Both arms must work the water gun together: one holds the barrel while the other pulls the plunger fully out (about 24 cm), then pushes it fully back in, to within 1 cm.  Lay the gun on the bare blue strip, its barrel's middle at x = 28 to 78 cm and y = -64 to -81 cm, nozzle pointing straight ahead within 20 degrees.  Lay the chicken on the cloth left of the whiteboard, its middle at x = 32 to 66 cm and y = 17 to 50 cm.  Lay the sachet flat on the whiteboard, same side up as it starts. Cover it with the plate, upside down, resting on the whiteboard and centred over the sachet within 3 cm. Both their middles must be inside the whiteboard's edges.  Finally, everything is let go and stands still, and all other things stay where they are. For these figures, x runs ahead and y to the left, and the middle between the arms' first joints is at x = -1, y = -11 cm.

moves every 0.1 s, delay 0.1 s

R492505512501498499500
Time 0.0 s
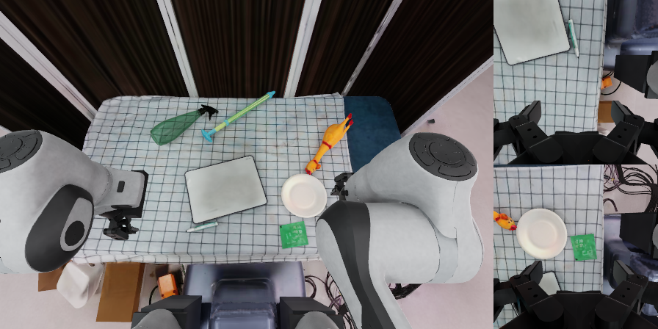C567 R554643277502600502500502400085e552559157 L428646278502600498502498400085e428558161

R485511524503496499500
R478516534503495498500
R479518530501495498500
R477521532500495498500
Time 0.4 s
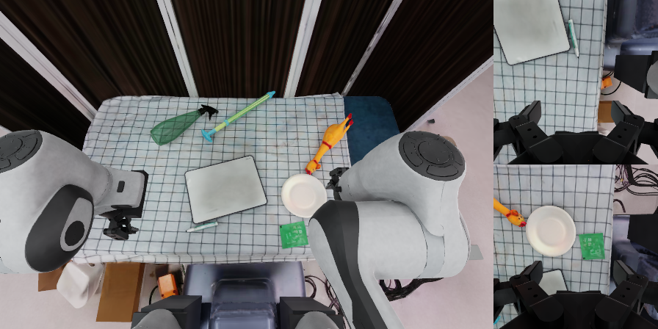C567 R551644282503600507503507400085e553558160 L428646278502600498502498400085e428558161

R476521536501496498500
R474521541502496498500
R478517533501497498500
R477518534501497498500
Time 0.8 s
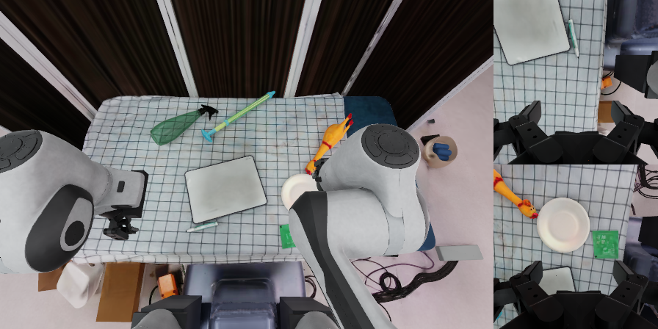C567 R545649291504599510509510401085e552554170 L428646278502600498502498400085e428558161

R477519537501496497500
R475520541502496497500
R480517534501497497500
R479519535501496497500
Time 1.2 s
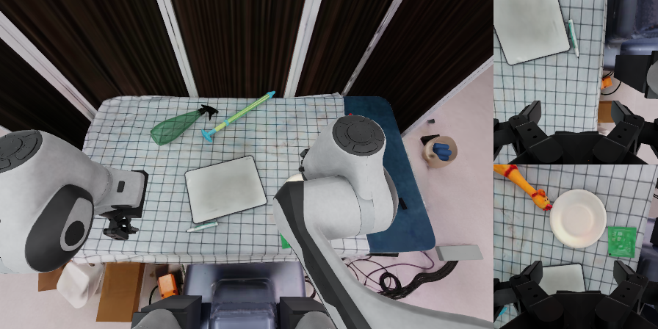C567 R539653300505599514514513402085e551552180 L428646278502600498502498400085e428558161

R479520537502496496500
R476521541503495496500
R479518534502497497500
R478520535502496497500
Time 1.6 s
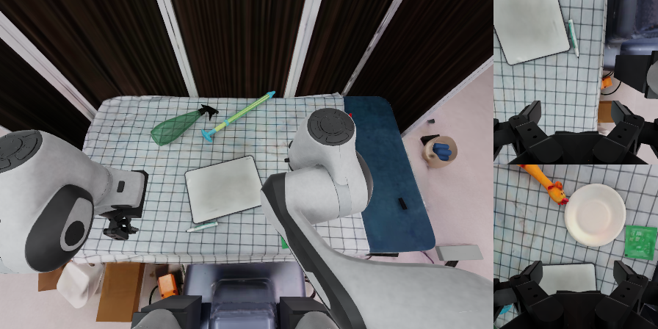C567 R534657310506598517519516403085e550551191 L428646278502600498502498400085e428558161

R478520538502496497500
R475521542503495497500
R479519534502497497500
R477521535502497498500
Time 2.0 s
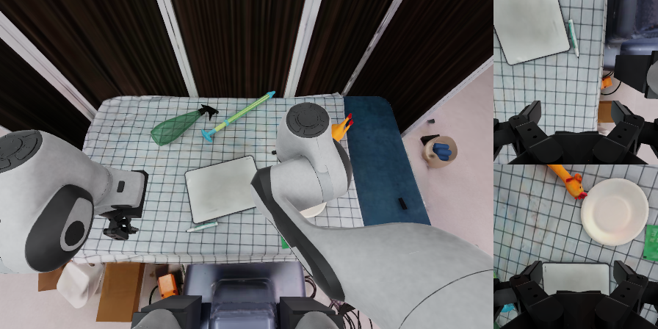C567 R528661319508598521524518405085e549551202 L428646278502600498502498400085e428558161

R476521537502496497500
R474522542503495497500
R478519535503496498500
R477521536503496498500
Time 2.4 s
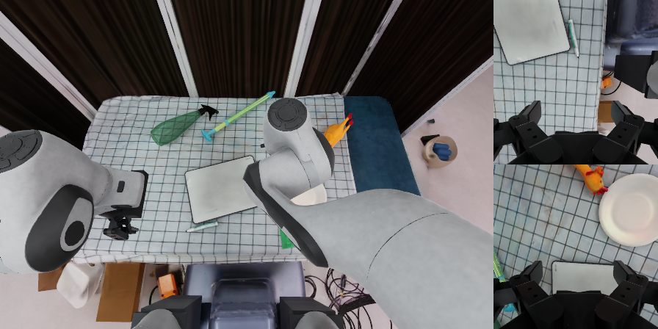C567 R522665329509597524529521407085e547553213 L428646278502600498502498400085e428558161

R476522538503496498500
R474522541504496498500
R477519534503497498500
R476521536503496498500
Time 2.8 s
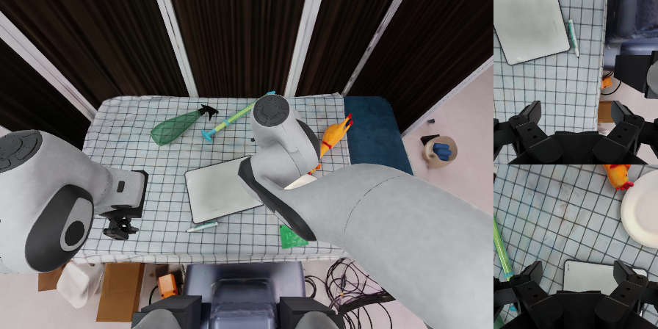C567 R516669338510595528534523409085e546556223 L428646278502600498502498400085e428558161

R476521539503496498500
R474522543504495498500
R479520536503497498500
R479522538503497498500
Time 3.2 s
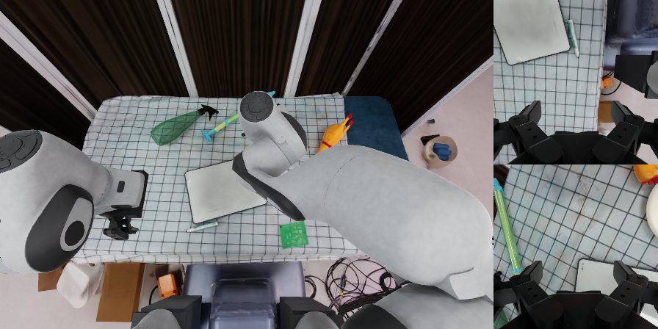C567 R510673347510594532539525412085e544560232 L428646278502600498502498400085e428558161

R478522540504496498500
R475523544505495497500
R479520537504496498500
R478521538504496498500
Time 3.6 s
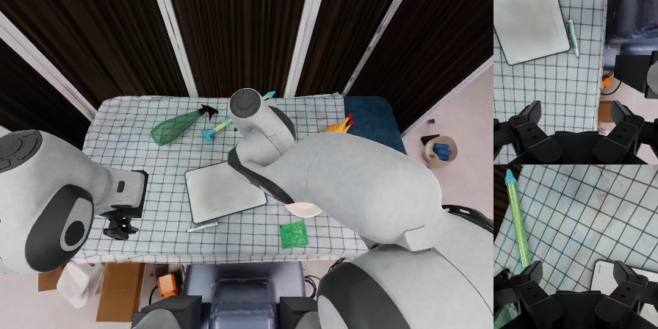C567 R503678358510593536545528415085e541567242 L428646278502600498502498400085e428558161

R477522540504496498500
R476522544505495497500
R480519537504497498500
R479521539504496498500
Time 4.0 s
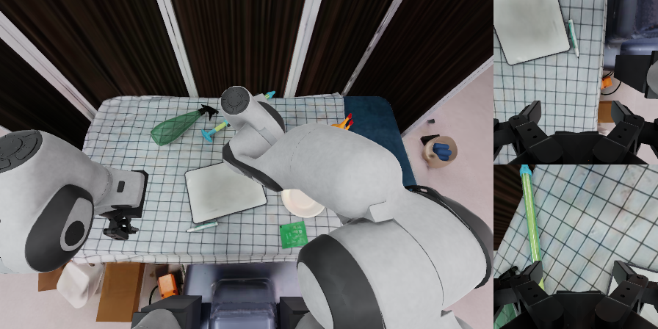C567 R498682366510592539549529418085e539573249 L428646278502600498502498400085e428558161

R478522541505496497500
R477522543505495497500
R480520537505496497500
R481519535504496497500
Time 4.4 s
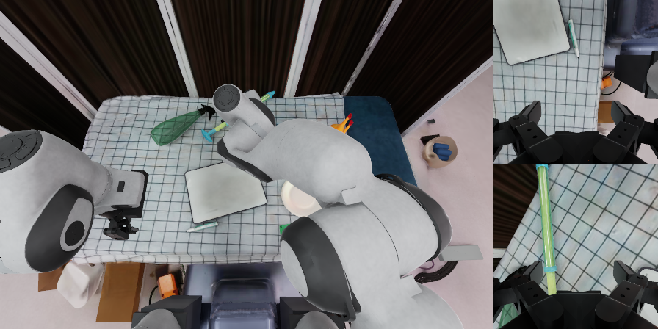C567 R493686375509590542552532421085e535581255 L428646278502600498502498400085e428558161

R484517531504496497500
R486514529503496497500
R488513525503496497500
R491511522502496497500
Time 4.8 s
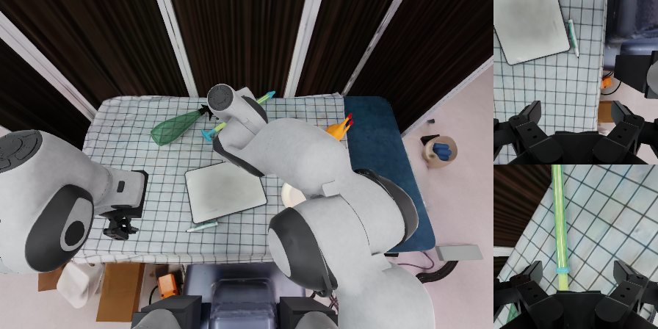C567 R488690382509589545554534423085e532588260 L428646278502600498502498400085e428558161

R493511519502497496500
R494510516502497496500
R495509515501497496500
R495509513501497496500
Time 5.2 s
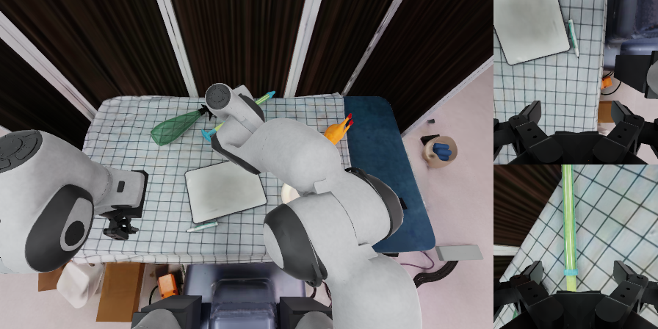C567 R485691386508588547556535425085e531592262 L428646278502600498502498400085e428558161

R496509513501497496500
R497508511501498497500
R499508508500499497500
R500507506500499497500
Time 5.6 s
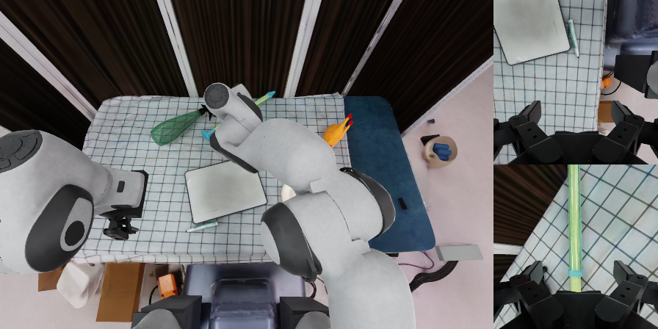C567 R484692389508587548557536426085e530595263 L428646278502600498502498400085e428558161

R500506505500499496500
R501505504500499496500
R501505503500499496500
R500505503
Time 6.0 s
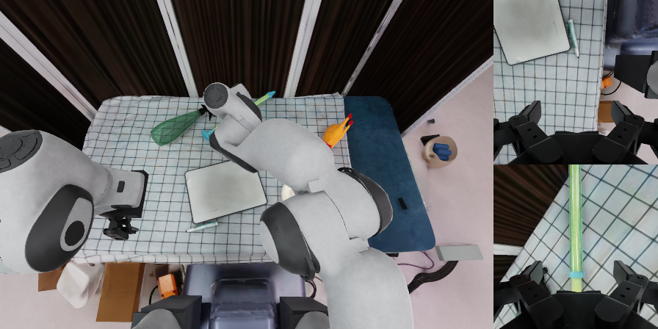C567 R484692389509587548558535426085e530596264 L428646278502600498502498400085e428558161

R500504503
R500503502
hold
hold
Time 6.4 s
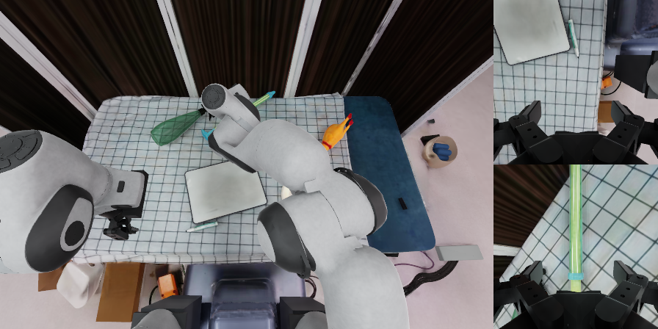C567 R484694390510587548559534427085e529598264 L428646278502600498502498400085e428558161

R501498499
R501498499
R500499499
R501499498
R501499498
R500499498
R501499498
R501499498
R502511507499500501480
R503524515499499502480
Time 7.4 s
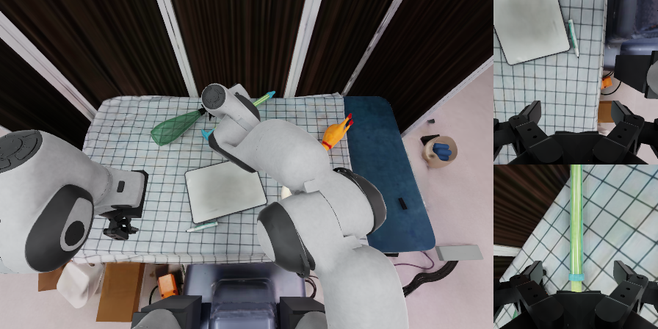C567 R484694391510587548559534427084e529599265 L428646278502600498502498400085e428558161

R503524516499499502480
R503534523498499503495
R502540528498499505500
R499533525498500505500
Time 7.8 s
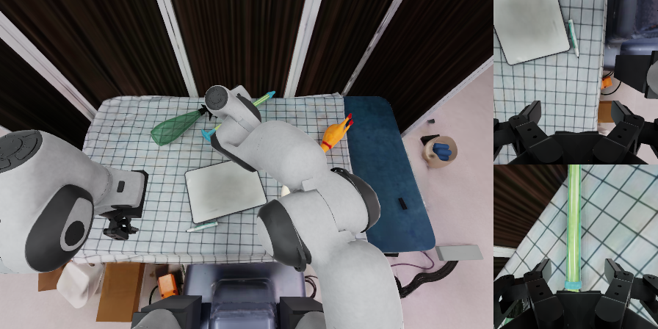C567 R486701394511587547560532427065e529605267 L428646278502600498502498400085e428558161

R497529522499500505500
R496524518499501505500
R495519515499501504500
R495515512499501504500
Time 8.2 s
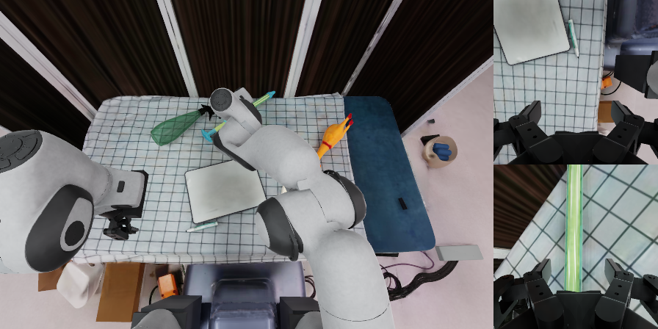C567 R487708398510587547560533427065e529613270 L428646278502600498502498400085e428558161

R495512510499500504500
R495510508499500504500
R496509507499500504500
R496507505498501504500
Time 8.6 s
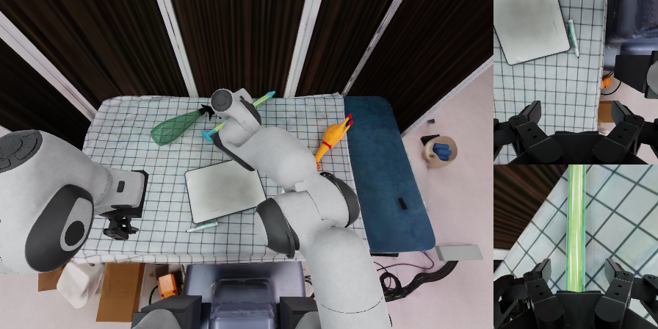C567 R487711401510587548561533427065e529618271 L428646278502600498502498400085e428558161

R496506504498501504500
R495505503498501504500
R495505503499500504460
R495505502499500504460
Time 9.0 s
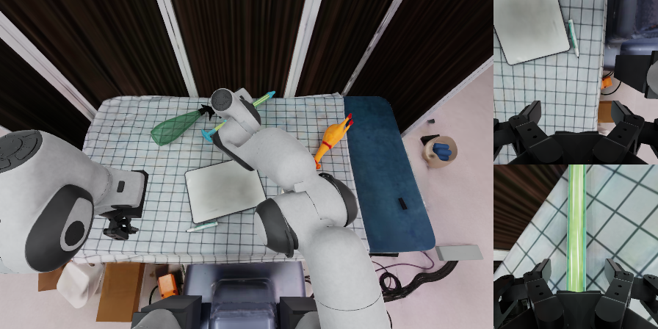C567 R487711401510587547560533427065e528620271 L428646278502600498502498400085e428558161

R496505502499500504460
R497504502499500504460
R498503503499500503465
R500502502500500502475
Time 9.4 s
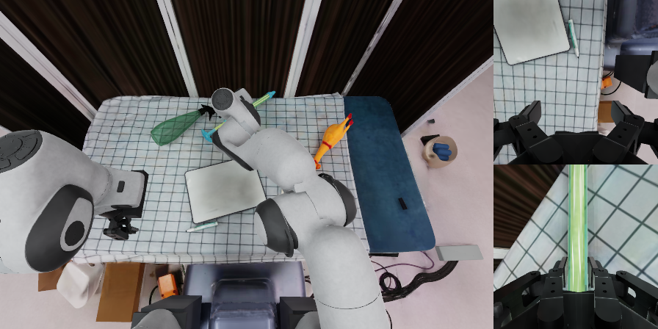C567 R486712401508588547559533427024e529621271 L428646278502600498502498400085e428558161

R500502501500500501476
R499502499500500500476
R499502499500500500476
R499502498
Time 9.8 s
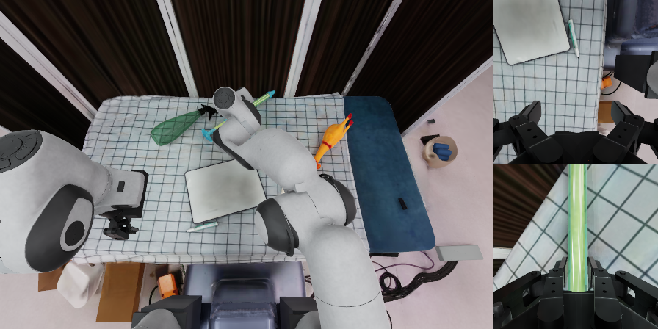C567 R486712402507588547559534427024e529622272 L428646278502600498502498400085e428558161

R499502498
R499502498
R499502498
R499487497 L509503510500498498485
R499472496 L517506519499497496485
R499457494 L526510529499495494485
R501455494 L526510527498495495500
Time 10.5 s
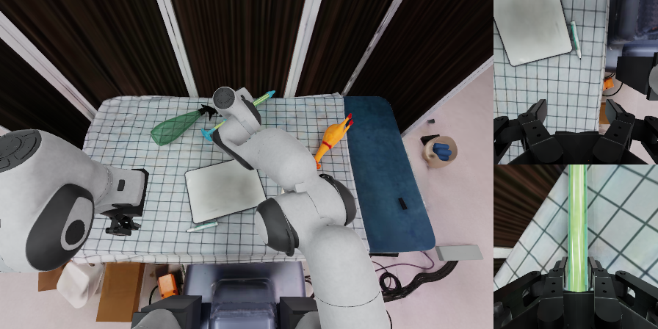C567 R486711402506588547559535427024e529621272 L429646280503600500503500400071e428558162

R506448488 L529513531497495494500
R511445482498501498490 L531514533496494493500
R514443476497502498490 L534514537496494492500
R515453476497502498490 L527511530496495494500
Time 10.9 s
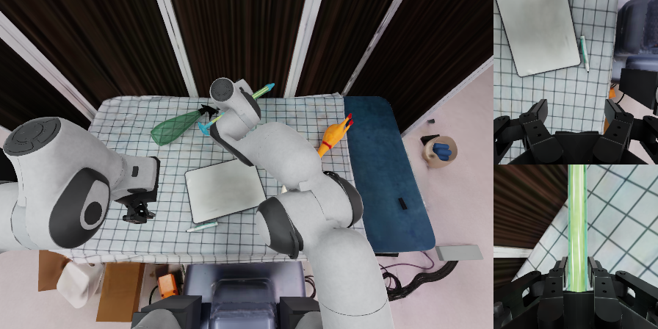C567 R484699403505587549558537428024e529614270 L436648287509600500507499400070e427555171

R521460467497504498490 L528512532497494494500
R528468459497506498490 L530512533497494494500
R533472451497508499490 L533513536497493493500
R531476458499507499490 L528511529497494494500
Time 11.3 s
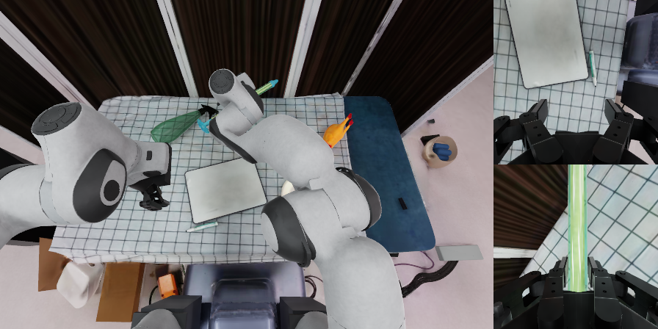C567 R487690398507588547557535426024e531602267 L443651295514599499511497401070e427552182

R535478455500508499490 L528512530497494494500
R538482453501509499490 L529512532497494494500
R541485449501510498490 L532513535497493493500
R537486455501508498490 L528511530497494494500
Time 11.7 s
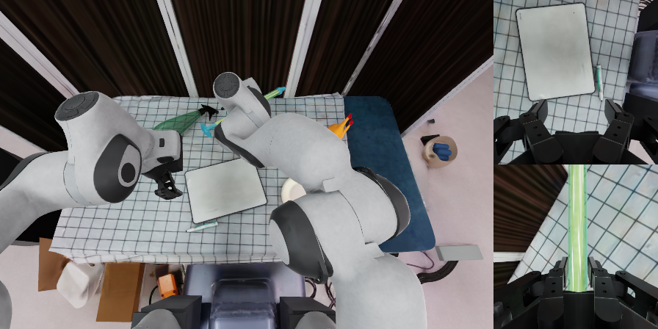C567 R493687388509589545552534422024e534591262 L450653302520598498515495401070e428551191

R537485454502508498490 L529512531497494494500
R538484452502508498490 L530513533498494494500
R540483449502509498490 L533513536498493493500
R535484455502508498490 L528512530498494494500
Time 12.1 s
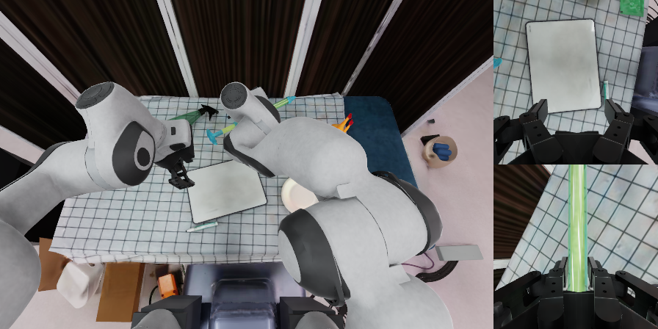C567 R500688379512589543547533418024e536582256 L457656310525597498519493402070e429551201

R535483454502508498490 L529513531497494494500
R536483452503509499490 L530513533497494493500
R538484449503510499490 L533513536497493493500
R534484455503508499490 L528512531498494494500
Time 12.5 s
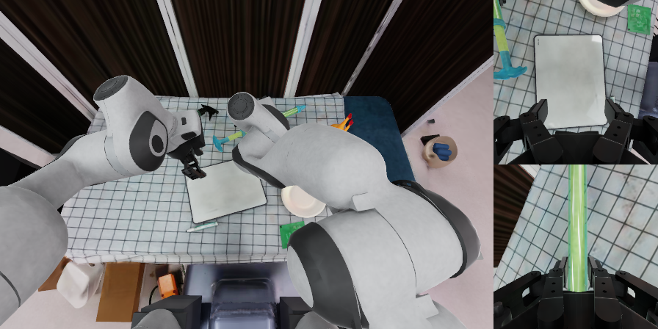C567 R508687369516589542542533415024e538575250 L465658318531595498523490403070e430552210

R534484453502508499490 L529513532498494494500
R535483452502508499490 L530514533498494493500
R536484451503509499490 L531513534498494493500
R532484456503508500490 L527512530498494494500
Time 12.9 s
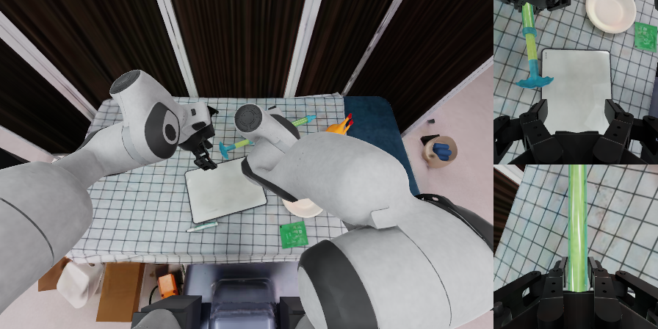C567 R515687359519589541537532413024e539569244 L472661325536593498526488404070e432554218

R524485465503506500490 L526512529497494495500
R517486475502504500490 L523511526498495495500
R512487483503503500490 L522509524498495495500
R509488488503503500490 L519508521498495496500
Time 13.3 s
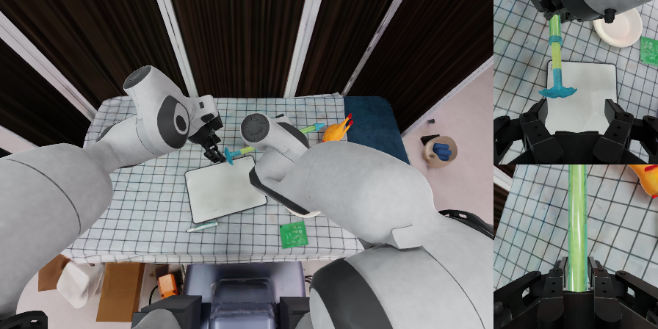C567 R520686352521589540534532411024e541565239 L477663332540592498529486405070e434556226

R509489489503503500490 L517507518498496496500
R509489489503502500490 L515507516499496496500
R508489489 L514506514499496497500
R506491491 L514506513499496497500
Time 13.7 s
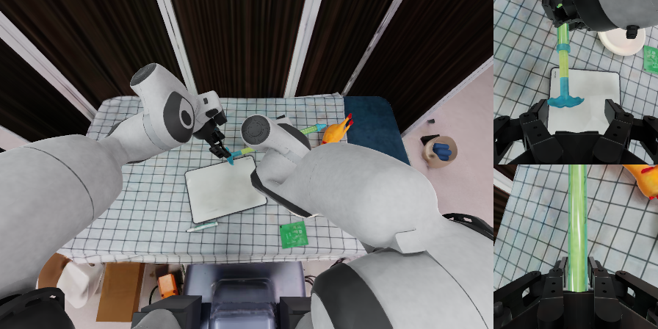C567 R521685351521589541533533412024e541564238 L481664336542591499530485406070e434558230

R503493494 L514506512499497497500
R501497498 L513506512499497497500
L511506510499497498500
R499503503 L509505509499497498500
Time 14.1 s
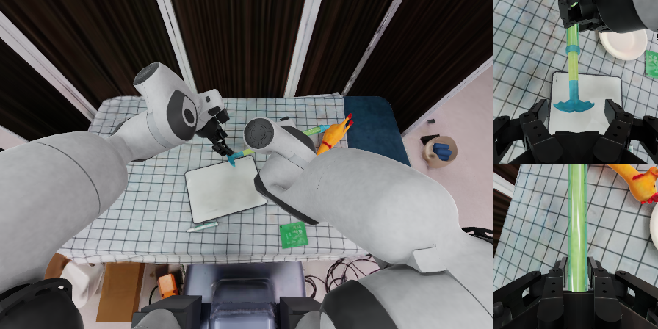C567 R522682348521588542532535412024e542562234 L483665338544590499531484406070e435559232

R499504503 L508504507499497498500
R499504503 L507504506499497498500
R499504503 L507504505499498498500
R499504503 L507504505499498499500
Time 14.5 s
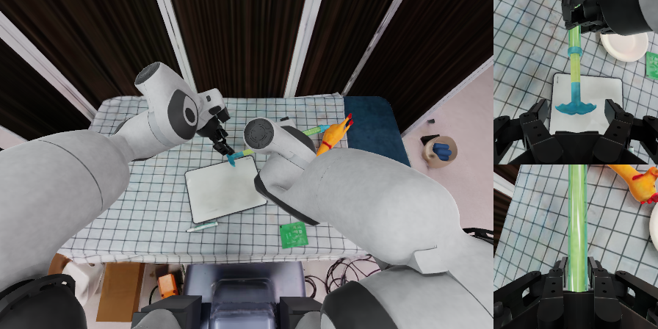C567 R522682348521588542532535412024e542562234 L483665339544590499531484406070e435559232

R499504503 L506504505
R499503504 L505503504
R499502504 L503502502
R499500504
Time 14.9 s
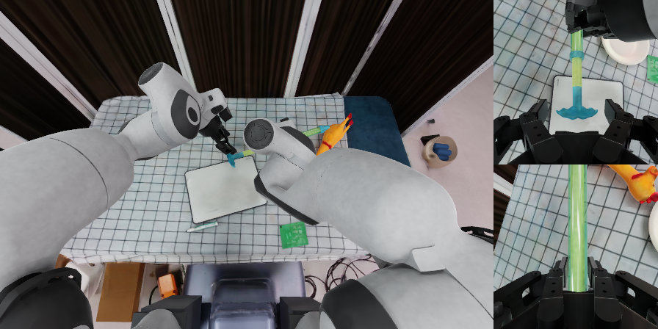C567 R522683348522588542532534412024e542562235 L485666340545589499533483407070e436560234

R499499505
R499499504 L498498499
R499499503 L498498499
L498498499
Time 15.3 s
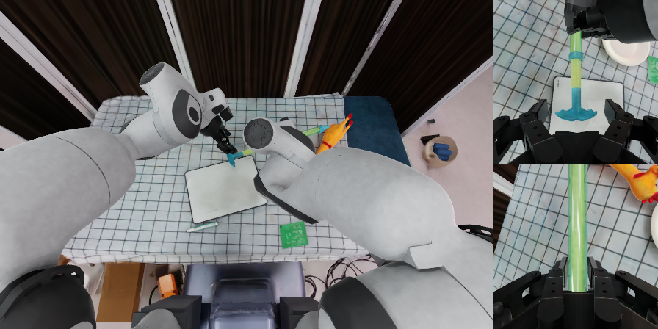C567 R522683349521588542532534412024e542562235 L485666340545589499533483407070e436560234

L498499498
L498499498
L498499498
L498499498
L505512499
L511525500
L518537501
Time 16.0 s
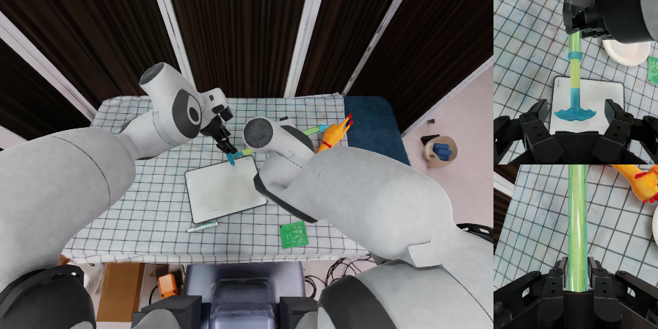C567 R522683349521588542532534412024e542562235 L485667340545589499533483407070e436561235

L523547501500500500500
L522545501
L519538501
L513527501
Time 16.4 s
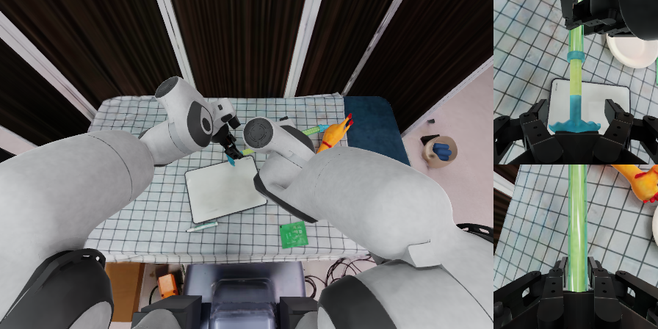C567 R522683349521588542532534412024e542562235 L490677340545590499534482408070e438564239

L510518502
L508511503
L507508503
L506507503
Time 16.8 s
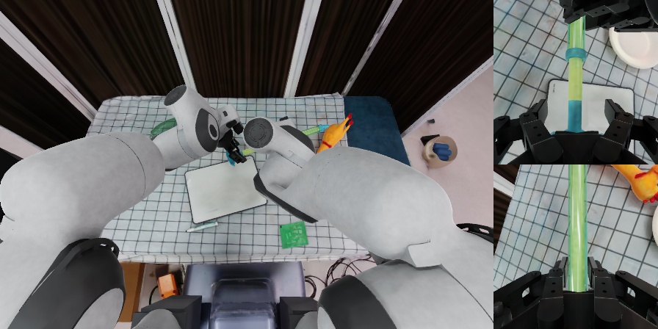C567 R522683349521588542532534412024e542562235 L492683339544590499535482408070e439566242

L506507503
L506507503
L506506503
L505506503501502499460
L505505503501502499460
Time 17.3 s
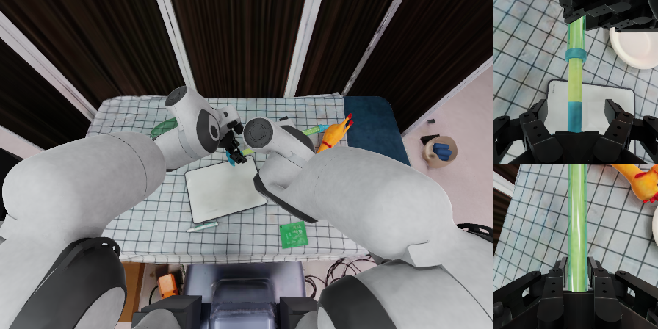C567 R522683349521588542532534412024e542562235 L493683339544590499535482408070e439566243

L504505503501502499460
L503503503501501499460
L502502502500501500460
L501500501500500500470
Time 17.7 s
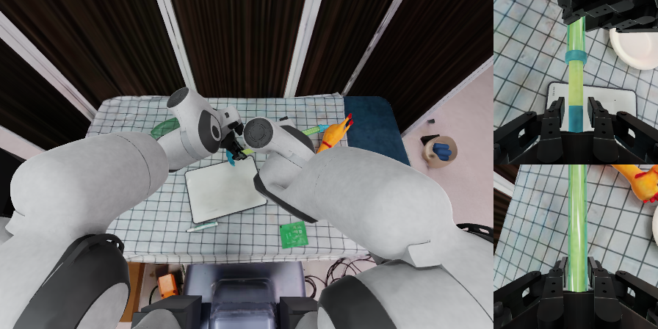C567 R522683349521588542532534412024e542562235 L494685340545589499534482408025e440567243

L500499501500500500479
L500498500500500500482
L500498500500500500482
L500498500500500500482
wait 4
L486498495
L472498490
L461498486
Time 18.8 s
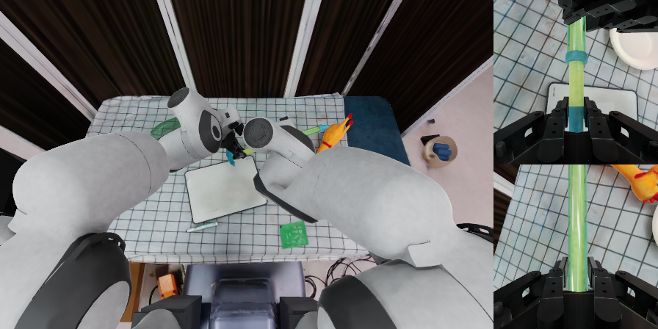C567 R522683349521588542532535412024e542562235 L494685340545589499533482407017e440567244

L449497480
R504500500 L440497476
R505500501 L439496475
R505500501 L438496474
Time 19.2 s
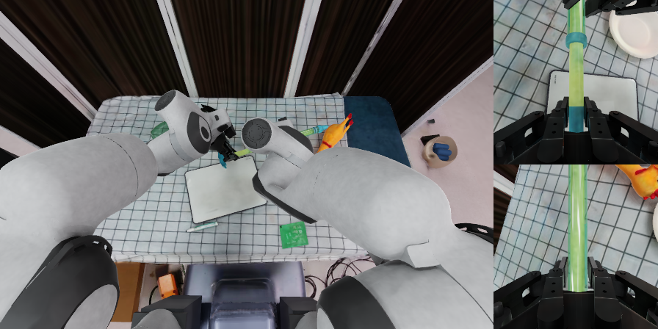C567 R521683349521588542531535412024e541562235 L485685338546589499532483407017e437565241

R505500501 L438496474
R505500500 L442496475
R504500500 L442496475
R503500500 L443496474
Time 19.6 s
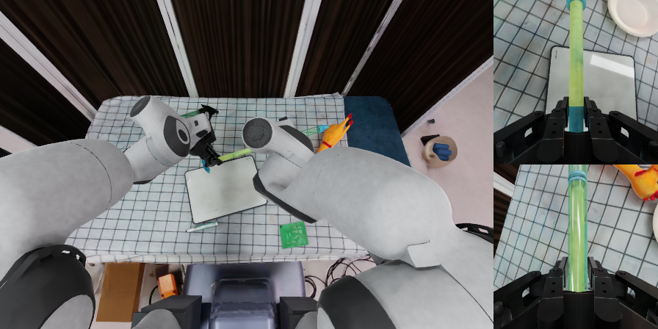C567 R521683349521588542531535412024e541562235 L471685333546589499532482407017e433562237

L446495475
L445495474
L446495474
L448495475
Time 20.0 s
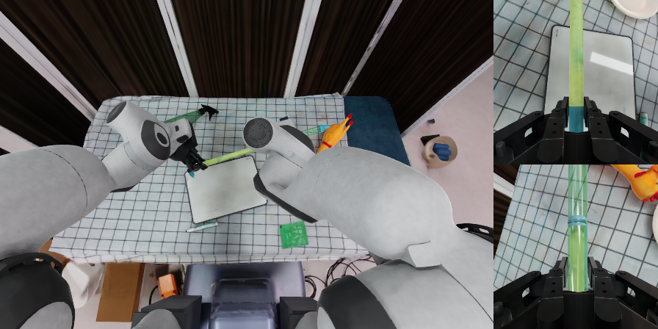C567 R522683349521588542531535412024e542562235 L456685328545589499532482407017e429559233

L459494479
L464494481
L469494483
L471493485
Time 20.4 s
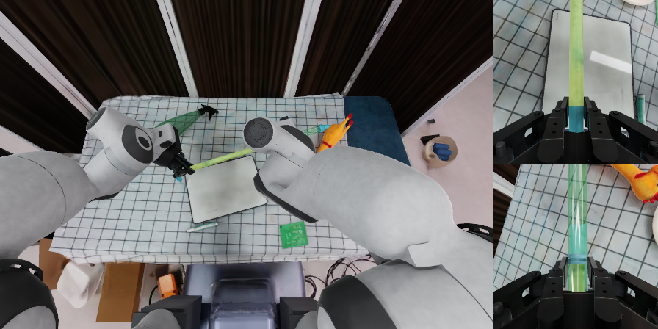C567 R522683349521588542532535412024e542562235 L447685325546589499532482407017e427558231

L472493485
L474493486
L475493486
L477493487
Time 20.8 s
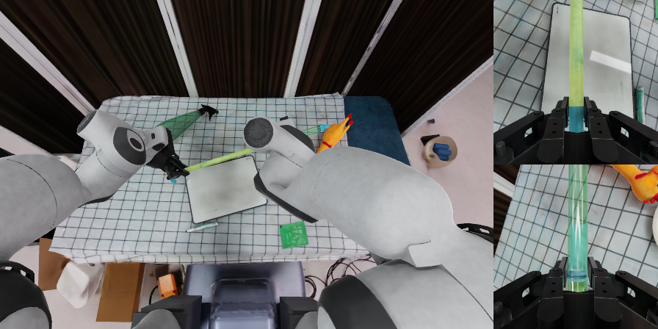C567 R522683349521588542532535412024e542562235 L443685323546589499532482407017e426558230

L477493487
L477493487
L479493487
L481493488
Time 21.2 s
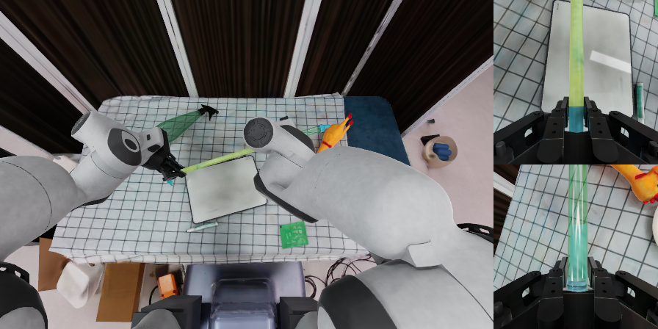C567 R522683349521588542532535412024e542562235 L440685322546589499532482407017e426557229

L484493489
L485493490
L486493490
L487493491
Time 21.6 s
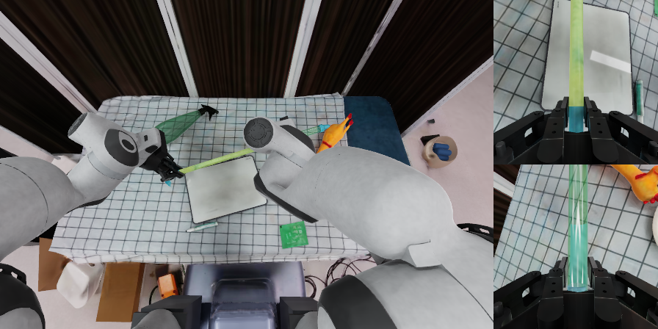C567 R522683349521588542532534412024e542562235 L438685321546589499533482407017e425557229

L491494492
R502501499 L495497494
R504501500 L497500496
R506501500 L498502498
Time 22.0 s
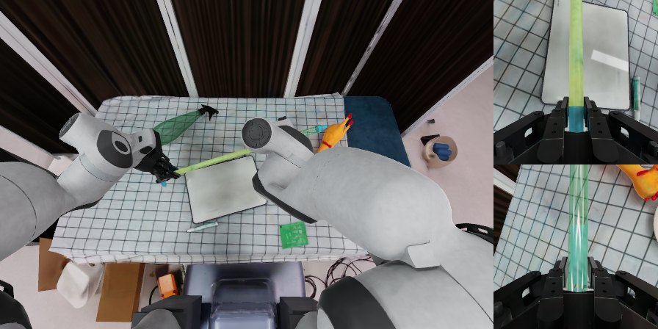C567 R520682349521588542533535412024e541562235 L436683320546589500533483407017e425556226

R506501500 L498503498
R506500500 L498504499
R506500501 L498503499
R506500501 L498503499
R506500501 L498503499
R506500501 L498503499
R506500501 L498503499
R506500501 L498503499
R506500501 L498503499
R506500501 L512504505
R506500501 L526504510
R506500501 L537504514
R503499501 L548504519
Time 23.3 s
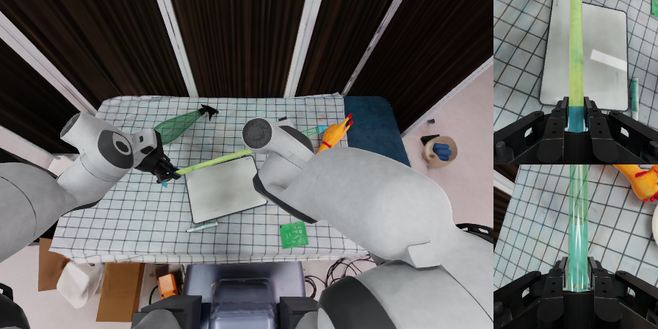C567 R522683349522588542533534412024e542562235 L438683319546589500534482408017e425556225

R496499500 L555505524
R489499499 L558506526
R485499498 L561508528
R486499498 L563510530
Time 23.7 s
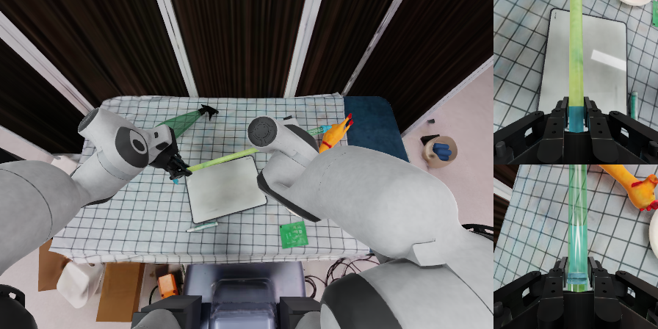C567 R525683349523588541532533411024e542562235 L448681322544590500534483408017e428556226

R488500499 L562511530
R492500499 L563511530
R496500500 L565512530
L563511529
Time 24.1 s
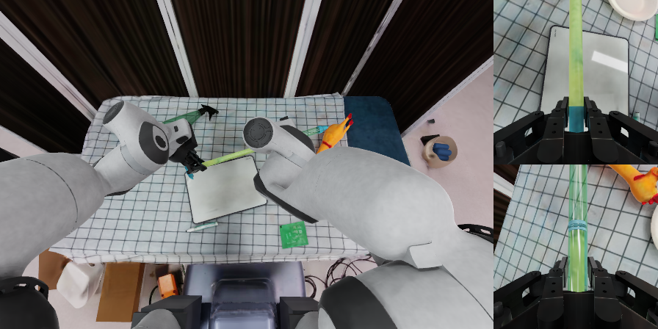C567 R522683349522588542532534412024e542562235 L461681327544590500534483408017e430558230

L565511529
L565511529
L562511528
L551510524
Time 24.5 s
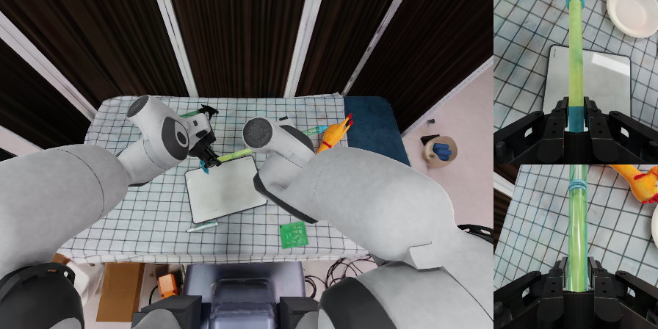C567 R522682349522588542532534412024e542562235 L473682332544590500534483408017e433560234

L547510521
L543510520
L541509518
L539510518
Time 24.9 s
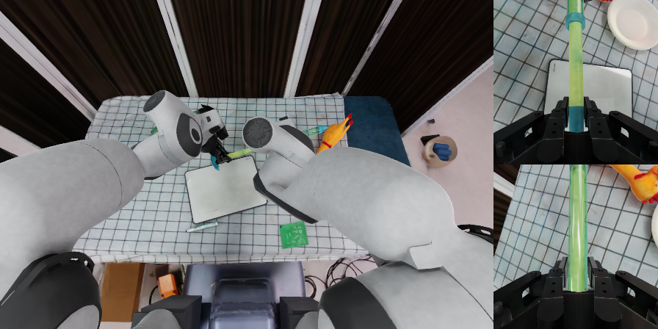C567 R522682349522588542532534412024e542562235 L481682335544590499534483408017e436562237

L537510517
R501502500 L535510516
R501502500 L534509515
L533509514
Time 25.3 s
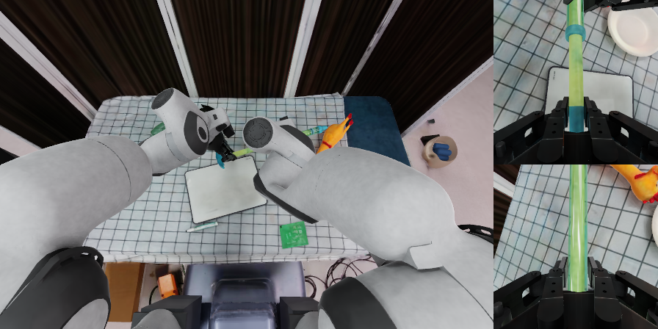C567 R522682349522588542532535412024e542562235 L485682337544590499534483408017e437563239

L533509514
L532509514
R500502500 L530509513
R500502499 L527509512
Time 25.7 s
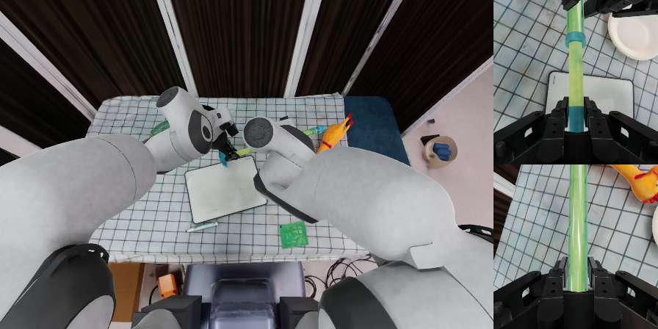C567 R522682349521588542532535412024e542562235 L488682338544590499534483407017e438564240

R500502499 L525509511
L524509511
L521509510
L515508508
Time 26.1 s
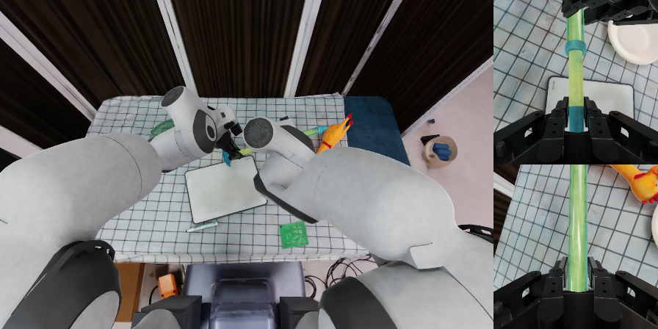C567 R522683349521588542532534412024e542562235 L493683339544590499533483407017e439565242

L507506505
L500503503
R496497501 L498501502
R496495501 L497499502
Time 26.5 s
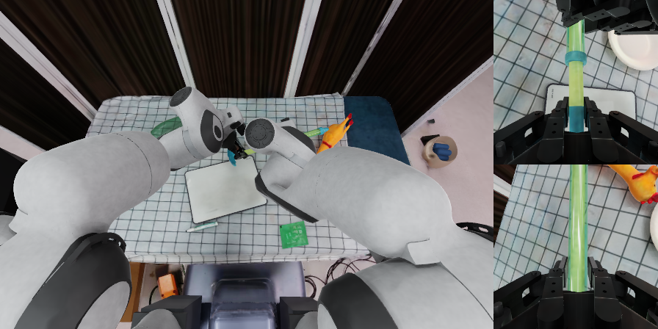C567 R523684349522588541531534411024e542563236 L495685340545589498533482407017e440567244

R496495501 L497499502
R496495501 L497499502
R496495501 L497499502
R496495501 L497499502
R496495501 L497499502
R496495501 L497499502
R496495501 L497499502
R496495501 L497499502500499499537
R496495501 L497499502500499499537
R496495501 L497499502500499499537
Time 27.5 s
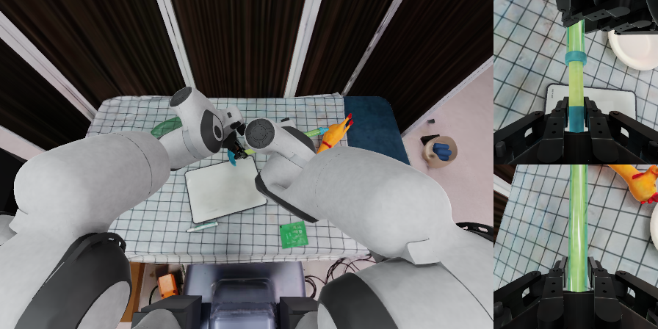C567 R523684349521588541532534411024e542563236 L495685340545589499533482407022e440567244

R497494502 L497500499500499499529
R500493503 L496503494499500500517
R503493504 L496504491498500500505
R503493504 L497503491
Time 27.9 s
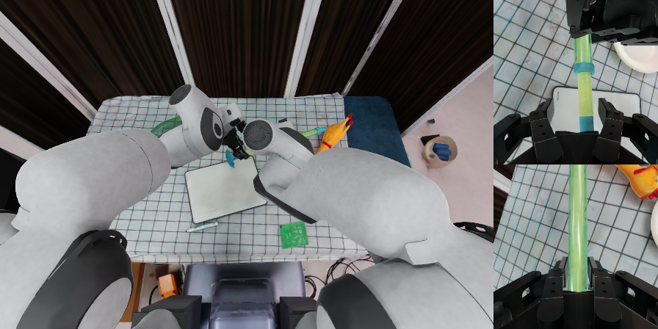C567 R521684348521589542533534412024e541563236 L495684343545589501533484407055e440568245

R503493504 L498501492
R503495504 L498500493
R503497503 L499498495
R503499501 L499497496
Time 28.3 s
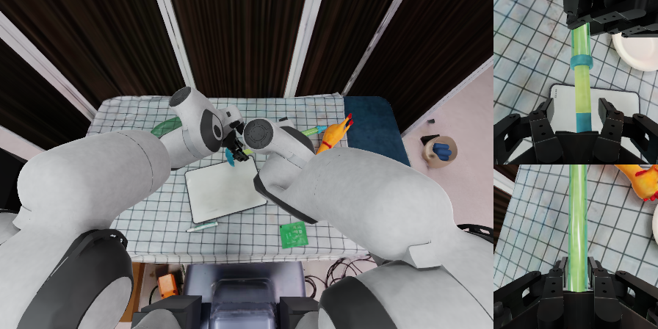C567 R521683349520588542533535412024e542562235 L495685341545589499534483408055e440568245

R502501500 L499496497
L499496497
L493482497500501500530
L486470498500500500530
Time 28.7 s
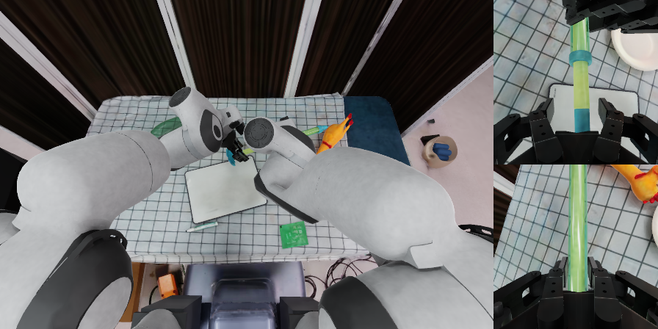C567 R522682349521588542532535412024e542562235 L495685341545589499534482408055e440567244

L480459498501500500530
L482466498501500500518
R513501499500496500490 L481466497501500501506
R528502498500492500490 L480467496
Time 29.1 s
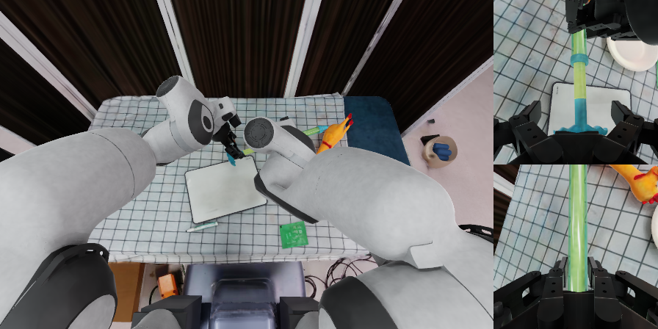C567 R522682349521588542532534412024e542562235 L490675341546589500534482408085e438564240

R541502496500487500490 L478464497
R536502495500489501490 L482474498
R539502491500488501490 L475484493500501503500
R539501488501486501490 L469495487500501504500
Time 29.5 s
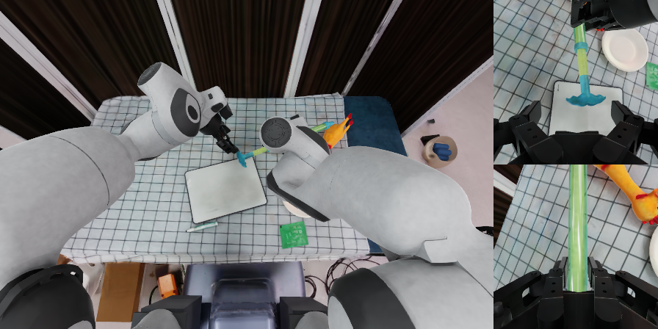C567 R532683350519588543539533414024e545562236 L486664341548588500534482408085e435560234

R540500487501483501490 L463502482499502504500
R545499486501483501490 L458503478499502504500
R548499485501483501490 L456500477500502504500
R547499485501483502490 L457498477501501503500
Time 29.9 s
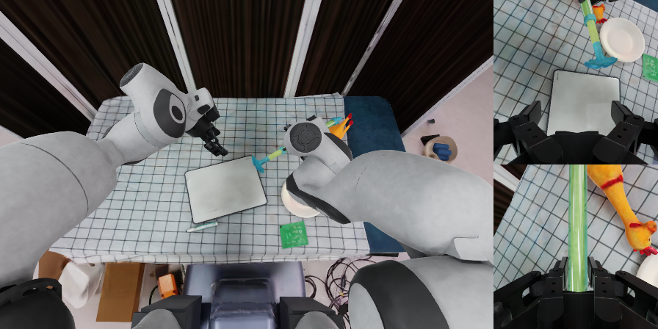C567 R545684349514588545551533421024e551561235 L477663337548588499534481408085e433558230

R544499486501483503490 L458497477501501503500
R543499486501483502490 L459496476500501503500
R543498487501484502490 L460497476500501503500
R544498488502484502490 L460497477500501503500
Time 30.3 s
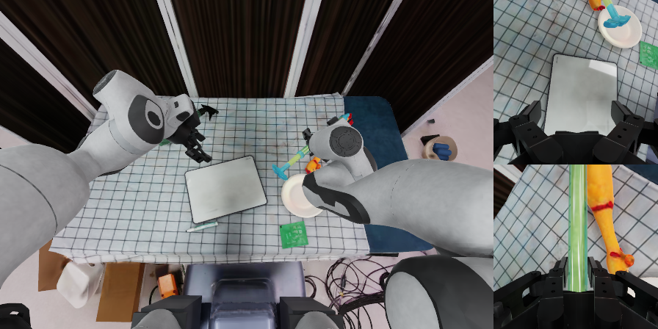C567 R560685347506589546563532430024e560561234 L465662331548588500534481408085e430555224

R544498489503484502490 L459497477501502503500
R544500491503484502490 L460498478500502503500
R544503493503484502490 L459498477500502503500
R543506495502484503490 L458498477500502504500
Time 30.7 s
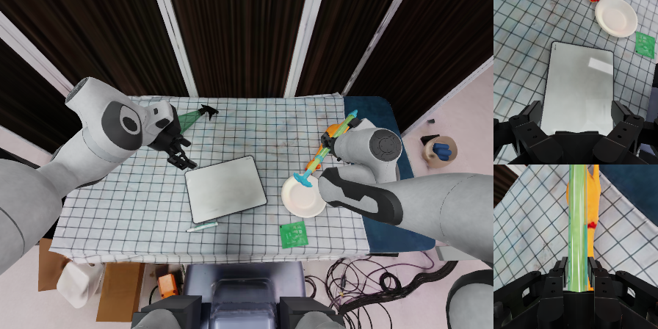C567 R574683344499589546574531441024e573561229 L454661325548588500534481408085e428553218

R542507497502485503490 L458498478500502504500
R542505500502485504490 L457498477500502504500
R542503504503484504490 L457497477500502504500
R542501506503484504490 L457498477500502505500
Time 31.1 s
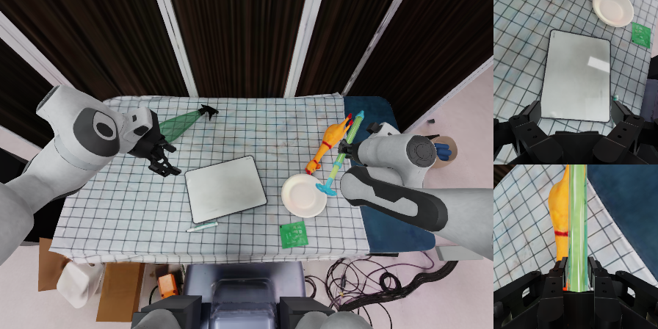C567 R589685339493590544582530452024e588564223 L443660320549587500534481408085e426552213

R543500507504484505490 L457497477500502505500
R544499507504484505490 L457497477500502505500
R544499507505483504490 L458497477500502504500
R545500507505483504490 L457498477499501504500
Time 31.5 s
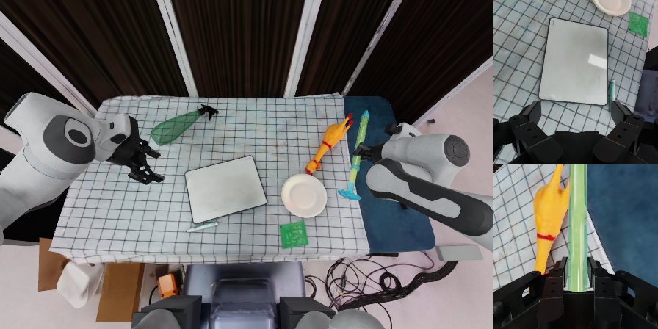C567 R604686338485590541589530466024e602571216 L430659313548588501534482408085e424551208

R546501507505484504490 L456498477499501504500
R545502507505484504490 L457498477499502504500
R541511507505485503490 L456498477499502504500
R538519507505486503490 L456498477499502505500
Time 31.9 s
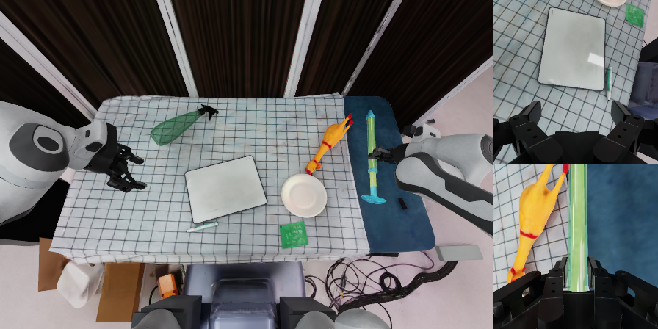C567 R617687336478590538593531479024e612579212 L420658308549587501534482408085e423551205

R533526507505488503490 L457498478499502505500
R524536507504491503490 L457498478499502505500
R517544508504494502490 L457498477499502504500
R510548509504496502490 L457498477499502504500
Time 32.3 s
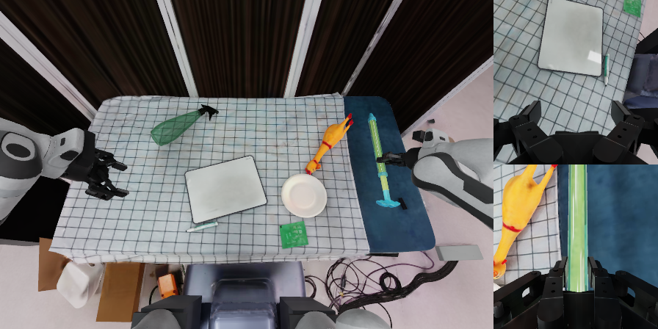C567 R626694335473589537594533489024e619588210 L409657302548588501534482408085e422551202

R504541511504498501490 L454497476499502504500
R502531513504499500490 L452497476499501504500
R503520513505499500490 L456497478499501505500
R504512512505499499490 L454496478498502505500
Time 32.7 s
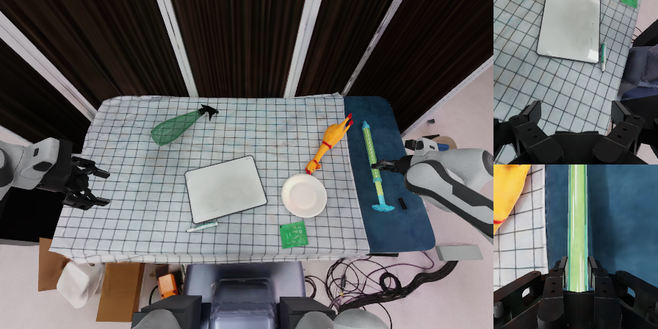C567 R626707335470589535593535491024e623596213 L396656295549587502534483408085e421551200

R506509511505500499490 L453495478498502505500
R506508510504500498490 L456495481498502504500
R505508509504500499490 L453495481498502504500
R504509509504500499490 L451496479497502504500
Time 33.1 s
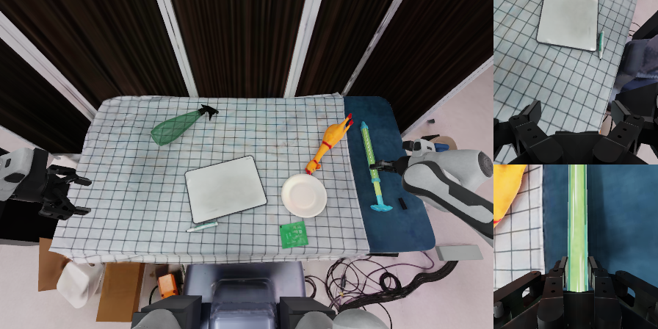C567 R627708336470589536593535492024e624597214 L387655290549587503534484408085e420551199

R504509509504500499490 L453497481497502505500
R504509508504500499490 L451499481496502505500
R504509508504500499490 L451500482496502504500
R504509508504500499490 L452501483495502504500
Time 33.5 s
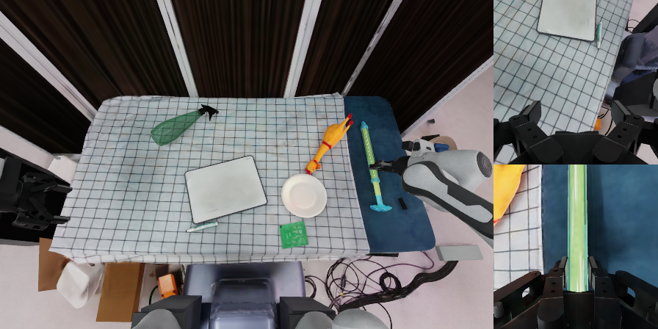C567 R627709336470589536594535492024e624597214 L376653284548588504535485407085e419551198

R504508508504500499490 L461504488495502504500
R504508508504501500490 L464505490495503504500
R504507508503501500490 L468505491495503504500
R504507508503501500490 L468505491494503504500
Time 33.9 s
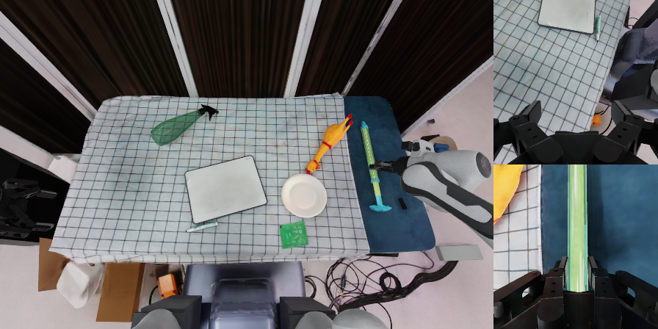C567 R627710336471589536594534492024e624598214 L368652280548587505535486407085e417551199

R503506507503500500490 L469504491494502504500
R502504506 L471504492494502504500
R501502504 L473504493495502504500
L475505493495503504500
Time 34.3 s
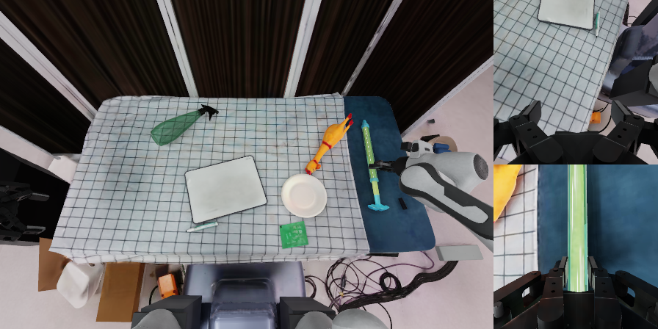C567 R628711338471588538594535493024e625600215 L364651278548588505535486407085e416551200

R500498500 L475505493495503504500
R500498499 L475505493494502504500
R499498499 L477505494494502504500
R499498499500500499531 L480505495494502504500
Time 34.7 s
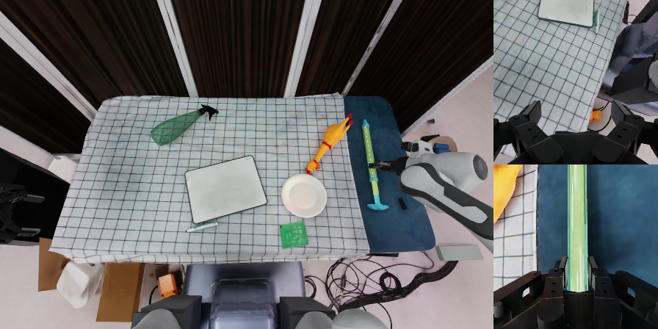C567 R628712338470587539593535493024e625601215 L361651277548588505535486407085e416551201

R499498499500500499531 L482505496495503504500
R500498499500500499531 L483505496495503504500
R499498498500500500524 L484505496495502503500
R500498498499500500512 L484505496494502503500
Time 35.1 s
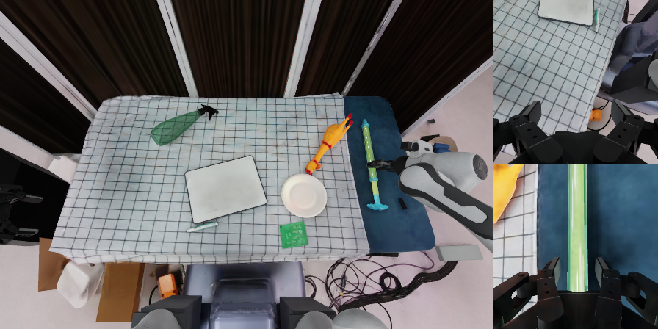C567 R628712338471587539594535493049e625601215 L360651277548588504534486407085e415552201

R500498497 L486505498495502503500
R500498497 L490504500496501502500
R500498497 L495503501
R500498497
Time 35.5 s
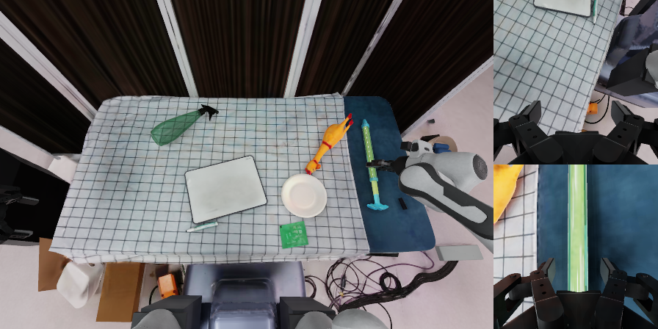C567 R628712338471587539594535493055e625601215 L357653276545589500533483407085e414552204

R500498497
R500498497 L503497500
R499499497 L503497500
R498500497 L503497500
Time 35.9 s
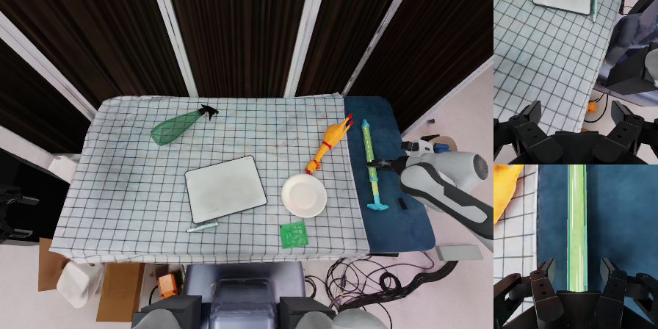C567 R628711338471587539594534493055e625601215 L356653276545589498533482407085e413552206

R498500497 L503498500
R498500498 L503498500
R498500498 L503498500
R498500499 L503498500
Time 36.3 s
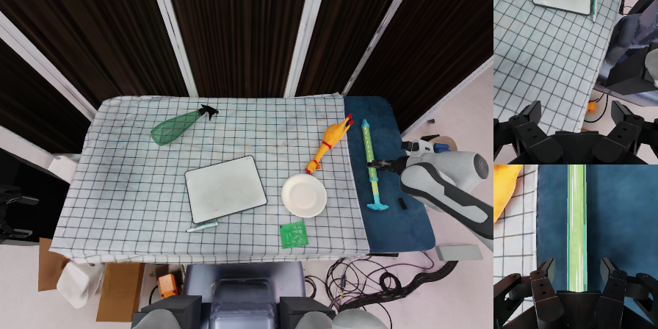C567 R628711338471588538594534493055e625601215 L356653276545589498533482407085e413552206

L503498499
L503499499
L502500499
L502501499
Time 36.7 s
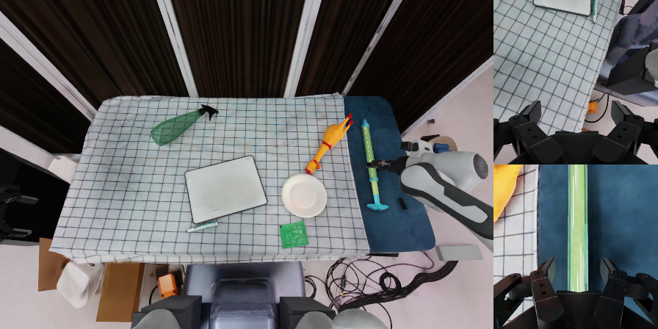C567 R628711338471588538594534493055e625601215 L356652276545589499533482407085e414552205

L502502499
L501502499
hold
hold
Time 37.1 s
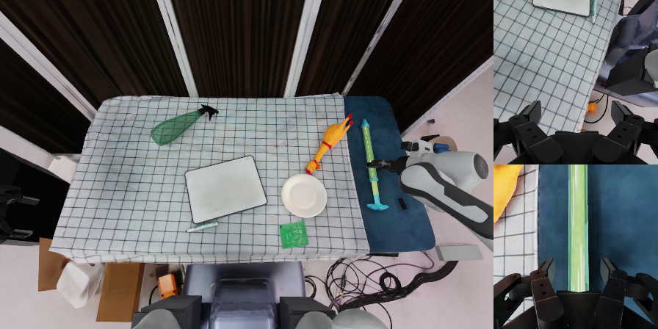C567 R628711338471588538594534493055e625600215 L357653276546589499533482407085e414552205

hold
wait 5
R505487494
R509474489
R513462483
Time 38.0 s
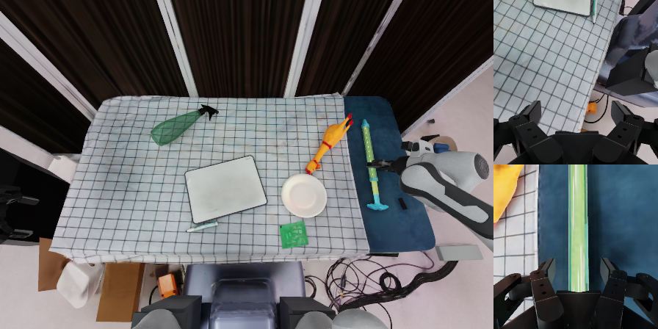C567 R628710338471587539593535492055e625599214 L357653276545589499533482407085e414552205

R504456488497502498530
R494455495494504496530
R486463501493505496529
R475472512491507495517
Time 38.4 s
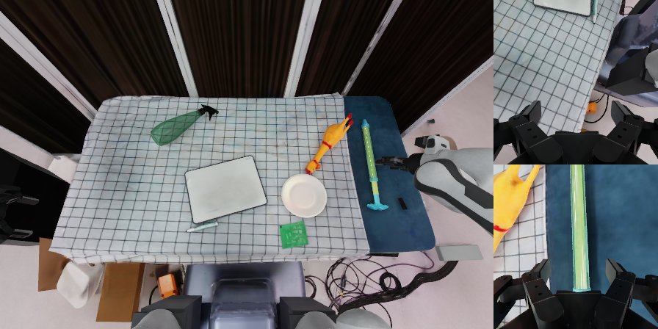C567 R630698335472588538593535489074e622592210 L357653276545589499533482407085e414552205

R470479520489509494505
R467484527488510494500
R467486531488510493500
R470486533488511493500
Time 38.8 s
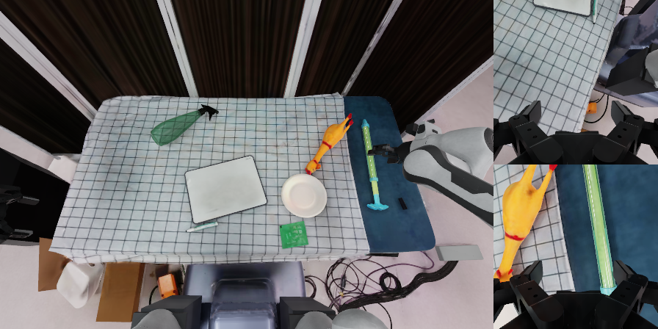C567 R618691341479593530592529476085e613583218 L357653276545589499533482407085e414552205

R475484534489511493500
R477483536489511493500
R477482536490511494500
R476483537490512494500
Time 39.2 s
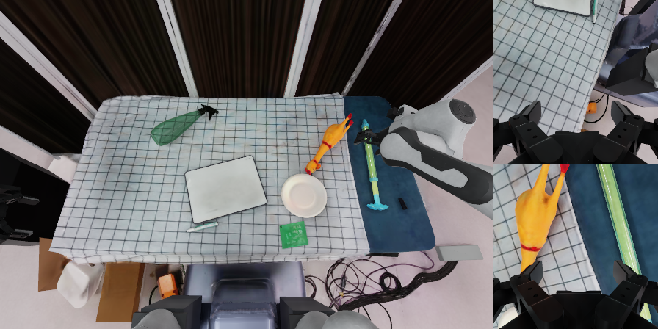C567 R608688348486596522591522464085e604578228 L357653276545589499533482407085e414552205

R474484538490512494500
R473485538490511494500
R475486537490510494500
R484490530493508495500
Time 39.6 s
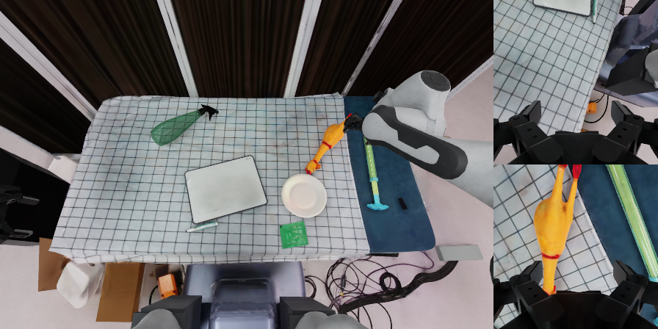C567 R598682356492599513586513451085e595578237 L357653276545589499533482407085e414552205

R488493528494507496500
R492497525495506497500
R494500524495505498500
R493503524496504498500
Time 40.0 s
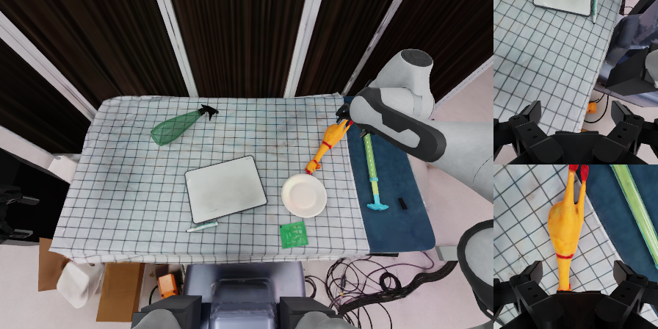C567 R592678361497600506583506445085e589578244 L357653276545589499533482407085e414552205

R493506524497504499500
R494508522497503499500
R495508521497503499500
R496507520497503499500
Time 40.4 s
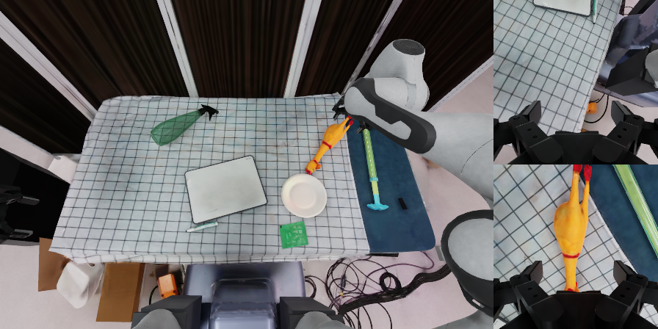C567 R589676364499600502581503441085e587580247 L357653276545589499533482407085e414552205

R497507520498502499500
R497507519498502499500
R499508517
R501509515
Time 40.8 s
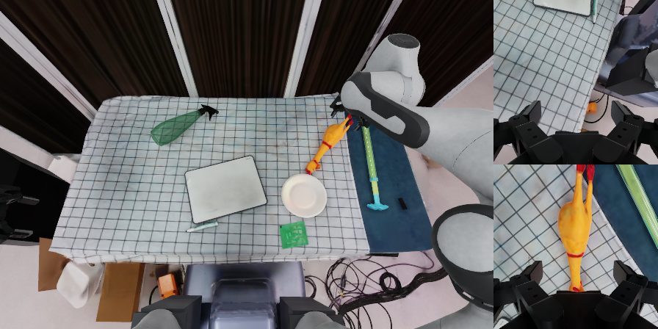C567 R587675366499600501580501439085e586582249 L357653276545589499533482407085e414552205

R502510514
R503510513
R503510512
R503508512
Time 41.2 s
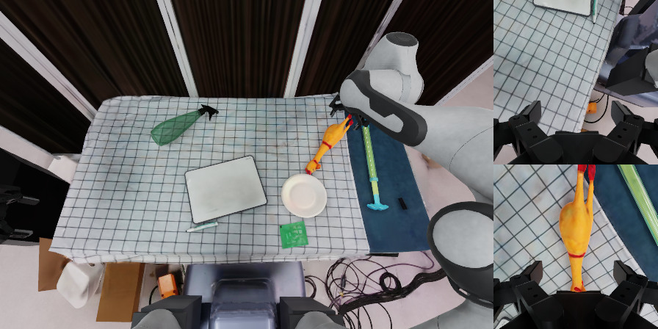C567 R587676367499600500579501439085e586583251 L357653276545589499533482407085e414552205

R503505511
R503501508
R503497504
R503495501
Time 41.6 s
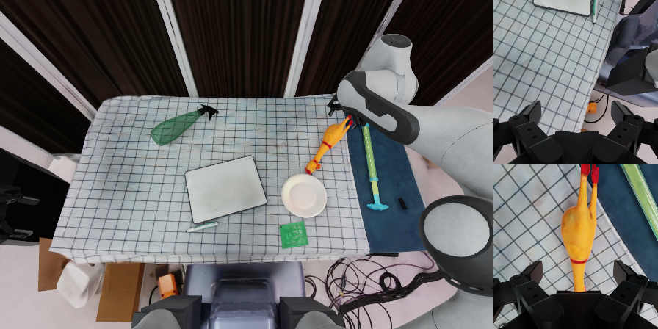C567 R587679370499600500579500439085e586587253 L357653276545589499533482407085e414552205

R501495498
R500496497
R499498496
R499498496
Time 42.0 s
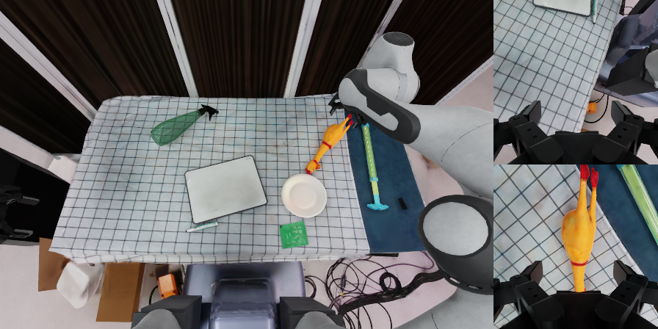C567 R588678371499600500579501439085e586587254 L357653276545589499533482407085e414552205

R499498496
R499498496
R499498496
R499499496
R499499496
R499500497
R500501498
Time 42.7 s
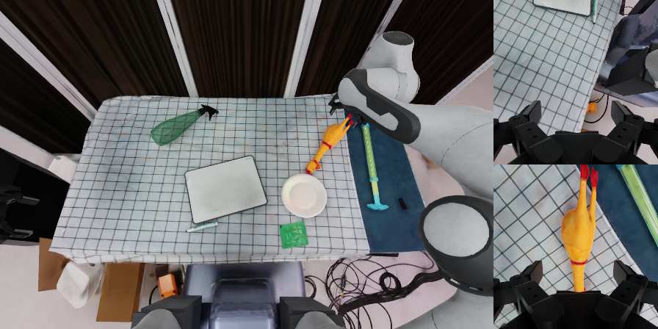C567 R588677370500600500579500439085e586586253 L357653276545589499533482407085e414552205

hold
hold
hold
hold
hold
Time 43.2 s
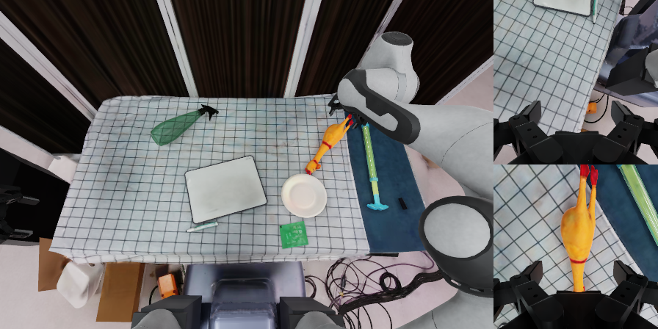C567 R587678369500600500579500439085e586586253 L357653276545589499533482407085e414552205

hold
hold
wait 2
R498515500
R498530500
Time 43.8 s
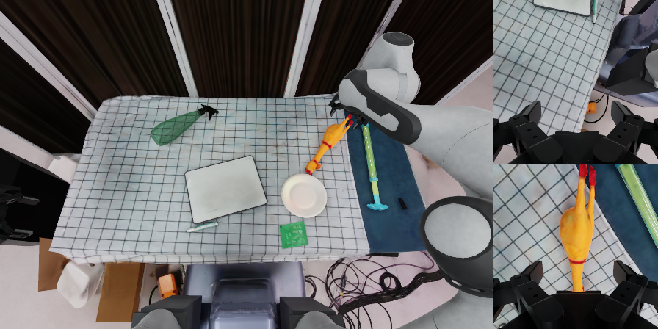C567 R588678369500600500579500439085e586586253 L357653276545589499533482407085e414552205

R498536500
R498545500
R497550503
R497546505
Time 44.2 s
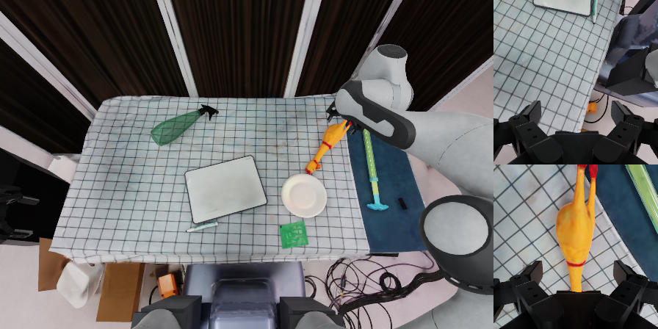C567 R588686367499600499580500439085e587587254 L357653276545589499533482407085e414552205

R497549507
R497550508
R498545508
R498538508
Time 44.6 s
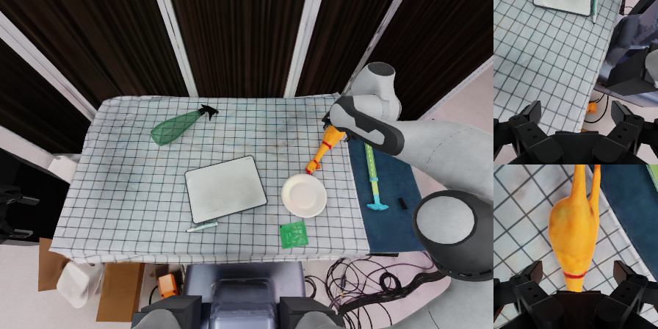C567 R587699367499600499579500439085e588592256 L357653276545589499533482407085e414552205

R498532508
R499524509
R499519510
R500515510
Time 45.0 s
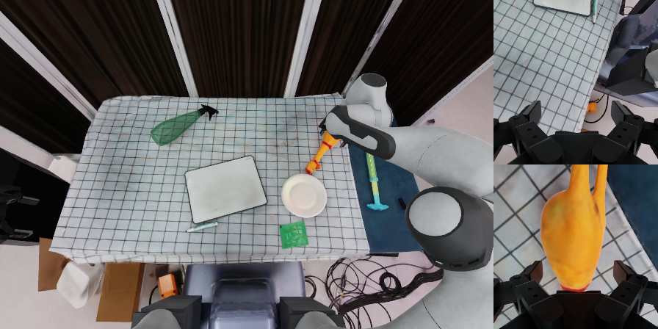C567 R587708366498600499580501439085e589596258 L357653276545589499533482407085e414552205

R500513510
R500511510
R500511510
R500510510
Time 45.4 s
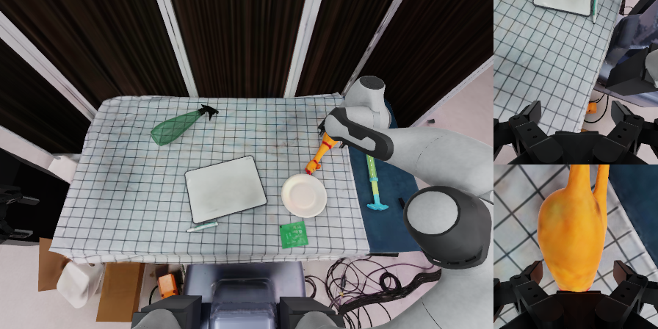C567 R587710366498600499580501439085e589597259 L357653276545589499533482407085e414552205

R500509510
R499508510501501498460
R499507511501501498460
R499507510501500499460
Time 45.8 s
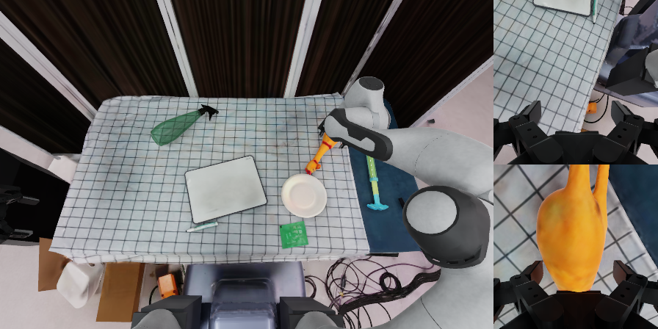C567 R587711367499600500579500439069e588597259 L357653276545589499533482407085e414552205

R500505509500500499460
R503505505500500500460
R502505504500500500460
R502505503500500500460
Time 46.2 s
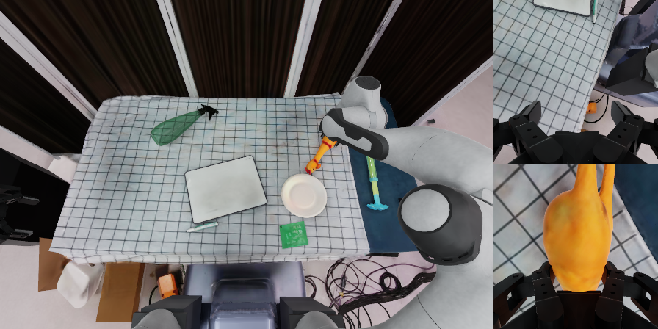C567 R586711368500600500579500439051e588598260 L357653276545589499533482407085e414552205

R502504503500500500460
R502504503
R502504503
R502504503
R502504503
R502480503
R502456503
R501434502
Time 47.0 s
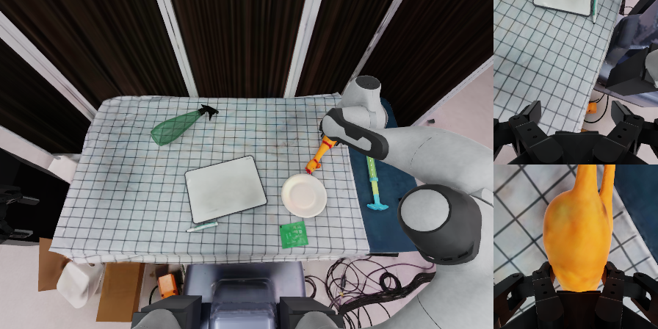C567 R587710369501600501579500439051e587598260 L357653276545589499533482407085e414552205

R499416497
R497428491
R496449487497498502490
R496473484497498503490
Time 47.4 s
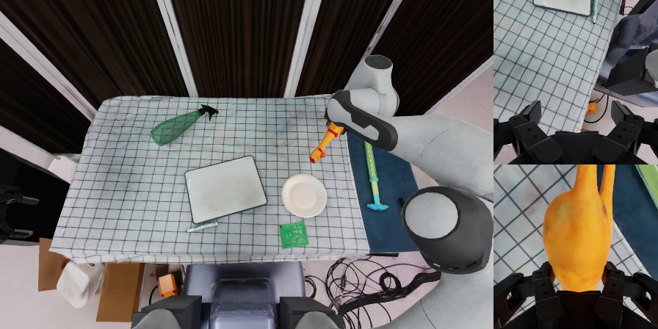C567 R588693373503600502578499437051e585593258 L357653276545589499533482407085e414552205

R496490484497497504490
R495497484497497504490
R495497484497497504490
R496495487498498503490
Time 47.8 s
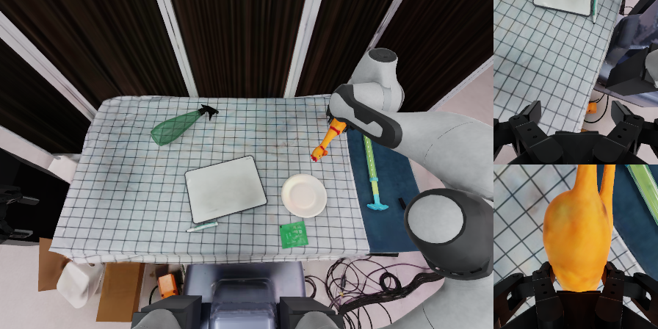C567 R588690372502600501578499438051e585590257 L357653276545589499533482407085e414552205

R497493490
R498491493
R499492495
R499495497
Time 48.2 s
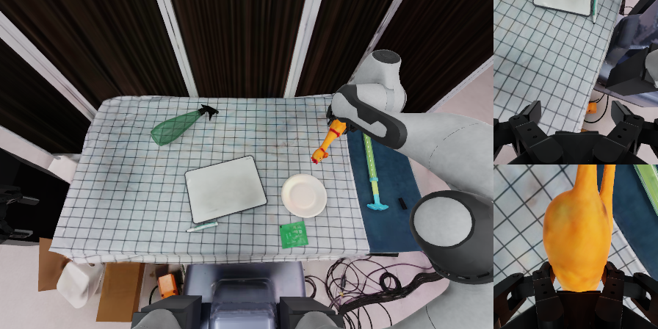C567 R587689369499600500579501439051e586589255 L357653276545589499533482407085e414552205

R500498499
hold
R501503501
R501503502
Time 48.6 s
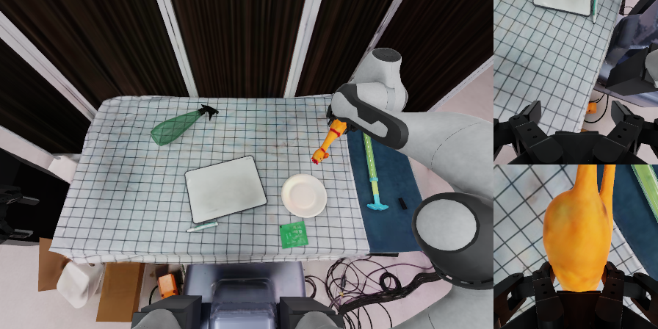C567 R587688368500600500580500439051e585587254 L357653276545589499533482407085e414552205

R501503502
R501502503
R501502503
R501502503
R500502503
R500501503
R499501503
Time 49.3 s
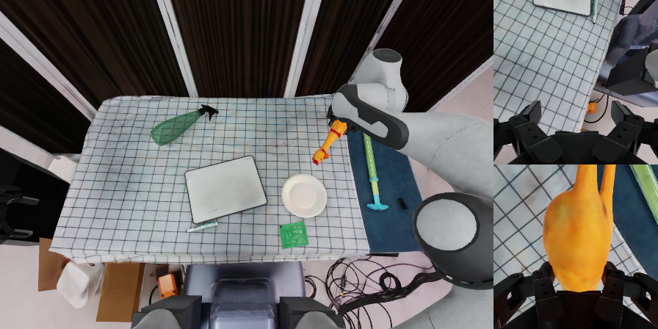C567 R587688368500600500579500439051e585587255 L357653276545589499533482407085e414552205

R499501503
R485501499
R470502494500499500490
R457502490
R461501488
R460497484500499499490
R461494481
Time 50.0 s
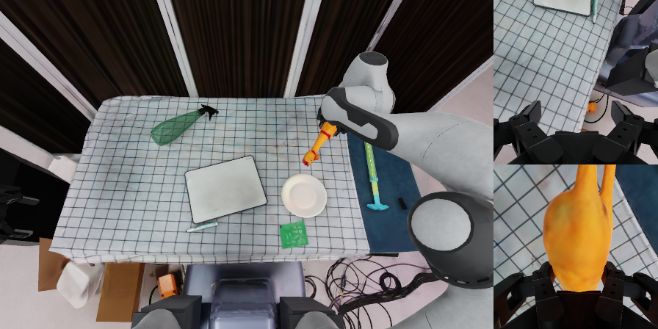C567 R577690368498600499580501441051e583587255 L357653276545589499533482407085e414552205

R459492478501499498490
R468492480
R466493479
R464493479500499498490
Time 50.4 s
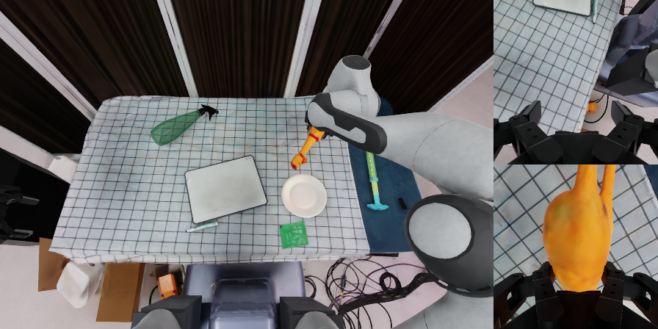C567 R565690364498600500581501442051e580584254 L357653276545589499533482407085e414552205

R459494478
R466494481
R465494481501499498490
R464494480
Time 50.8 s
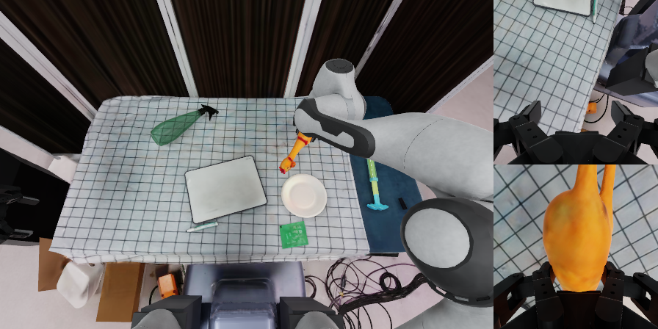C567 R554690361498600499582501443051e576581253 L357653276545589499533482407085e414552205

R459495479501499498490
R467494481
R466494480
R464494480501499498490
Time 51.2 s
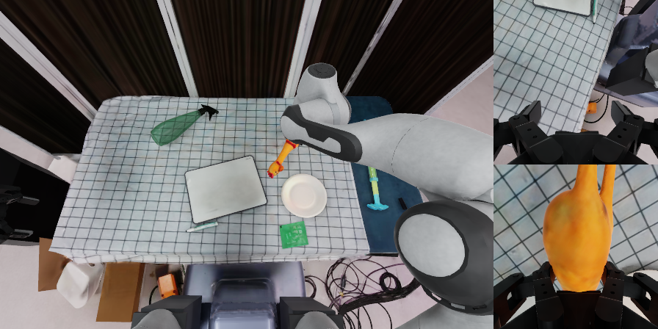C567 R541691357498600499583501445051e572578253 L357653276545589499533482407085e414552205

R460494479
R468494482
R467494481501499498490
R465494481
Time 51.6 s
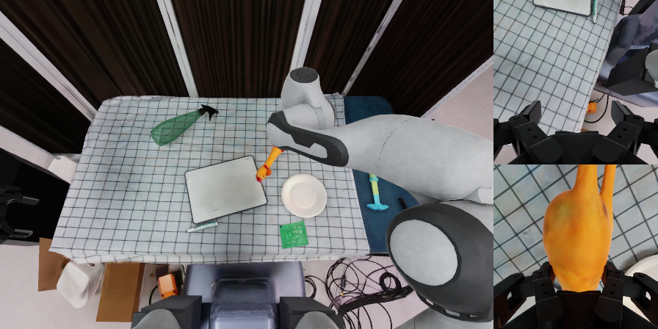C567 R530691353498600499584501446051e568577253 L357653276545589499533482407085e414552205

R461494480501499498490
R468494482
R466494482
R465494482501499498490
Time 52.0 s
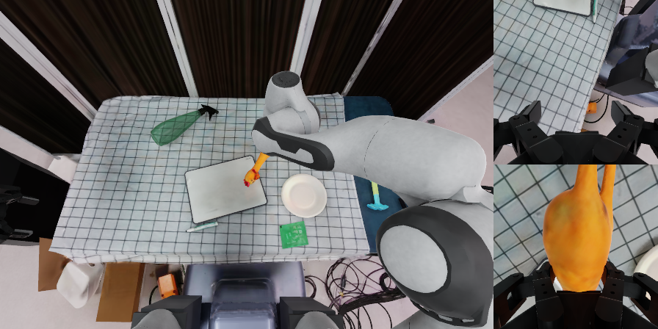C567 R519691350498600499585501447051e564576253 L357653276545589499533482407085e414552205

R461495481
R469495483
R467495483501499498490
R466495483
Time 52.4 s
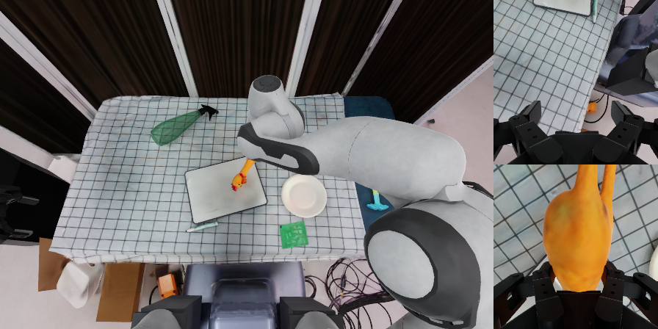C567 R507691346498600499586501449051e560576253 L357653276545589499533482407085e414552205

R462495482502499498490
R469495484
R467495484
R466495484502499498490
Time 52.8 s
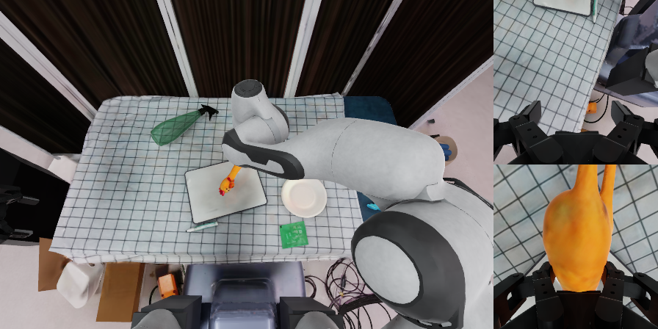C567 R496691342499600498586500450051e555576253 L357653276545589499533482407085e414552205

R462495483
R470495487502499498490
R467496487502498498490
R466496489502498498490
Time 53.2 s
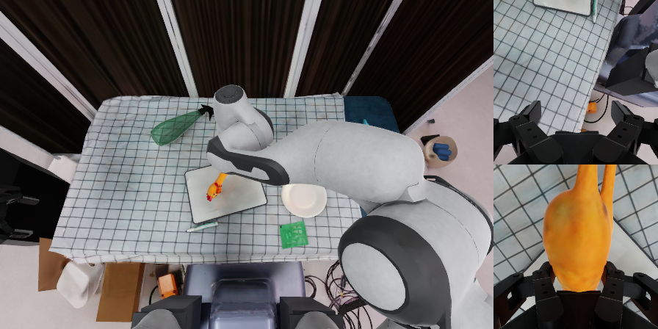C567 R485691337499600498587500451051e551576253 L357653276545589499533482407085e414552205

R461496489
R468496493
R465497493502499498490
R464499494
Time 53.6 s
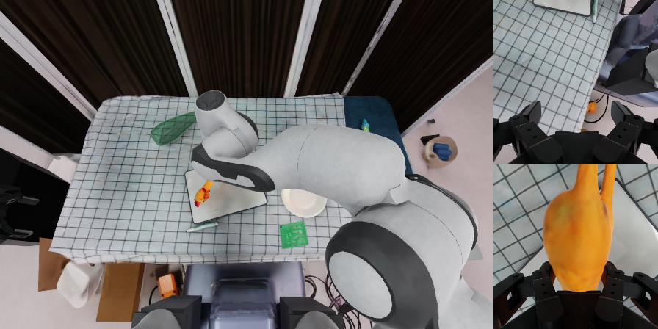C567 R474690333498600499588501453051e546576253 L357653276545589499533482407085e414552205

R460501493501499498490
R468502496
R466503495501499497490
R464503495501498497490
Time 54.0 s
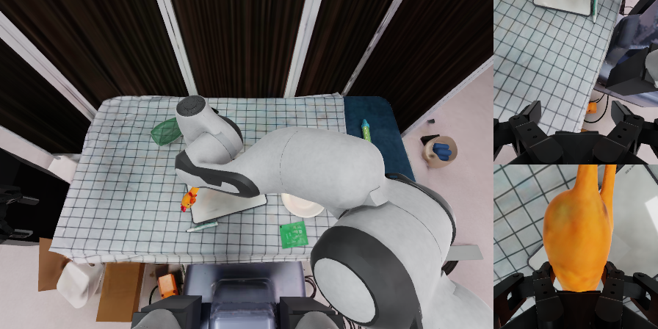C567 R462689329498600499589502454051e541577254 L357653276545589499533482407085e414552205

R460503495501498497490
R467503497501499497490
R465503497501499497490
R464503497501499497490
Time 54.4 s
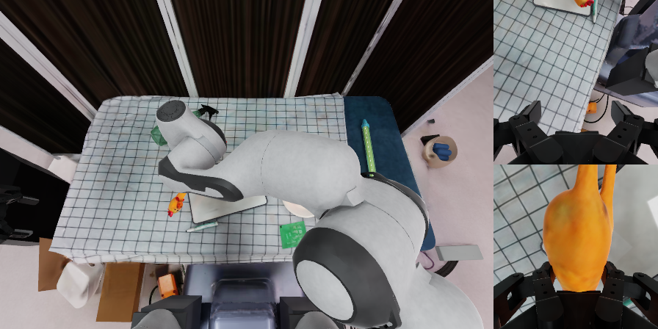C567 R451690325497600499590502456051e536580255 L357653276545589499533482407085e414552205

R460502496502499497490
R467502498502499497490
R465502497502499497490
R463502496502499496490
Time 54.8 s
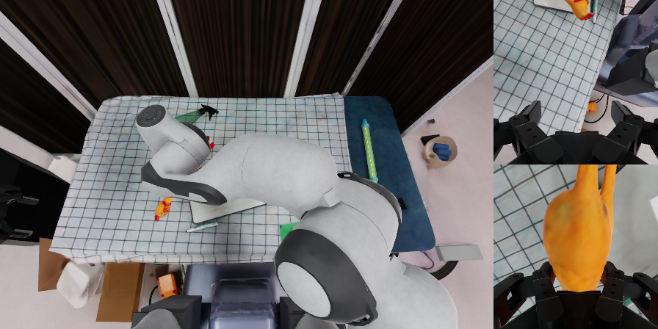C567 R439690321497600499590502457051e529583255 L357653276545589499533482407085e414552205

R459502496502499496490
R466502498502499497490
R464503498502499497490
R463503498502499497490
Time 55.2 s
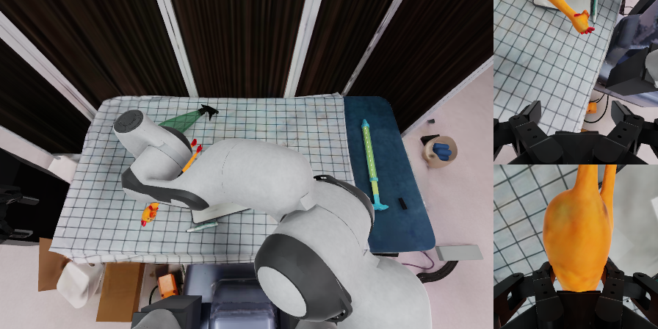C567 R429690318498600498591502459051e523587255 L357653276545589499533482407085e414552205

R459503497502499497490
R466502499502499497490
R463506498502499497490
R462509498502500497490
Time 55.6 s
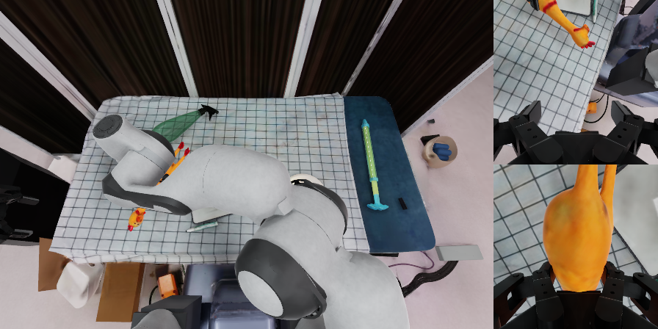C567 R418691315498600498592501461051e516592255 L357653276545589499533482407085e414552205

R458512497502500497490
R467511500503500498490
R475522502503500498490
R485529505503501498490
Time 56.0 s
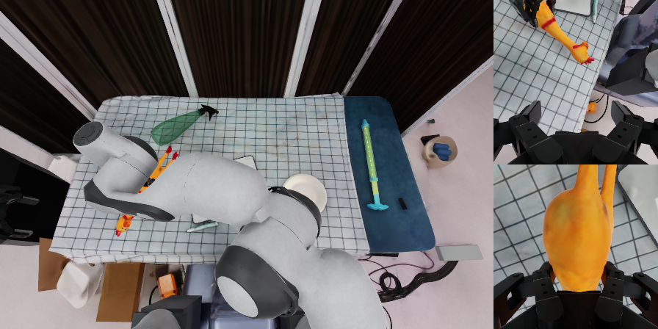C567 R407693311498600498593501462051e508599254 L357653276545589499533482407085e414552205

R492533508502501497490
R493531508502501498490
R492525509503501499490
R492519508504500499490
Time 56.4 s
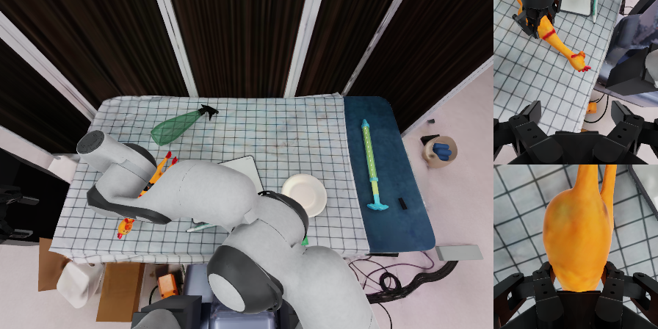C567 R405703310500600497592499462051e505605255 L357653276545589499533482407085e414552205

R493514508504500499490
R494511508504500499490
R495507508504500500490
R495507509504500500490
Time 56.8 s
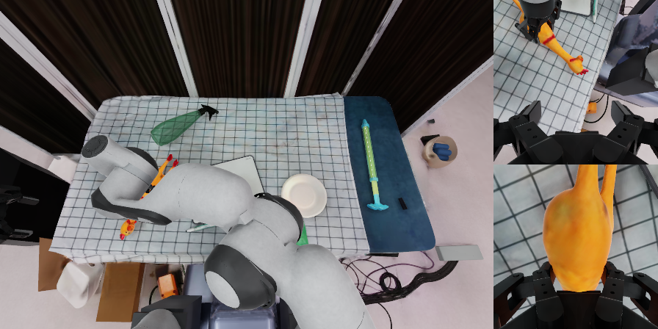C567 R404707310500600496592499462051e503609255 L357653276545589499533482407085e414552205

R496508509504500500490
R496507508504500499490
R496507508504500499490
R495507508504500499490
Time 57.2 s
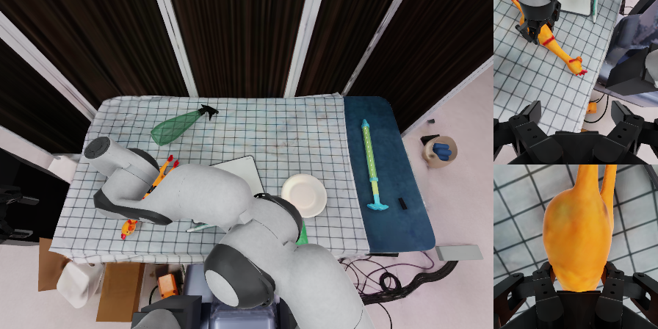C567 R404709311500600497592499462051e503610255 L357653276545589499533482407085e414552205

R495505508504500499490
R495504508504500500490
R496503508504500500490
R496502507504500500490
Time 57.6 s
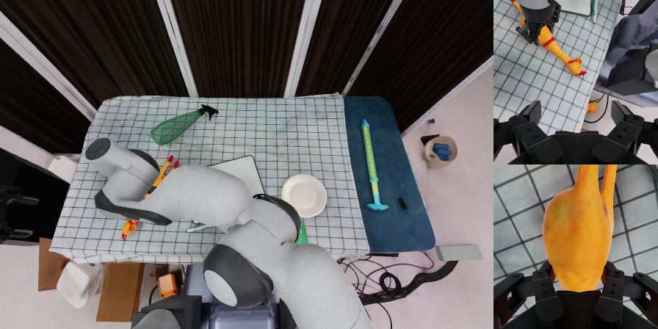C567 R404711311500600497592499462051e502611255 L357653276545589499533482407085e414552205

R496502507504500500534
R497502507504500499534
R497502506503500499534
R497502504502501500528
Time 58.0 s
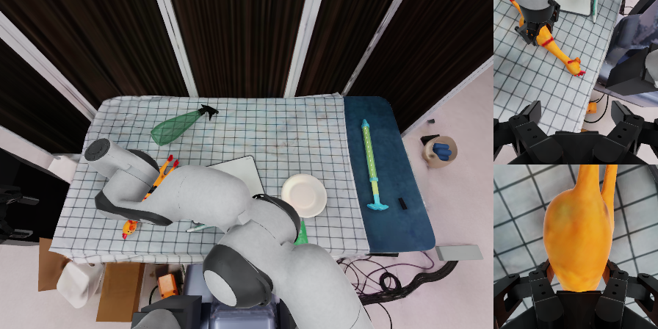C567 R403711312500600499593500462063e502611255 L357653276545589499533482407085e414552205

R498501502501501500516
hold
hold
hold
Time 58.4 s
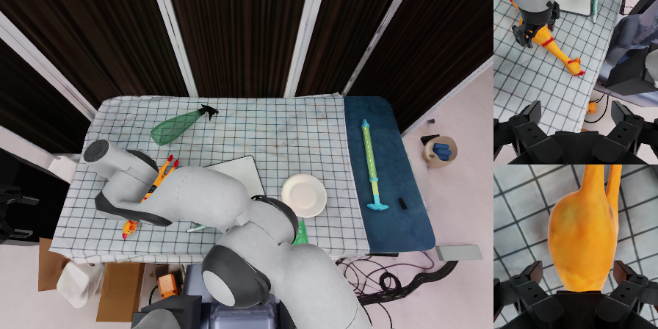C567 R403711312500600500592500461085e502612255 L357653276545589499533482407085e414552205

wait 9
R501476499
R502453499
R514436495500502499500
R528426489499505499500
R543444481497508499500
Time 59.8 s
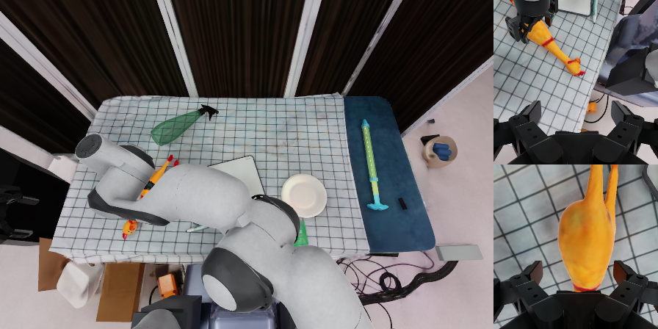C567 R402702314499600503592502460085e503608254 L357653276545589499533482407085e414552205

R557468475496509499500
R566490472496510498500
R554502474496508499500
R552507473497508500500
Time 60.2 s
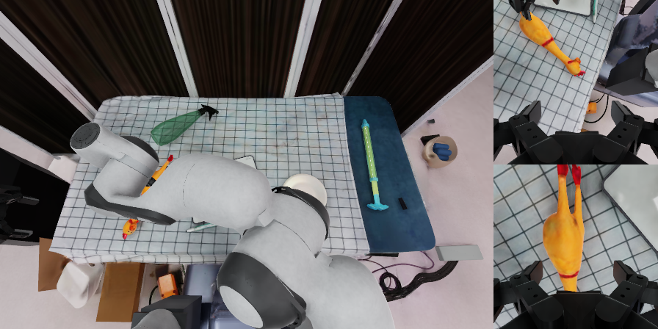C567 R413690312500600503588501452085e511593252 L357653276545589499533482407085e414552205

R550506472497508500500
R552504471497510501500
R544500474497508501500
R547498475498508501500
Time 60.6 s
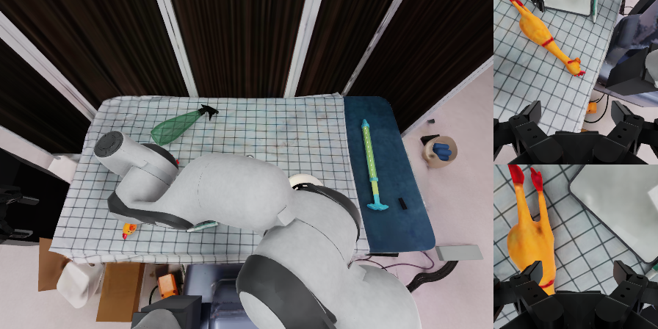C567 R424693308501600502584500445085e519584251 L357653276545589499533482407085e414552205

R550498475498509501500
R554500473498510501500
R546499476499508500500
R547500476499509500500
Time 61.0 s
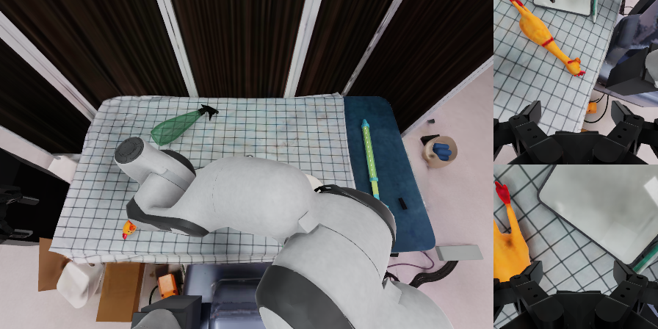C567 R436694304501600501579500439085e525577248 L357653276545589499533482407085e414552205

R548499475499510501500
R552500474499511501500
R545499478499508501500
R548500478499509500500
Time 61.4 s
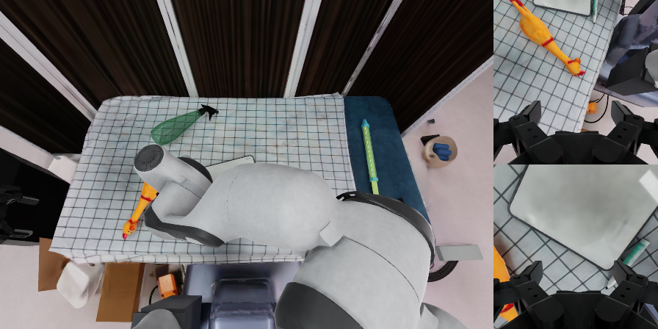C567 R446696300501600501573500432085e530571243 L357653276545589499533482407085e414552205

R549500477499510501500
R553501476499511501500
R545500479500509501500
R547499479500509500500
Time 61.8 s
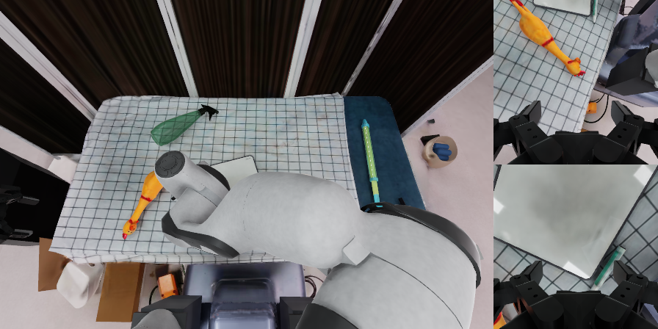C567 R458697296500600500567500426085e534566238 L357653276545589499533482407085e414552205

R548499478500510500500
R552500476500511500500
R544499480500509500500
R547500480501509500500
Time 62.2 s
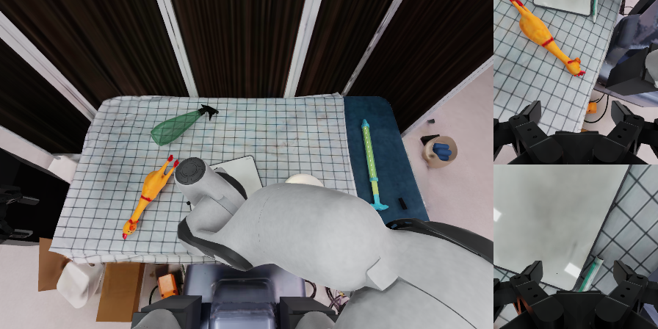C567 R469698292501600499561499421085e537562233 L357653276545589499533482407085e414552205

R548500479501510500500
R553501478501511501500
R545500481501509500500
R548500481501509500500
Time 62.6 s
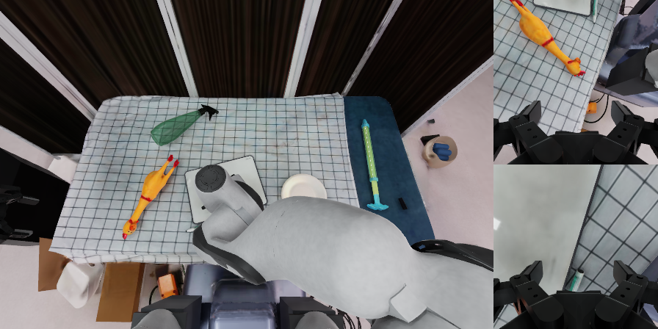C567 R480700288500600499553499415085e540559228 L357653276545589499533482407085e414552205

R549500481501509500500
R554501480501509500500
R546500484501506500500
R549501483502507500500
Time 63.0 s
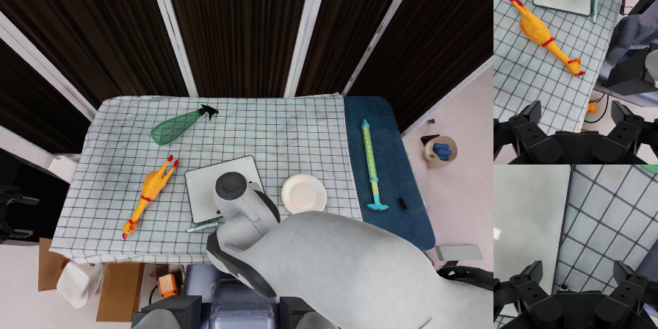C567 R490701284500600499545499410085e541556222 L357653276545589499533482407085e414552205

R550501483502508500500
R555502481502509500500
R547501484501506499500
R549500483502506499500
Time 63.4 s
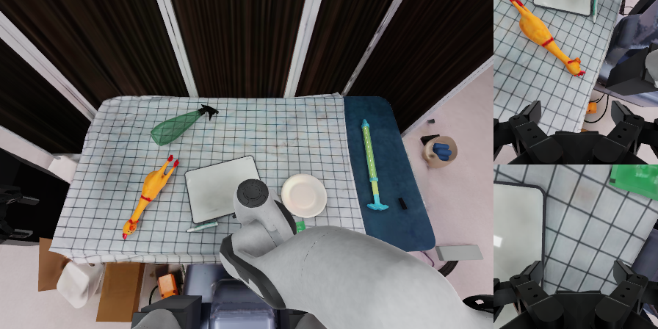C567 R502703280499600499536499407085e543554217 L357653276545589499533482407085e414552205

R550500483502507499500
R552501482502508499500
R547500484502507499500
R543500485502506499500
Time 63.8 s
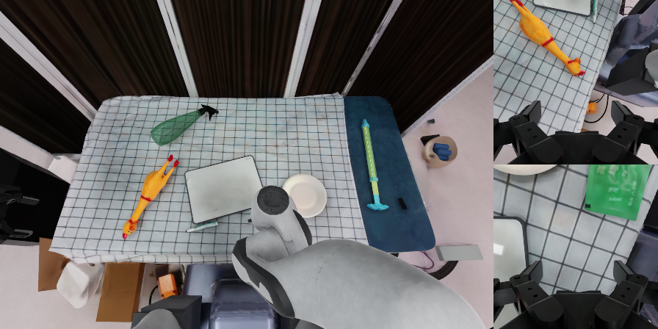C567 R513704277500600499529499404085e544553212 L357653276545589499533482407085e414552205

R538500486502505499500
R535499487502505499500
R532499488501504500500
R529499490501503500500
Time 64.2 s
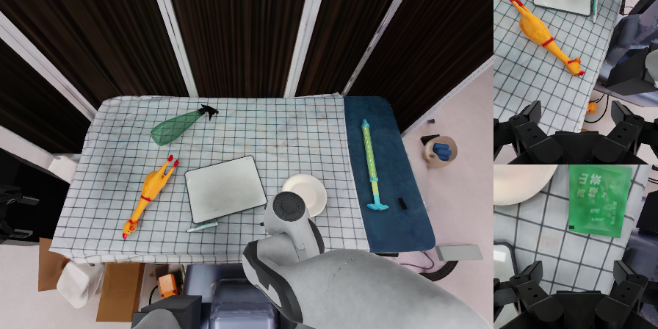C567 R521705274500600499523499403085e544552209 L357653276545589499533482407085e414552205

R526498491
R523498491502502499500
R522498491
R522499491502502499500
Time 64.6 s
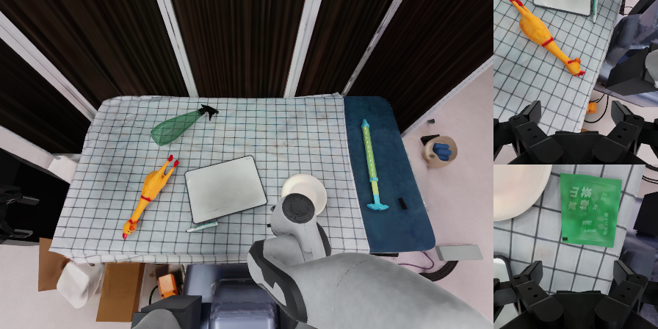C567 R525705273500600499520499402085e545552208 L357653276545589499533482407085e414552205

R522499491
R520498492
R517498493
R514497494
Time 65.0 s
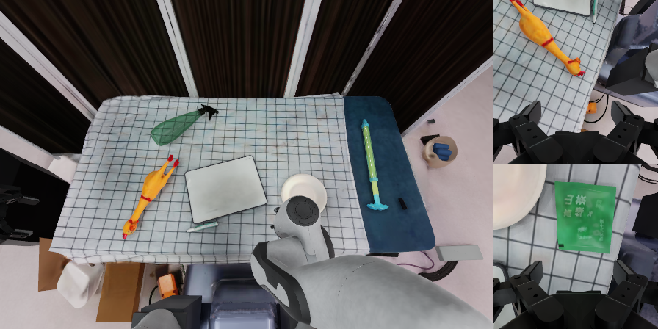C567 R527706272500600499518499402085e545552208 L357653276545589499533482407085e414552205

R513497494
R512497494
R512497494
R511497495
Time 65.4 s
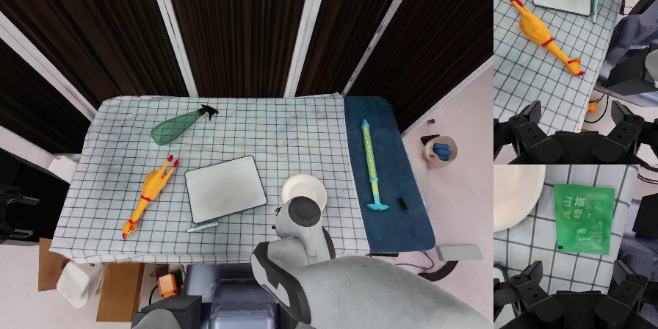C567 R528706272500600499518499402085e545552207 L357653276545589499533482407085e414552205

R508497496
R504498498
hold
R497500500
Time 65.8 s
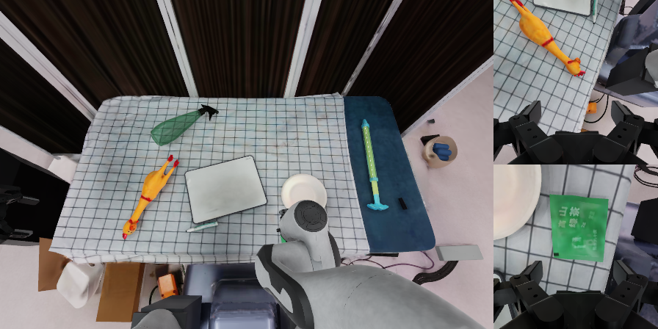C567 R532705270501600500518500402085e545551204 L357653276545589499533482407085e414552205

R497501501
R497502501
R498502501
R498502501
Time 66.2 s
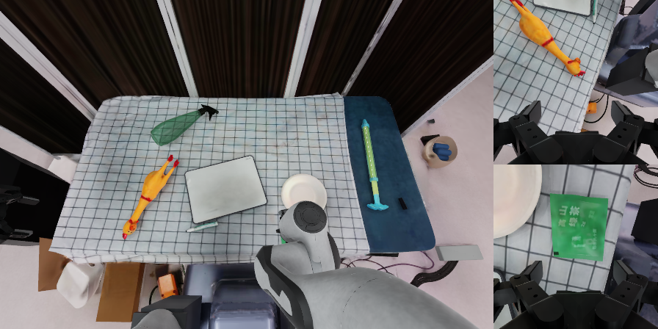C567 R531704270501600501519501402085e545551204 L357653276545589499533482407085e414552205

R498502501
R498502501
R498502501
R498502501
R498511501
R497518501499501501500
R497522500
R497525498
R496524498
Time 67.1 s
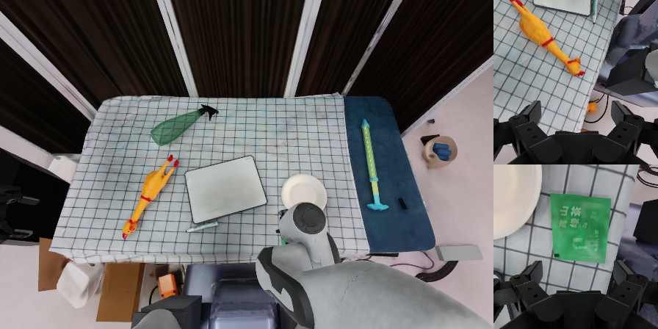C567 R531707270501600501519501402085e545552208 L357653276545589499533482407085e414552205

R496520500
R496517501499502501500
R498512503
R499511503
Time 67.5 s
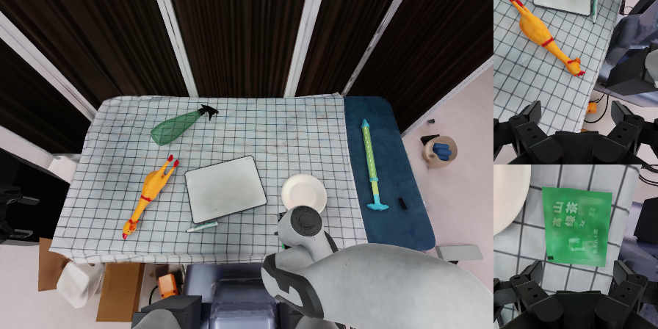C567 R531712269500600501519501402085e548554216 L357653276545589499533482407085e414552205

R499512503
R498512502
R496511502
R495509501
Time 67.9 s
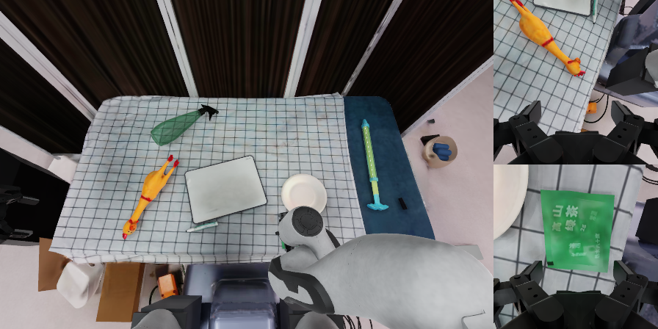C567 R532714270500600501518501402085e550555220 L357653276545589499533482407085e414552205

R495506502
R495504502
R496503502
R497503501
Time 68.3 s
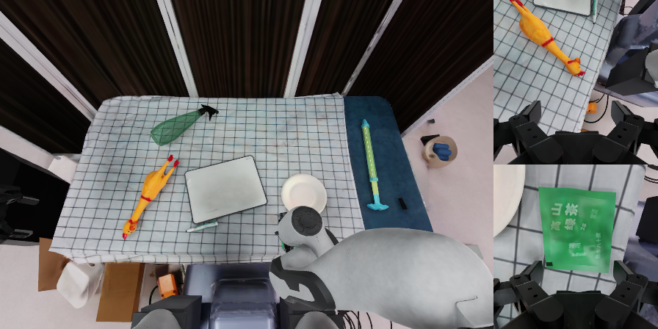C567 R531715270500600501517501402085e550555222 L357653276545589499533482407085e414552205

R497503501
R498503500
R499502500
hold
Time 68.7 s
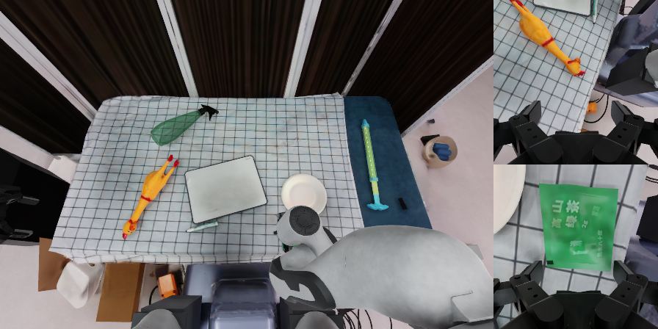C567 R530716270500600500517500401085e550556223 L357653276545589499533482407085e414552205

hold
hold
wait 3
R501500500
hold
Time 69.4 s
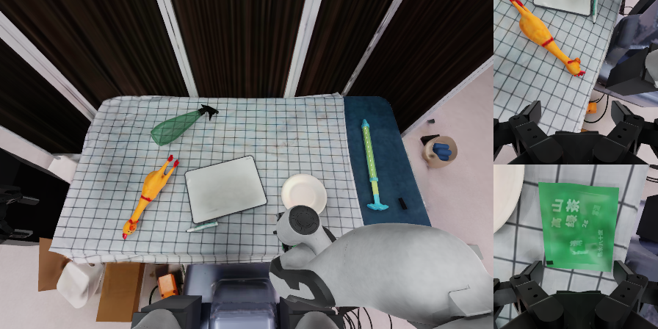C567 R530716270500600500517500401085e550556224 L357653276545589499533482407085e414552205

R501501500
R500502500
R499502500
R498503499
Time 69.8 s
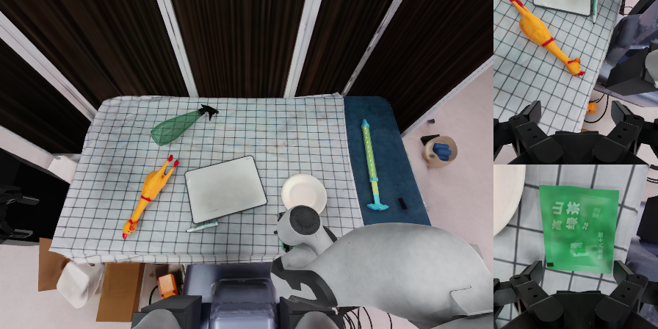C567 R531716270500600500517500401085e550556224 L357653276545589499533482407085e414552205

R498504499
R498504499
R498505499
R498505500
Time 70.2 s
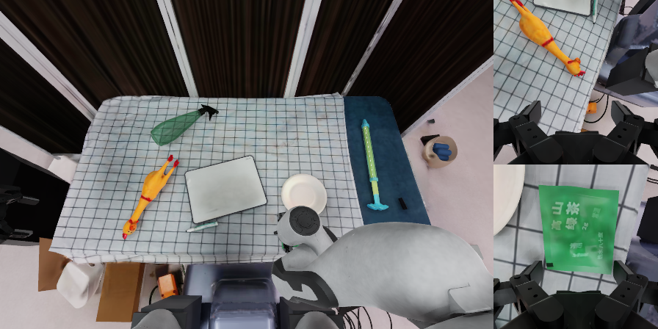C567 R531717270500600501517501401085e550556224 L357653276545589499533482407085e414552205

R498504500
R498504501
R498504501
R498504501499500500485
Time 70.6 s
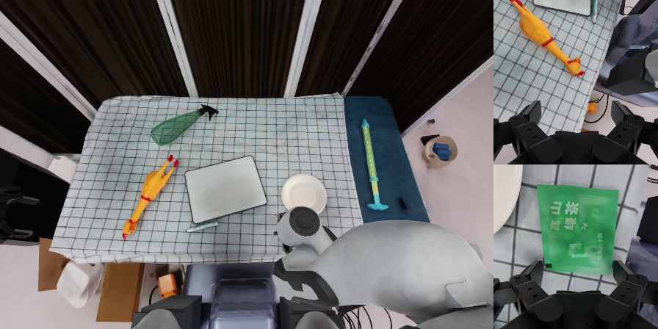C567 R531717270500600501517500401085e550557225 L357653276545589499533482407085e414552205

R498503500499500500485
R498502500500500500485
R499500499500500500491
R499500499500500500492
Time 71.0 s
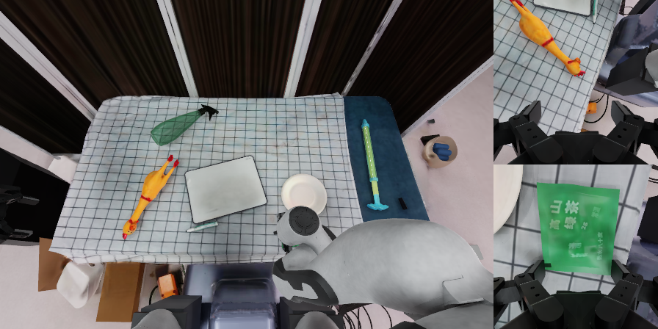C567 R531718270500600500517500401078e550557226 L357653276545589499533482407085e414552205

R499500499499500500492
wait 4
R499477499
R499453499
R501454498e479480419
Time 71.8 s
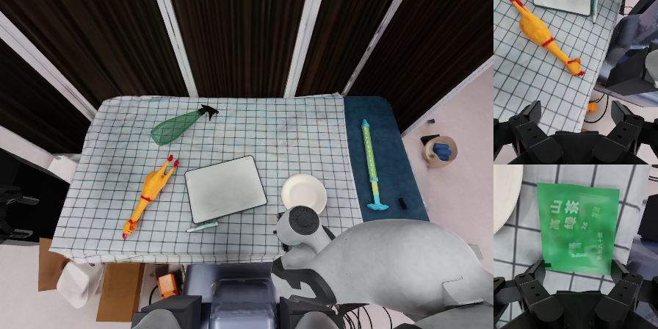C567 R529717271499600500516500401078e549556224 L357653276545589499533482407085e414552205

R507456497501498498490e480481423
R512464496502497497490e484485434
R515476494502498496490
R516488490500498497490
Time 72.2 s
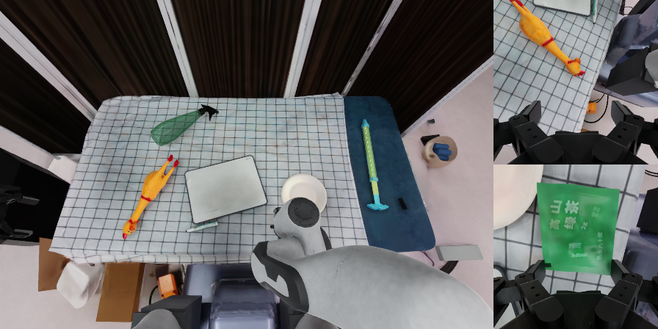C567 R526708273498600500516501401077e546553213 L357653276545589499533482407085e414552205

R515495488
R514498488
R513497489
R511496492
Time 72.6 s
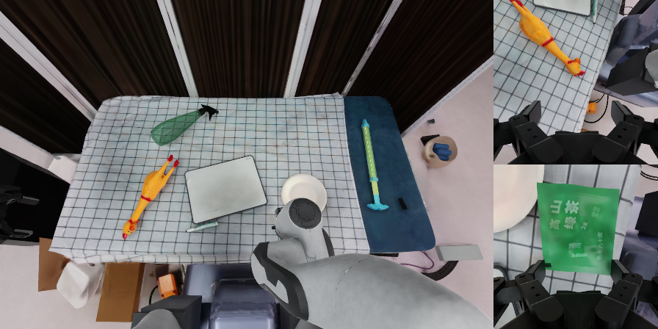C567 R528707272499600500516500401077e545552209 L357653276545589499533482407085e414552205

R508495495
R504495498
R501496499
hold
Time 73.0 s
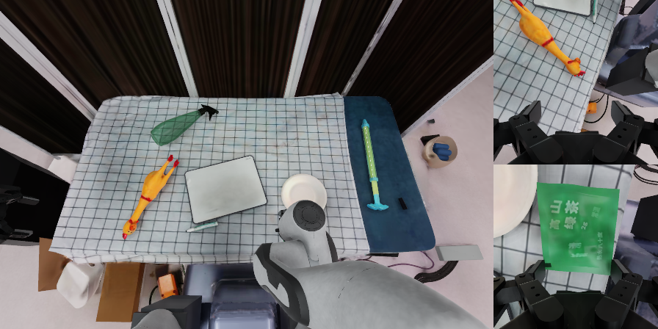C567 R531706270500600499517499402077e544552206 L357653276545589499533482407085e414552205

hold
R498502501
R498502501
R498502501
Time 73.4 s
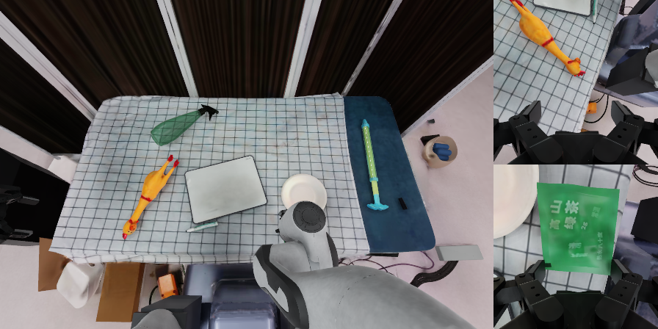C567 R531705270501600500518500402077e544552204 L357653276545589499533482407085e414552205

R498502501
R498502501
R498502501
R498502501
R485502509500495501490
R472501517500489501490
R467501520500486501490
R459502525499484501490
R456503527498483501490
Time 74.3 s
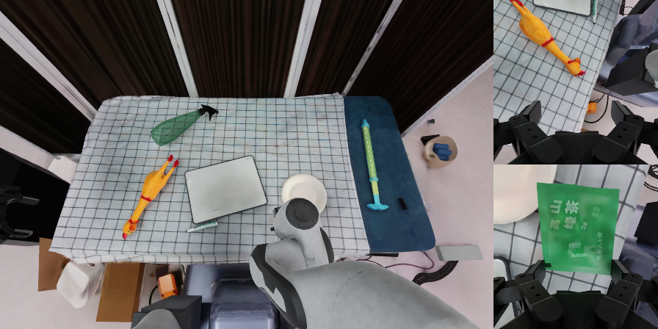C567 R526704273501600501528501404077e544552206 L357653276545589499533482407085e414552205

R459504525498486501490
R457504526498486501490
R456504526498485501490
R459504524499486500490
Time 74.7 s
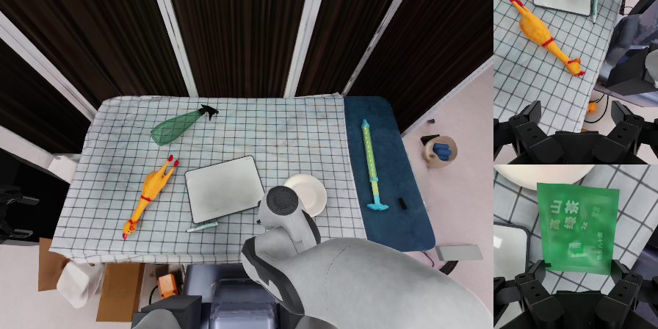C567 R516704280501600501545501410077e545553214 L357653276545589499533482407085e414552205

R457503525499486500490
R455503526499485500490
R460503524499486500490
R459503526499486500490
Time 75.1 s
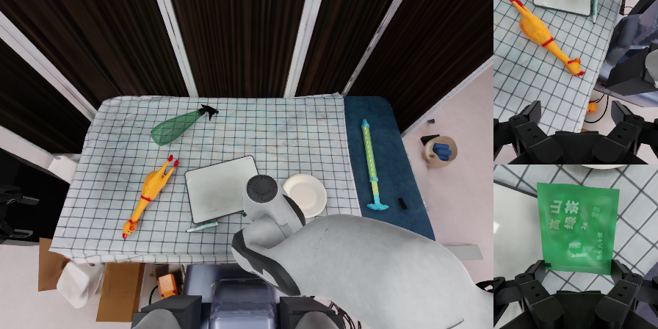C567 R503704287500600501561501420077e545556223 L357653276545589499533482407085e414552205

R458503528499484500490
R462504526499485500490
R461504528499483500490
R460505529499482500490
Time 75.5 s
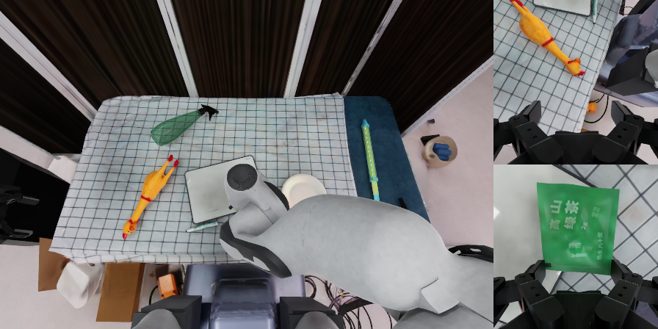C567 R494703293500600501570501429077e545559229 L357653276545589499533482407085e414552205

R464505527499484500490
R461505529499483500490
R459505531499482500490
R463505529500483499490
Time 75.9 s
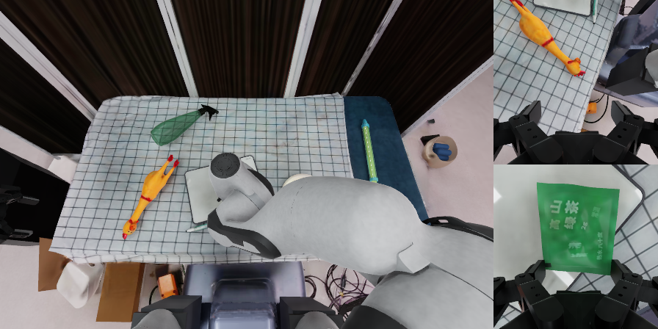C567 R484703299500600500581500442077e543563236 L357653276545589499533482407085e414552205

R466516527500485499490
R470527524500487499490
R479532518500491499490
R487533513500495500490
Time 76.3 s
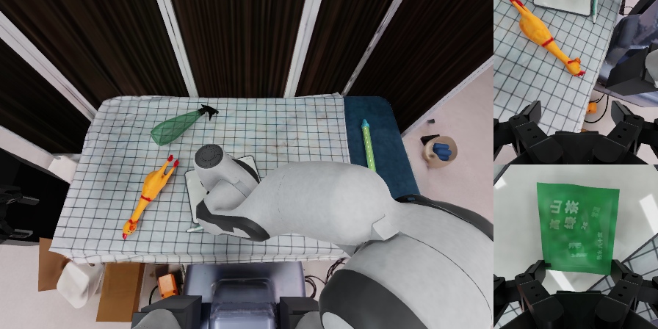C567 R474705305500600500589500454077e541568243 L357653276545589499533482407085e414552205

R493528510
R496521510
R496514510
R495510510503499500490
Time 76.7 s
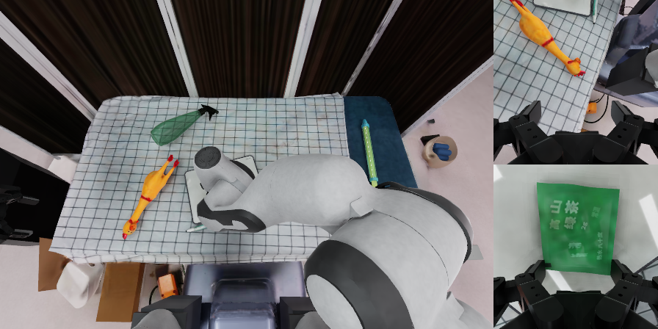C567 R473713306500600497590499457077e540573249 L357653276545589499533482407085e414552205

R494507509503499500490
R493506508503499500490
R494506508
R494505508
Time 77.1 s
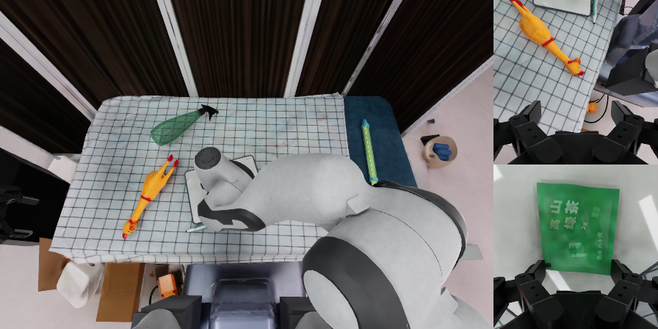C567 R473714306501600498591498458077e539574250 L357653276545589499533482407085e414552205

R495505508503500501514
R495505508503500501507
R495505508503500501507
R495505506
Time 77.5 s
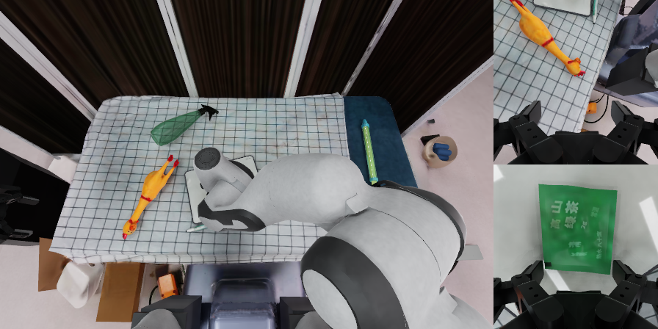C567 R473714307501600499591499459084e539574250 L357653276545589499533482407085e414552205

R496504504
R497502502
hold
hold
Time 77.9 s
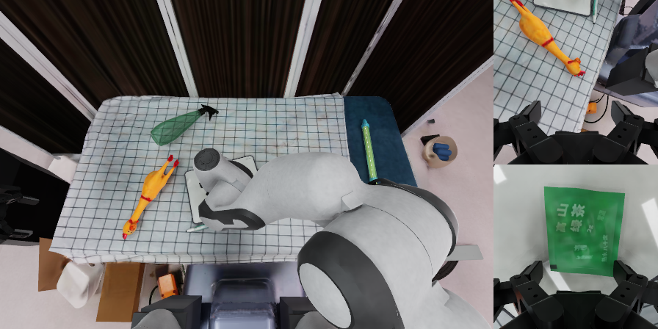C567 R472715308500600500591500458084e539576252 L357653276545589499533482407085e414552205

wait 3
R502477499
R503455500500500499500
R518449501497499493460
R535449501494498486460
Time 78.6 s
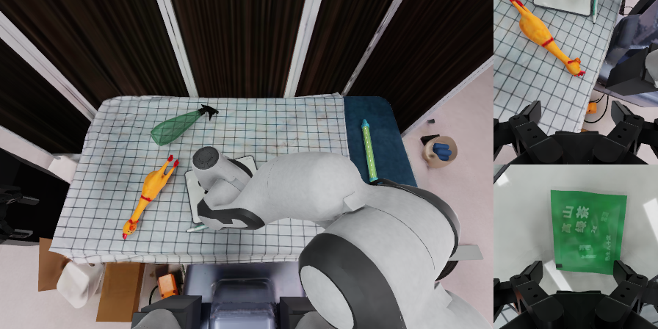C567 R471712309500600501590501457084e539575251 L357653276545589499533482407085e414552205

R536462500494498486460
R540477499492497485466
R543491498490497484480
R536497497490497487491
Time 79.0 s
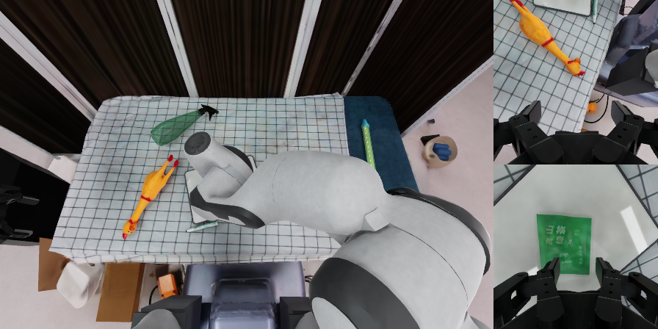C567 R481701311515599498589486458040e540570245 L357653276545589499533482407085e414552205

R539500501490496485500
R540502504490495483500
R530502503491495486500
R531504504490495485500
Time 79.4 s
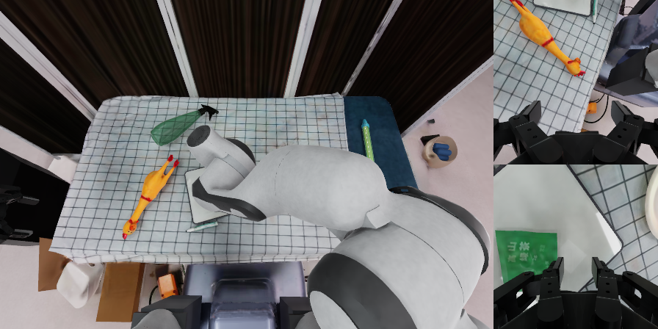C567 R493701312530595491586469460035e540571246 L357653276545589499533482407085e414552205

R536504505489495483500
R529503503490496486500
R532503505490496485500
R536502506489496483500
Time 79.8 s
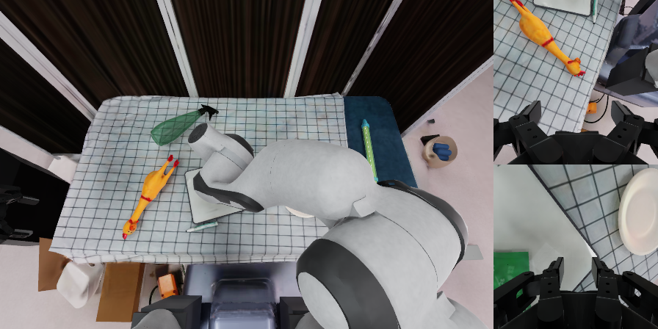C567 R503702314545588486581453464035e538574250 L357653276545589499533482407085e414552205

R530500504490496486500
R530501504490496486500
R528501504490496487500
R529499503490496486500
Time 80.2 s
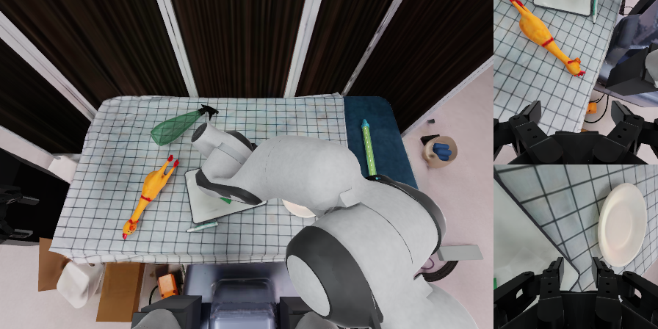C567 R513703316558579482573439469035e536579254 L357653276545589499533482407085e414552205

R520499501491497490500
R516499501492498492500
R514498500492498493500
R514496500492497493500
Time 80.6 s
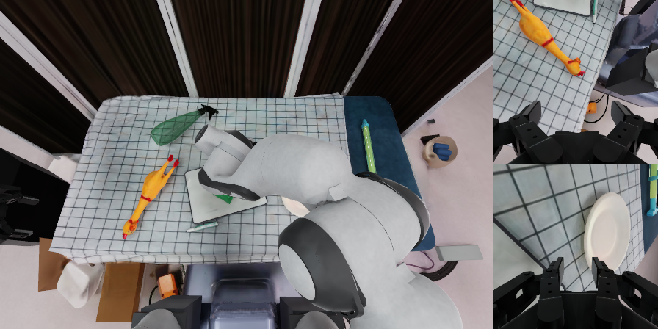C567 R520704317566572479566431472035e534582256 L357653276545589499533482407085e414552205

R513496500492497493500
R512497500492498494500
R510497499493498495500
R510497499493498495500
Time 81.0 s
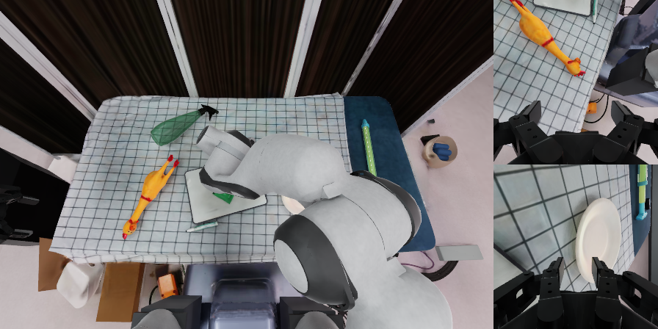C567 R524704318571567478562426475035e533584258 L357653276545589499533482407085e414552205

R510497499493498495500
R508497498493498496500
R504497498493499498500
R502496497494499499500
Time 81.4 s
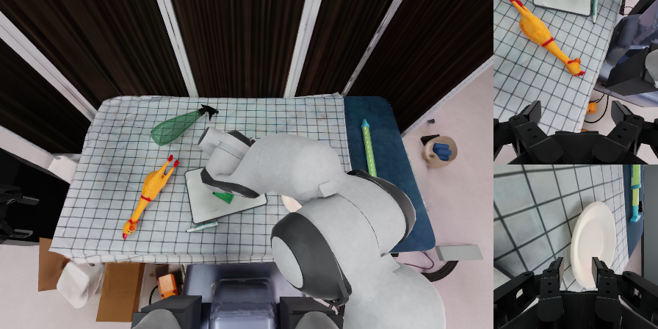C567 R527704318574563478559423476035e533586259 L357653276545589499533482407085e414552205

R501496497494499499500
R501495496494499499500
R501495496494499499500
R500497497495499500500
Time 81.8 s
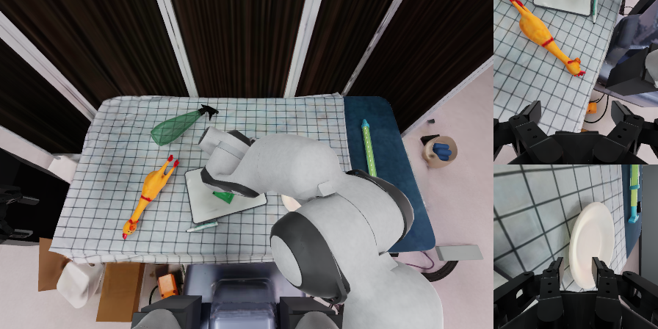C567 R528704318575562477558422478035e532586259 L357653276545589499533482407085e414552205

R499499498497500500500
R498500498
R498501497
R498501497
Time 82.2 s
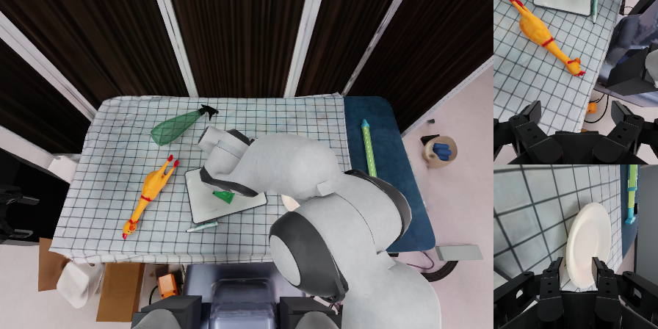C567 R528703318576561476558421481035e532587259 L357653276545589499533482407085e414552205

R499500497
R499500498
hold
hold
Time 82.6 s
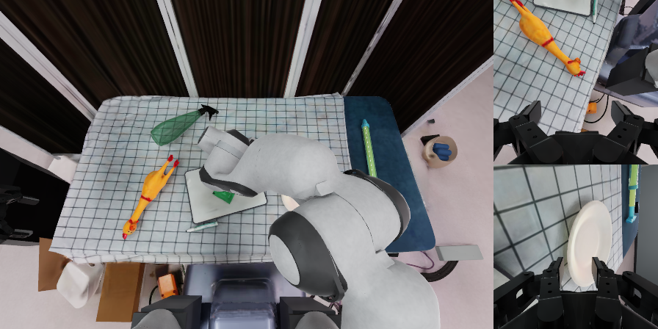C567 R527703318575561475558421481035e532587259 L357653276545589499533482407085e414552205

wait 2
R499500494500495500500
R498501488500490500500
R501507487500490500500
R505510489501491500500
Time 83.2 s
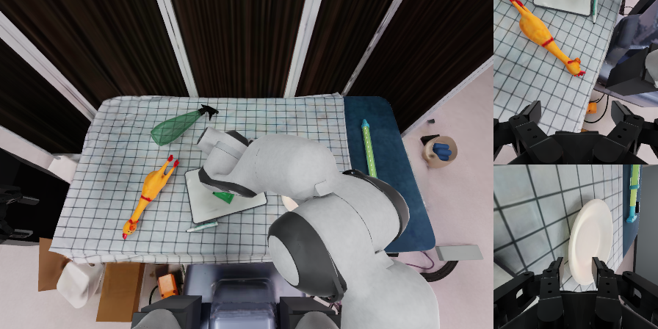C567 R526704317575561475558421483035e532587259 L357653276545589499533482407085e414552205

R510510493502493501500
R511506497503495501500
R512505499503496501500
R512504500504496501500
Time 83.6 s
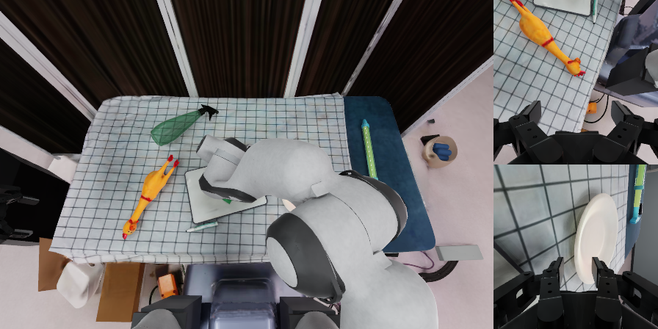C567 R527707314576560477559420486035e531587259 L357653276545589499533482407085e414552205

R513505500504496501500
R512505500504496501500
R512505499503497501500
R512504499503497501500
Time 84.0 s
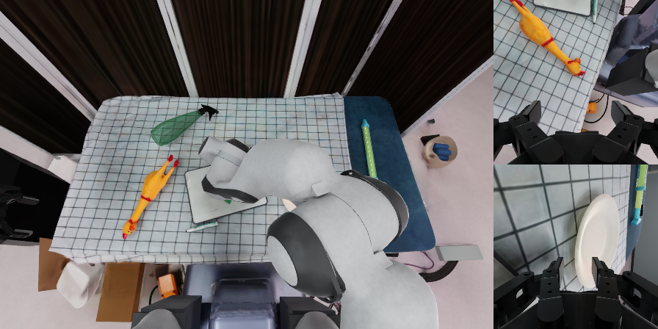C567 R528709314576560478559420487035e531587259 L357653276545589499533482407085e414552205

R511503499504497501500
R510503499504497501500
R509502500504497501500
R508501500504497501500
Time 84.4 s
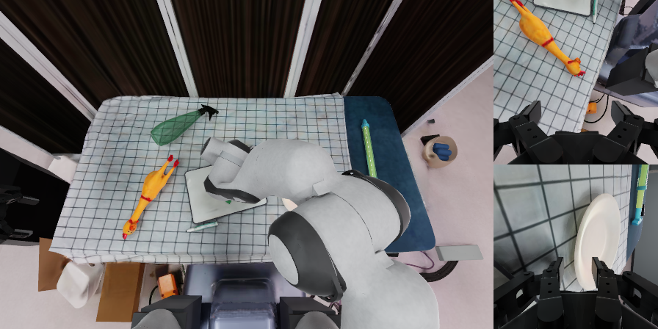C567 R530710313576561478559420487035e532587259 L357653276545589499533482407085e414552205

R507500500504497501500
R506500500504497501500
R506500500504497500500
R506499498503498500500
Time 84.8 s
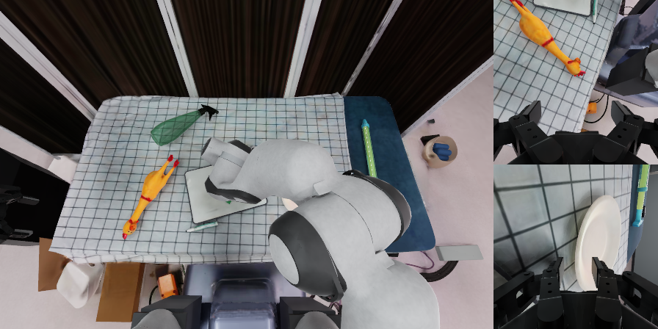C567 R530710314576561479560421487035e532587259 L357653276545589499533482407085e414552205

R505498496
R502498496
R500498497
R498499499
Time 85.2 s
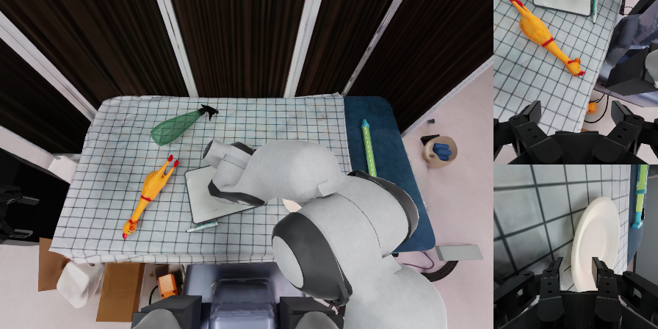C567 R532710314577561481560421486035e533585258 L357653276545589499533482407085e414552205

hold
R499502501
R500502501
R500502501
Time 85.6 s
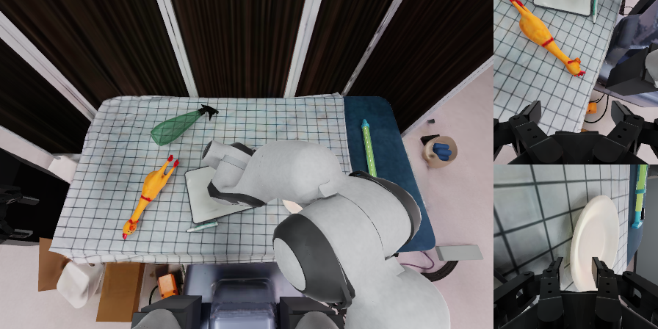C567 R532709313577562482560421486035e533585258 L357653276545589499533482407085e414552205

R500502501
R500502501
R500502501
R500502501
R499504501
R499506501
R500506501
R500505501
R501504501
R502503502
R503503501
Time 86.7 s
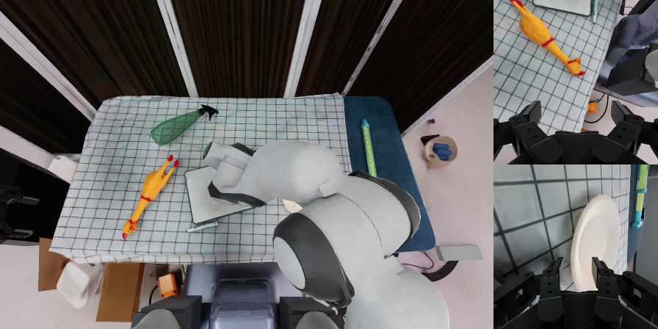C567 R532710313577561481560421486035e533585258 L357653276545589499533482407085e414552205

R504503501
R504503500
R505503500
R505503499
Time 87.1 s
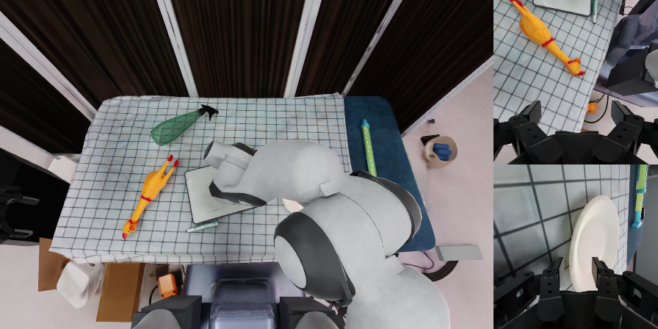C567 R533710313577561481560421486035e534585258 L357653276545589499533482407085e414552205

R506503499
R506503498
R506502498
R506502498
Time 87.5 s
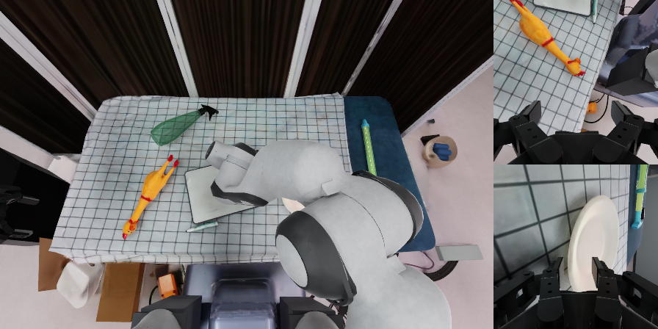C567 R534710313577561481559421486035e534585258 L357653276545589499533482407085e414552205

R506501498
R507500498
R507500498
R507499498
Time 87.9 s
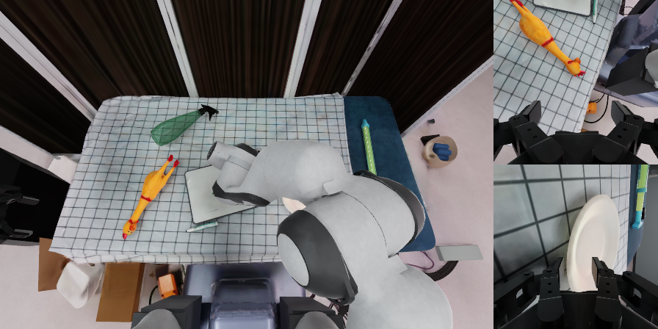C567 R535711313577561481560421486035e535585258 L357653276545589499533482407085e414552205

R508499498
R509499497
R509499497
R508499497501499501465
R507499497501499501465
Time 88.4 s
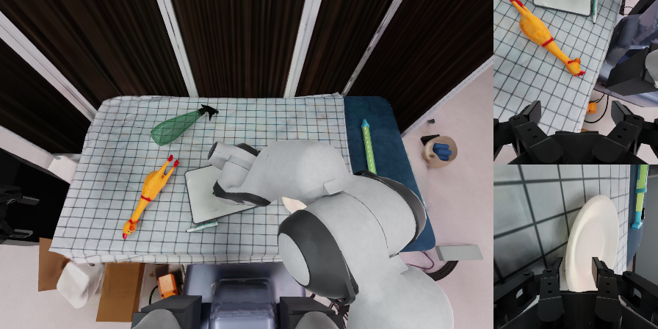C567 R536711313577561481559421486035e535585258 L357653276545589499533482407085e414552205

R506499497501499500466
R505497497500500500480
R502496499500500500493
R499498500500500500493
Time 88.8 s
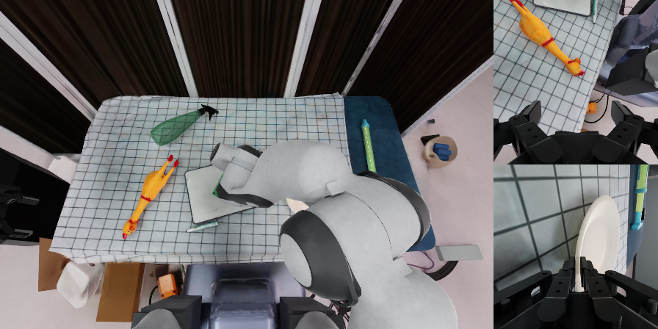C567 R538711312577561482560421486006e536584258 L357653276545589499533482407085e414552205

R499501500500500501494
R498503500
R498504500
R498503500
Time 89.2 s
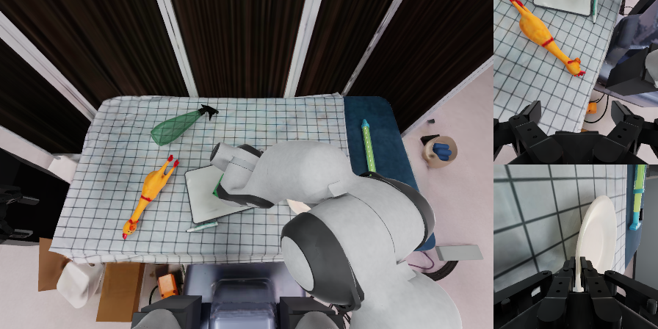C567 R538710312577561482560421486006e536582257 L357653276545589499533482407085e414552205

R498503500
R494479501
R491456501
R488432502
R486414501
R488429497
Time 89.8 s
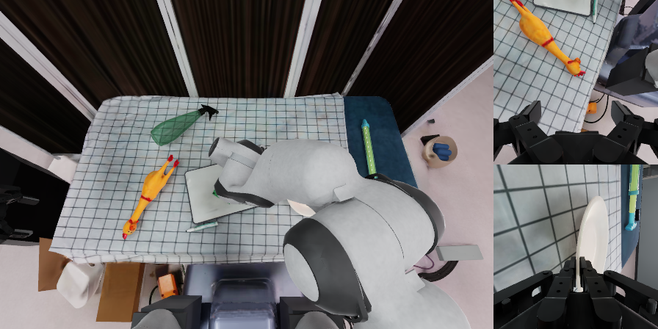C567 R536702314576563482561422484005e536579254 L357653276545589499533482407085e414552205

R493450494498499498495
R497474491497500497495
R500490489496500497495
R501496489495501497495
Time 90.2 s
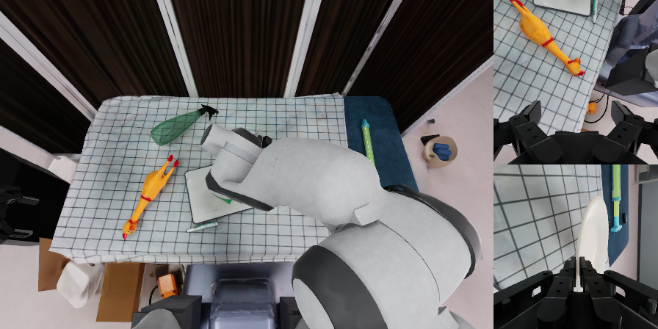C567 R534688315575564485562423483005e537572247 L357653276545589499533482407085e414552205

R500495492496501497495
R499494495496501498495
R497495498
R497496501
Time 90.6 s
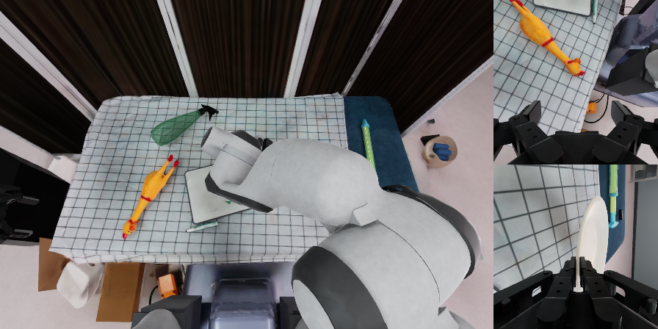C567 R535688312577562482560421486005e537572247 L357653276545589499533482407085e414552205

R497497504
R498499505
R499500504
R500502502
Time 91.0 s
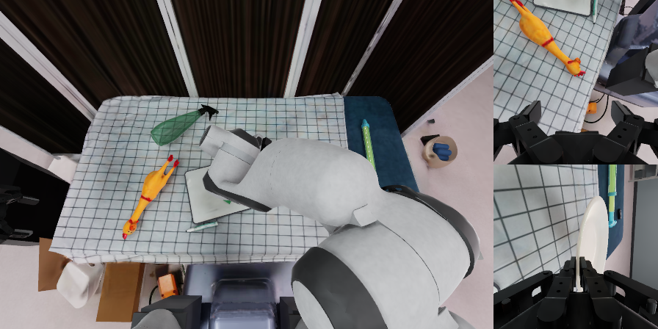C567 R534686313577561482560421486005e536572247 L357653276545589499533482407085e414552205

R500503501
R500503500
R501502500
hold
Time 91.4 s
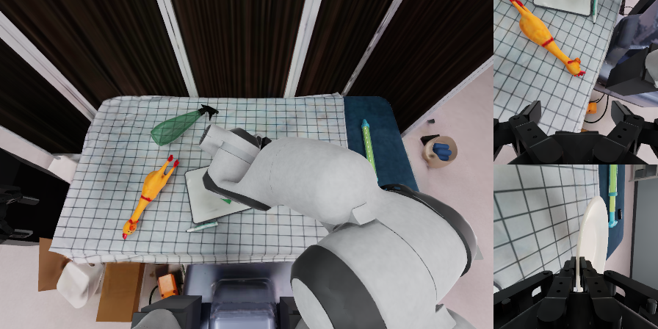C567 R534687313577561481560421487005e536572247 L357653276545589499533482407085e414552205

hold
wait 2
R491488501502499508495
R482476501503499516495
R474466502504498523495
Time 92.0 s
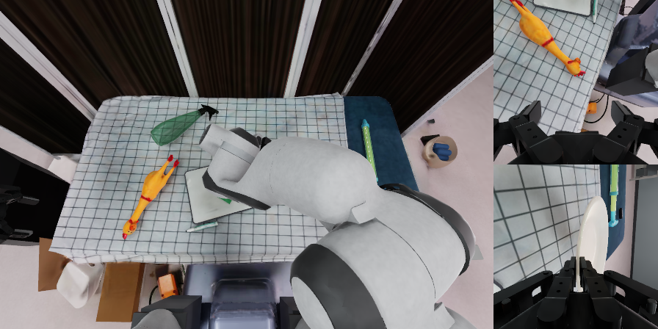C567 R532687313575563481562423486005e537572247 L357653276545589499533482407085e414552205

R472456502506497527495
R474453500507496528495
R476456496507496527495
R477463493507496526495
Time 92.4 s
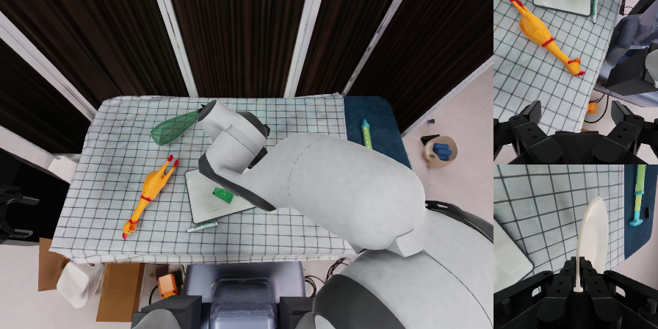C567 R522676316555581483580442484005e541565239 L357653276545589499533482407085e414552205

R477468492507496526495
R477474492506496526495
R477476492506496525495
R478479493507497525495
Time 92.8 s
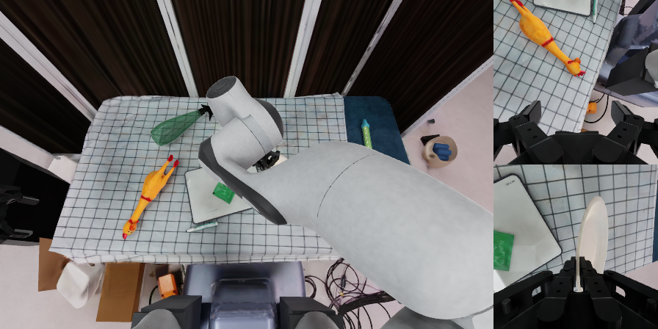C567 R512666317530594487593468484005e544558227 L357653276545589499533482407085e414552205

R478481494507497525495
R478485494508497525495
R479487494508498524495
R479491494508498524495
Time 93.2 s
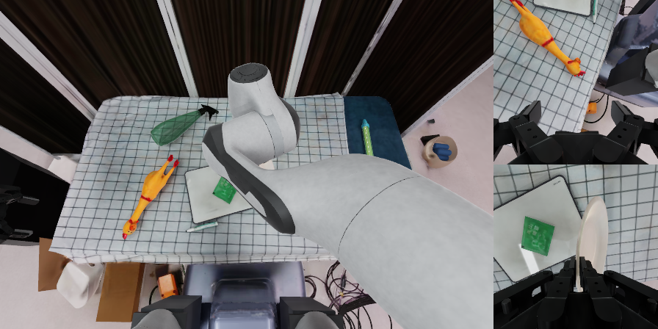C567 R502660317502600492599496485005e545555220 L357653276545589499533482407085e414552205

R480494494507498523495
R480499494507499523495
R481502495508499523495
R482507496508500523495
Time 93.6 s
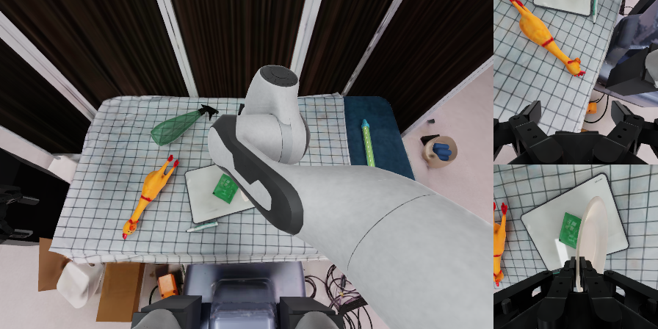C567 R492657318474597495596525487005e545554216 L357653276545589499533482407085e414552205

R484511496508500522495
R485516496507500522495
R485520497507500522495
R485526498506500521495
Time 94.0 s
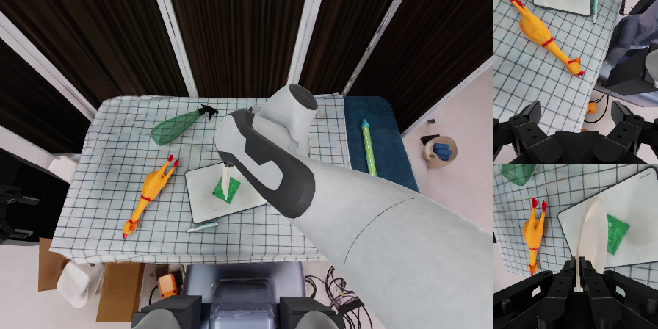C567 R481659317445584500583554491005e546554217 L357653276545589499533482407085e414552205

R487530500505500518495
R490530501504500514495
R493528502504501511495
R496525502503501508495
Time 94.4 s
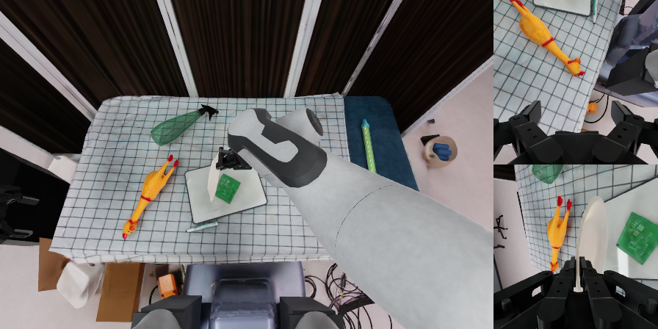C567 R475665317429571502570571494005e546555221 L357653276545589499533482407085e414552205

R498521501503501506495
R499518501503501504495
R500515501503501503495
R500514501502501503495
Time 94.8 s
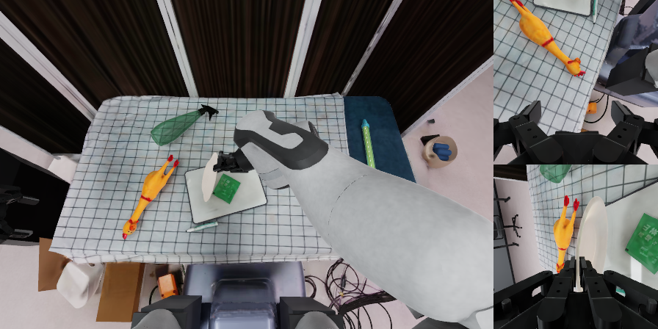C567 R473669317424565503564576496005e546557226 L357653276545589499533482407085e414552205

R500514501502501503495
R500514502502501503495
R502513502
R503511501
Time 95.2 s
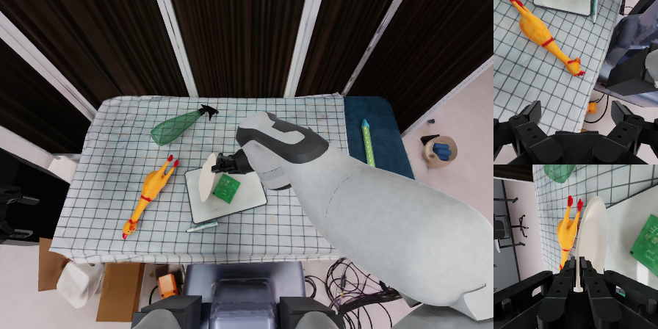C567 R471671317421562504561579497005e547558228 L357653276545589499533482407085e414552205

R504508501
R505506501
R505506501
R506506501
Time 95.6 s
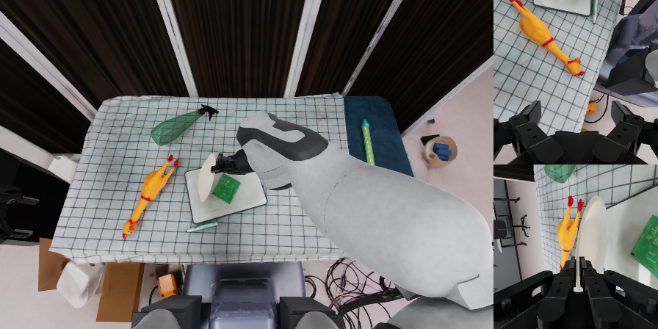C567 R471671318421561504561579497005e547559229 L357653276545589499533482407085e414552205

R505506500
R504506500
R503505498
R502503497
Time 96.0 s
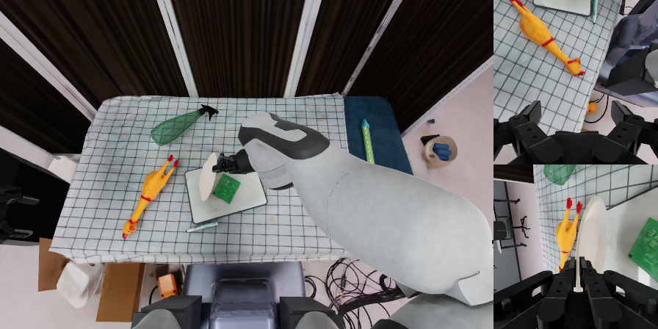C567 R472673318421561505561579497005e547559230 L357653276545589499533482407085e414552205

R501502497
R501500497
R501500498
R501499498
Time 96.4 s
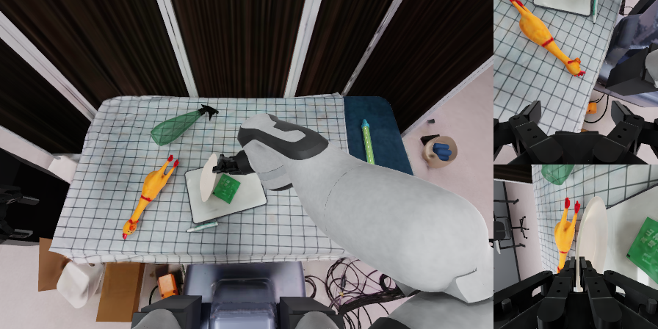C567 R472673318421561505561579497005e547559230 L357653276545589499533482407085e414552205

R501499499
R501498499
R501498499
R501498499
R501498499
R501498499
R501498499
R503498495
R506499490
R505502491
R505506493
R503507496
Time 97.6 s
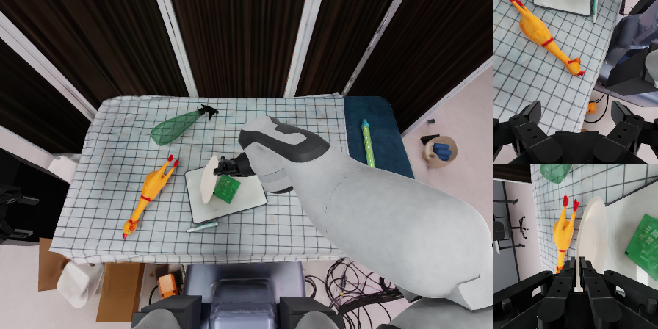C567 R473674316421562505562579497005e547558229 L357653276545589499533482407085e414552205

R501509498
R500508500
R500508501
R499507502
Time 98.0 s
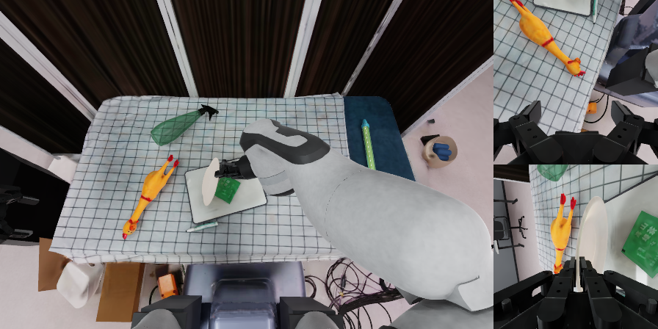C567 R474675315422562505562579497005e547558229 L357653276545589499533482407085e414552205

R498506503
R498505503
R498505503
R498505503499500501535
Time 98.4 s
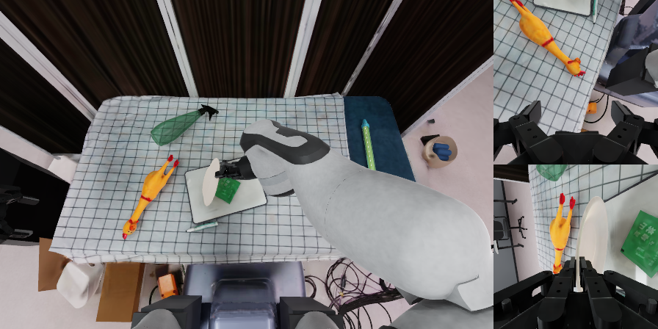C567 R474676315422562505562578497005e547558229 L357653276545589499533482407085e414552205

R498505503499500501535
R498505503499500501535
R498505503499500501524
R498503504500500501512
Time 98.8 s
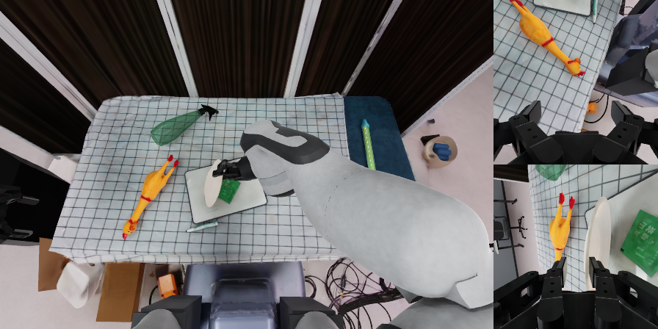C567 R474677314422562505562579496039e547559229 L357653276545589499533482407085e414552205

R498501504
R498499505
R498498504
R499498503
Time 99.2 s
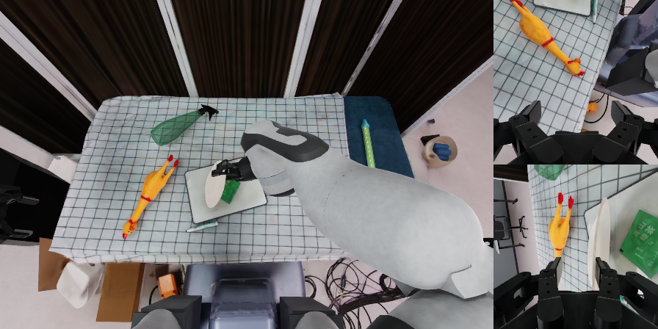C567 R474677315421561505561579496040e547559230 L357653276545589499533482407085e414552205

hold
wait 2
R504500499
R508501499
R514505498
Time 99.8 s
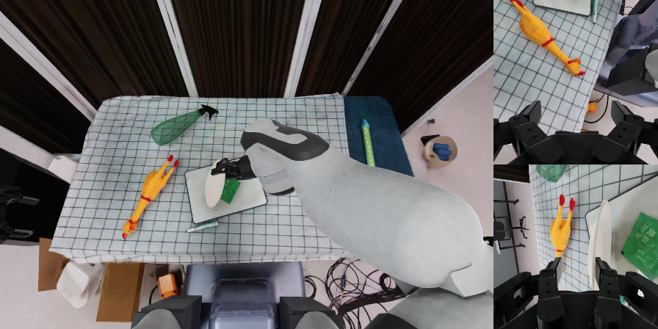C567 R474677316421561505561579497040e547559231 L357653276545589499533482407085e414552205

R519510497
R523516495
R525521492
R526525491
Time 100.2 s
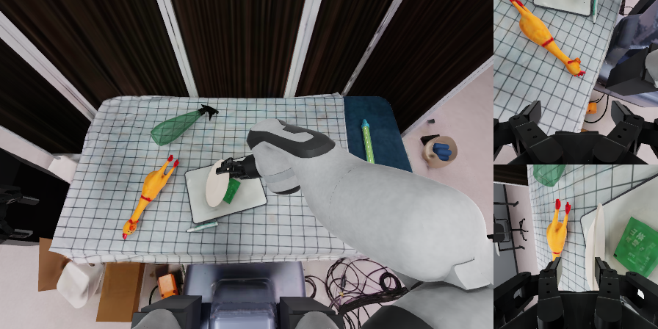C567 R478679317421561507561579497040e549560232 L357653276545589499533482407085e414552205

R526527490
R524528490
R523529490
R520529491
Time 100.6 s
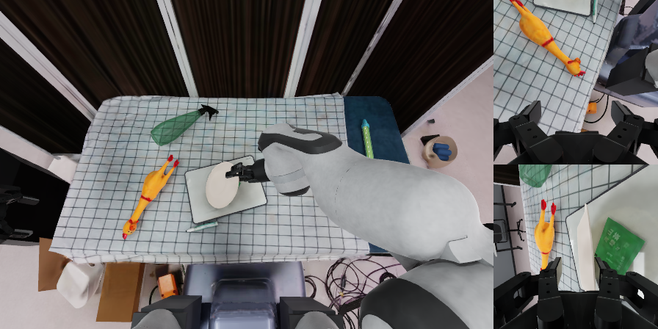C567 R485687317422562507562579497040e551562236 L357653276545589499533482407085e414552205

R518530491
R516530492
R514529494
R511527496
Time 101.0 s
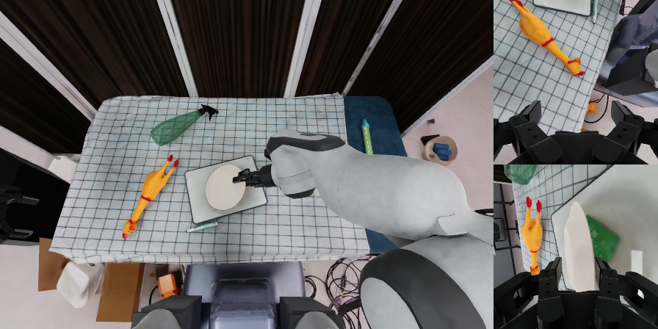C567 R491696315422562506562579497040e554565241 L357653276545589499533482407085e414552205

R508526498
R506522501
R505519502
R504515503
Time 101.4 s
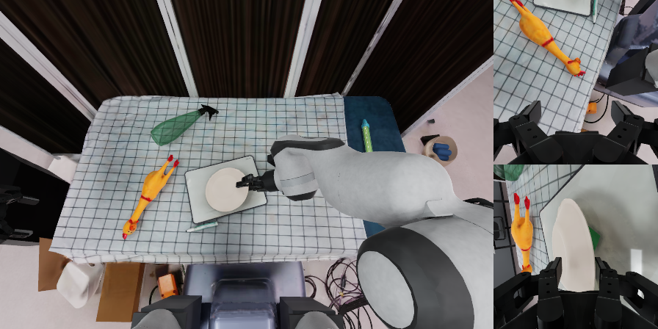C567 R493705314421561505561579497040e556569247 L357653276545589499533482407085e414552205

R503512503
R503508502
R502505502
R508502501
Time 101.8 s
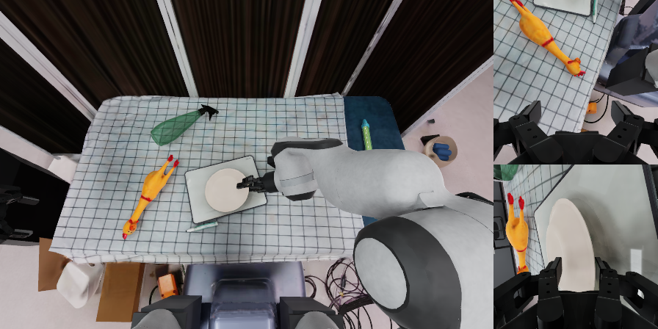C567 R493707314421561505561579496040e556571249 L357653276545589499533482407085e414552205

R514501501
R519500500
R522500499
R524494496
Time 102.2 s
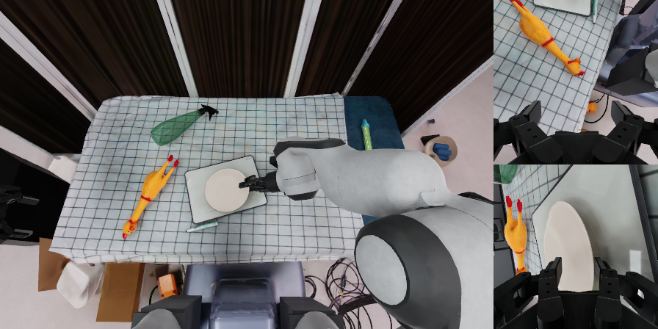C567 R496708315421561506561579496040e557572249 L357653276545589499533482407085e414552205

R525488494
R530468491499497500500
R535448489499497500500
R539431488498498500540
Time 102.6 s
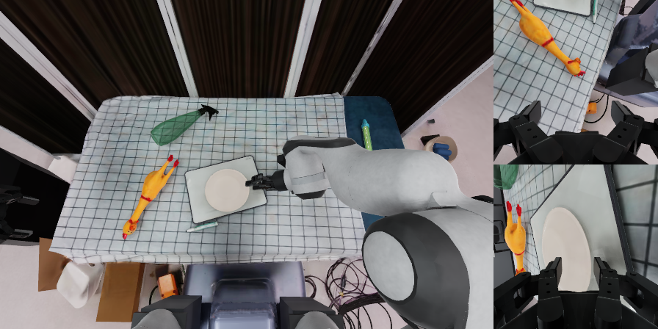C567 R504705317421560507560580497040e560570246 L357653276545589499533482407085e414552205

R541420484498498499540
R530437480497499498540
R528439476497499497533
R527441474496498497521
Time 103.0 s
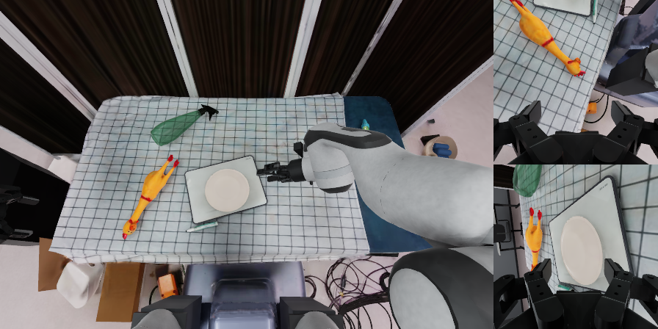C567 R513688319420559508559580499070e560562236 L357653276545589499533482407085e414552205

R521456475495498497509
R515470478496499498500
R509485479496499498500
R504495479495499498500
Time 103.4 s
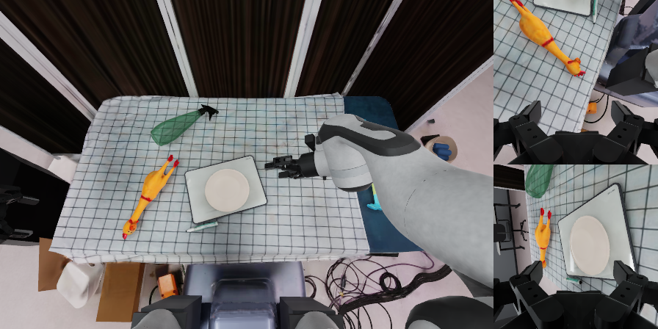C567 R518676318420560509560580499085e559557227 L357653276545589499533482407085e414552205

R502498480495498498500
R502497481495498499500
R502495485496499499500
R502494490
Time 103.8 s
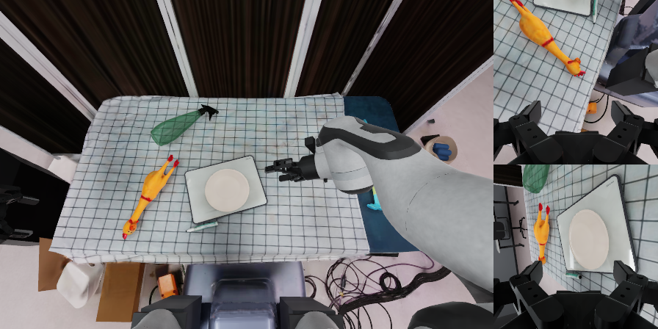C567 R518677315421561506561580498085e558557225 L357653276545589499533482407085e414552205

R502494495
R500496498
hold
R498501501
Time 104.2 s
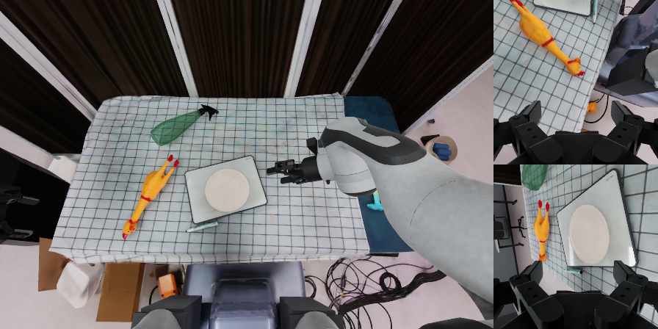C567 R519675313421561505561579496085e557556223 L357653276545589499533482407085e414552205

R498503501
R499503501
R499503502
R500503502
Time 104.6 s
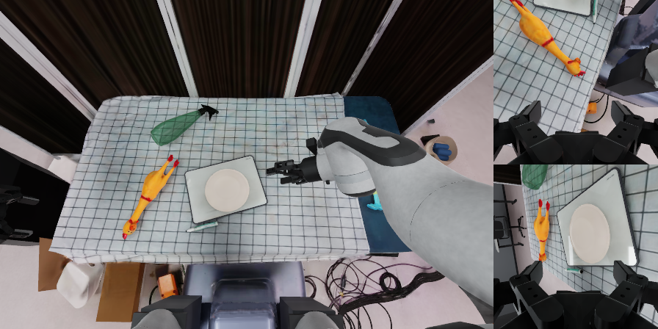C567 R519675312421561505561579496085e557555222 L357653276545589499533482407085e414552205

R500503503
R500503503
R500503502
R500503502
R500502502
R500502503
R500501503
R500500503
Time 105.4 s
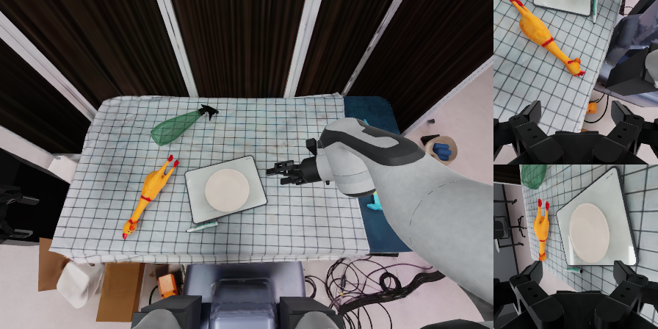C567 R519675312421561504561579496085e557556222 L357653276545589499533482407085e414552205

R500500504
R500499504
R500499503
R500500503
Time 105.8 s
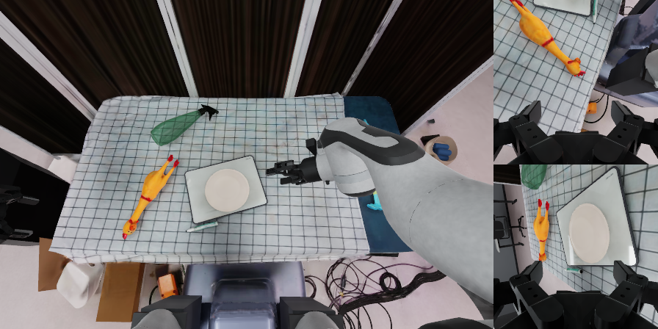C567 R519675312421561504561579496085e557556223 L357653276545589499533482407085e414552205

hold
hold
hold
hold
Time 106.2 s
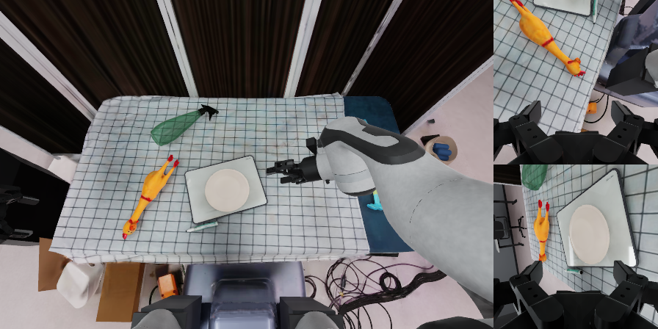C567 R519675313421561505561579496085e557556223 L357653276545589499533482407085e414552205

done
